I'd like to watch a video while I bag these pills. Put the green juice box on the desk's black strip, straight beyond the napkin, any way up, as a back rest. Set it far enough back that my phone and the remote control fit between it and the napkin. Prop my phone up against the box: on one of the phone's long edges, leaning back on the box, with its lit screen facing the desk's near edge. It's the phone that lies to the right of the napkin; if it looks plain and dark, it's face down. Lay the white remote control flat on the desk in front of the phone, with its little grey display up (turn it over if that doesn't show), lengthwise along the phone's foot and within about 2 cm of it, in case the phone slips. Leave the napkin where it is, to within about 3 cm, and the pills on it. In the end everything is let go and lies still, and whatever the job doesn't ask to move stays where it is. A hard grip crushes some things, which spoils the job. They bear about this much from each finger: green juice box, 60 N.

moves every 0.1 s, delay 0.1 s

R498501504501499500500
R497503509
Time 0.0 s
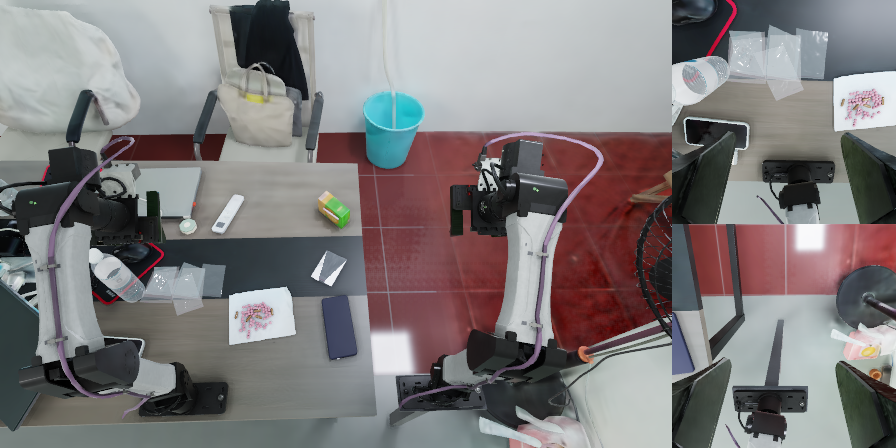C556 R578664356498588548600502500087 L399664350499588548600498505087

R492507521503495501500
R488512531504493501500
R479518545506489502500
R471521555508486503500
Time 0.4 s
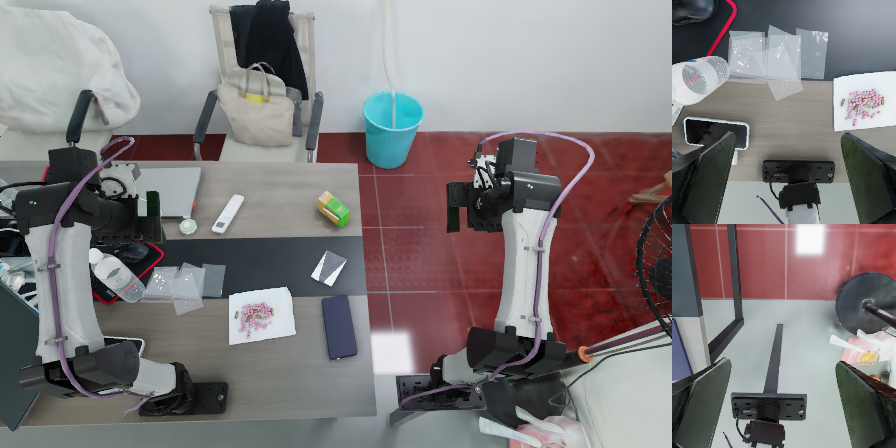C556 R576666361497587549600502503087 L399664350499588548600498505087

R464522561511484504500
R459523563512483504500
R455523561513482504500
R451522559514482505500
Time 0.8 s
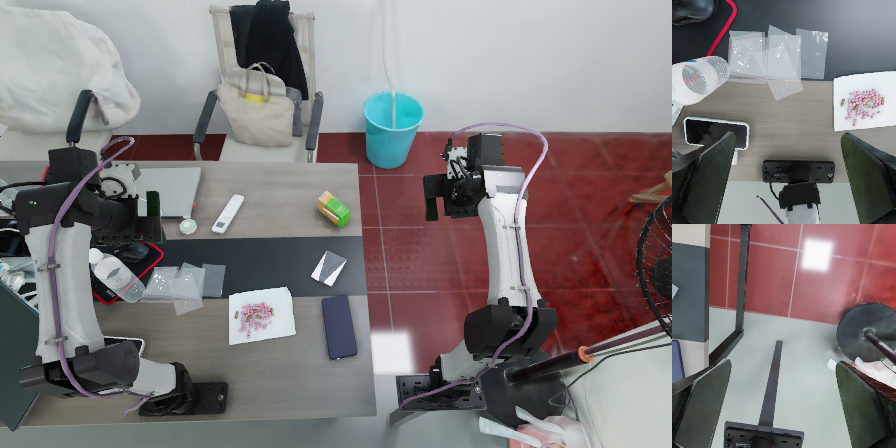C556 R567676377488584552598503517087 L399664350499588548600498505087

R447523555514482506500
R445524552514482506500
R441524548515481506500
R439525544515481506500
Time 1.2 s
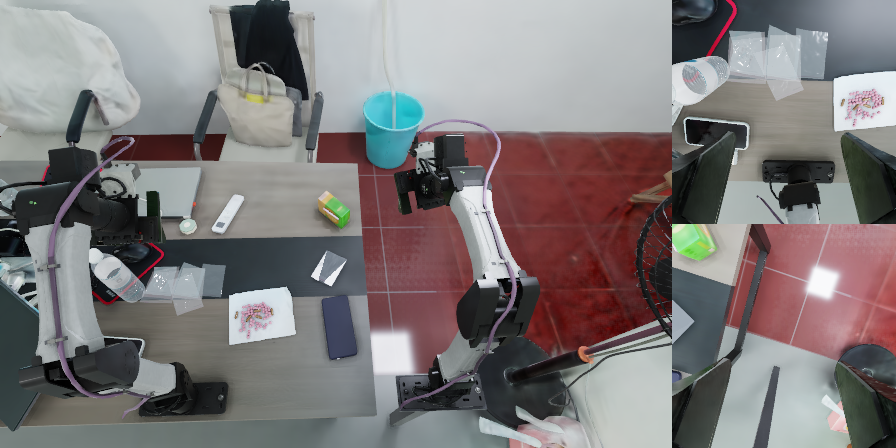C556 R552686392477579557594504533087 L399664350499588548600498505087

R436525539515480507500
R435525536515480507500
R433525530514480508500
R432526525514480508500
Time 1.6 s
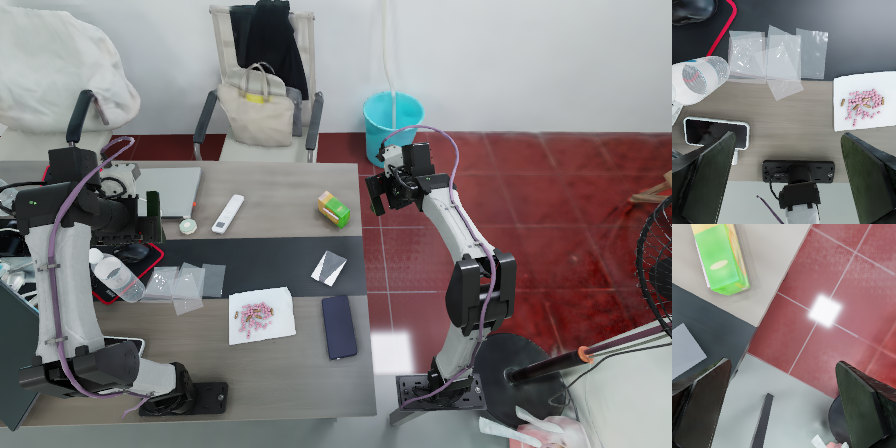C556 R535697402463573558587504550087 L399664350499588548600498505087

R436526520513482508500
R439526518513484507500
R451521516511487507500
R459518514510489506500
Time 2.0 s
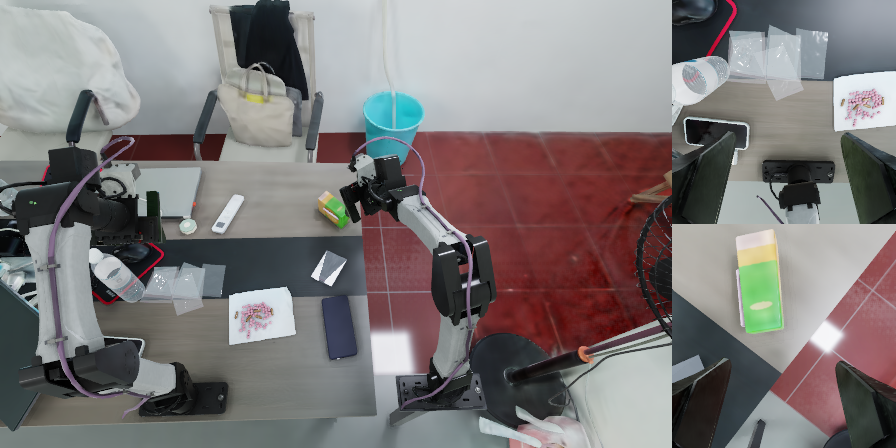C556 R517708407451566557577503563087 L399664350499588548600498505087

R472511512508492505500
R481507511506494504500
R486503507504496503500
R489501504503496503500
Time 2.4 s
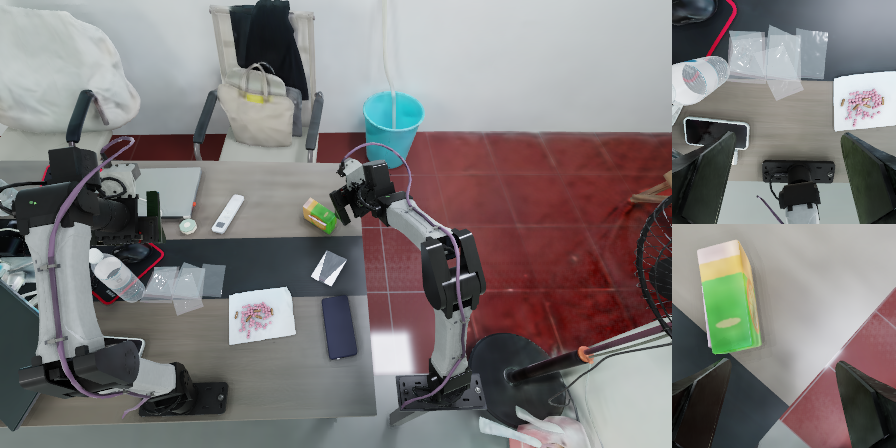C556 R510713410447562558574501567087 L399664350499588548600498505087

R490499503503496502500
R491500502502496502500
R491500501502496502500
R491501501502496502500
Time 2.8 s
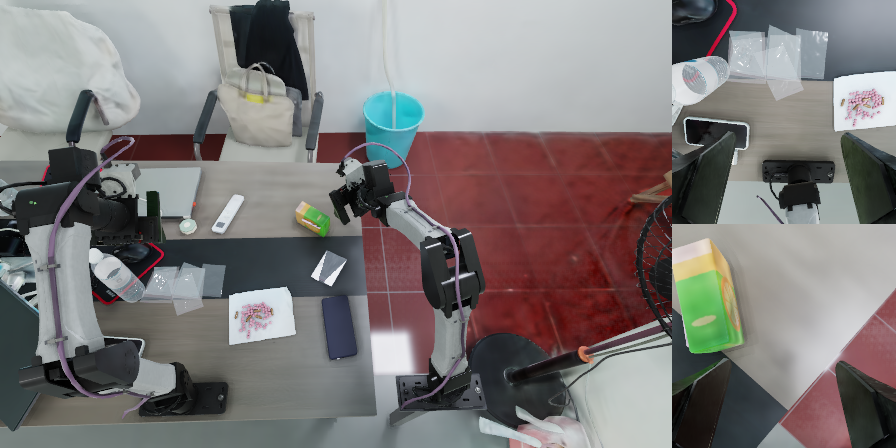C556 R510713410446561558574501567087 L399664350499588548600498505087

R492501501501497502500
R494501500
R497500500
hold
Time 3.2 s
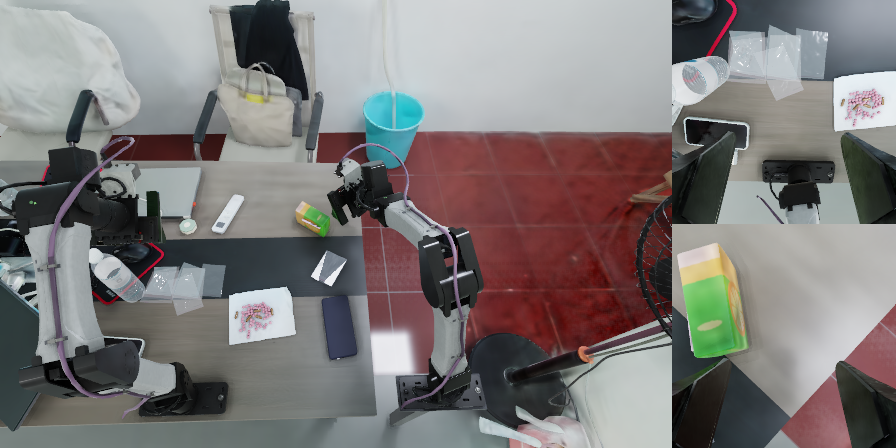C556 R508713410444560557572502569087 L399664350499588548600498505087

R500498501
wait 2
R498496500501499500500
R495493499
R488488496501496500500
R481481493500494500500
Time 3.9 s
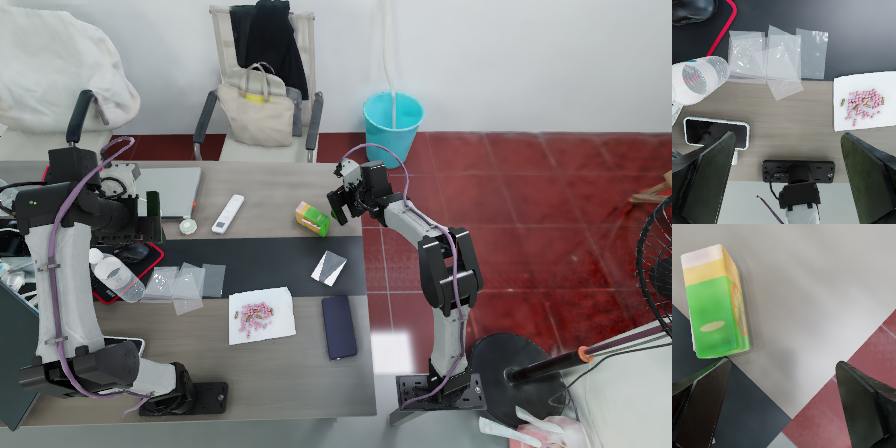C556 R507713410443559557572502570087 L399664350499588548600498505087

R473479488500491500500
R468482483499489499500
R471496479498489498500
R475505478496490498500
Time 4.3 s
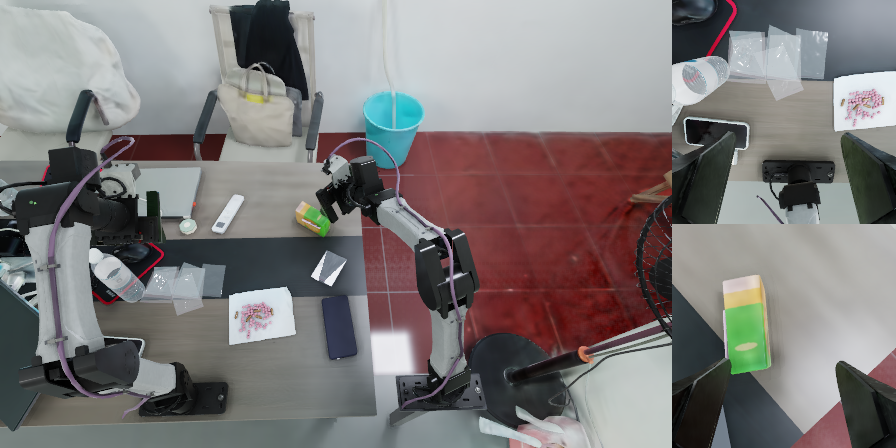C556 R497707408437556554565500576087 L399664350499588548600498505087

R484511483496493497500
R491511488496495498500
R497507493497498498500
R501504495497499498500
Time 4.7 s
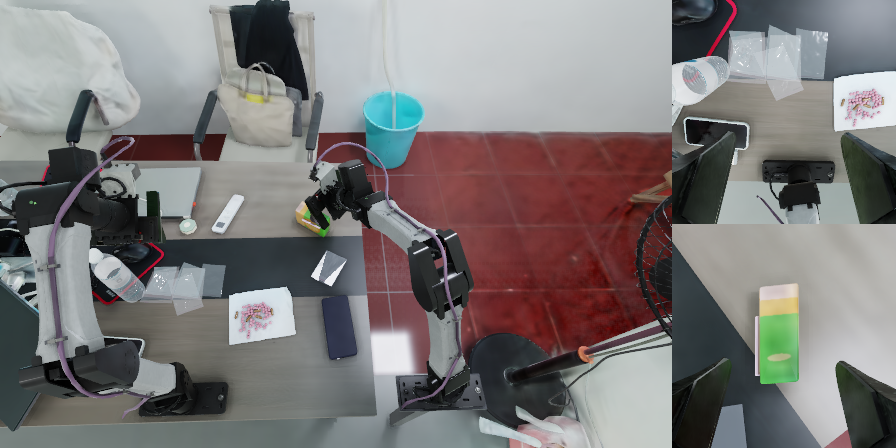C556 R491709404433557548558500581087 L399664350499588548600498505087

R502504496497499498500
R502503496497500498500
R502503496497500498500
R502503496497500498500
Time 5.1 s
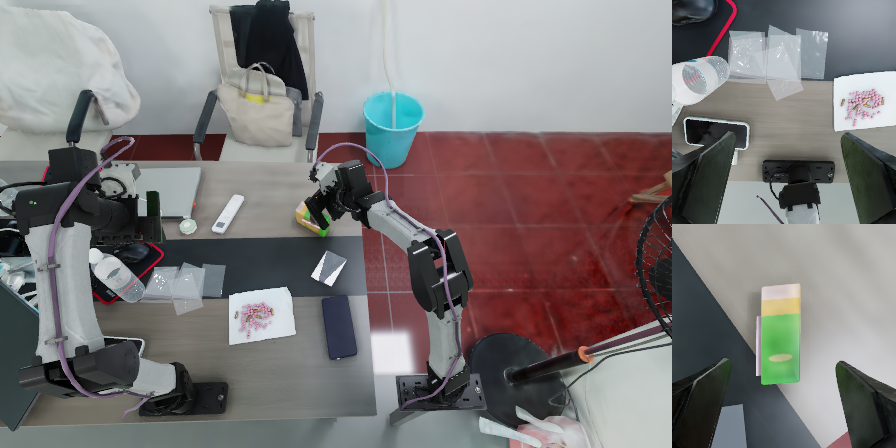C556 R491709404433557547558500582087 L399664350499588548600498505087

R502502497
R501501498
hold
hold
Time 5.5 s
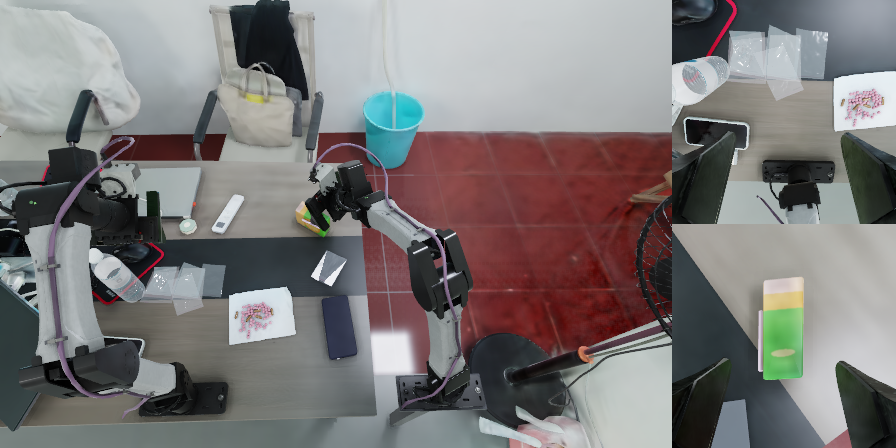C556 R491710403434559546558501582087 L399664350499588548600498505087

hold
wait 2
R498502502
R497505502
R493513505501499501500
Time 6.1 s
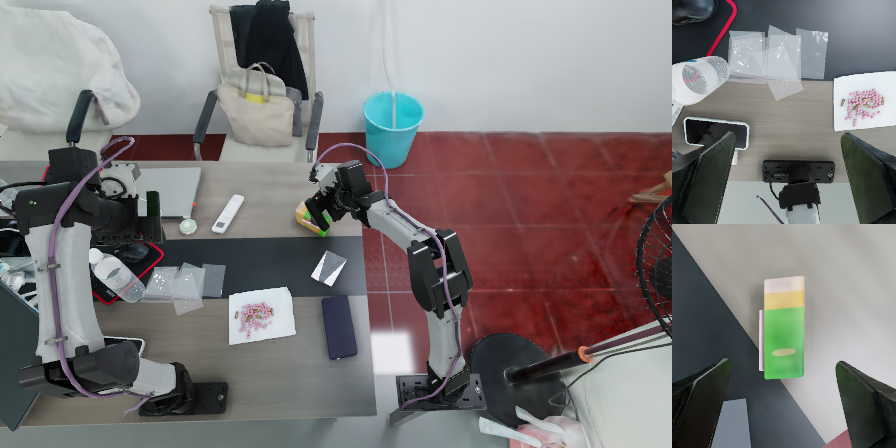C556 R491710403434560545557501582087 L399664350499588548600498505087

R490518507
R487522510
R485520513503499502500
R487509513504499503500
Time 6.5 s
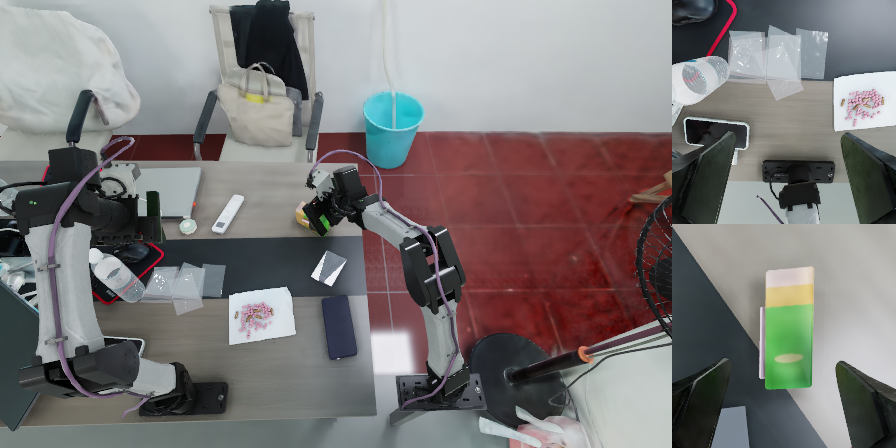C556 R489719403435563542556503582087 L399664350499588548600498505087

R487504514505500503500
R488500514506500504500
R488502514506501504500
R490502511505501503500
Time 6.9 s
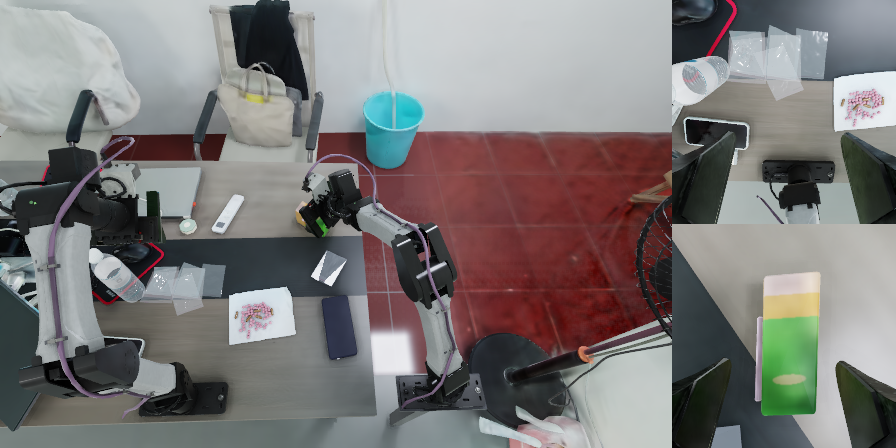C556 R486723405434562542556503583087 L399664350499588548600498505087

R492502511504501503500
R492500511504501503500
R493499512504502503500
R493500511504502503500
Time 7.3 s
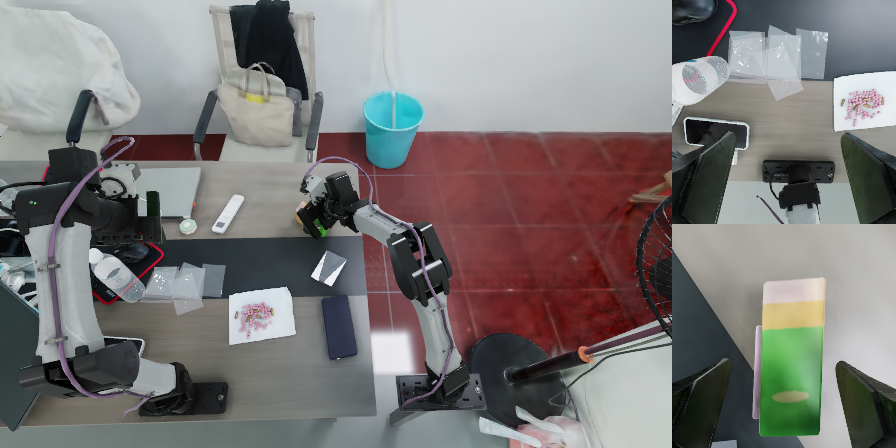C556 R484726406434562541555503584087 L399664350499588548600498505087

R493500510504502502500
R493500510504502502500
R495497510504502502489
R497496510504502502489
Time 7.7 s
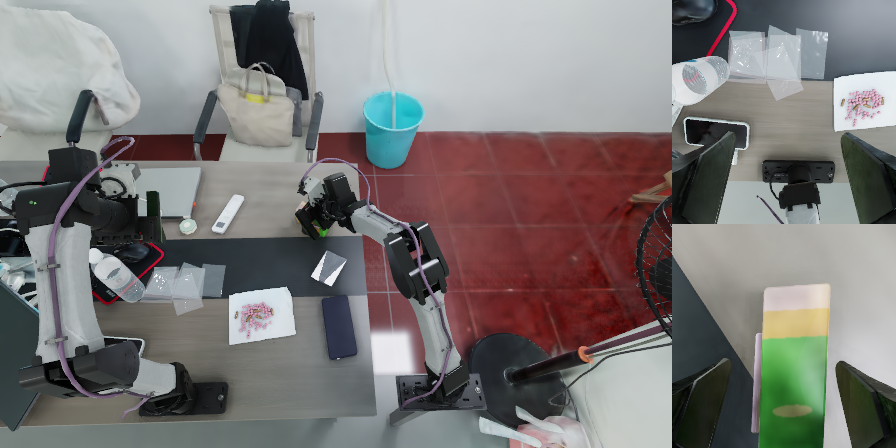C556 R483728406433562541554503584085 L399664350499588548600498505087

R499495510504503502493
R499495509504503502500
R499495509504503502500
R499496509504503502500
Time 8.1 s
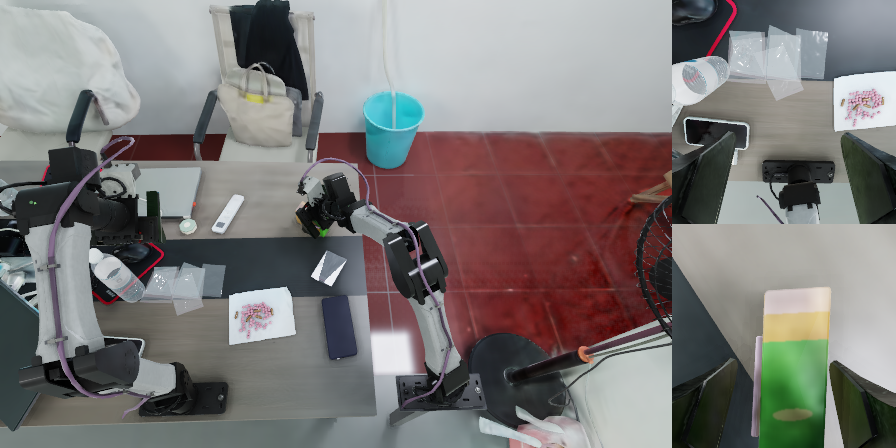C556 R482728406433562541554503584077 L399664350499588548600498505087

R500497507503503502490
R501499505501502501490
R502501502500502500494
R502503500
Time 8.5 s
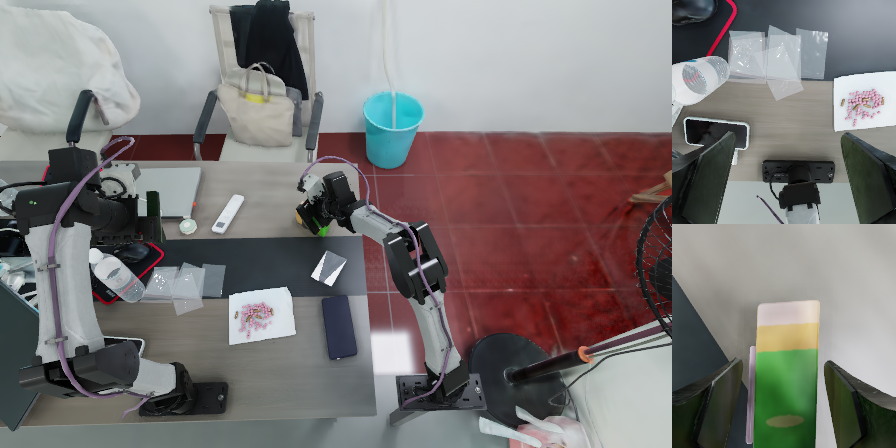C556 R482726409432559544555501583067 L399664350499588548600498505087

R502503500
R502503499
R501503499499500500460
R501503499499500500460
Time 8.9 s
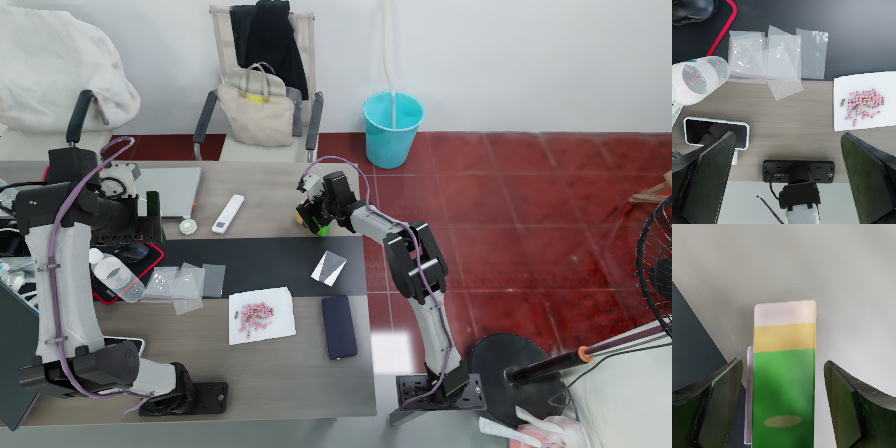C556 R482726409433559545556500583059 L399664350499588548600498505087

R501503498499499500469
R501503498499499500482
R500503497499499500483
R500503497499499500483
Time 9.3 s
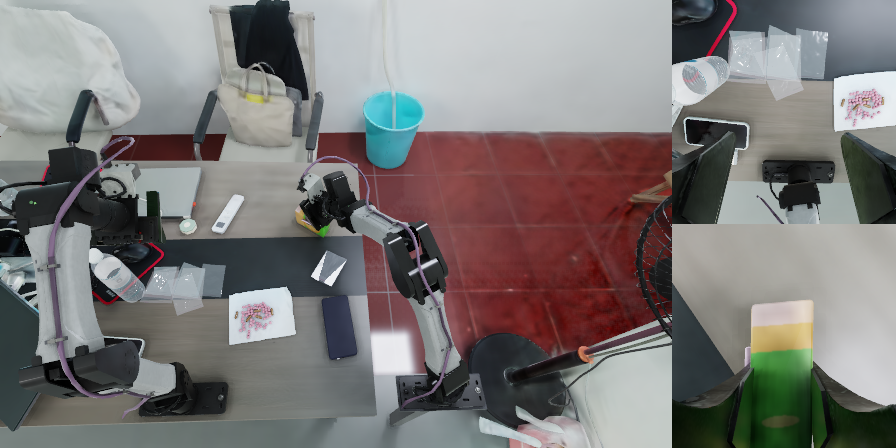C556 R482726409433559546557500582038 L399664350499588548600498505087

R500503497499499500483
R500503498
R500503497
R500503497
R500502498
R500503497
R500503497
R500502497
R500503498
R502500497 L500502504
R504497496 L500503508500501500500
R506489493500499500490 L499509520499503500500
R509482490501498501490 L498514531499504500500
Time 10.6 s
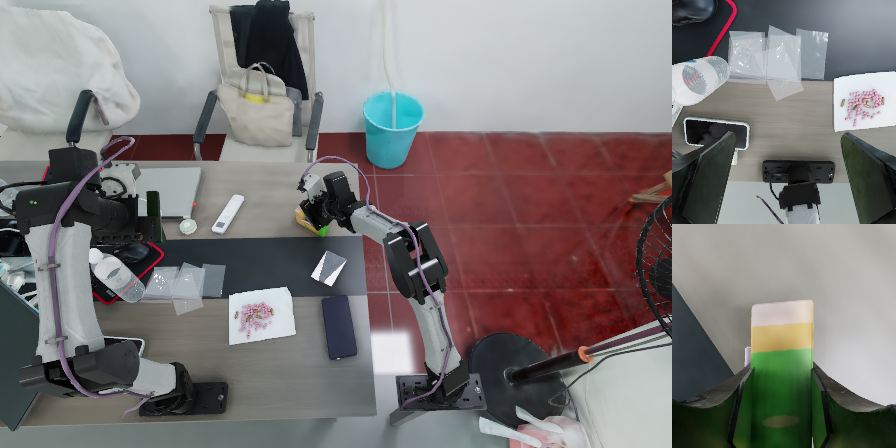C556 R482726409433558546556500583037 L398664350499588548600498505087

R505476483501495501490 L499521545499507501494
R501469479501491500490 L501523554501510501494
R487466473501484499490 L503526559503511502493
R473464468501478499490 L504527562504512502500
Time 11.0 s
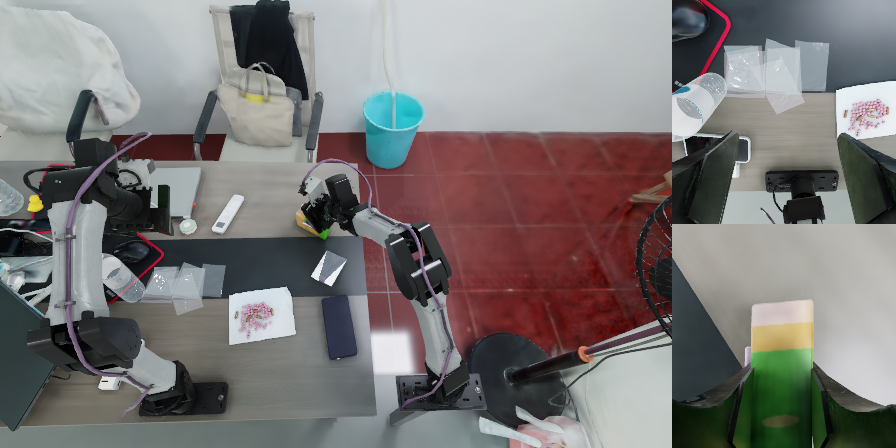C556 R483726406431558543553500585037 L398673362502591542600498501081

R457464459501471499490 L507528562505512502495
R442464452500464500490 L509530562505512501500
R436467453502463503490 L511533560505512501495
R441473457502466504490 L512534559505513501500
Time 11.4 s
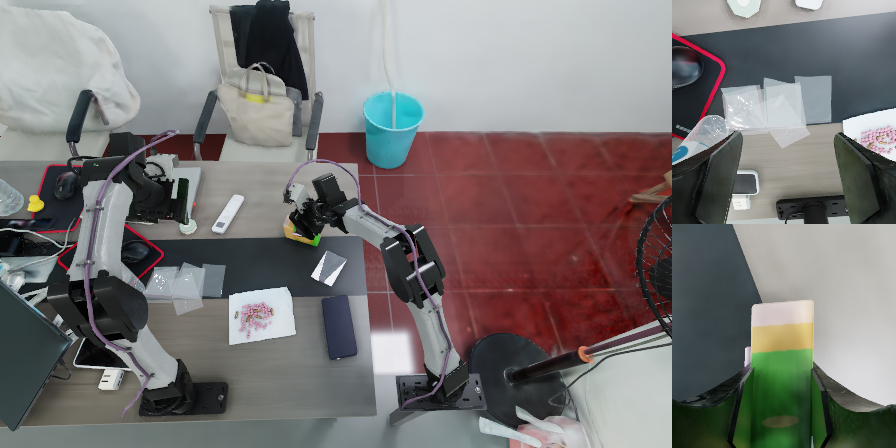C556 R471724395425562522530502595037 L400687378504592540600499492075

R456482464501473503490 L515537556505513500495
R462485472502479503490 L517538555505513500500
R470485484503486504490 L519541551504513500495
R474484491503491505490 L520542549504513499500
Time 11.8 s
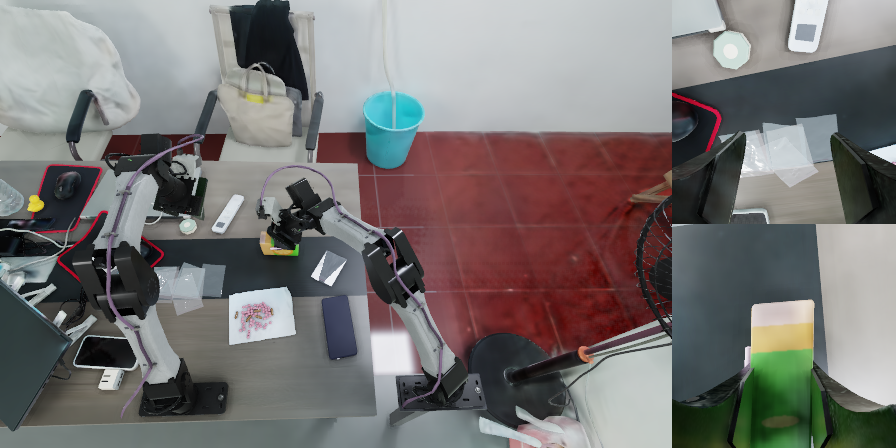C556 R456726385422562501505505600037 L403702392507592538598500482069

R480485494502494504490 L520543544504512499500
R484486496502496504490 L519543539505510499500
R488485497502497503490 L516536532505508499500
R489485497502497503490 L515530527505507499500
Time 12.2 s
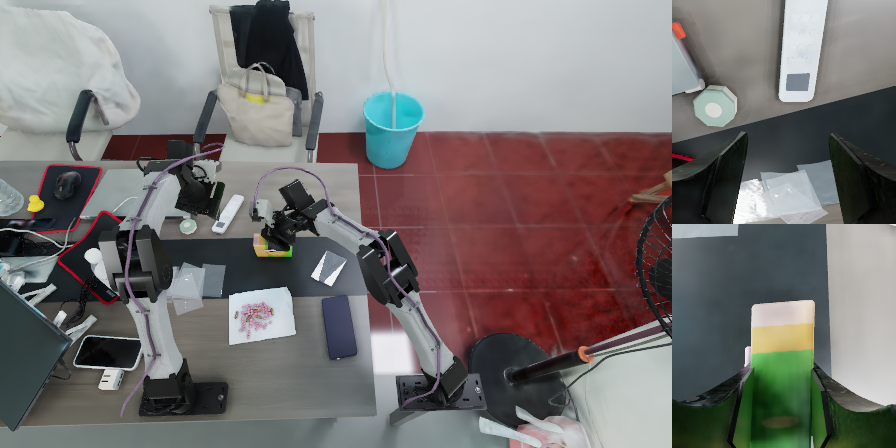C556 R453726384421561498501504600037 L408717403510593537596500473067

R489485497502497503490 L512523518503506498500
R490485497502497503490 L509519512502505498500
R490485497502497503490 L508514506501504498500
R490485497502497503490 L507511504500504498500
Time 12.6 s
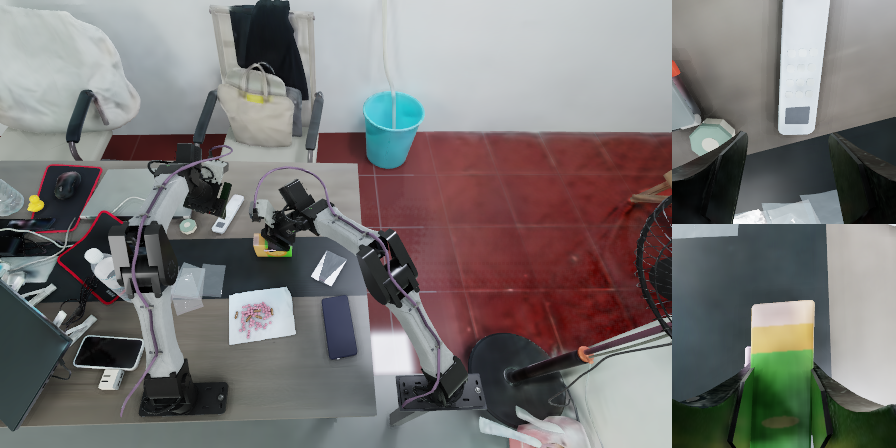C556 R452726384421561498500504600037 L410723408511591540596502471067

R491485497502497503490 L507510501499504498500
R493486498502498502490 L508509501499504498500
R494486499501498502490 L507509501499503498500
R497486501502499503490 L507510501499503498500
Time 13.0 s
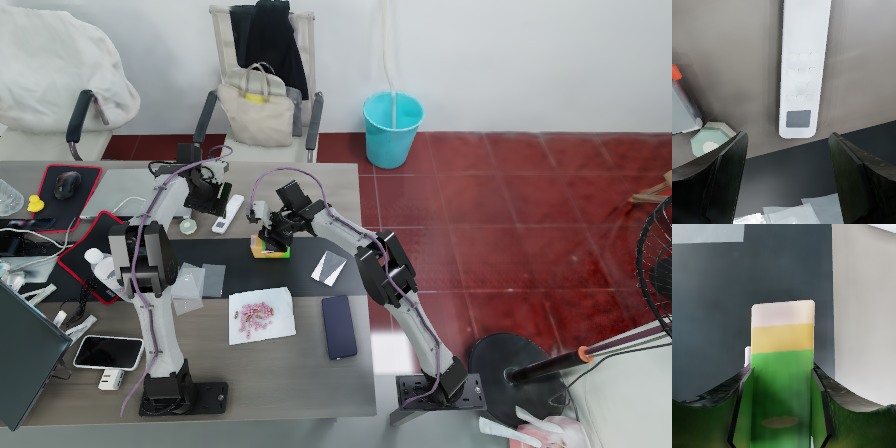C556 R451726382421561497499504600037 L410723409511591541595502470067

R499488503502499503490 L507509500498503498500
R500492504 L506507499498502499500
R500492504 L503503499
R500493503
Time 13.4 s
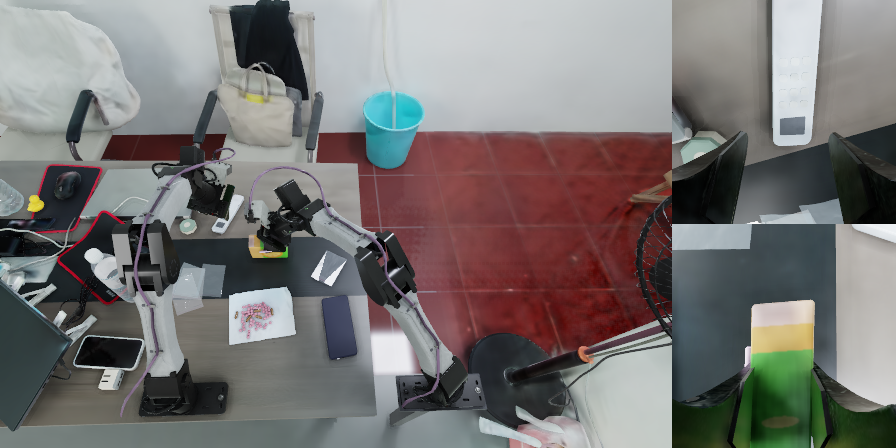C556 R450725382420560496497504600037 L411726409513591539595500468067

R499493503 L499497500
R499493503 L499497500
R499493503 L499497500
R499493503 L499497500
R499494502 L499497500
R499494503 L499497500
R500494502 L499497500
R500494502 L499498499
R500494502 L499500498
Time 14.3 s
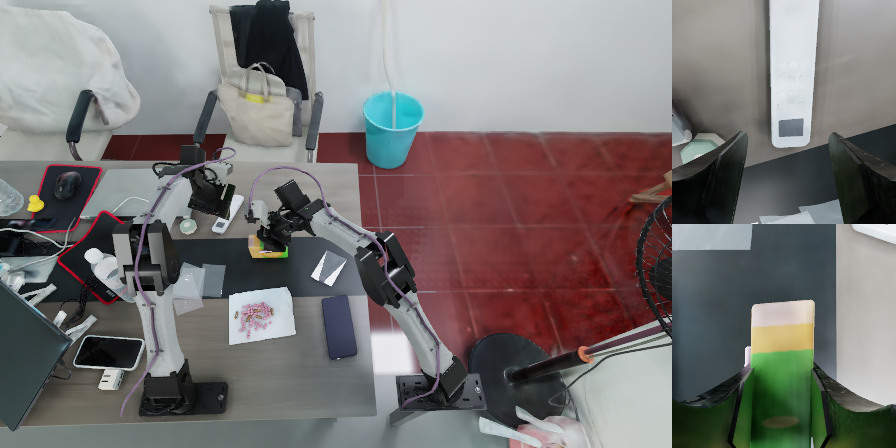C556 R450725382420560496497503600037 L412725409514591539595500468067

R500495502 L499501497
R500495501 L499500498
R501496501
R501496501
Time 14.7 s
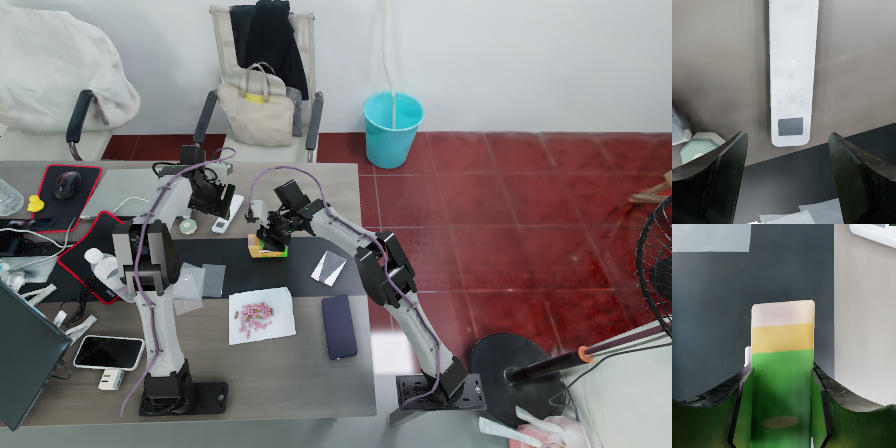C556 R449724382420559496497503600037 L412725409514591539595500468067

R501496501
R501496500
R500497500
R500498499
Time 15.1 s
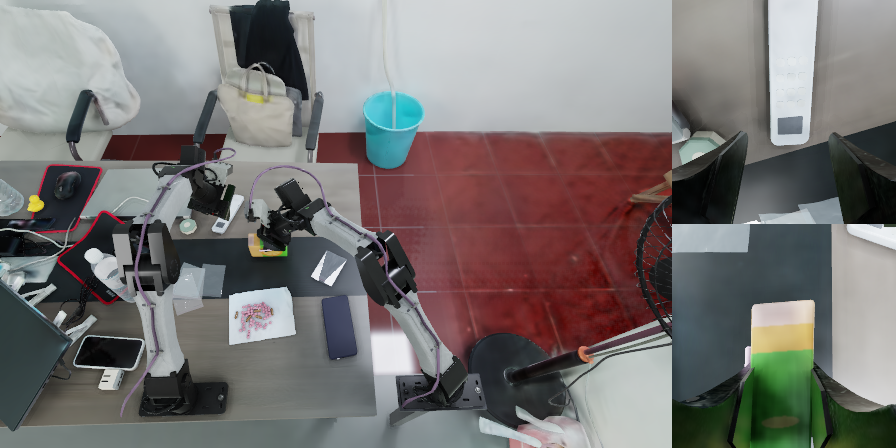C556 R449724382419559496497502600037 L412725409514591539595500468067

hold
R500502499
R500502499
R500502499
R499505499
R498507499
R498510499
R497513499
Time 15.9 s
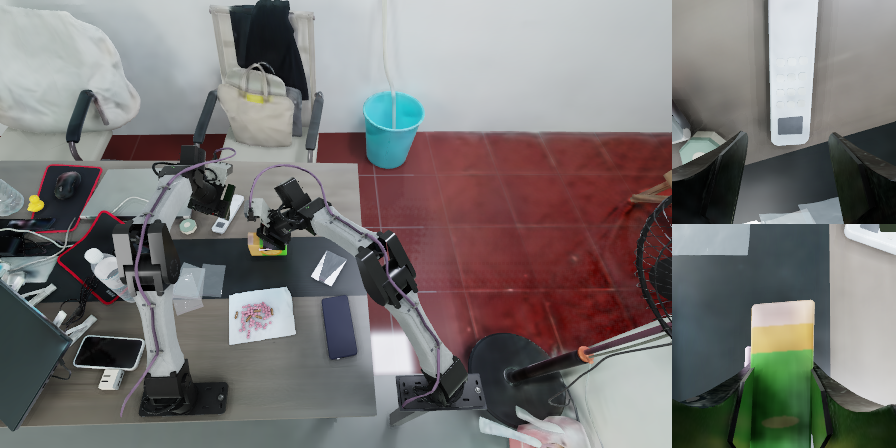C556 R449723383419558497497501600037 L412725409514591539595500468067

R498514498
R498517497
R499521496498500498490
R499520496498500498490
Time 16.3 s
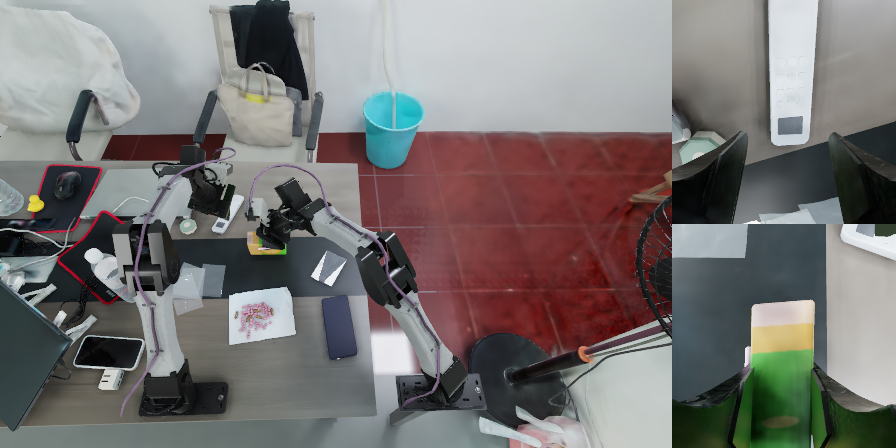C556 R449723383418558497497500600037 L412725409514591539595500468067

R499522497497500498490
R499523497497500497490
R500524496497500497490
R501525495497500497490
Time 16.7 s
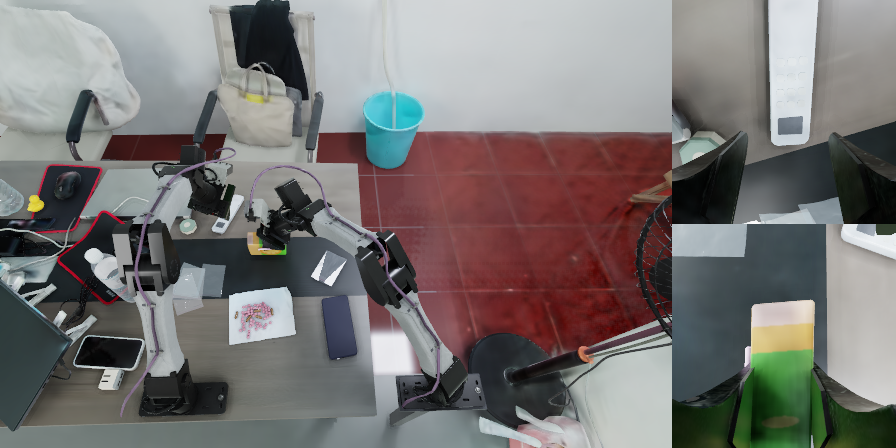C556 R449723383418557498497500600037 L412725409514591539595500468067

R501526495497500497490
R501526495497500497490
R500523496498500498490
R500522496498500498490
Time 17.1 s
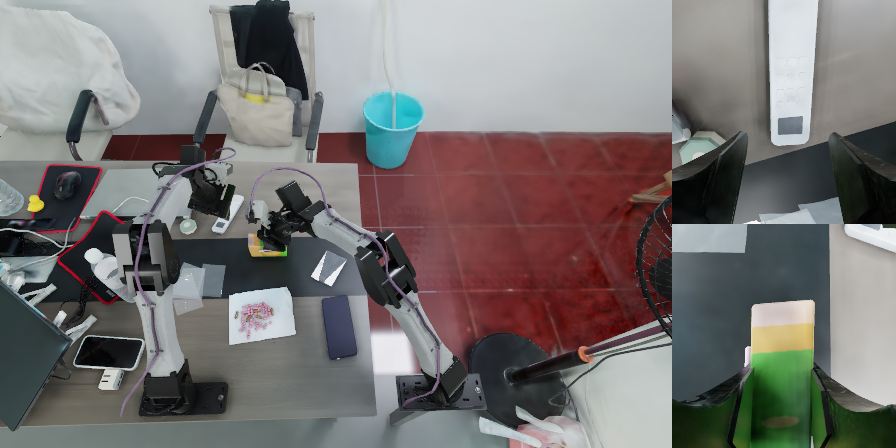C556 R449725383418558497497500600037 L412725409514591539595500468067

R500521496498500498490
R500520496497500498490
R500520496497500497490
R501520496497501497490
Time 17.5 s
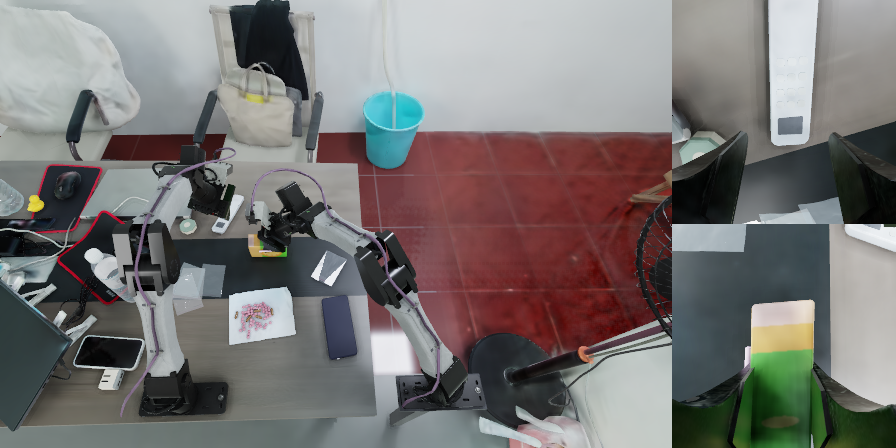C556 R449726383418557498497500600037 L412725409514591539595500468067

R501520496497501497490
R501521496497500497490
R501521496497500497490
R501521496497500497490
R502520497497501497490
R500500500500500500490
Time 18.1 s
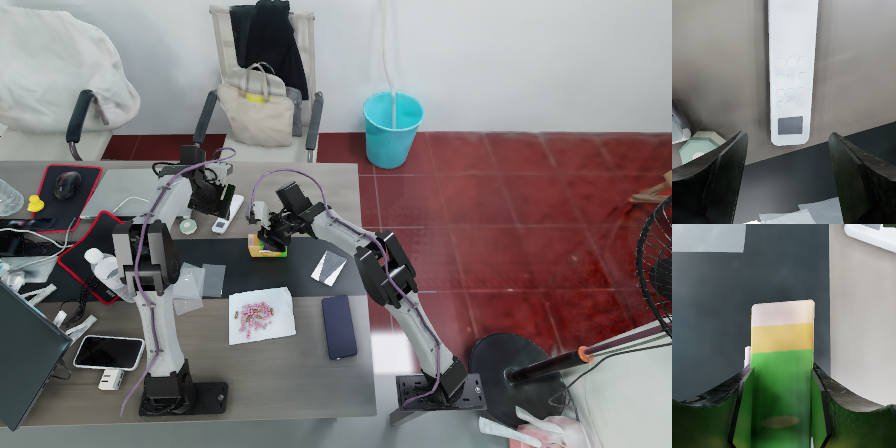C556 R449726383418557498497500600037 L412725409514591539595500468067

hold
hold
hold
R500500500500500500536
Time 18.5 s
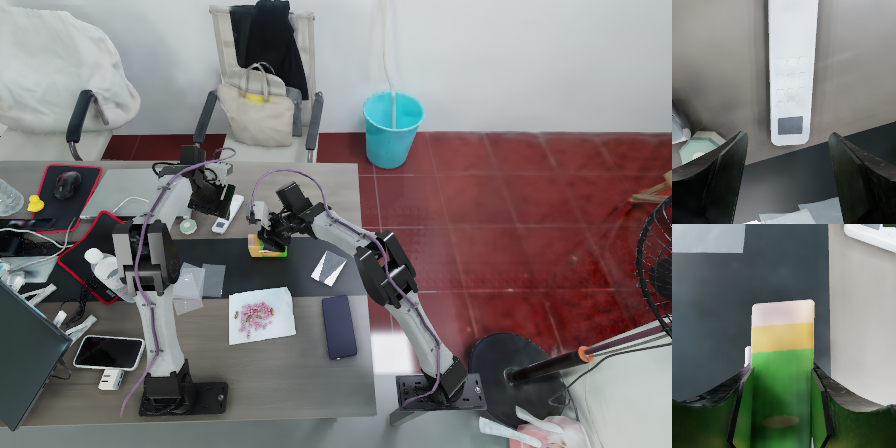C556 R449726383418557498497500600037 L412725409514591539595500468067

R500500500500500500536
R501501500500500500526
R502502499
R502503498
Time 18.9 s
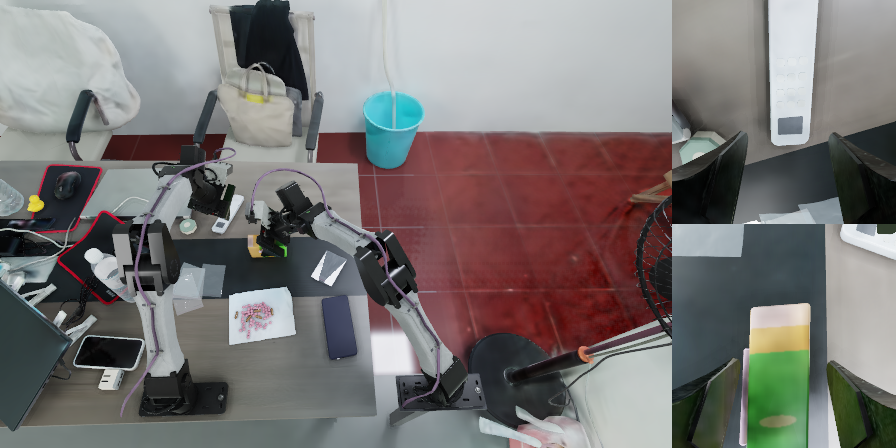C556 R448725383417556498497499600072 L412725409514591539595500468067

R502503498
R502503498
R503503498
R502503498
R502501498
R501500499
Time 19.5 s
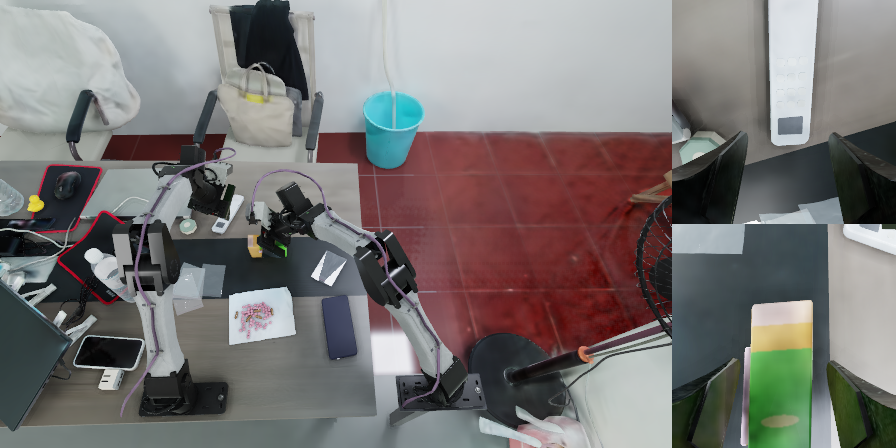C556 R448726383417556498497499600072 L412725409514591539595500468067

hold
L501502502
L503503504
L503506505
L504510505
L505513503
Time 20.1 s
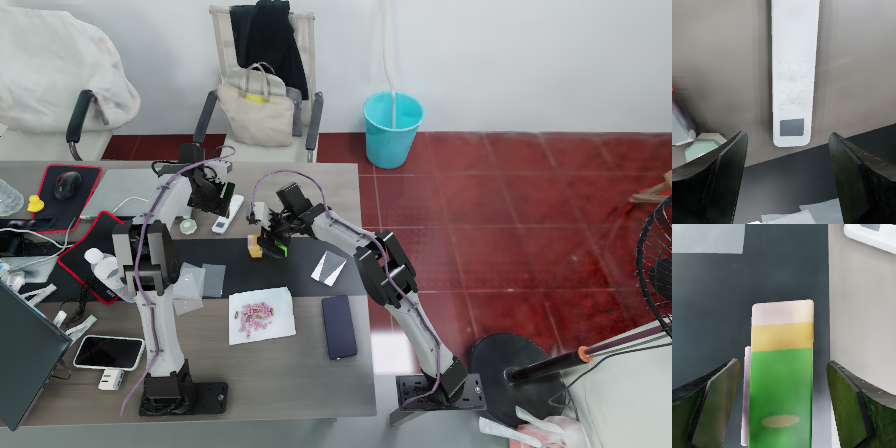C556 R449726383417556498497499600072 L412724410513591540595500468067

L505516502
L505515502
L505514502
L504516502
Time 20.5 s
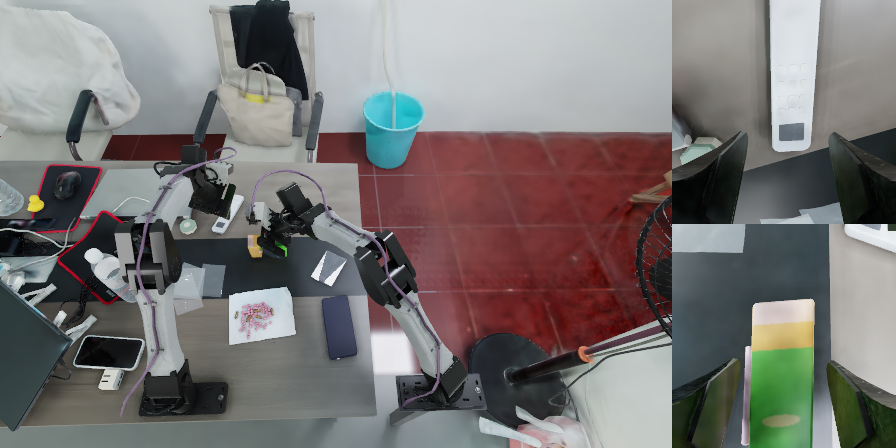C556 R449726383418556498497500600072 L412726410514591539595500468067

L504519502
L504520501
L504523500
L504524500
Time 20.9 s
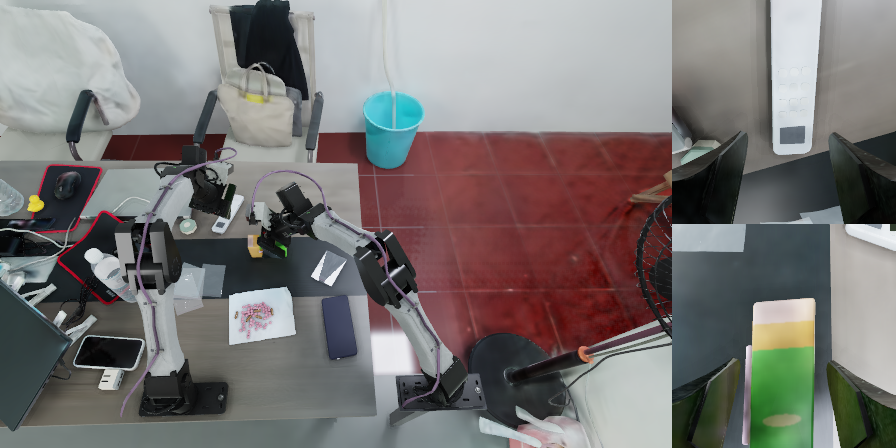C556 R449726383418557498497500600072 L412727411514591540595500468067

L504524500
L504524500
L504524500
L504523500
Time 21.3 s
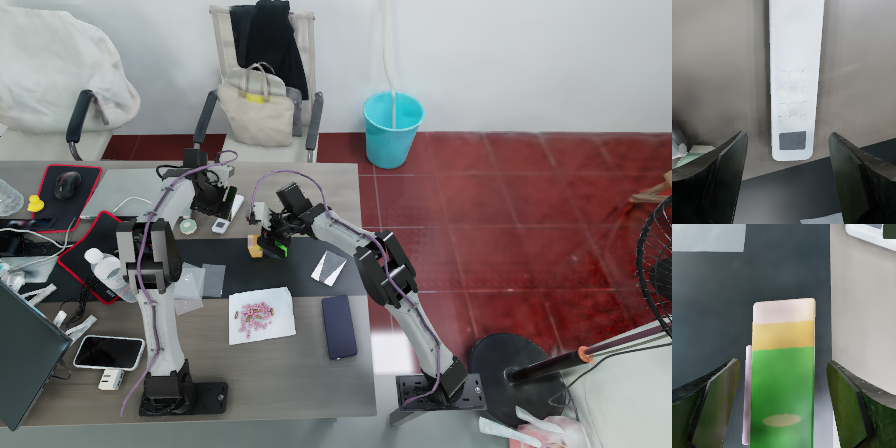C556 R449726383418557498497500600072 L412730411514591539595500468067

L504524500
L504524500
L505523500
L504523500
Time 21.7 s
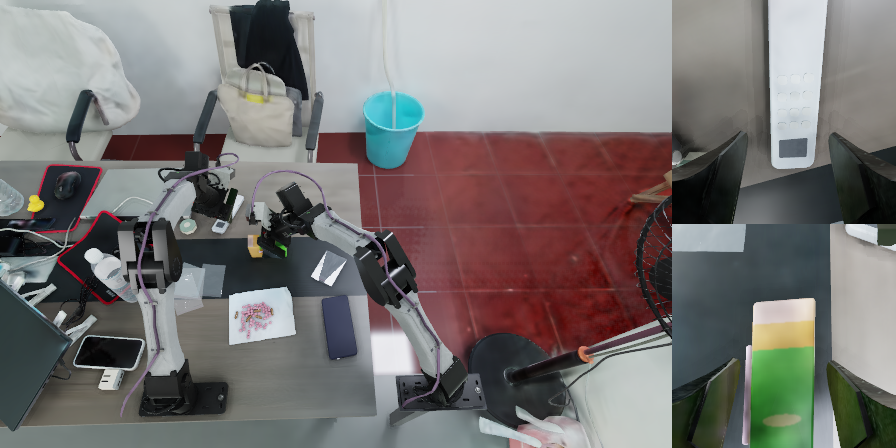C556 R449726383418557498497500600072 L412732411514591539595500468067

L504524500
L504523499
L505524499
L505524499
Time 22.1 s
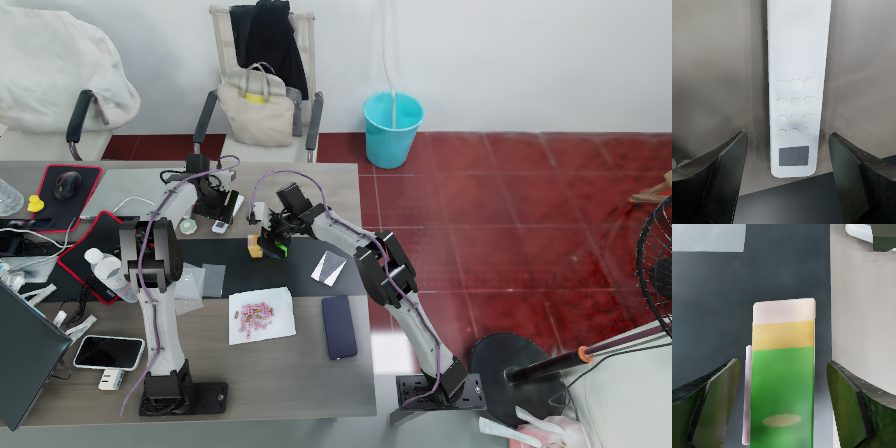C556 R449726383418557498497500600072 L412735411514591539595500468067

L504523499
L505524498
L504524498
L500500500
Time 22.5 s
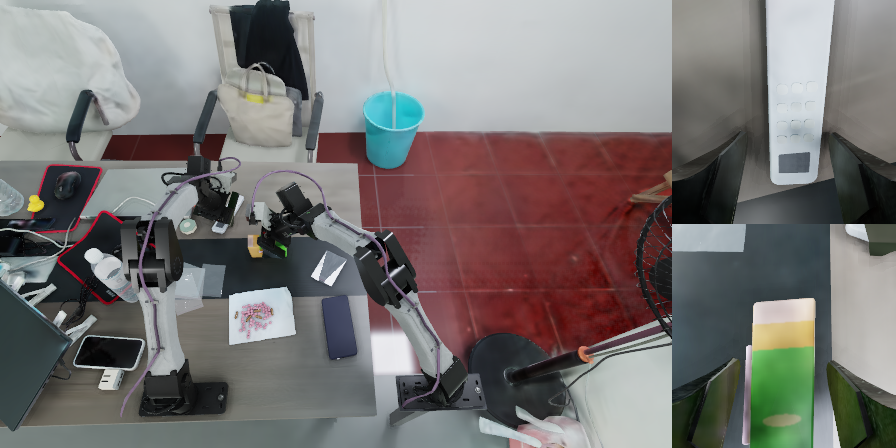C556 R449726383418557498497500600072 L412736411514591539595500468067

L500500500500500500500
hold
L500502499
L500502499500500500460
L500502499500500500460
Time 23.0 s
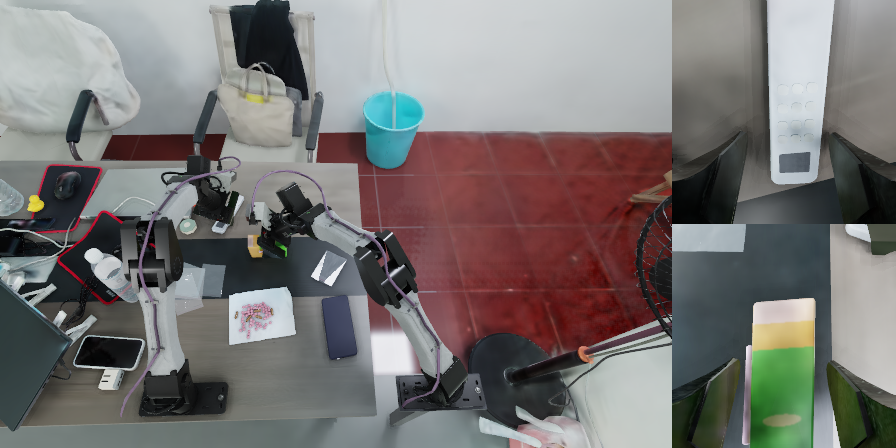C556 R449726383418557498497500600072 L412736411514591540595500468059

L500502499500500500460
L500502499500500500461
L500502499500500500461
L500502499500500500461
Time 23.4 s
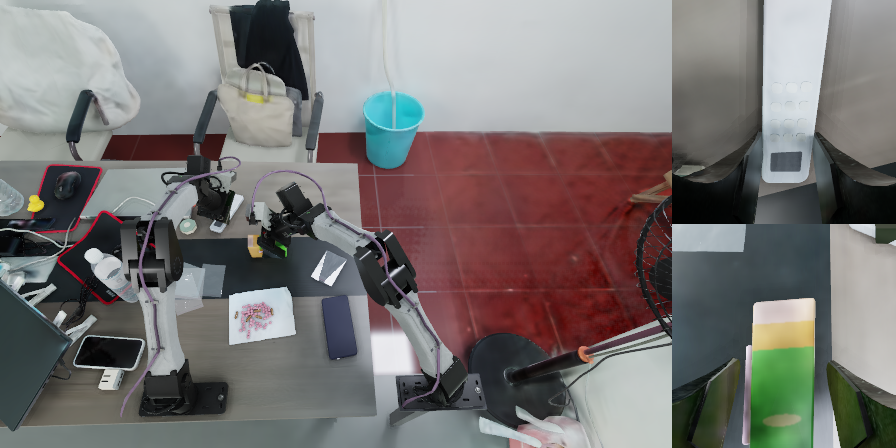C556 R449726383418557498497500600072 L412736411513591540595500468040

L500503499
L500502499
L500502499
L500502499
L500502499
L500502499
L500502499
L500502499
R502496501 L500499498
R504493501 L500496498
R509485501 L500487495502500500490
R513477501 L499479493503501500490
R521470500498502498500 L503466486503504501490
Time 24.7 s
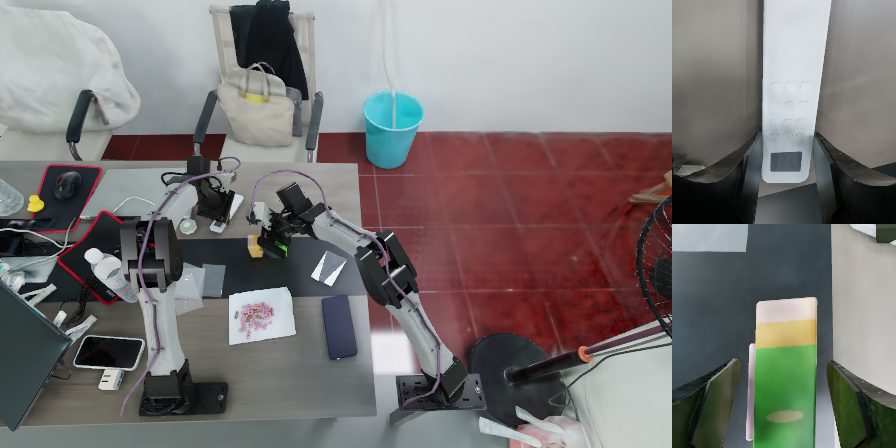C556 R449725382418557497497500600072 L412736411513591540595500468040

R529466501496504497500 L507453484504508501490
R538471499492508493500 L515442477504516502490
R542477495488512490500 L523435470504523502490
R547486489482517485506 L534437460501531502490
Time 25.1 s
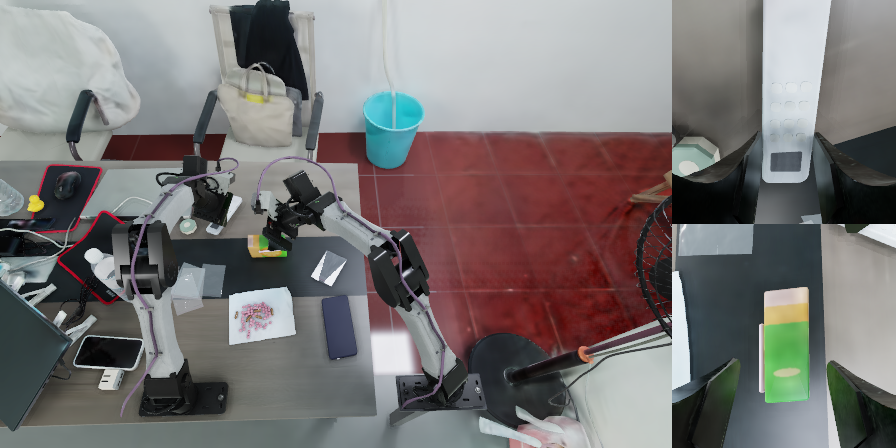C556 R457713382419558500501502600072 L412729405514591540592503462040

R550493483478522482506 L541444451498537501490
R554496479476525480507 L543450443496540500490
R557497477475528478500 L541454437494540499490
R558495475476529478505 L537459435495540498490
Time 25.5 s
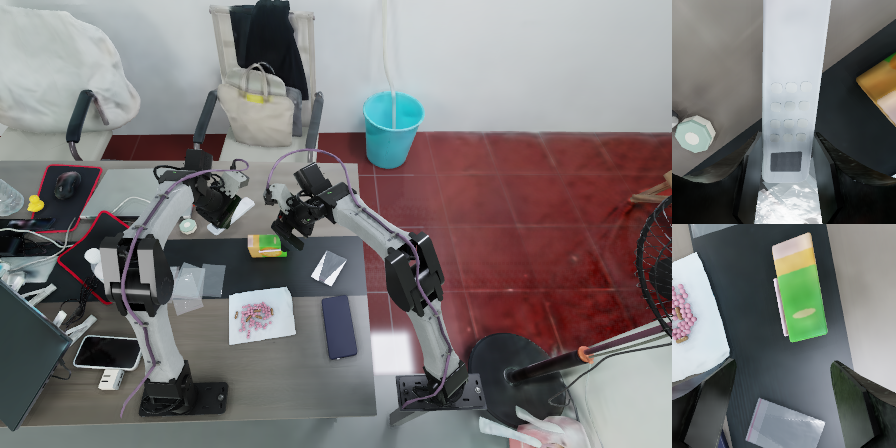C556 R470707377428570503521517596079 L422714394522591534576506435040

R558495472477530477500 L535462435495540497490
R553500464477530477500 L531478438496538497490
R548503458478531476500 L529491442496536496490
R539512449480532476500 L526512447496532495490
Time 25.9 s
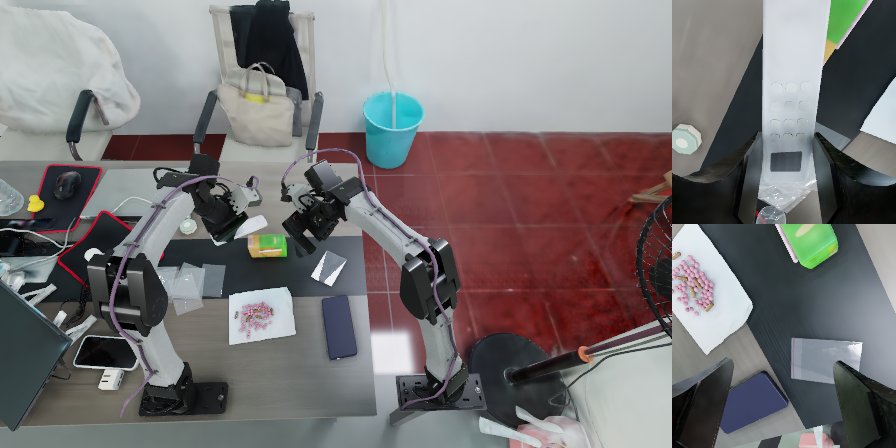C556 R484703368444582505550529582083 L431707378531593521548504412040

R532518443482532475500 L524525453498529494490
R525524437486533476500 L522532462500525494490
R523526438490534476500 L522532474504522493490
R527527444495536477500 L523526490508518492490
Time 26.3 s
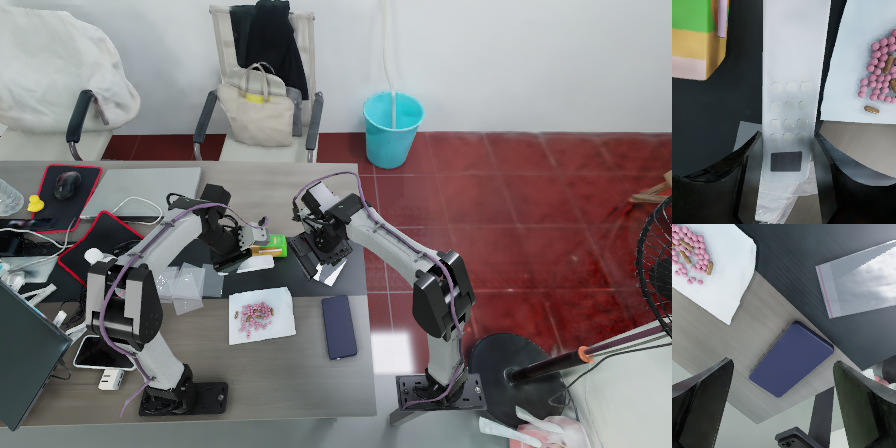C556 R492707349464593503575527560083 L435720360534594501524493403040

R528526450500537478500 L523522499509515491490
R528528461504535481500 L522513509509510492490
R526530471507532483500 L521508514508507492490
R520529485508526488500 L518504513506505493490
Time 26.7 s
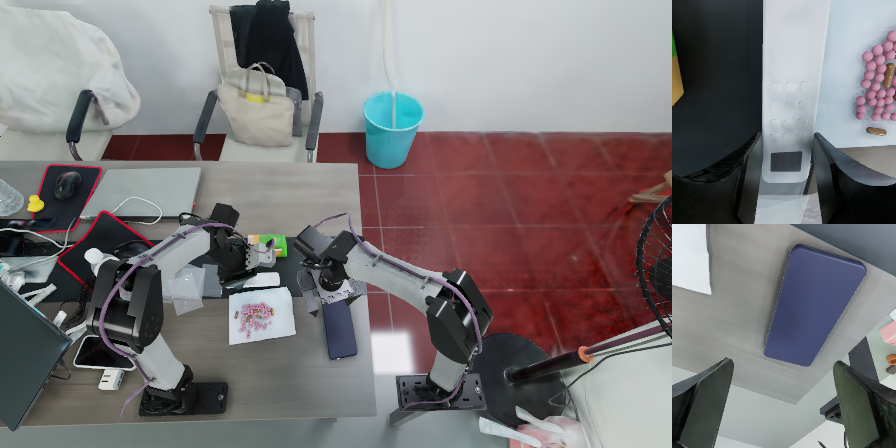C556 R501715329487599506593510535083 L438730356537593500513496401040

R514527495509521492500 L515505508502504494490
R506520504508514496500 L513504503500504495490
R500514508506509498500 L512502500499504495490
R497508509505506499500 L511499499499503495490
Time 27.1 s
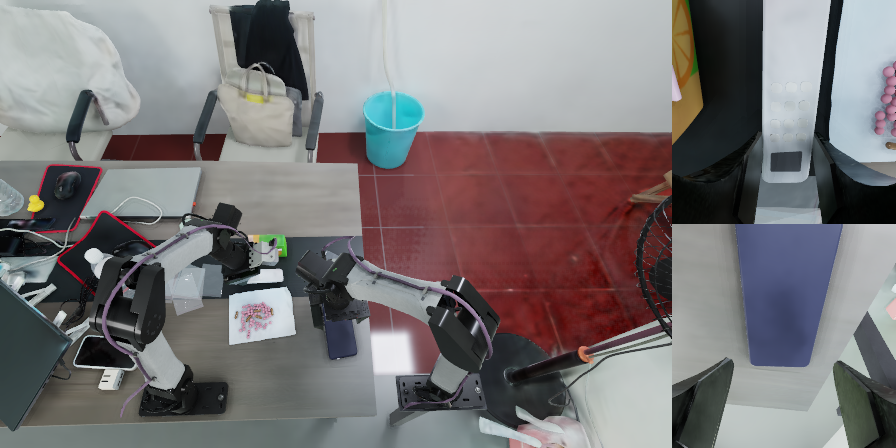C556 R506723324498599512598500519083 L440732359538592504511500401040

R498506507504504499500 L510499498499503495490
R501506505503503498500 L510499498499503495490
R502506503502502497500 L510499498498503495490
R502505503502502497500 L509499498498503496490
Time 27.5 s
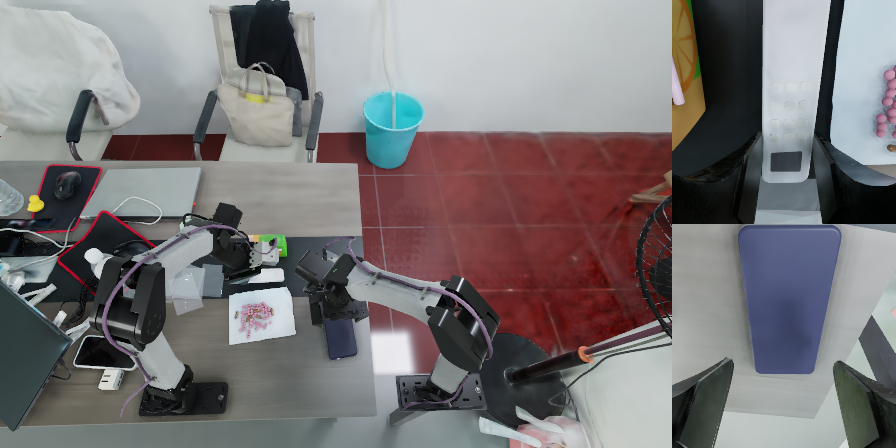C556 R505723325497599514599501516083 L440732360539592504511500401040

R501504503502501498500 L506499498499502498490
R501504502 L504497500
R501504502 L502496502
R501504501 L500496502
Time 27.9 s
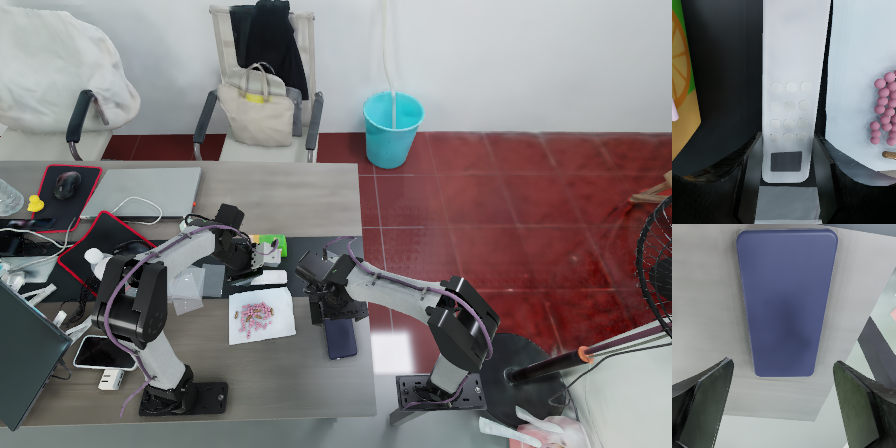C556 R505724326498599516599500515083 L442733359542591502508498400039

R501504500 L499497502
R501504499 L499497502
R501503499 L500497502
R501503499 L499497502
R500502499 L499497502
R500502499 L499497501
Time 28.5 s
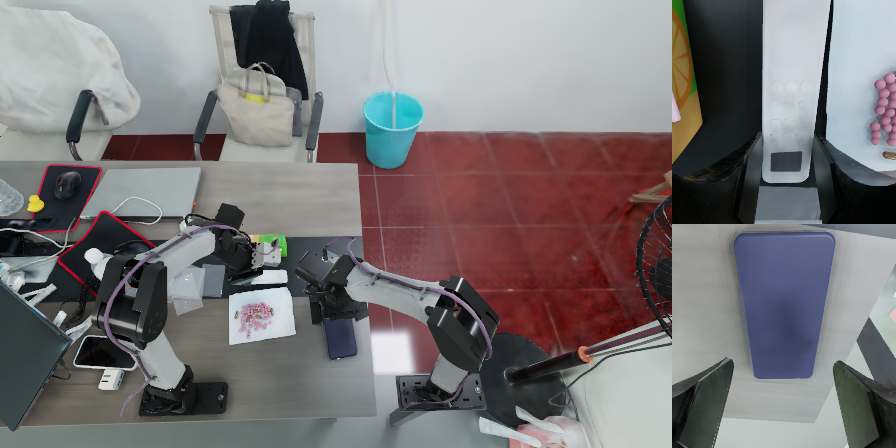C556 R505724326498599517599499515083 L443732359542591502508498400039

L499498500
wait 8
L498501501
L497504502
L497506502
L496509503
L497510503
L498513503
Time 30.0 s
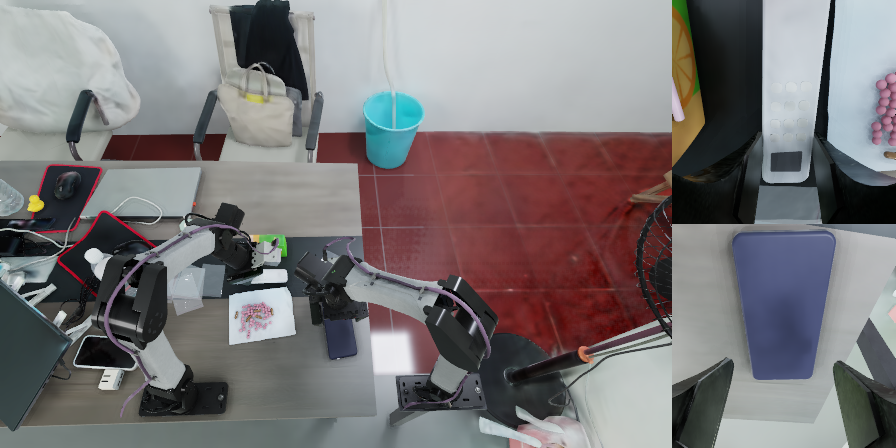C556 R505725326499599516599499515083 L443732360542591502508499400039

L498516503
L498517503
L497520502
L497523501
L497524499
L496524497
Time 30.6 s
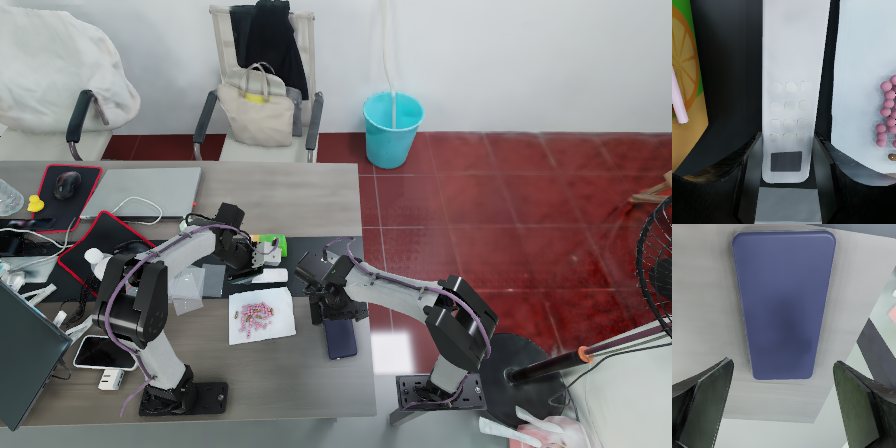C556 R505725326499599516599499515083 L443733360542591503508500400039

L496523497
L496521498
L497521498
L496520498
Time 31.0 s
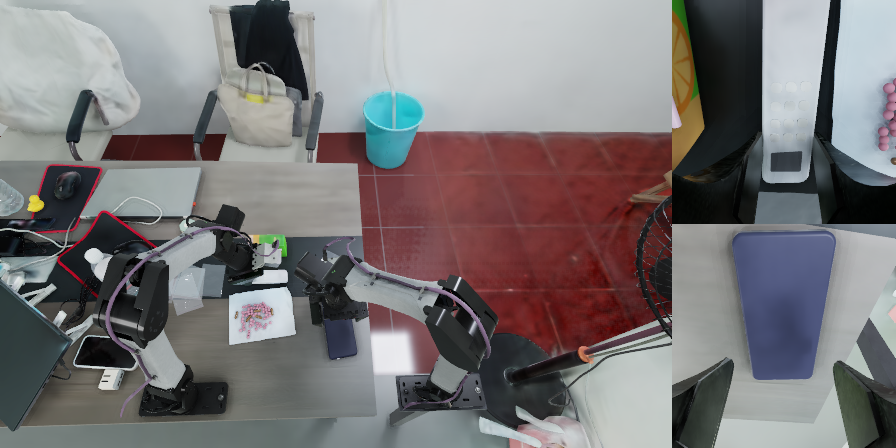C556 R505725326499599516599499515083 L443734360542591503508500400039

L496521497
L496520497
L496520497
L496520497
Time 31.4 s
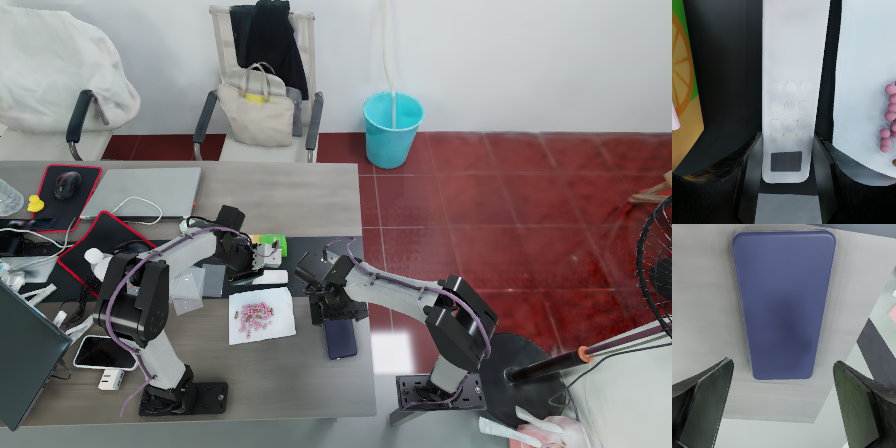C556 R505725326499599516599499515083 L443734360542591503508500400039

L496520497
L496517497
L500500500500500500490
hold
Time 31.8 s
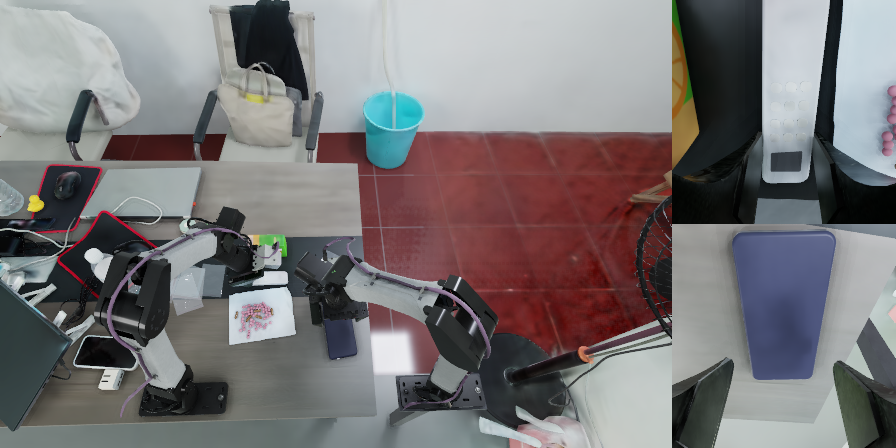C556 R505725326499599516599499515083 L443736360542591503508500400039

hold
hold
L500500501500500500514
L500500501500500500514
L500500500500500500513
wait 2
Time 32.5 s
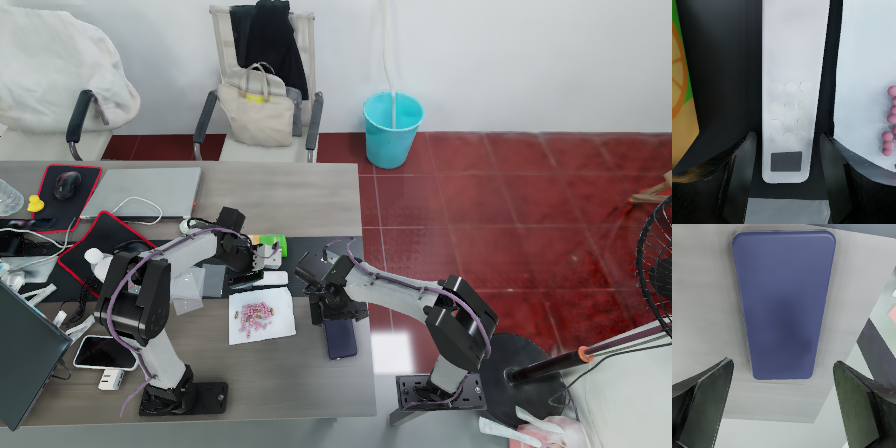C556 R505725326499599516599499515083 L443736360542591503508500400052

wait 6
R500504500
R500508500
R500513500
R501516500
R500515500
R499513500
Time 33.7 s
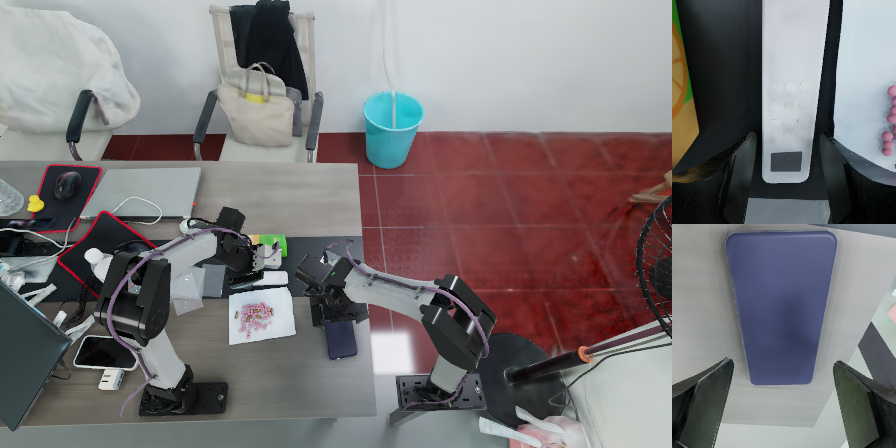C556 R506727326500599516599498515083 L443736360542591503508500400052

R498510501
R498510501
R498511501
R499511500
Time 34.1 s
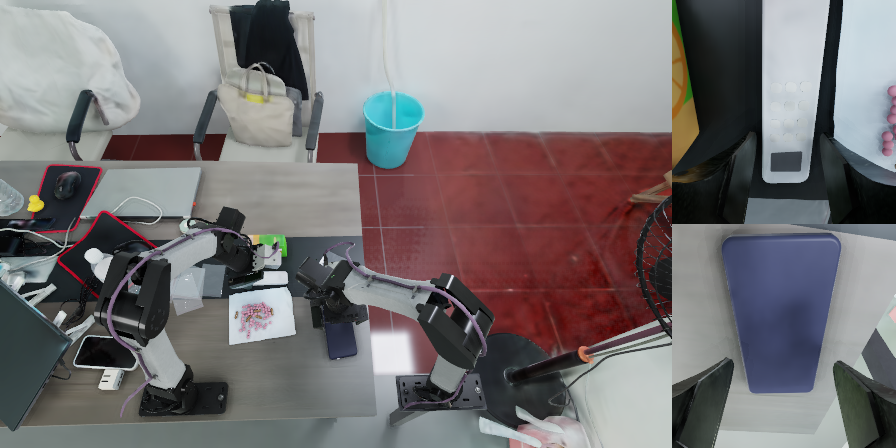C556 R506730326499599516599498515083 L443736360542591503508500400052

R499509500
R499506500
R499504500
R499503500
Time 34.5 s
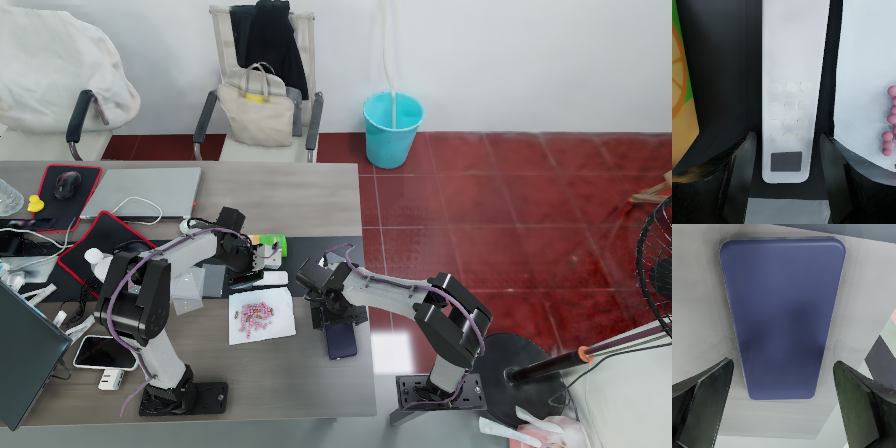C556 R506732326499599516599498515083 L443736360542591503508500400052

R500503500
R500502500
R500502500
hold
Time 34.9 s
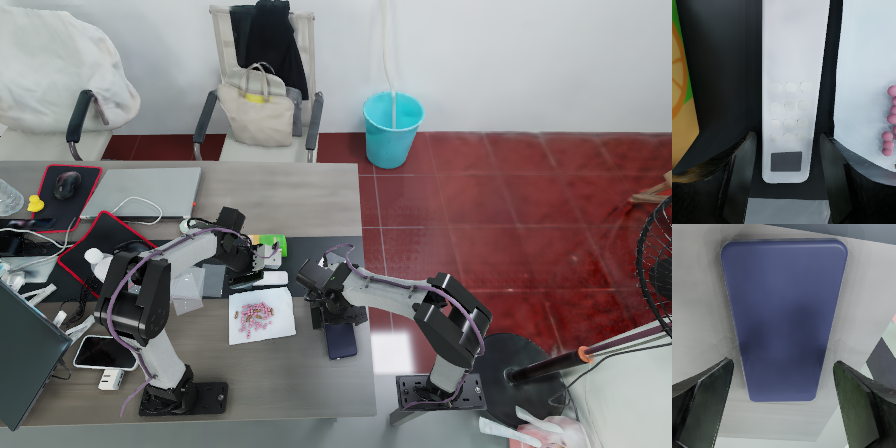C556 R506732326499599516599499515083 L443736360542591503508500400052

hold
hold
R500503500
R501505499
R501508500
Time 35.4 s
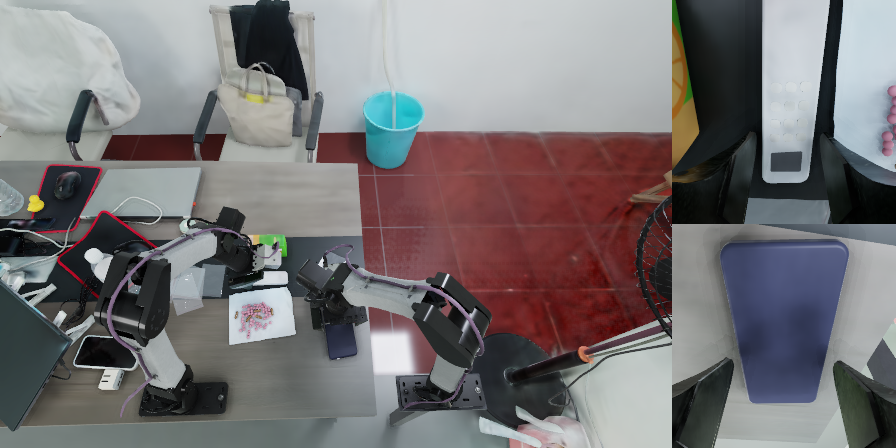C556 R506733326499599516599499515083 L443736360542591503508500400052

R500509500
R498507501
R498507501
R498507501
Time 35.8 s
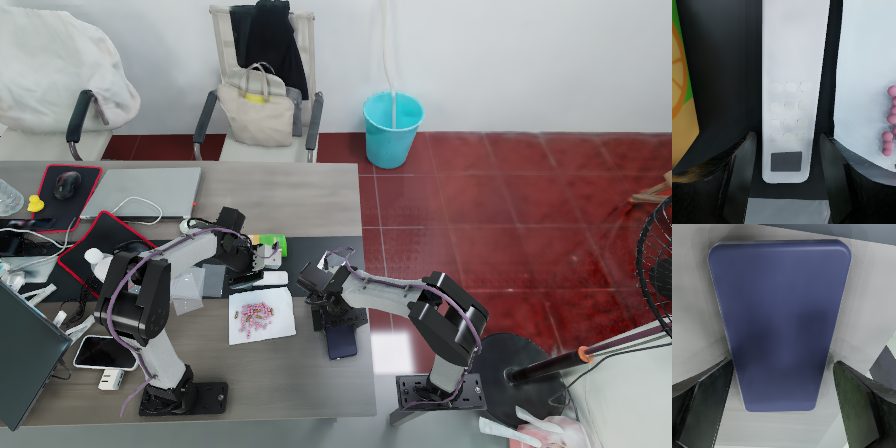C556 R506736325499599516599498515083 L443736360542591503508500400052

R499506501
R499507501
R500500500
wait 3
R499500501500500500460
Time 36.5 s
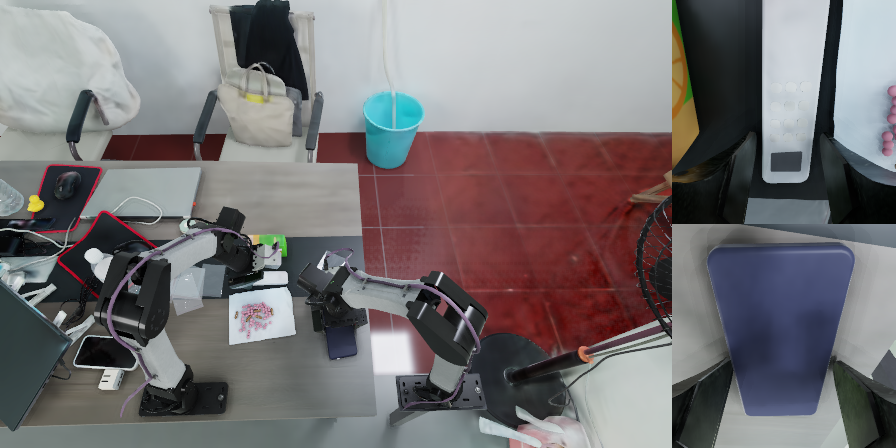C556 R506737325499599516599498515083 L443736360542591503508500400052

R499500501500500500460
R500500501500500500460
R500500500500500500460
R500500500500500500460
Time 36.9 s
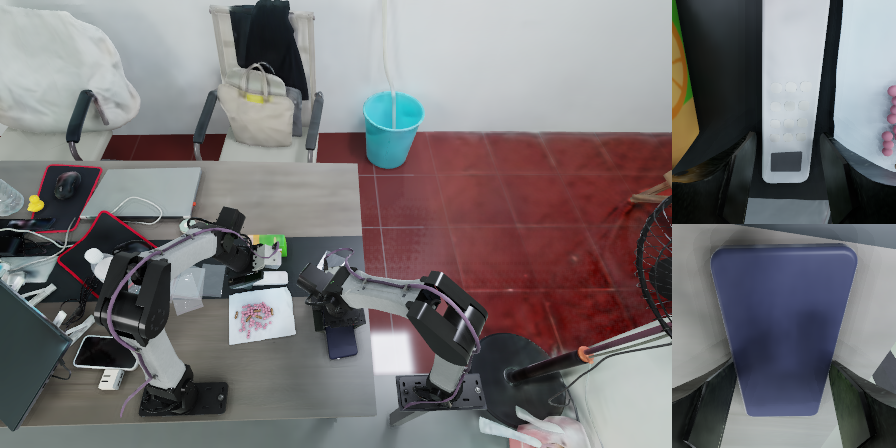C556 R506737326499599516599499515075 L443736360542591503508500400052

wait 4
R499497500501500501490 L499497500
R499493500501500502490 L498494500
R499485499502500504490 L498485500501501499500
R499476499504499507490 L497476500502502499500
R498466498503496510490 L501465498506506497500
R496456497501492513490 L505455494509509495500
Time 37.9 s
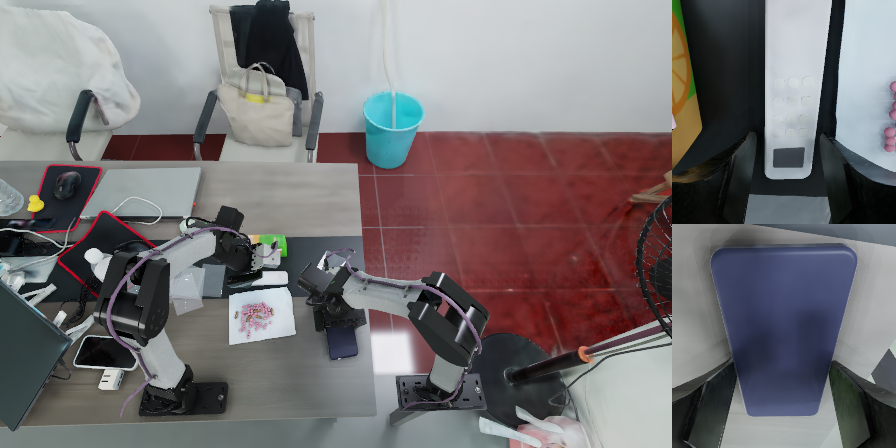C556 R506736325498599517599500515075 L442735360542591503507501400052

R493455498497484513490 L514450490514514491500
R495459497492478512490 L521452485516519489500
R493461501489472513490 L526459479518523488493
R490460504488467516490 L529466473518525488493
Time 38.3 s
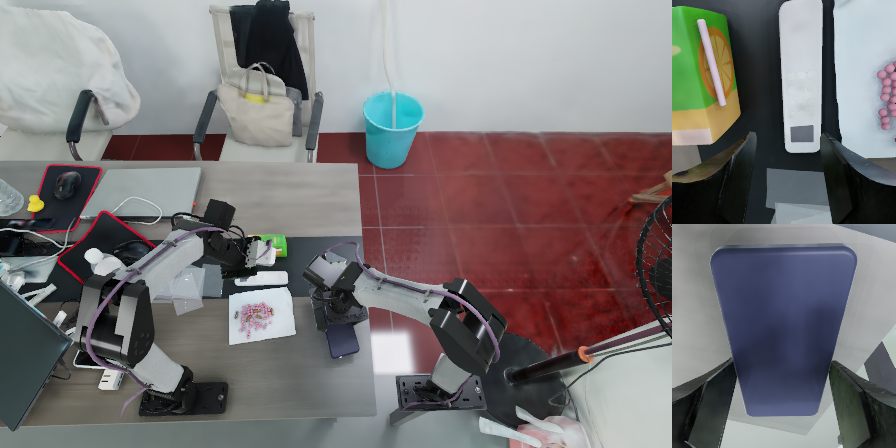C556 R505728325486598512596510527075 L444721361549586513496518402051

R487460505488463520490 L533469471520527487493
R487463504488461522490 L534466474523527486500
R488466503490462524490 L533464477526527486500
R489465503492463526490 L533463479528527485500
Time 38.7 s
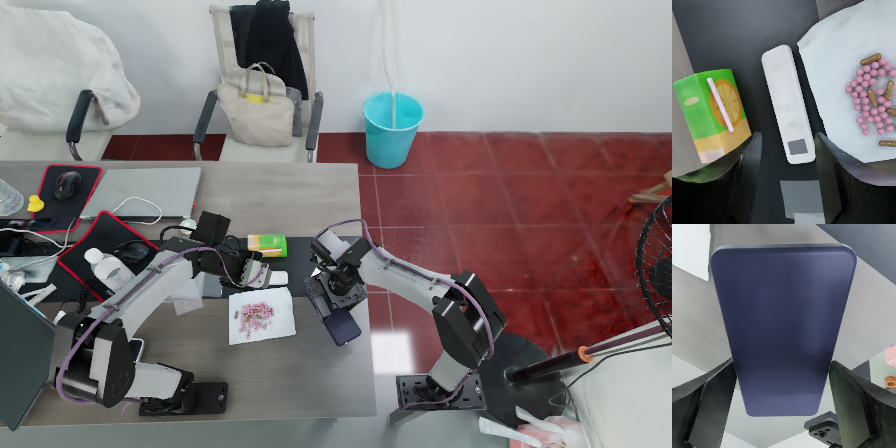C556 R502720330469595495580529552075 L451712352561578515476536410043

R489465503494468526490 L533464478529527486495
R488465504496472526490 L532464476529527486495
R490470501497479521490 L531466475529526486494
R492474498497484517490 L530468475529525486500
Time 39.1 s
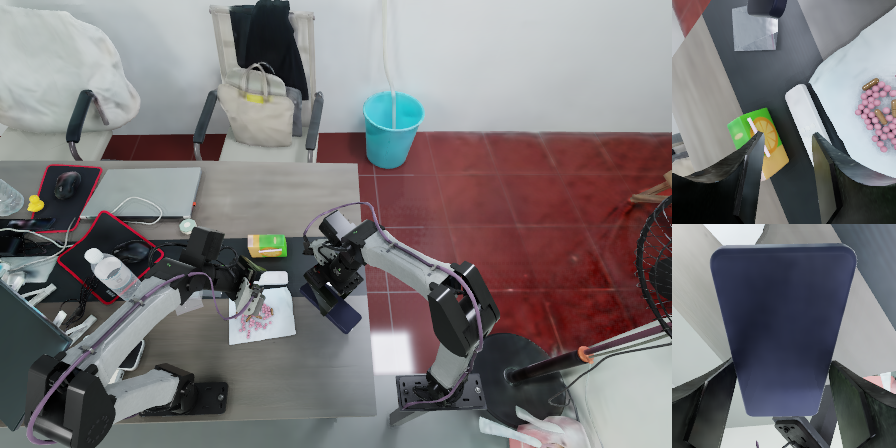C556 R499715333454587481556545569075 L458703344573566516461560430038

R494478495497489513490 L531476479525522488500
R495480495497493510490 L533481484522519489500
R496481496498496508490 L531488492516513491500
R496482497498497506490 L529492496513509493500
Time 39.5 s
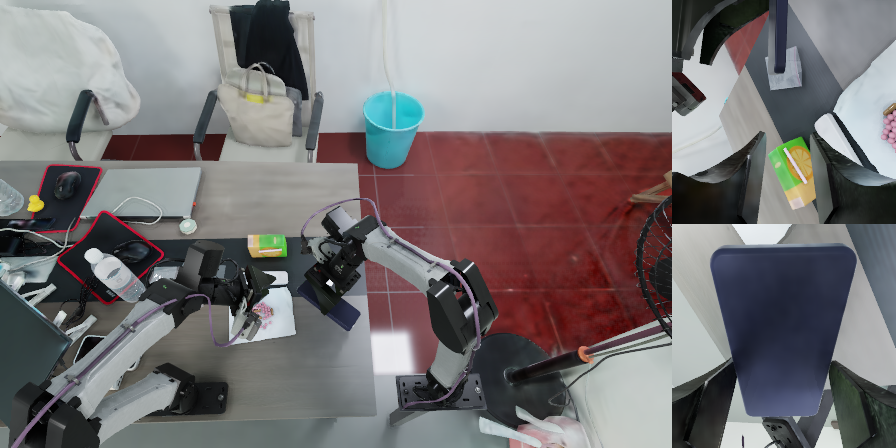C556 R499713333450583476546549574075 L466700337582556513456576452036

R496482498498498506490 L523491500510505494500
R496482498498498506490 L517492503507502495500
R496485498498499505490 L510494506504499496500
R498490498499499503490 L506497505503498497500
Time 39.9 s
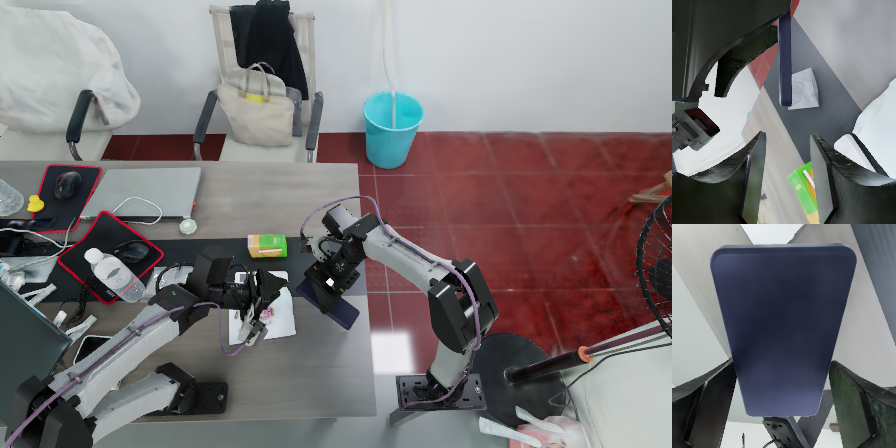C556 R498711333448581474543551574075 L472698336585552511456581462036

R499494497 L504499503
R500496499 L503499502
R500497500 L502498502
R499497501 L502498502
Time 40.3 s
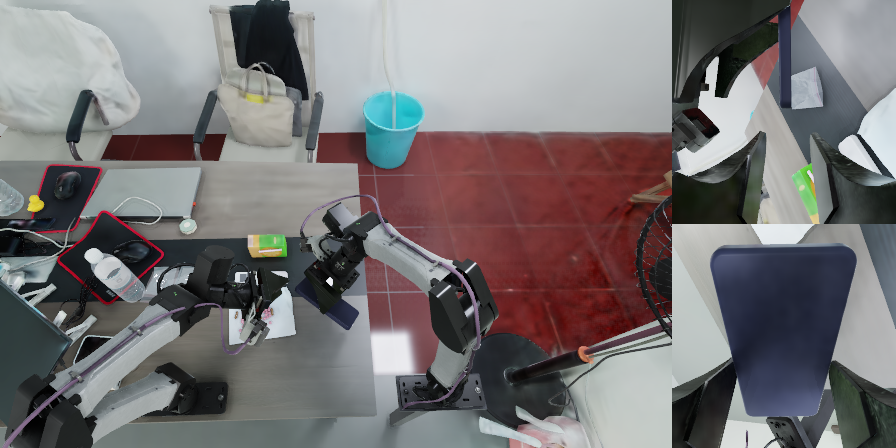C556 R498709332447580472542553574075 L473698336585551512457582462036

R499497501 L502499501
R499497501 L502498501
R500498500 L501498500
L500498500
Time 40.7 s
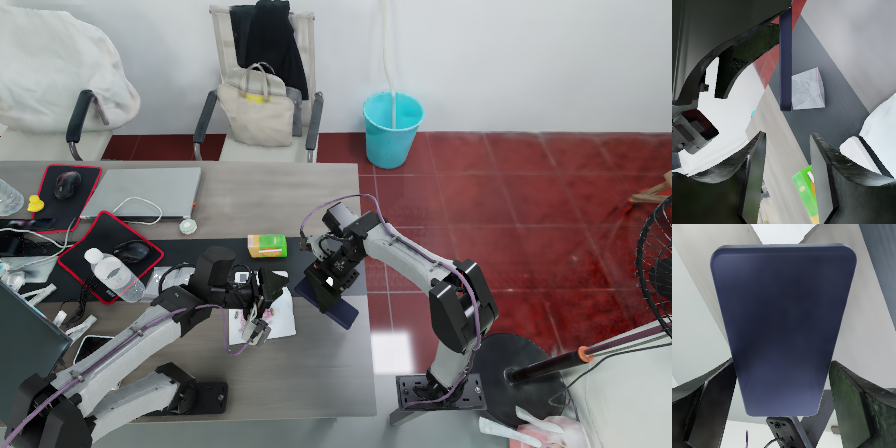C556 R497709333446580472542553574075 L473698337586550513458582462036

hold
hold
hold
hold
hold
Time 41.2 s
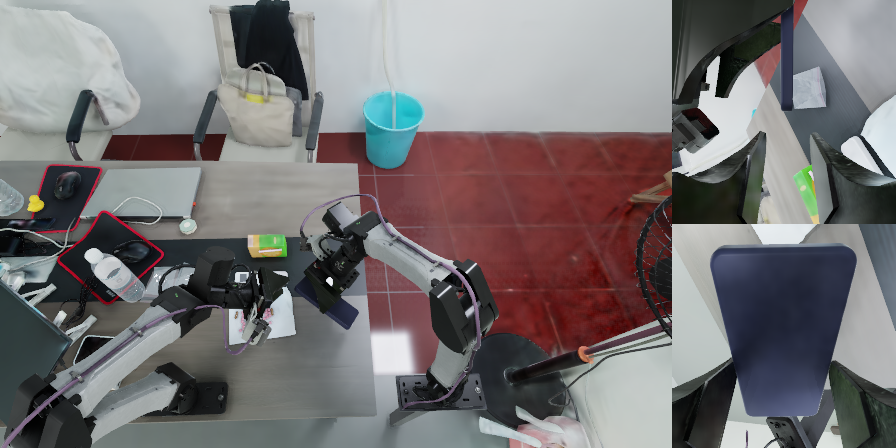C556 R497709333446580473541553574075 L473698337586550513458583462036

hold
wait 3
L503502500
L506503501
L513507503
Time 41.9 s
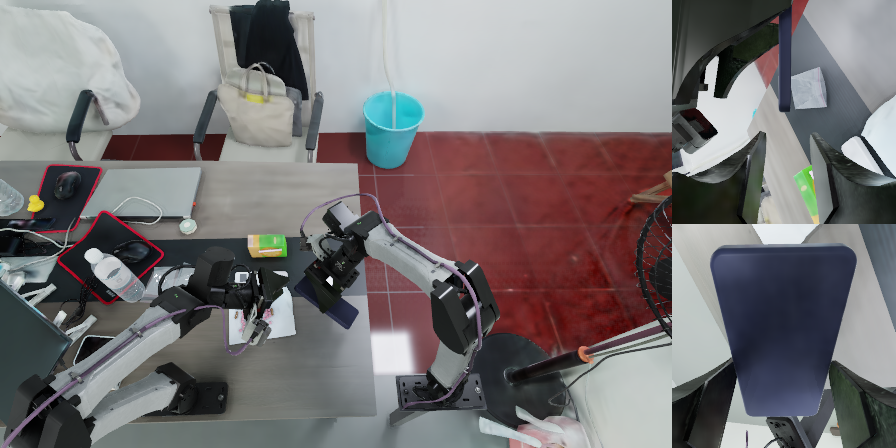C556 R497708333446580473541553574075 L473698336586550513458583463036

L518510506
L515511507
L513510508
L512506509
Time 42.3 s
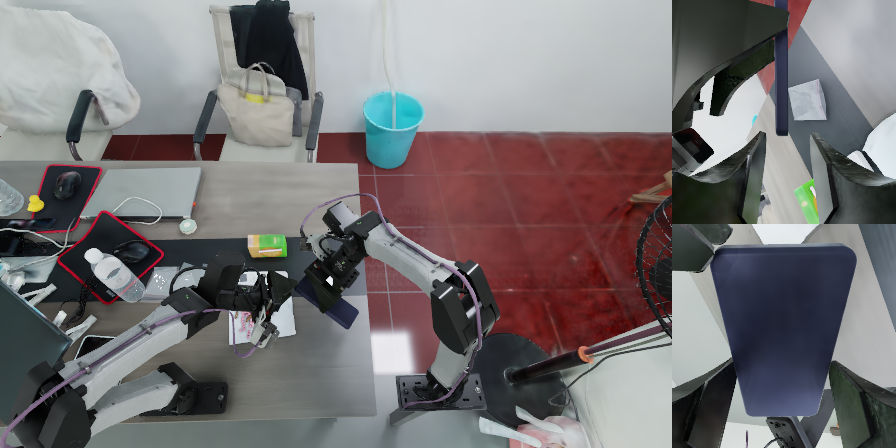C556 R497708333446580473541553574075 L478701336586550512457582463036

L513507508
L509506507
L507506507
L507506507
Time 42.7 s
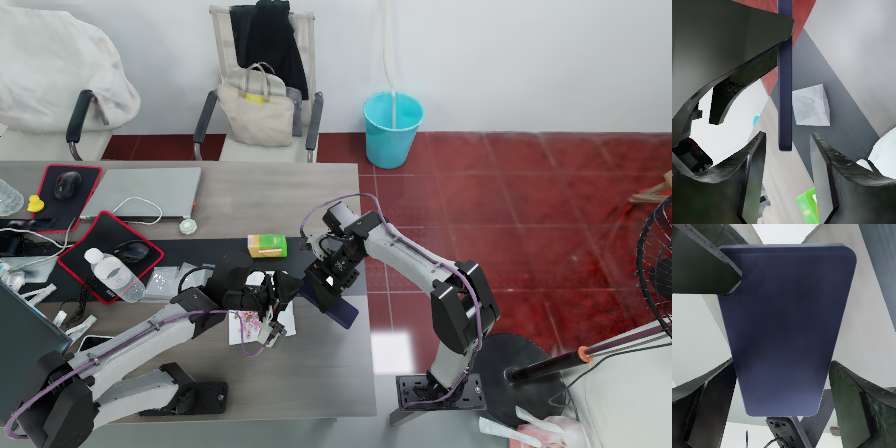C556 R497708333446580473541553574075 L481702337586550512458583464036

L509508506
L508508505
L507507505
L507507505
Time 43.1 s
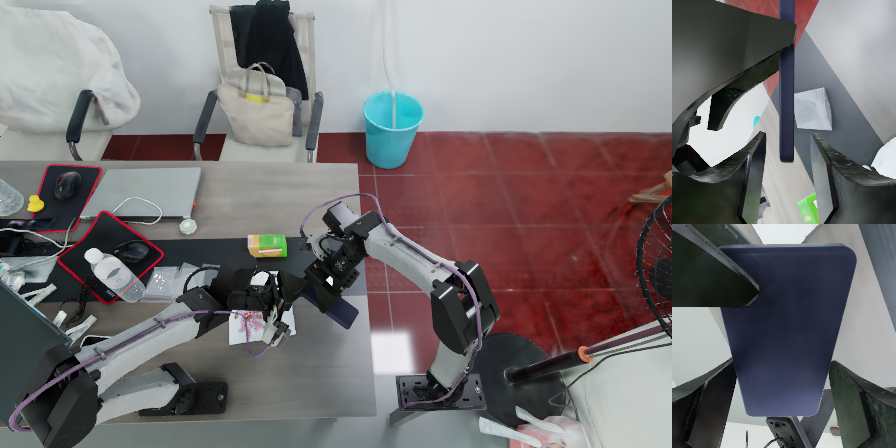C556 R497708333446580473541553574075 L483703337586549513458583463036

L505506505
L503506504
L502504504
L501504504
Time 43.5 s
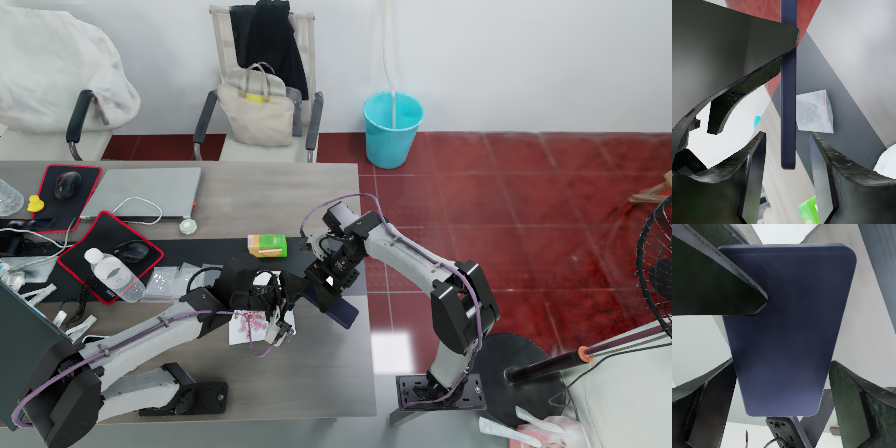C556 R498708333446580473541553574075 L485703338586549513458583464036

L501505504499499501463
L501505503499499501463
L501504503499499500482
L501502503499499500490
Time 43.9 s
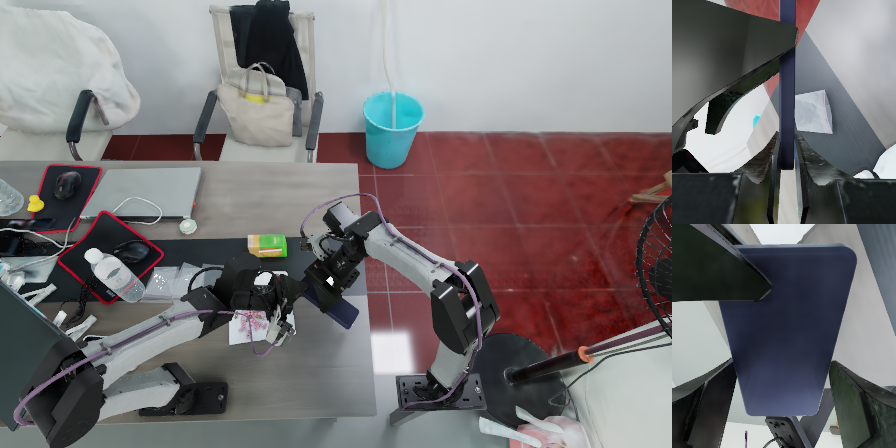C556 R498709333446580474542552574075 L485704338586549513458583463010

L500502502499499500490
L500501502499499500490
hold
hold
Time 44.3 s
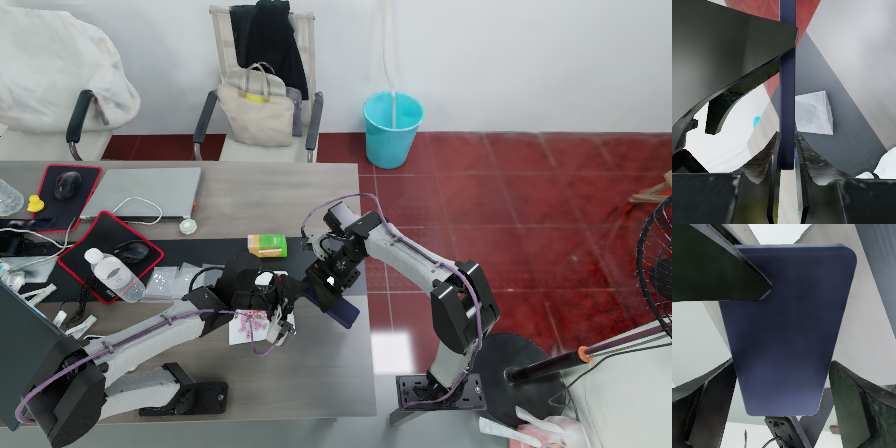C556 R498709333447580474542552574075 L485704338586549513458583463010

hold
R498499500
R498499500
R498499500
R498499500
R498499500
R498499499499500501514
R498499500499500501512
R498499499499500501511
L500496499
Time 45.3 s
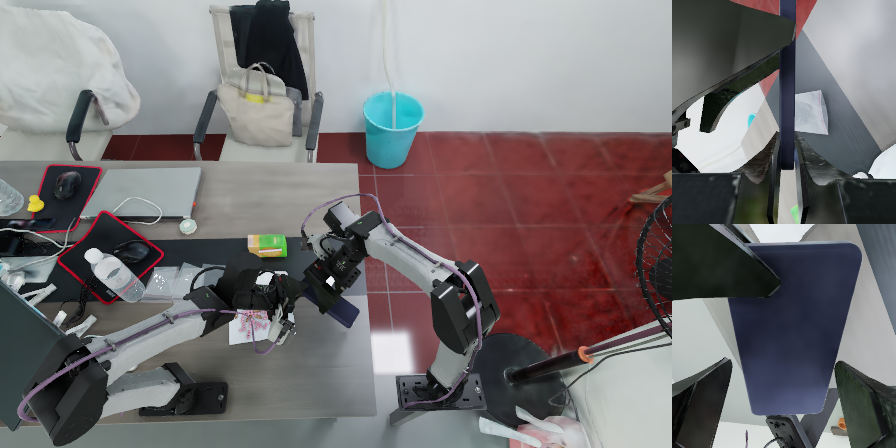C556 R498709333446580473542553574086 L485705338586550513458582460010

L500495499503502500490
L500496499503502500490
L500496499503502500490
R502497502 L500496499503502500490
R503494503 L501496499503502500490
R509487507 L499497502501501501490
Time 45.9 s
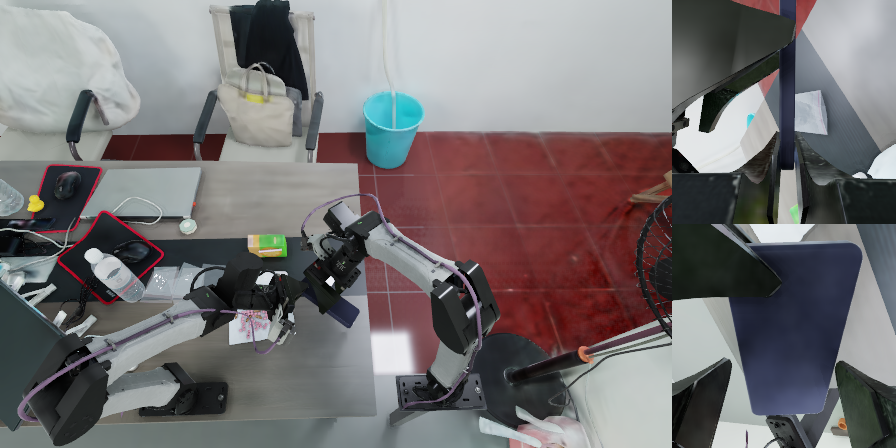C556 R498709333446580473542553574086 L485706338585550513458582460010

R514480510501501500500 L497498506498499502490
R524472519502504499500 L491502514492496504490
R535471523504507496500 L487503523488493506490
R547471529506512493500 L480502533483490507490
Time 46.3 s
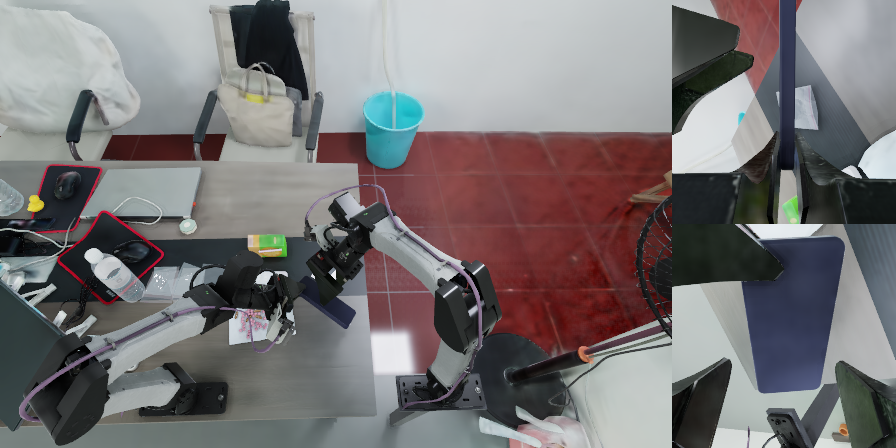C556 R500702338443578476543553573086 L482707340582555513455577455010

R553472531508515491500 L475503535478488507490
R559474533510518488500 L469506531473486507490
R563478533511520485500 L466509524469486506490
R560483527509519484500 L463509515466486504490
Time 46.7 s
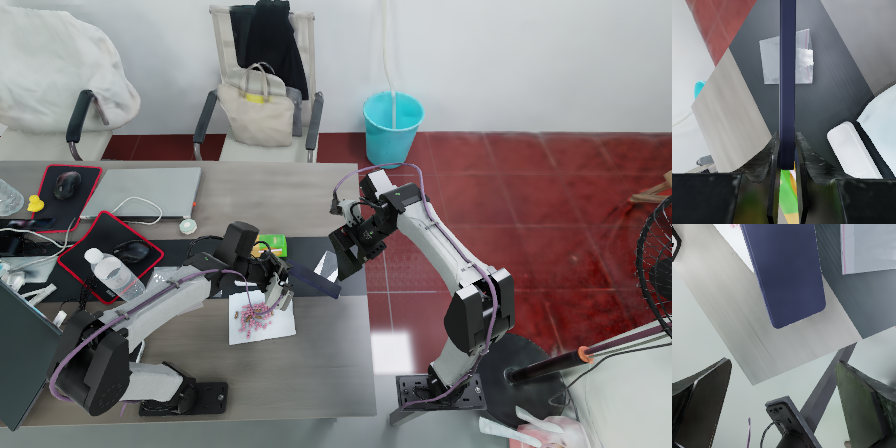C556 R512692349440580492555548568086 L473708355573566516457563435010

R555487521508517485500 L462508509463485502490
R544492513505513486500 L461506502461484500490
R536496508503511488500 L462503497460484498490
R527499504502507489500 L462501491459483495490
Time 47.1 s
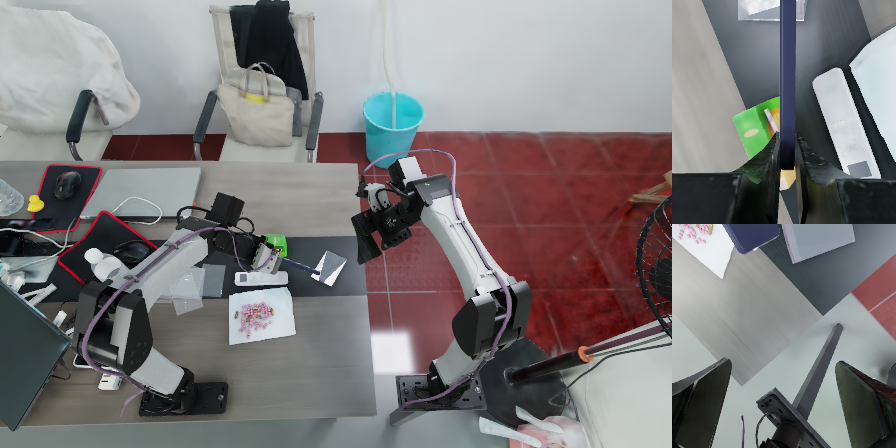C556 R524686355445583507568540562086 L458710366564576510468539414010

R522501502501505490500 L463498486458482493490
R518501501501504491500 L466495482459481491490
R517501501501504492500 L470493480459481490490
R517501502501503492500 L478494481463483489490
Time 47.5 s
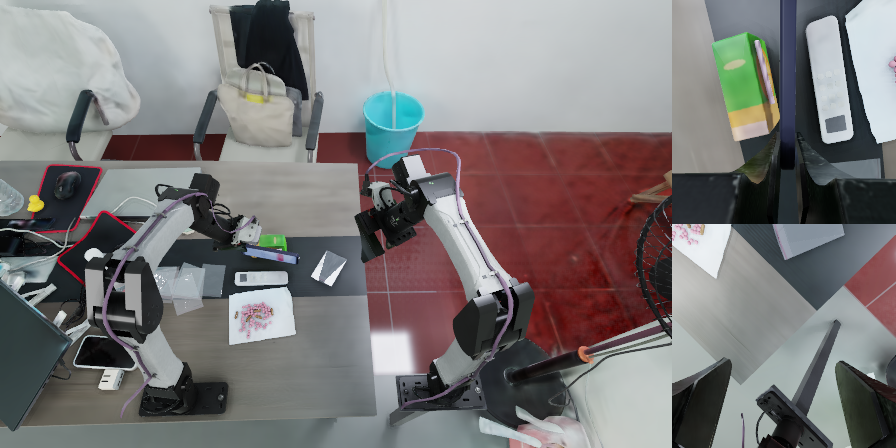C556 R526686356447584508570538560086 L442710371563578501486512402010

R516501501501503492500 L485496483466485488490
R514501502502503493500 L495499485472489488490
R511502501501502494500 L502500487476492489490
R507501501501501496500 L509500488481494490490
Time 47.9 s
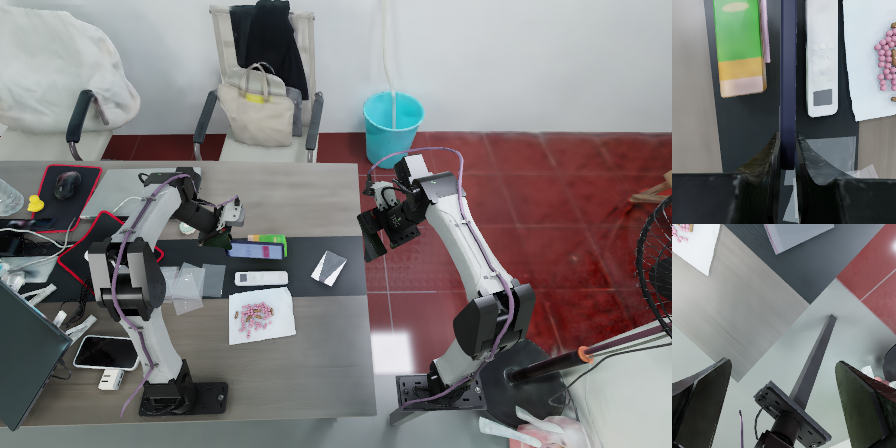C556 R528686356451587510573535559086 L432711373564576494499493400010

R504501500 L512499488484495490490
L512497486486495490490
L512496486487496490490
L511496486487496491490
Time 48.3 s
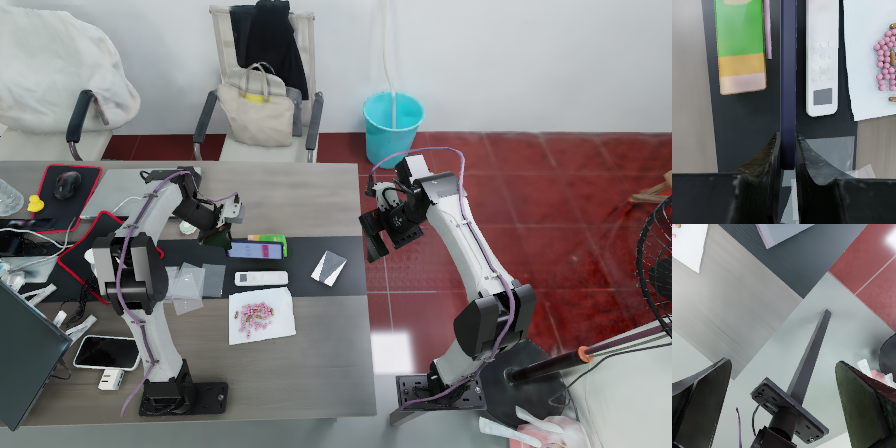C556 R530686356454588510575532558086 L432712373565576492500489401010

L511496486487496491490
L511497486488496491490
L511497485488496491490
L510497486489496492490
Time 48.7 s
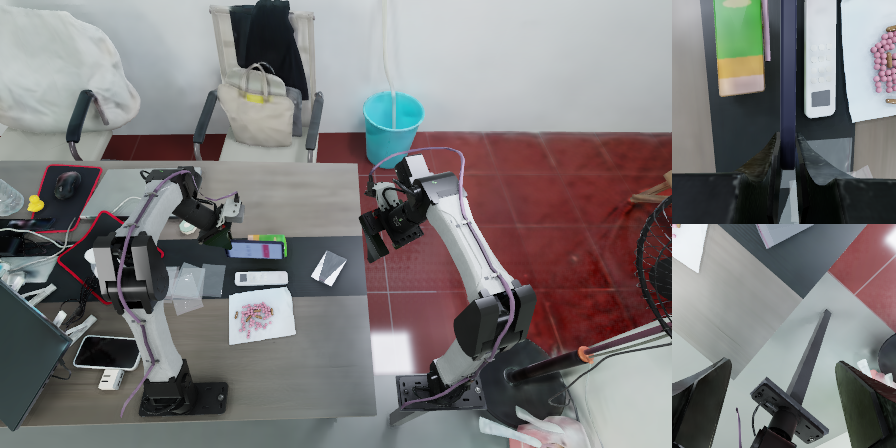C556 R530686356454588510575532558086 L432712373566574490500487401010

L508496489491497493490
L506496491494498495490
L504496494496499497490
L502497497
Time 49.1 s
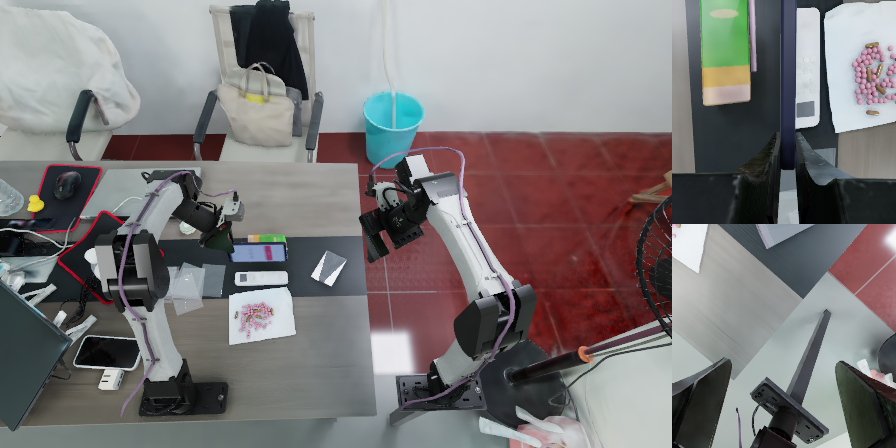C556 R530686356454588510575532558086 L434711370570570487502479402010

hold
hold
hold
hold
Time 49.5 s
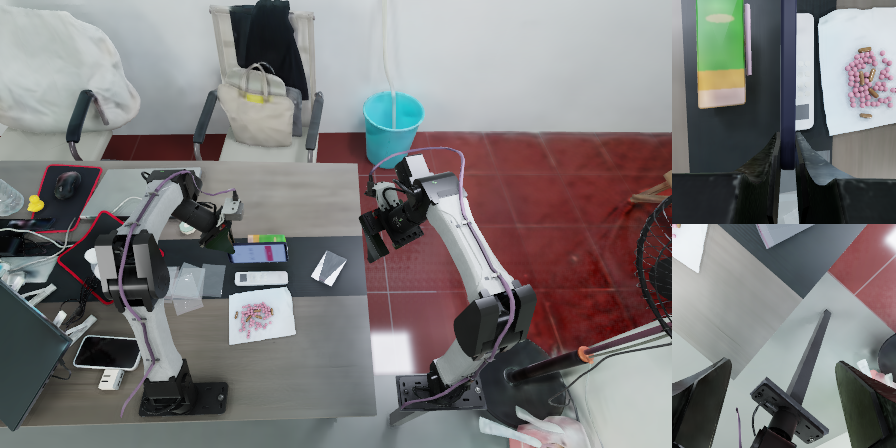C556 R530686356454588510575532558086 L435711370571569486503477403010

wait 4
L500504502
L500506503499500501490
L501509504498500500490
L502510505
L502508504498500500490
L503507505498500501490
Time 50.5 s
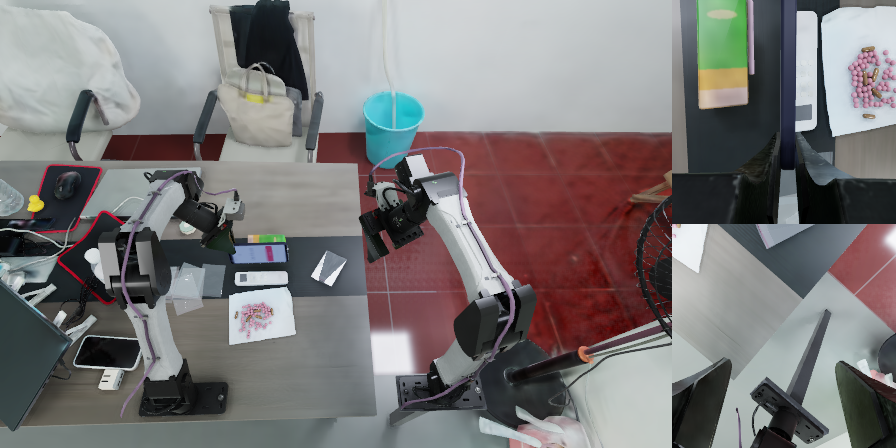C556 R530686356454588510575532558086 L435713370571568484503475403010

L503507506
L502507504498500500490
L502508503
L503508504497500500490
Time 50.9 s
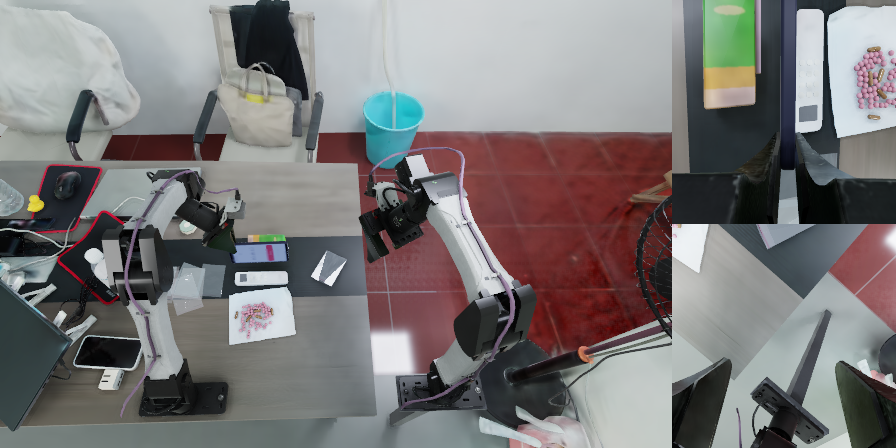C556 R530686356454588510575532558086 L435715372571568484503473404010

L503507503
L504507502497501500490
L504508500497501500490
L504507500497501500490
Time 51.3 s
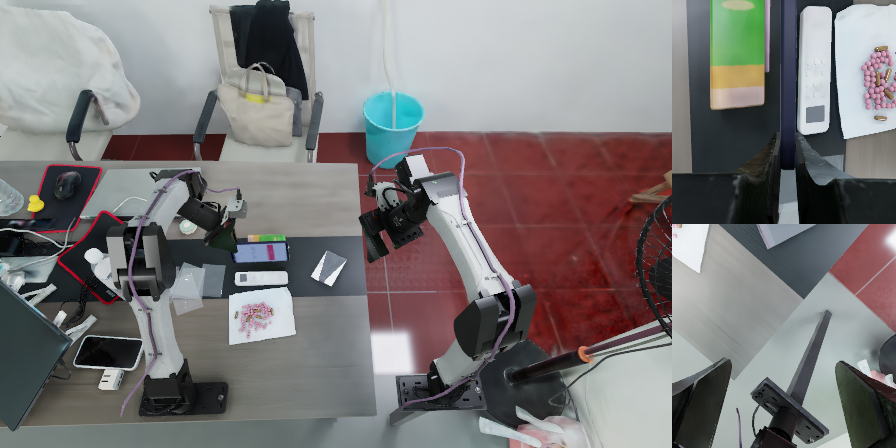C556 R530686356454588510575532558086 L435717374571568483504472404010

L504508498497501500490
L504508498497501500490
L504507498497501500490
L504509498497501500490
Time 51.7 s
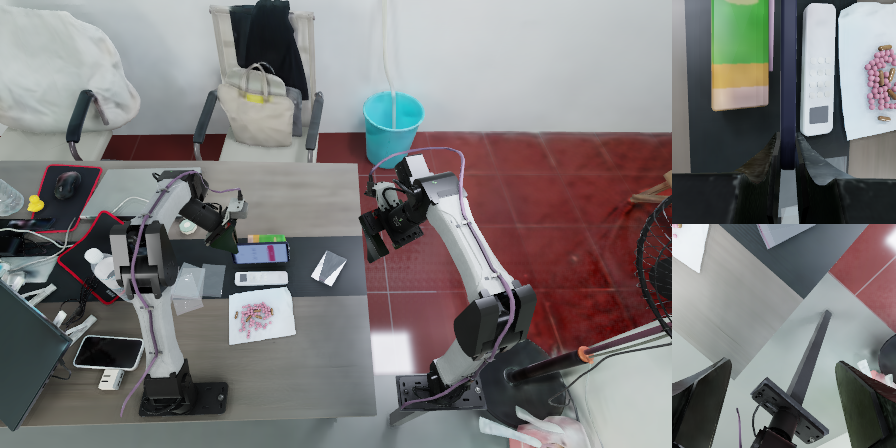C556 R530686356454588510575532558086 L435720374572567481504470405010

L504509499497501500490
L504508499497501500490
L504509499
L504509498
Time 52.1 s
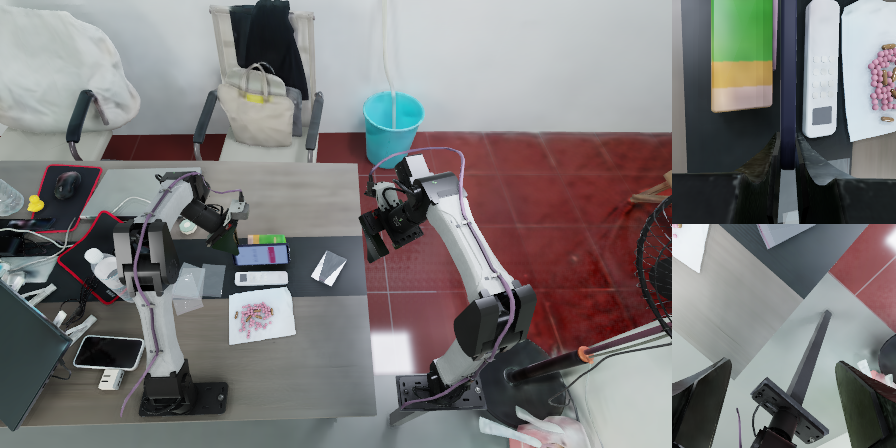C556 R530686356454588510575532558086 L435722374572567480504467406010

L504508498
L504510498498501500490
L504513498
L504514499
L504514499
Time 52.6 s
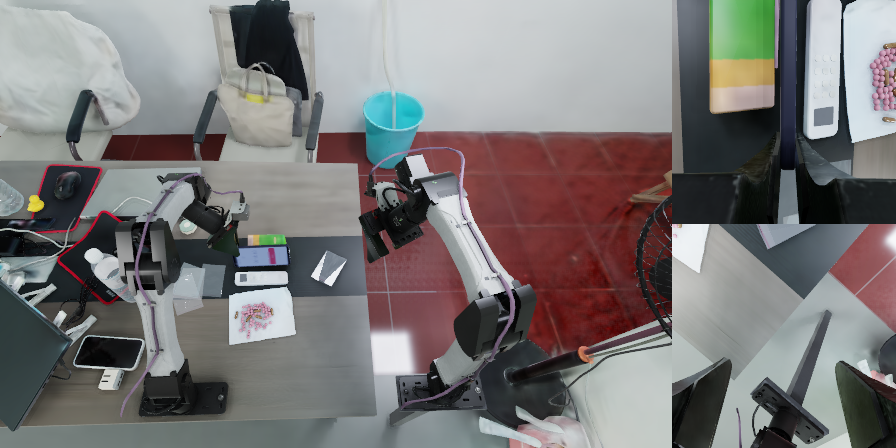C556 R530686356454588510575532558086 L435724374572566478504466406010

L504514500
L504513500
L504512499
L504511498
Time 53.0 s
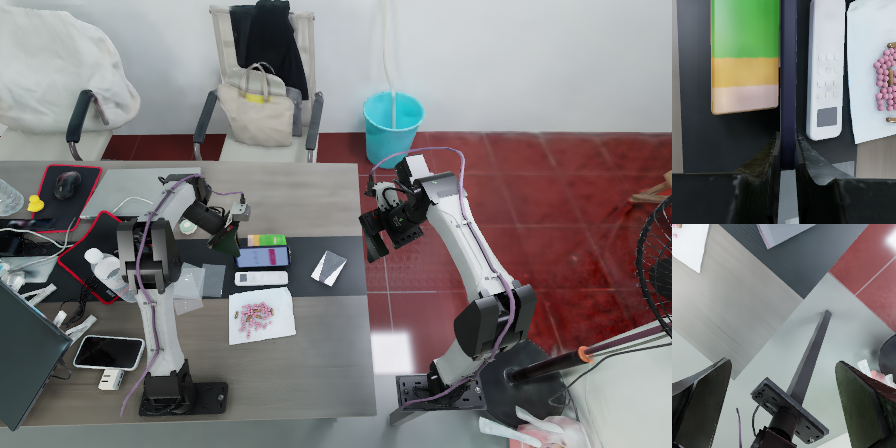C556 R530686356454588510575532558086 L435725375572566478504465406010

L504511498
L504511498
L503510498
L502510498
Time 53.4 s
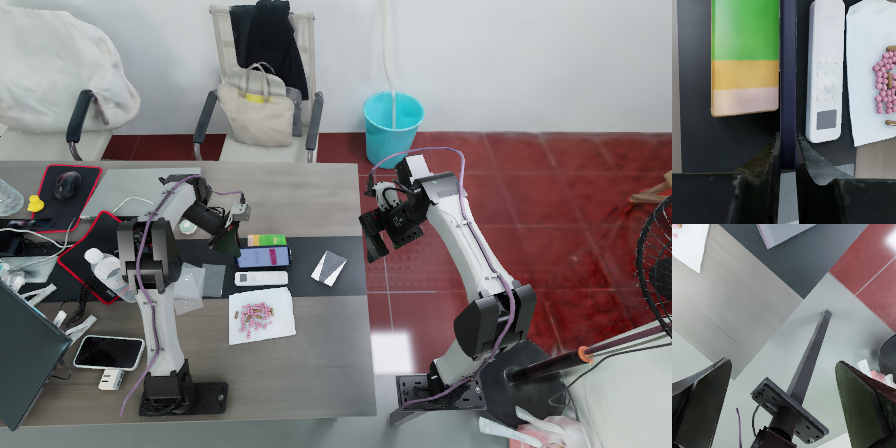C556 R530686356454588510575532558086 L435725374573565479504465407010

L500510499501502502490
L500500500500500500490
L500500500
hold
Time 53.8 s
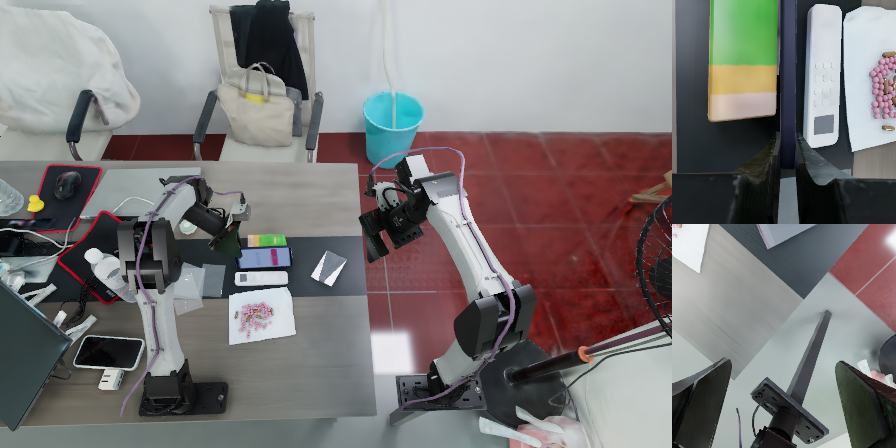C556 R530686356454588510575532558086 L436725374574564479505463407010

hold
L500500500500500500526
L500500500500500500526
L499500500500500500521
L498499502
L498499502
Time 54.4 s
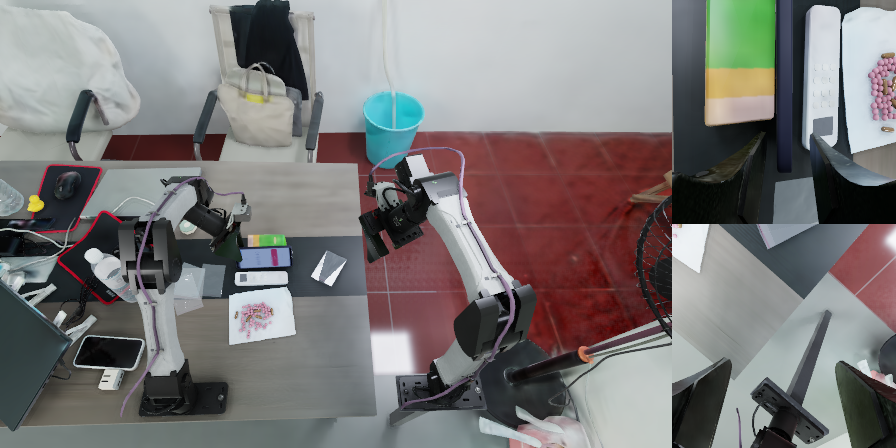C556 R530686356454588510575532558086 L437726374574563478504463407035

L498499502
L498499502
L495498502502500500500
L493497502
L487494502506500500500
L480491503509500499500
L472484502513500499500
L468475502518501499500
L469462500523502500500
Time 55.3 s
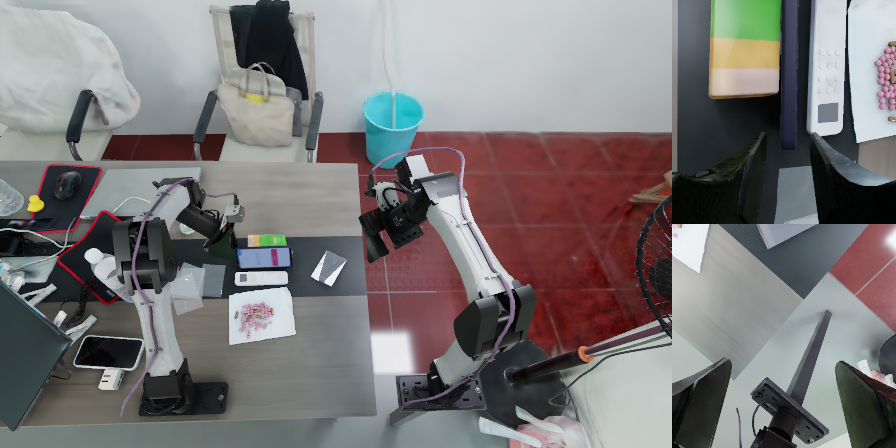C556 R530686356454588510575532558086 L431726374575563481505466406035

L472451500528503501500
L476449497529503502500
L479453496528503502500
L485465497522503502500
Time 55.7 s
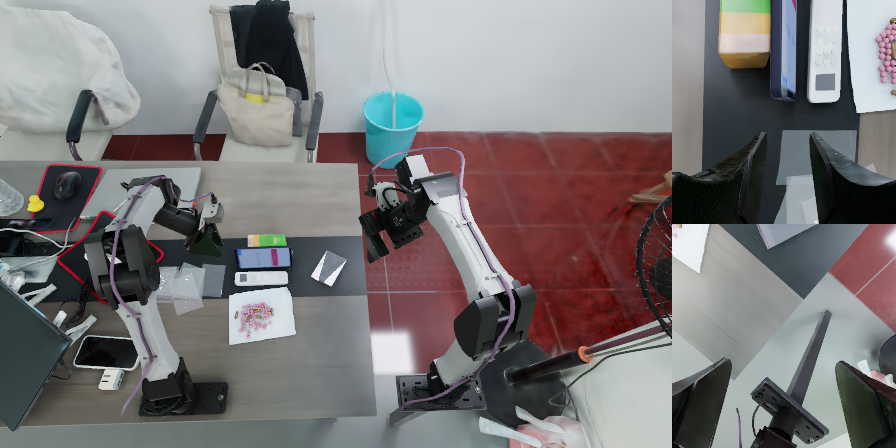C556 R530686356454588510575532558086 L422715373576565495506486401035

L490474499517502502500
L495483500512502501500
L497487500509502501500
L497487501508501501500
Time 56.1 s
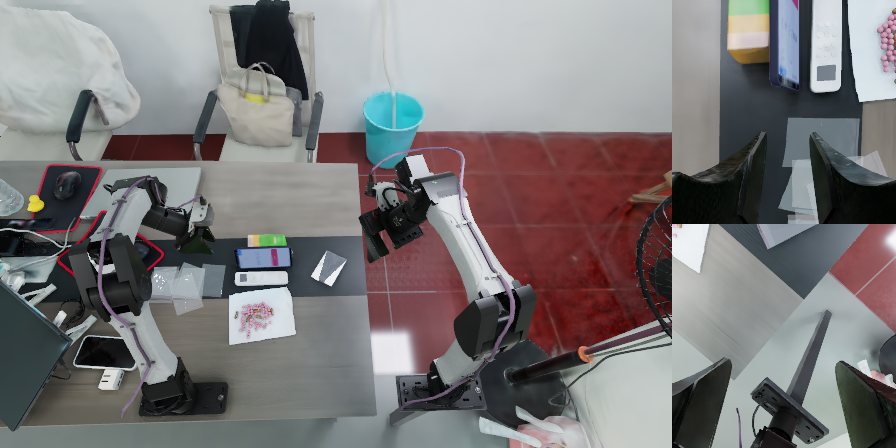C556 R530686356454588510575532558086 L420710372575566501504497400035

L497487501508501501500
L497487501507500501500
L497487500507500501500
L498488501506500501500
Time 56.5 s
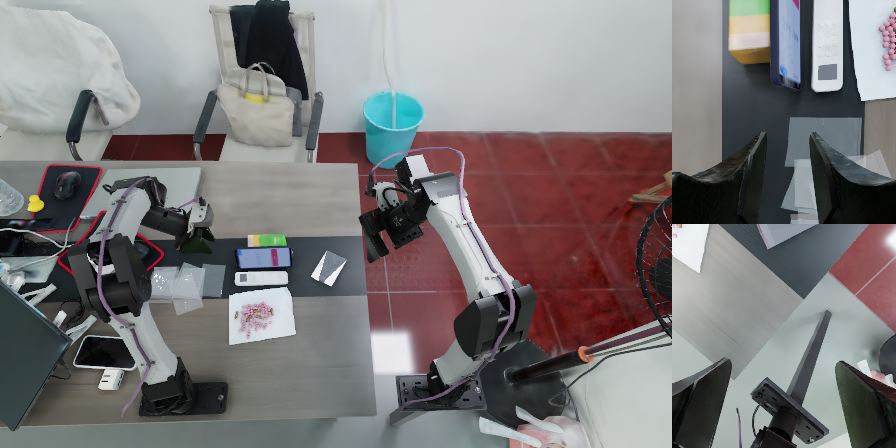C556 R530686356454588510575532558086 L420710372575566502504500400035

L499492501504500501500
L500498501
hold
hold
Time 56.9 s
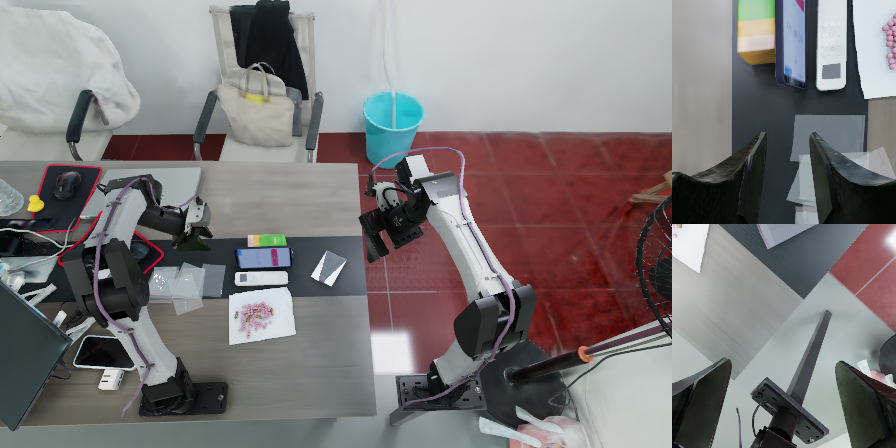C556 R530686356454588510575532558086 L419707373575566506504504400035

hold
hold
L505504497498501501500
L510507494497502503500
L521514489495503507491
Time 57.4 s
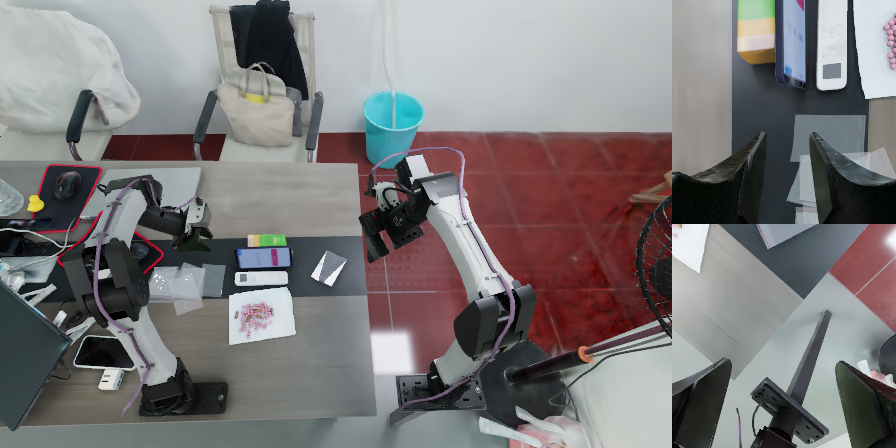C556 R530686356454588510575532558086 L419707373575566505504504400035

L530518485494503512491
L526515487495502513494
L523516487496500515492
L519519488496498517492
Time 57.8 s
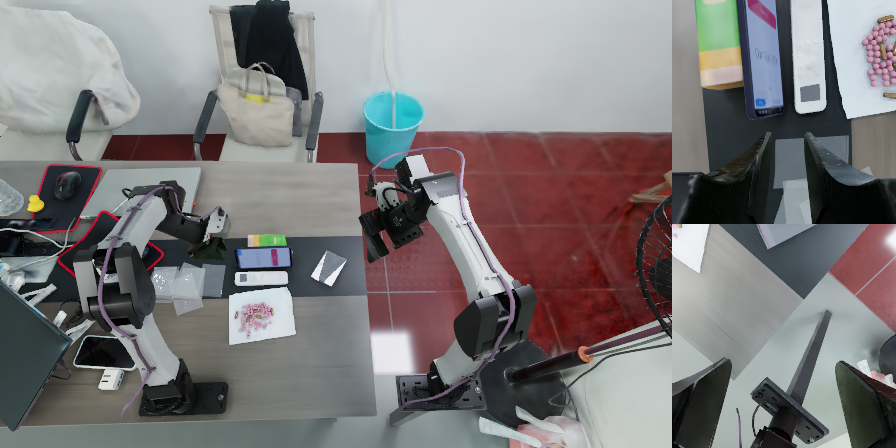C556 R530686356454588510575532558086 L430712367571570497497499400025

L517520487496497517495
L520520486498497517491
L520521486500496518491
L516519488501495517495
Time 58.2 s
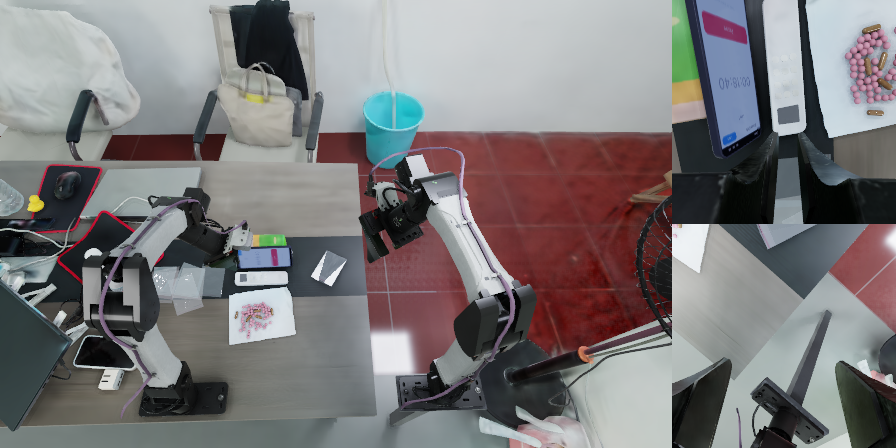C556 R530686356454588510575532558086 L438718359562578493495495400013

L517519489503494517495
L515519491504492516495
L513518492505492515500
L510517500505492512496
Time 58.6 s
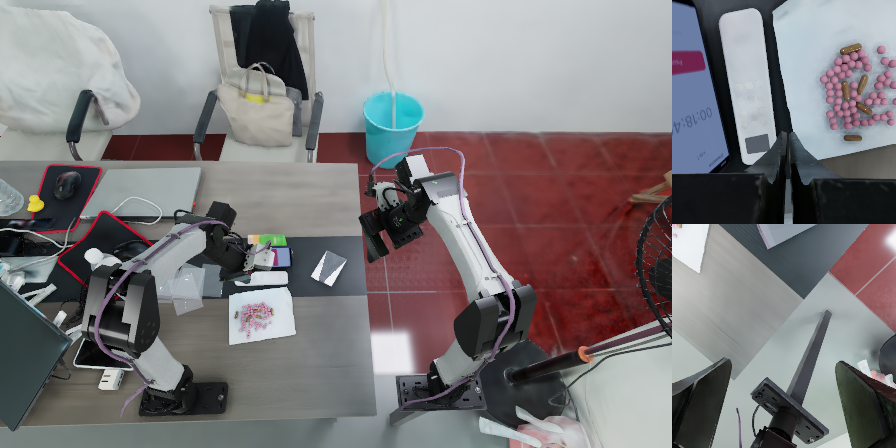C556 R530686356454588510575532558086 L446724351551586492495494400002

L506516506506492509500
L504515509506492508500
L503514510505494506500
L503511513505495505500
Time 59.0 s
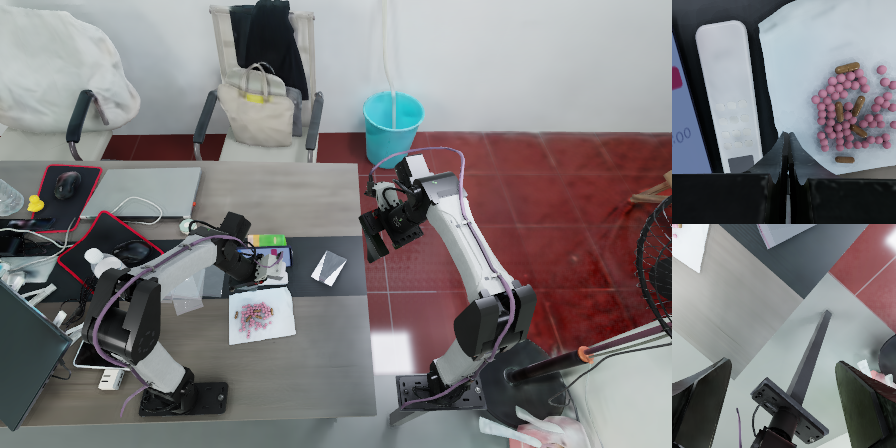C556 R530686356454588510575532558086 L449729348546589495499495400000

L501510513504496504500
L501512511503496504500
L500514508501497505500
L501516507500497505500
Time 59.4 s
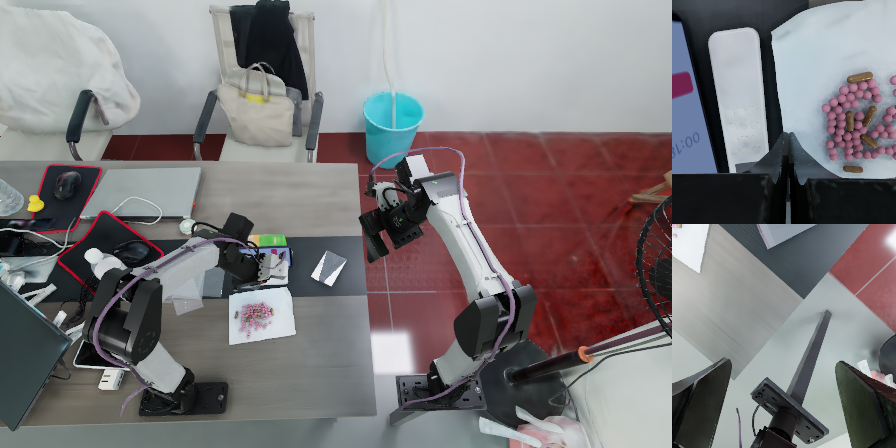C556 R530686356454588510575532558086 L450730350546589499501499400000

L501517507500497505500
L499516506500497505500
L498513505500497505500
L498512505500498505500
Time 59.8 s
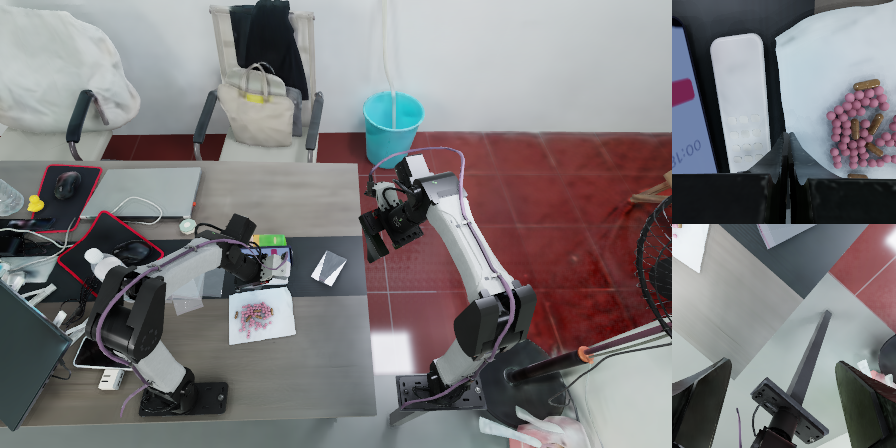C556 R530686356454588510575532558086 L451732351546589500501499400000

L498511504499498505500
L497511504499498505500
L497511504499498505500
L498508504500498504500
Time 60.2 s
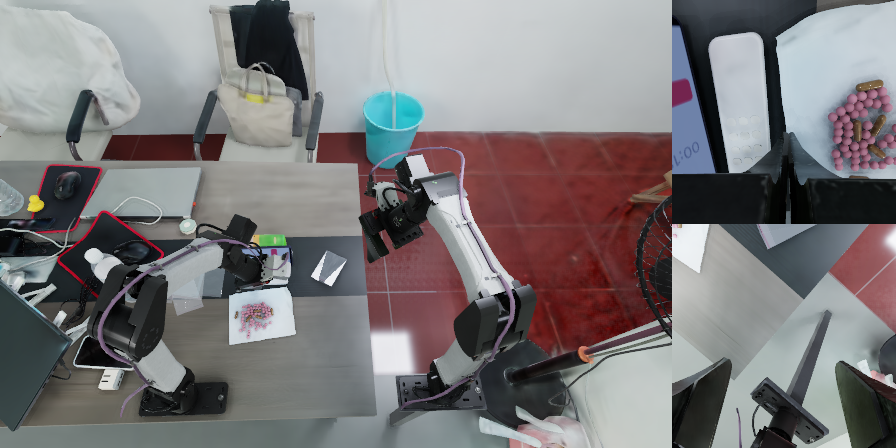C556 R530686356454588510575532558086 L451733351544590499502498400000

L499503504
L500500504
L500499503
L501499502
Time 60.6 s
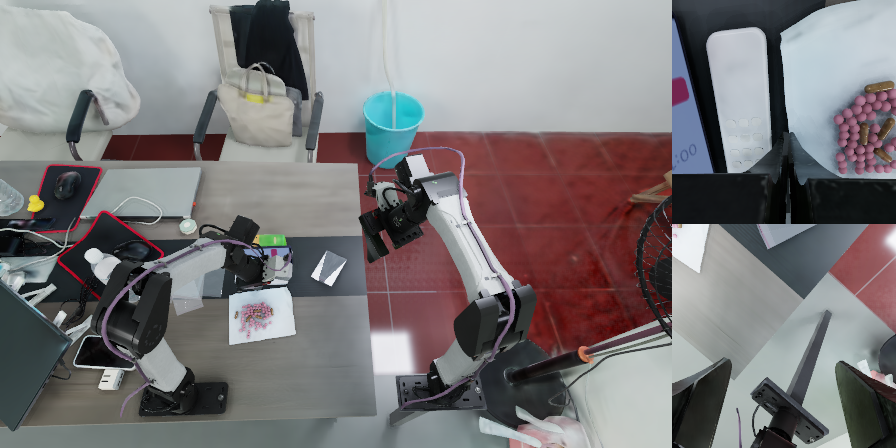C556 R530686356454588510575532558086 L450735352542591500503499400000

hold
L501499501
L501498502
L501499501
L501498501
L501498501
L501499501
L501499501
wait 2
L501499503
L500499504
L500500506
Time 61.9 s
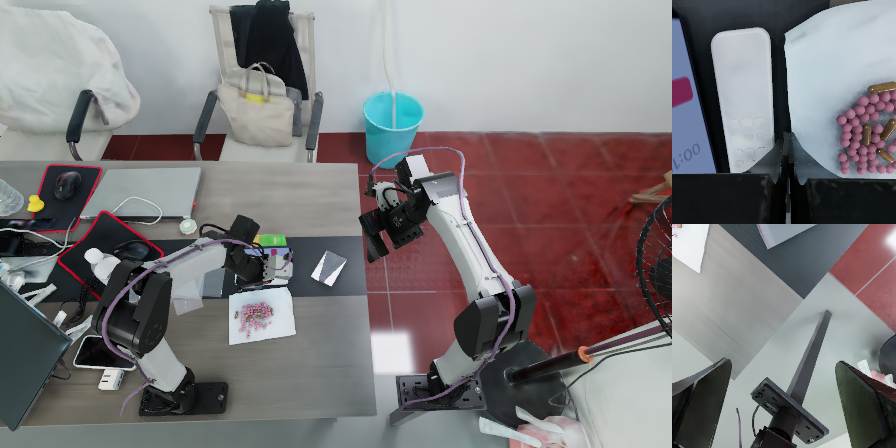C556 R530686356454588510575532558086 L450735353542591501503499400000

L499501506
L498501506
L497501506
L497500505
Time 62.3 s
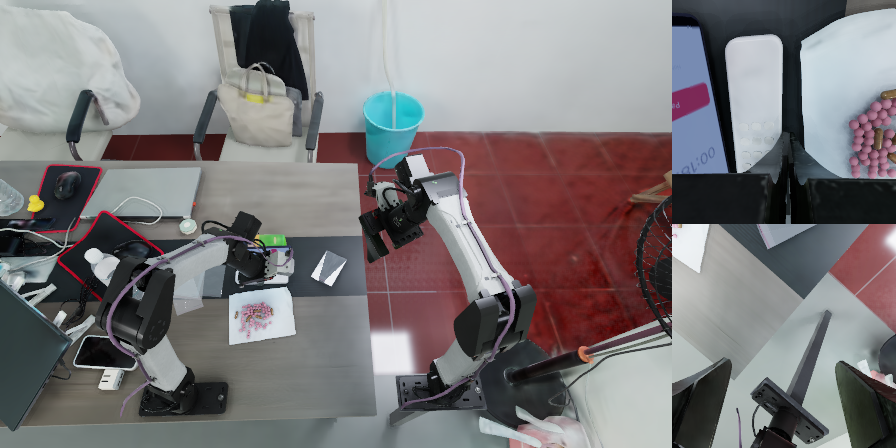C556 R530686356454588510575532558086 L451735355542591501503500400000

L497501502
L496501499
L496501498
L496501497
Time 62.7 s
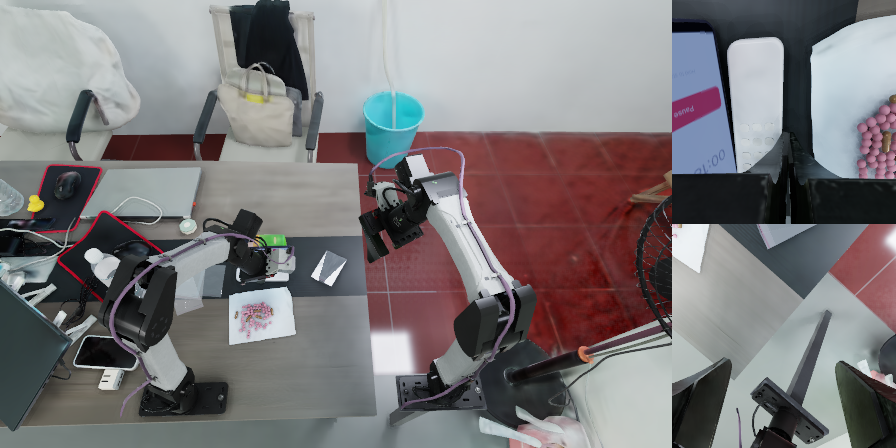C556 R530686356454588510575532558086 L452734357542591502503501400000

L496501497
L495501497
L496501497
L496501497
L498501497
L499501497
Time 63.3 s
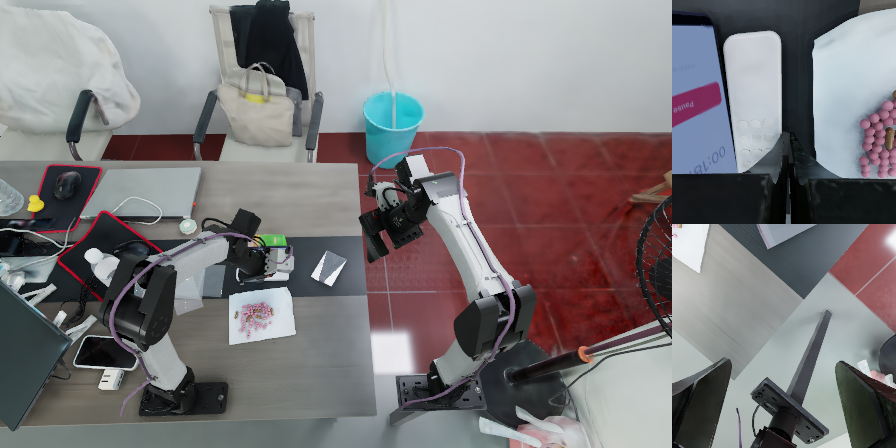C556 R530686356454588510575532558086 L451735357542591502503501400000

L500500497
L501500497
L501500498
hold
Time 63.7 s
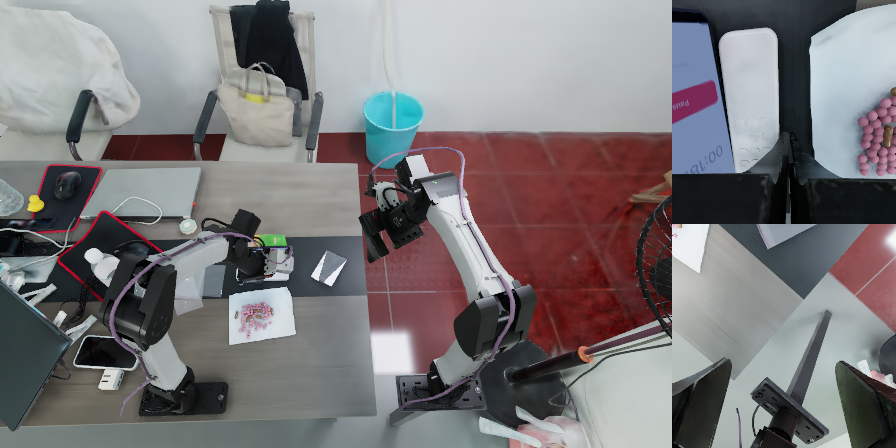C556 R530686356454588510575532558086 L451735357541591501503500400000

hold
L500496498
L499493496
L493484494500500499514
L489474494500500498506
L477463498501501495512
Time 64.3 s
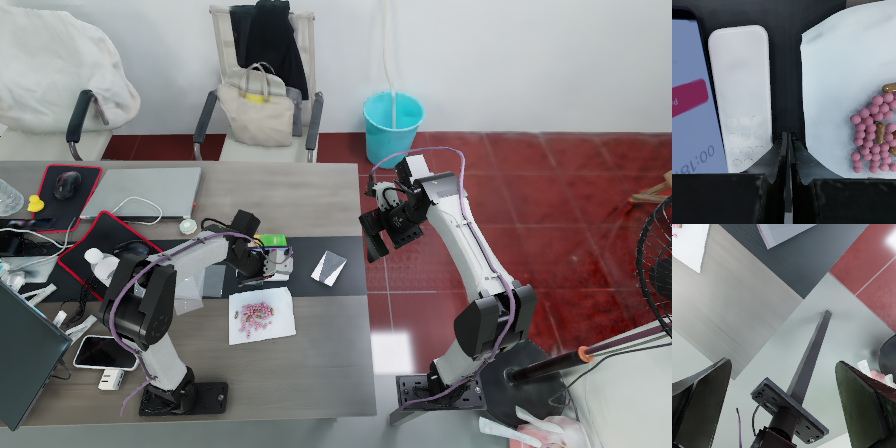C556 R530686356454588510575532558086 L450734355541591498503496400005

L468454502502502492507
L459450503502502488523
L456451499501504486516
L460451492502505484524
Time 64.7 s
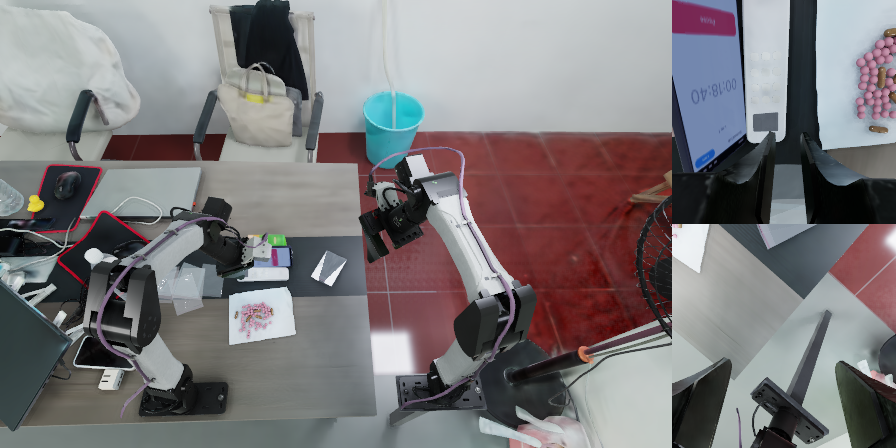C556 R530686356454588510575532558086 L437723359548588500506497400025

L465451487503505483515
L478459484503505486514
L488466484503505488506
L499477486502505492500
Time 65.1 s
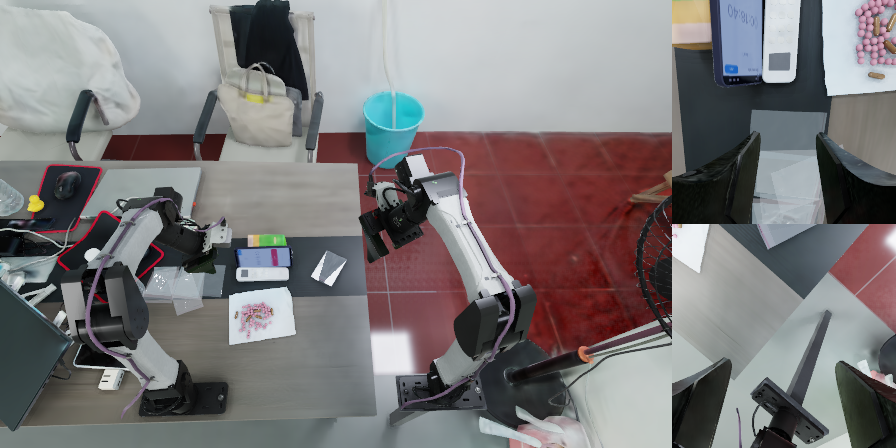C556 R530686356454588510575532558086 L423712360560580503507498400047

L505483488501505495500
L506488491501503497500
L504490493
L503491495
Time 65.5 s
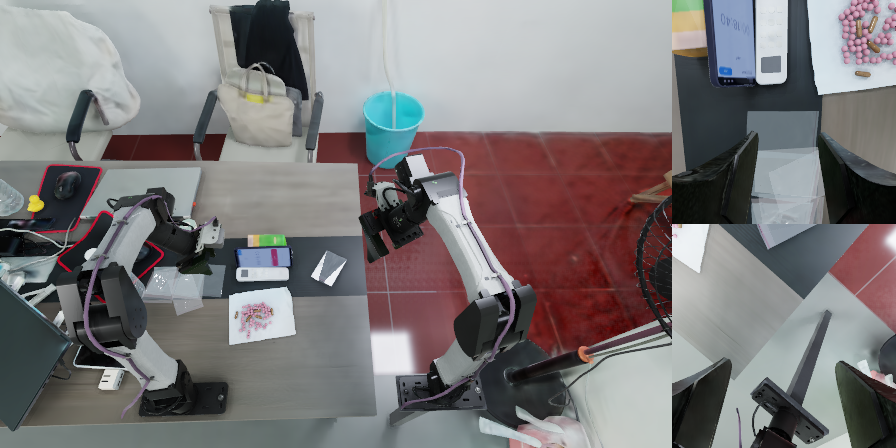C556 R530686356454588510575532558086 L423709358564577500503498400049

L503491495
L502491496
L502493497
L501496498
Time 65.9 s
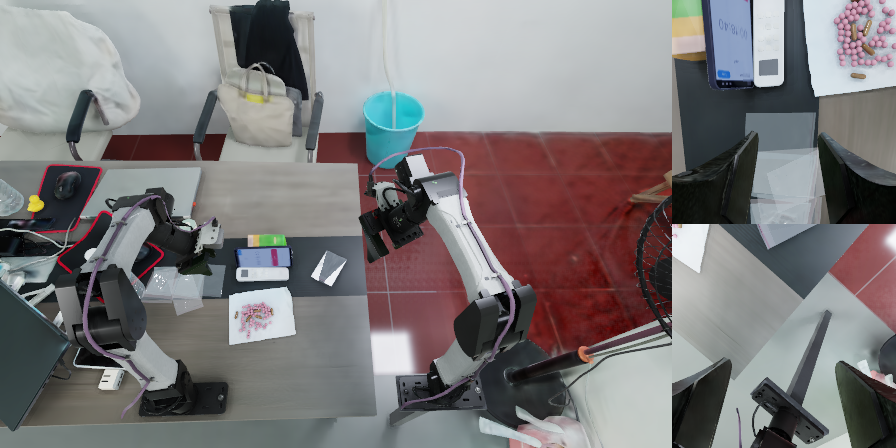C556 R530686356454588510575532558086 L423708357564576501503498400049

hold
hold
hold
hold
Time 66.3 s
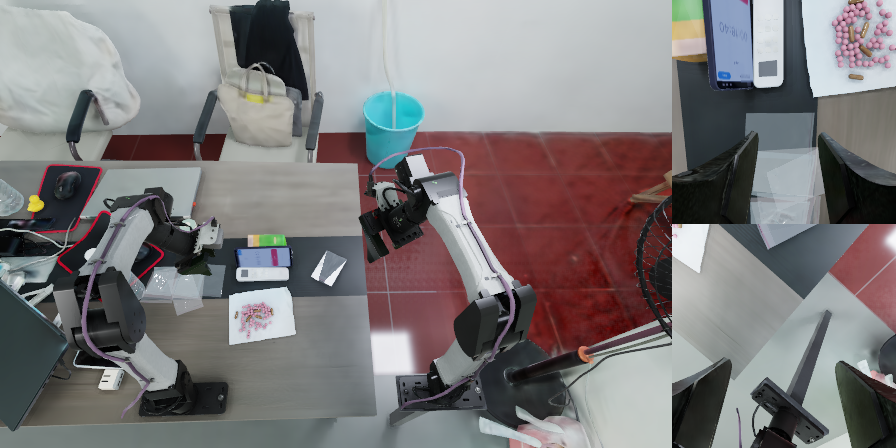C556 R530686356454588510575532558086 L424707357565576501503499400049

hold
hold
hold
hold
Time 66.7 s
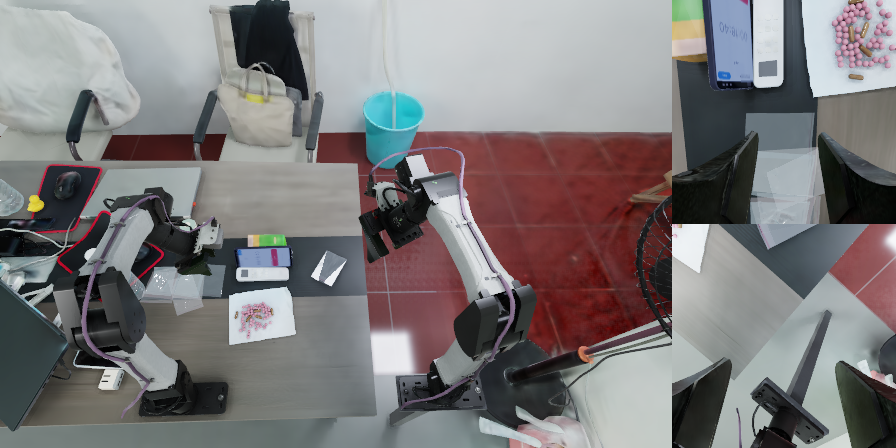C556 R530686356454588510575532558086 L424707357565576501503499400049

hold
hold
hold
hold
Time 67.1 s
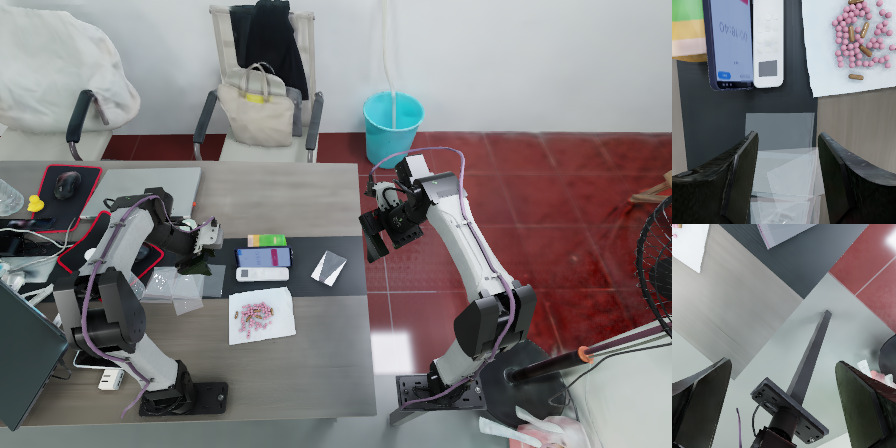C556 R530686356454588510575532558086 L424707357565576501503499400049

hold
hold
hold
hold
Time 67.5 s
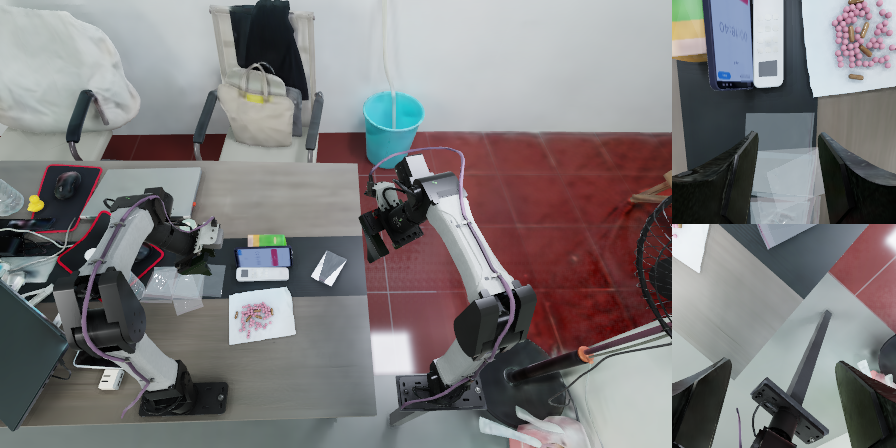C556 R530686356454588510575532558086 L424707357565576501503499400049

done
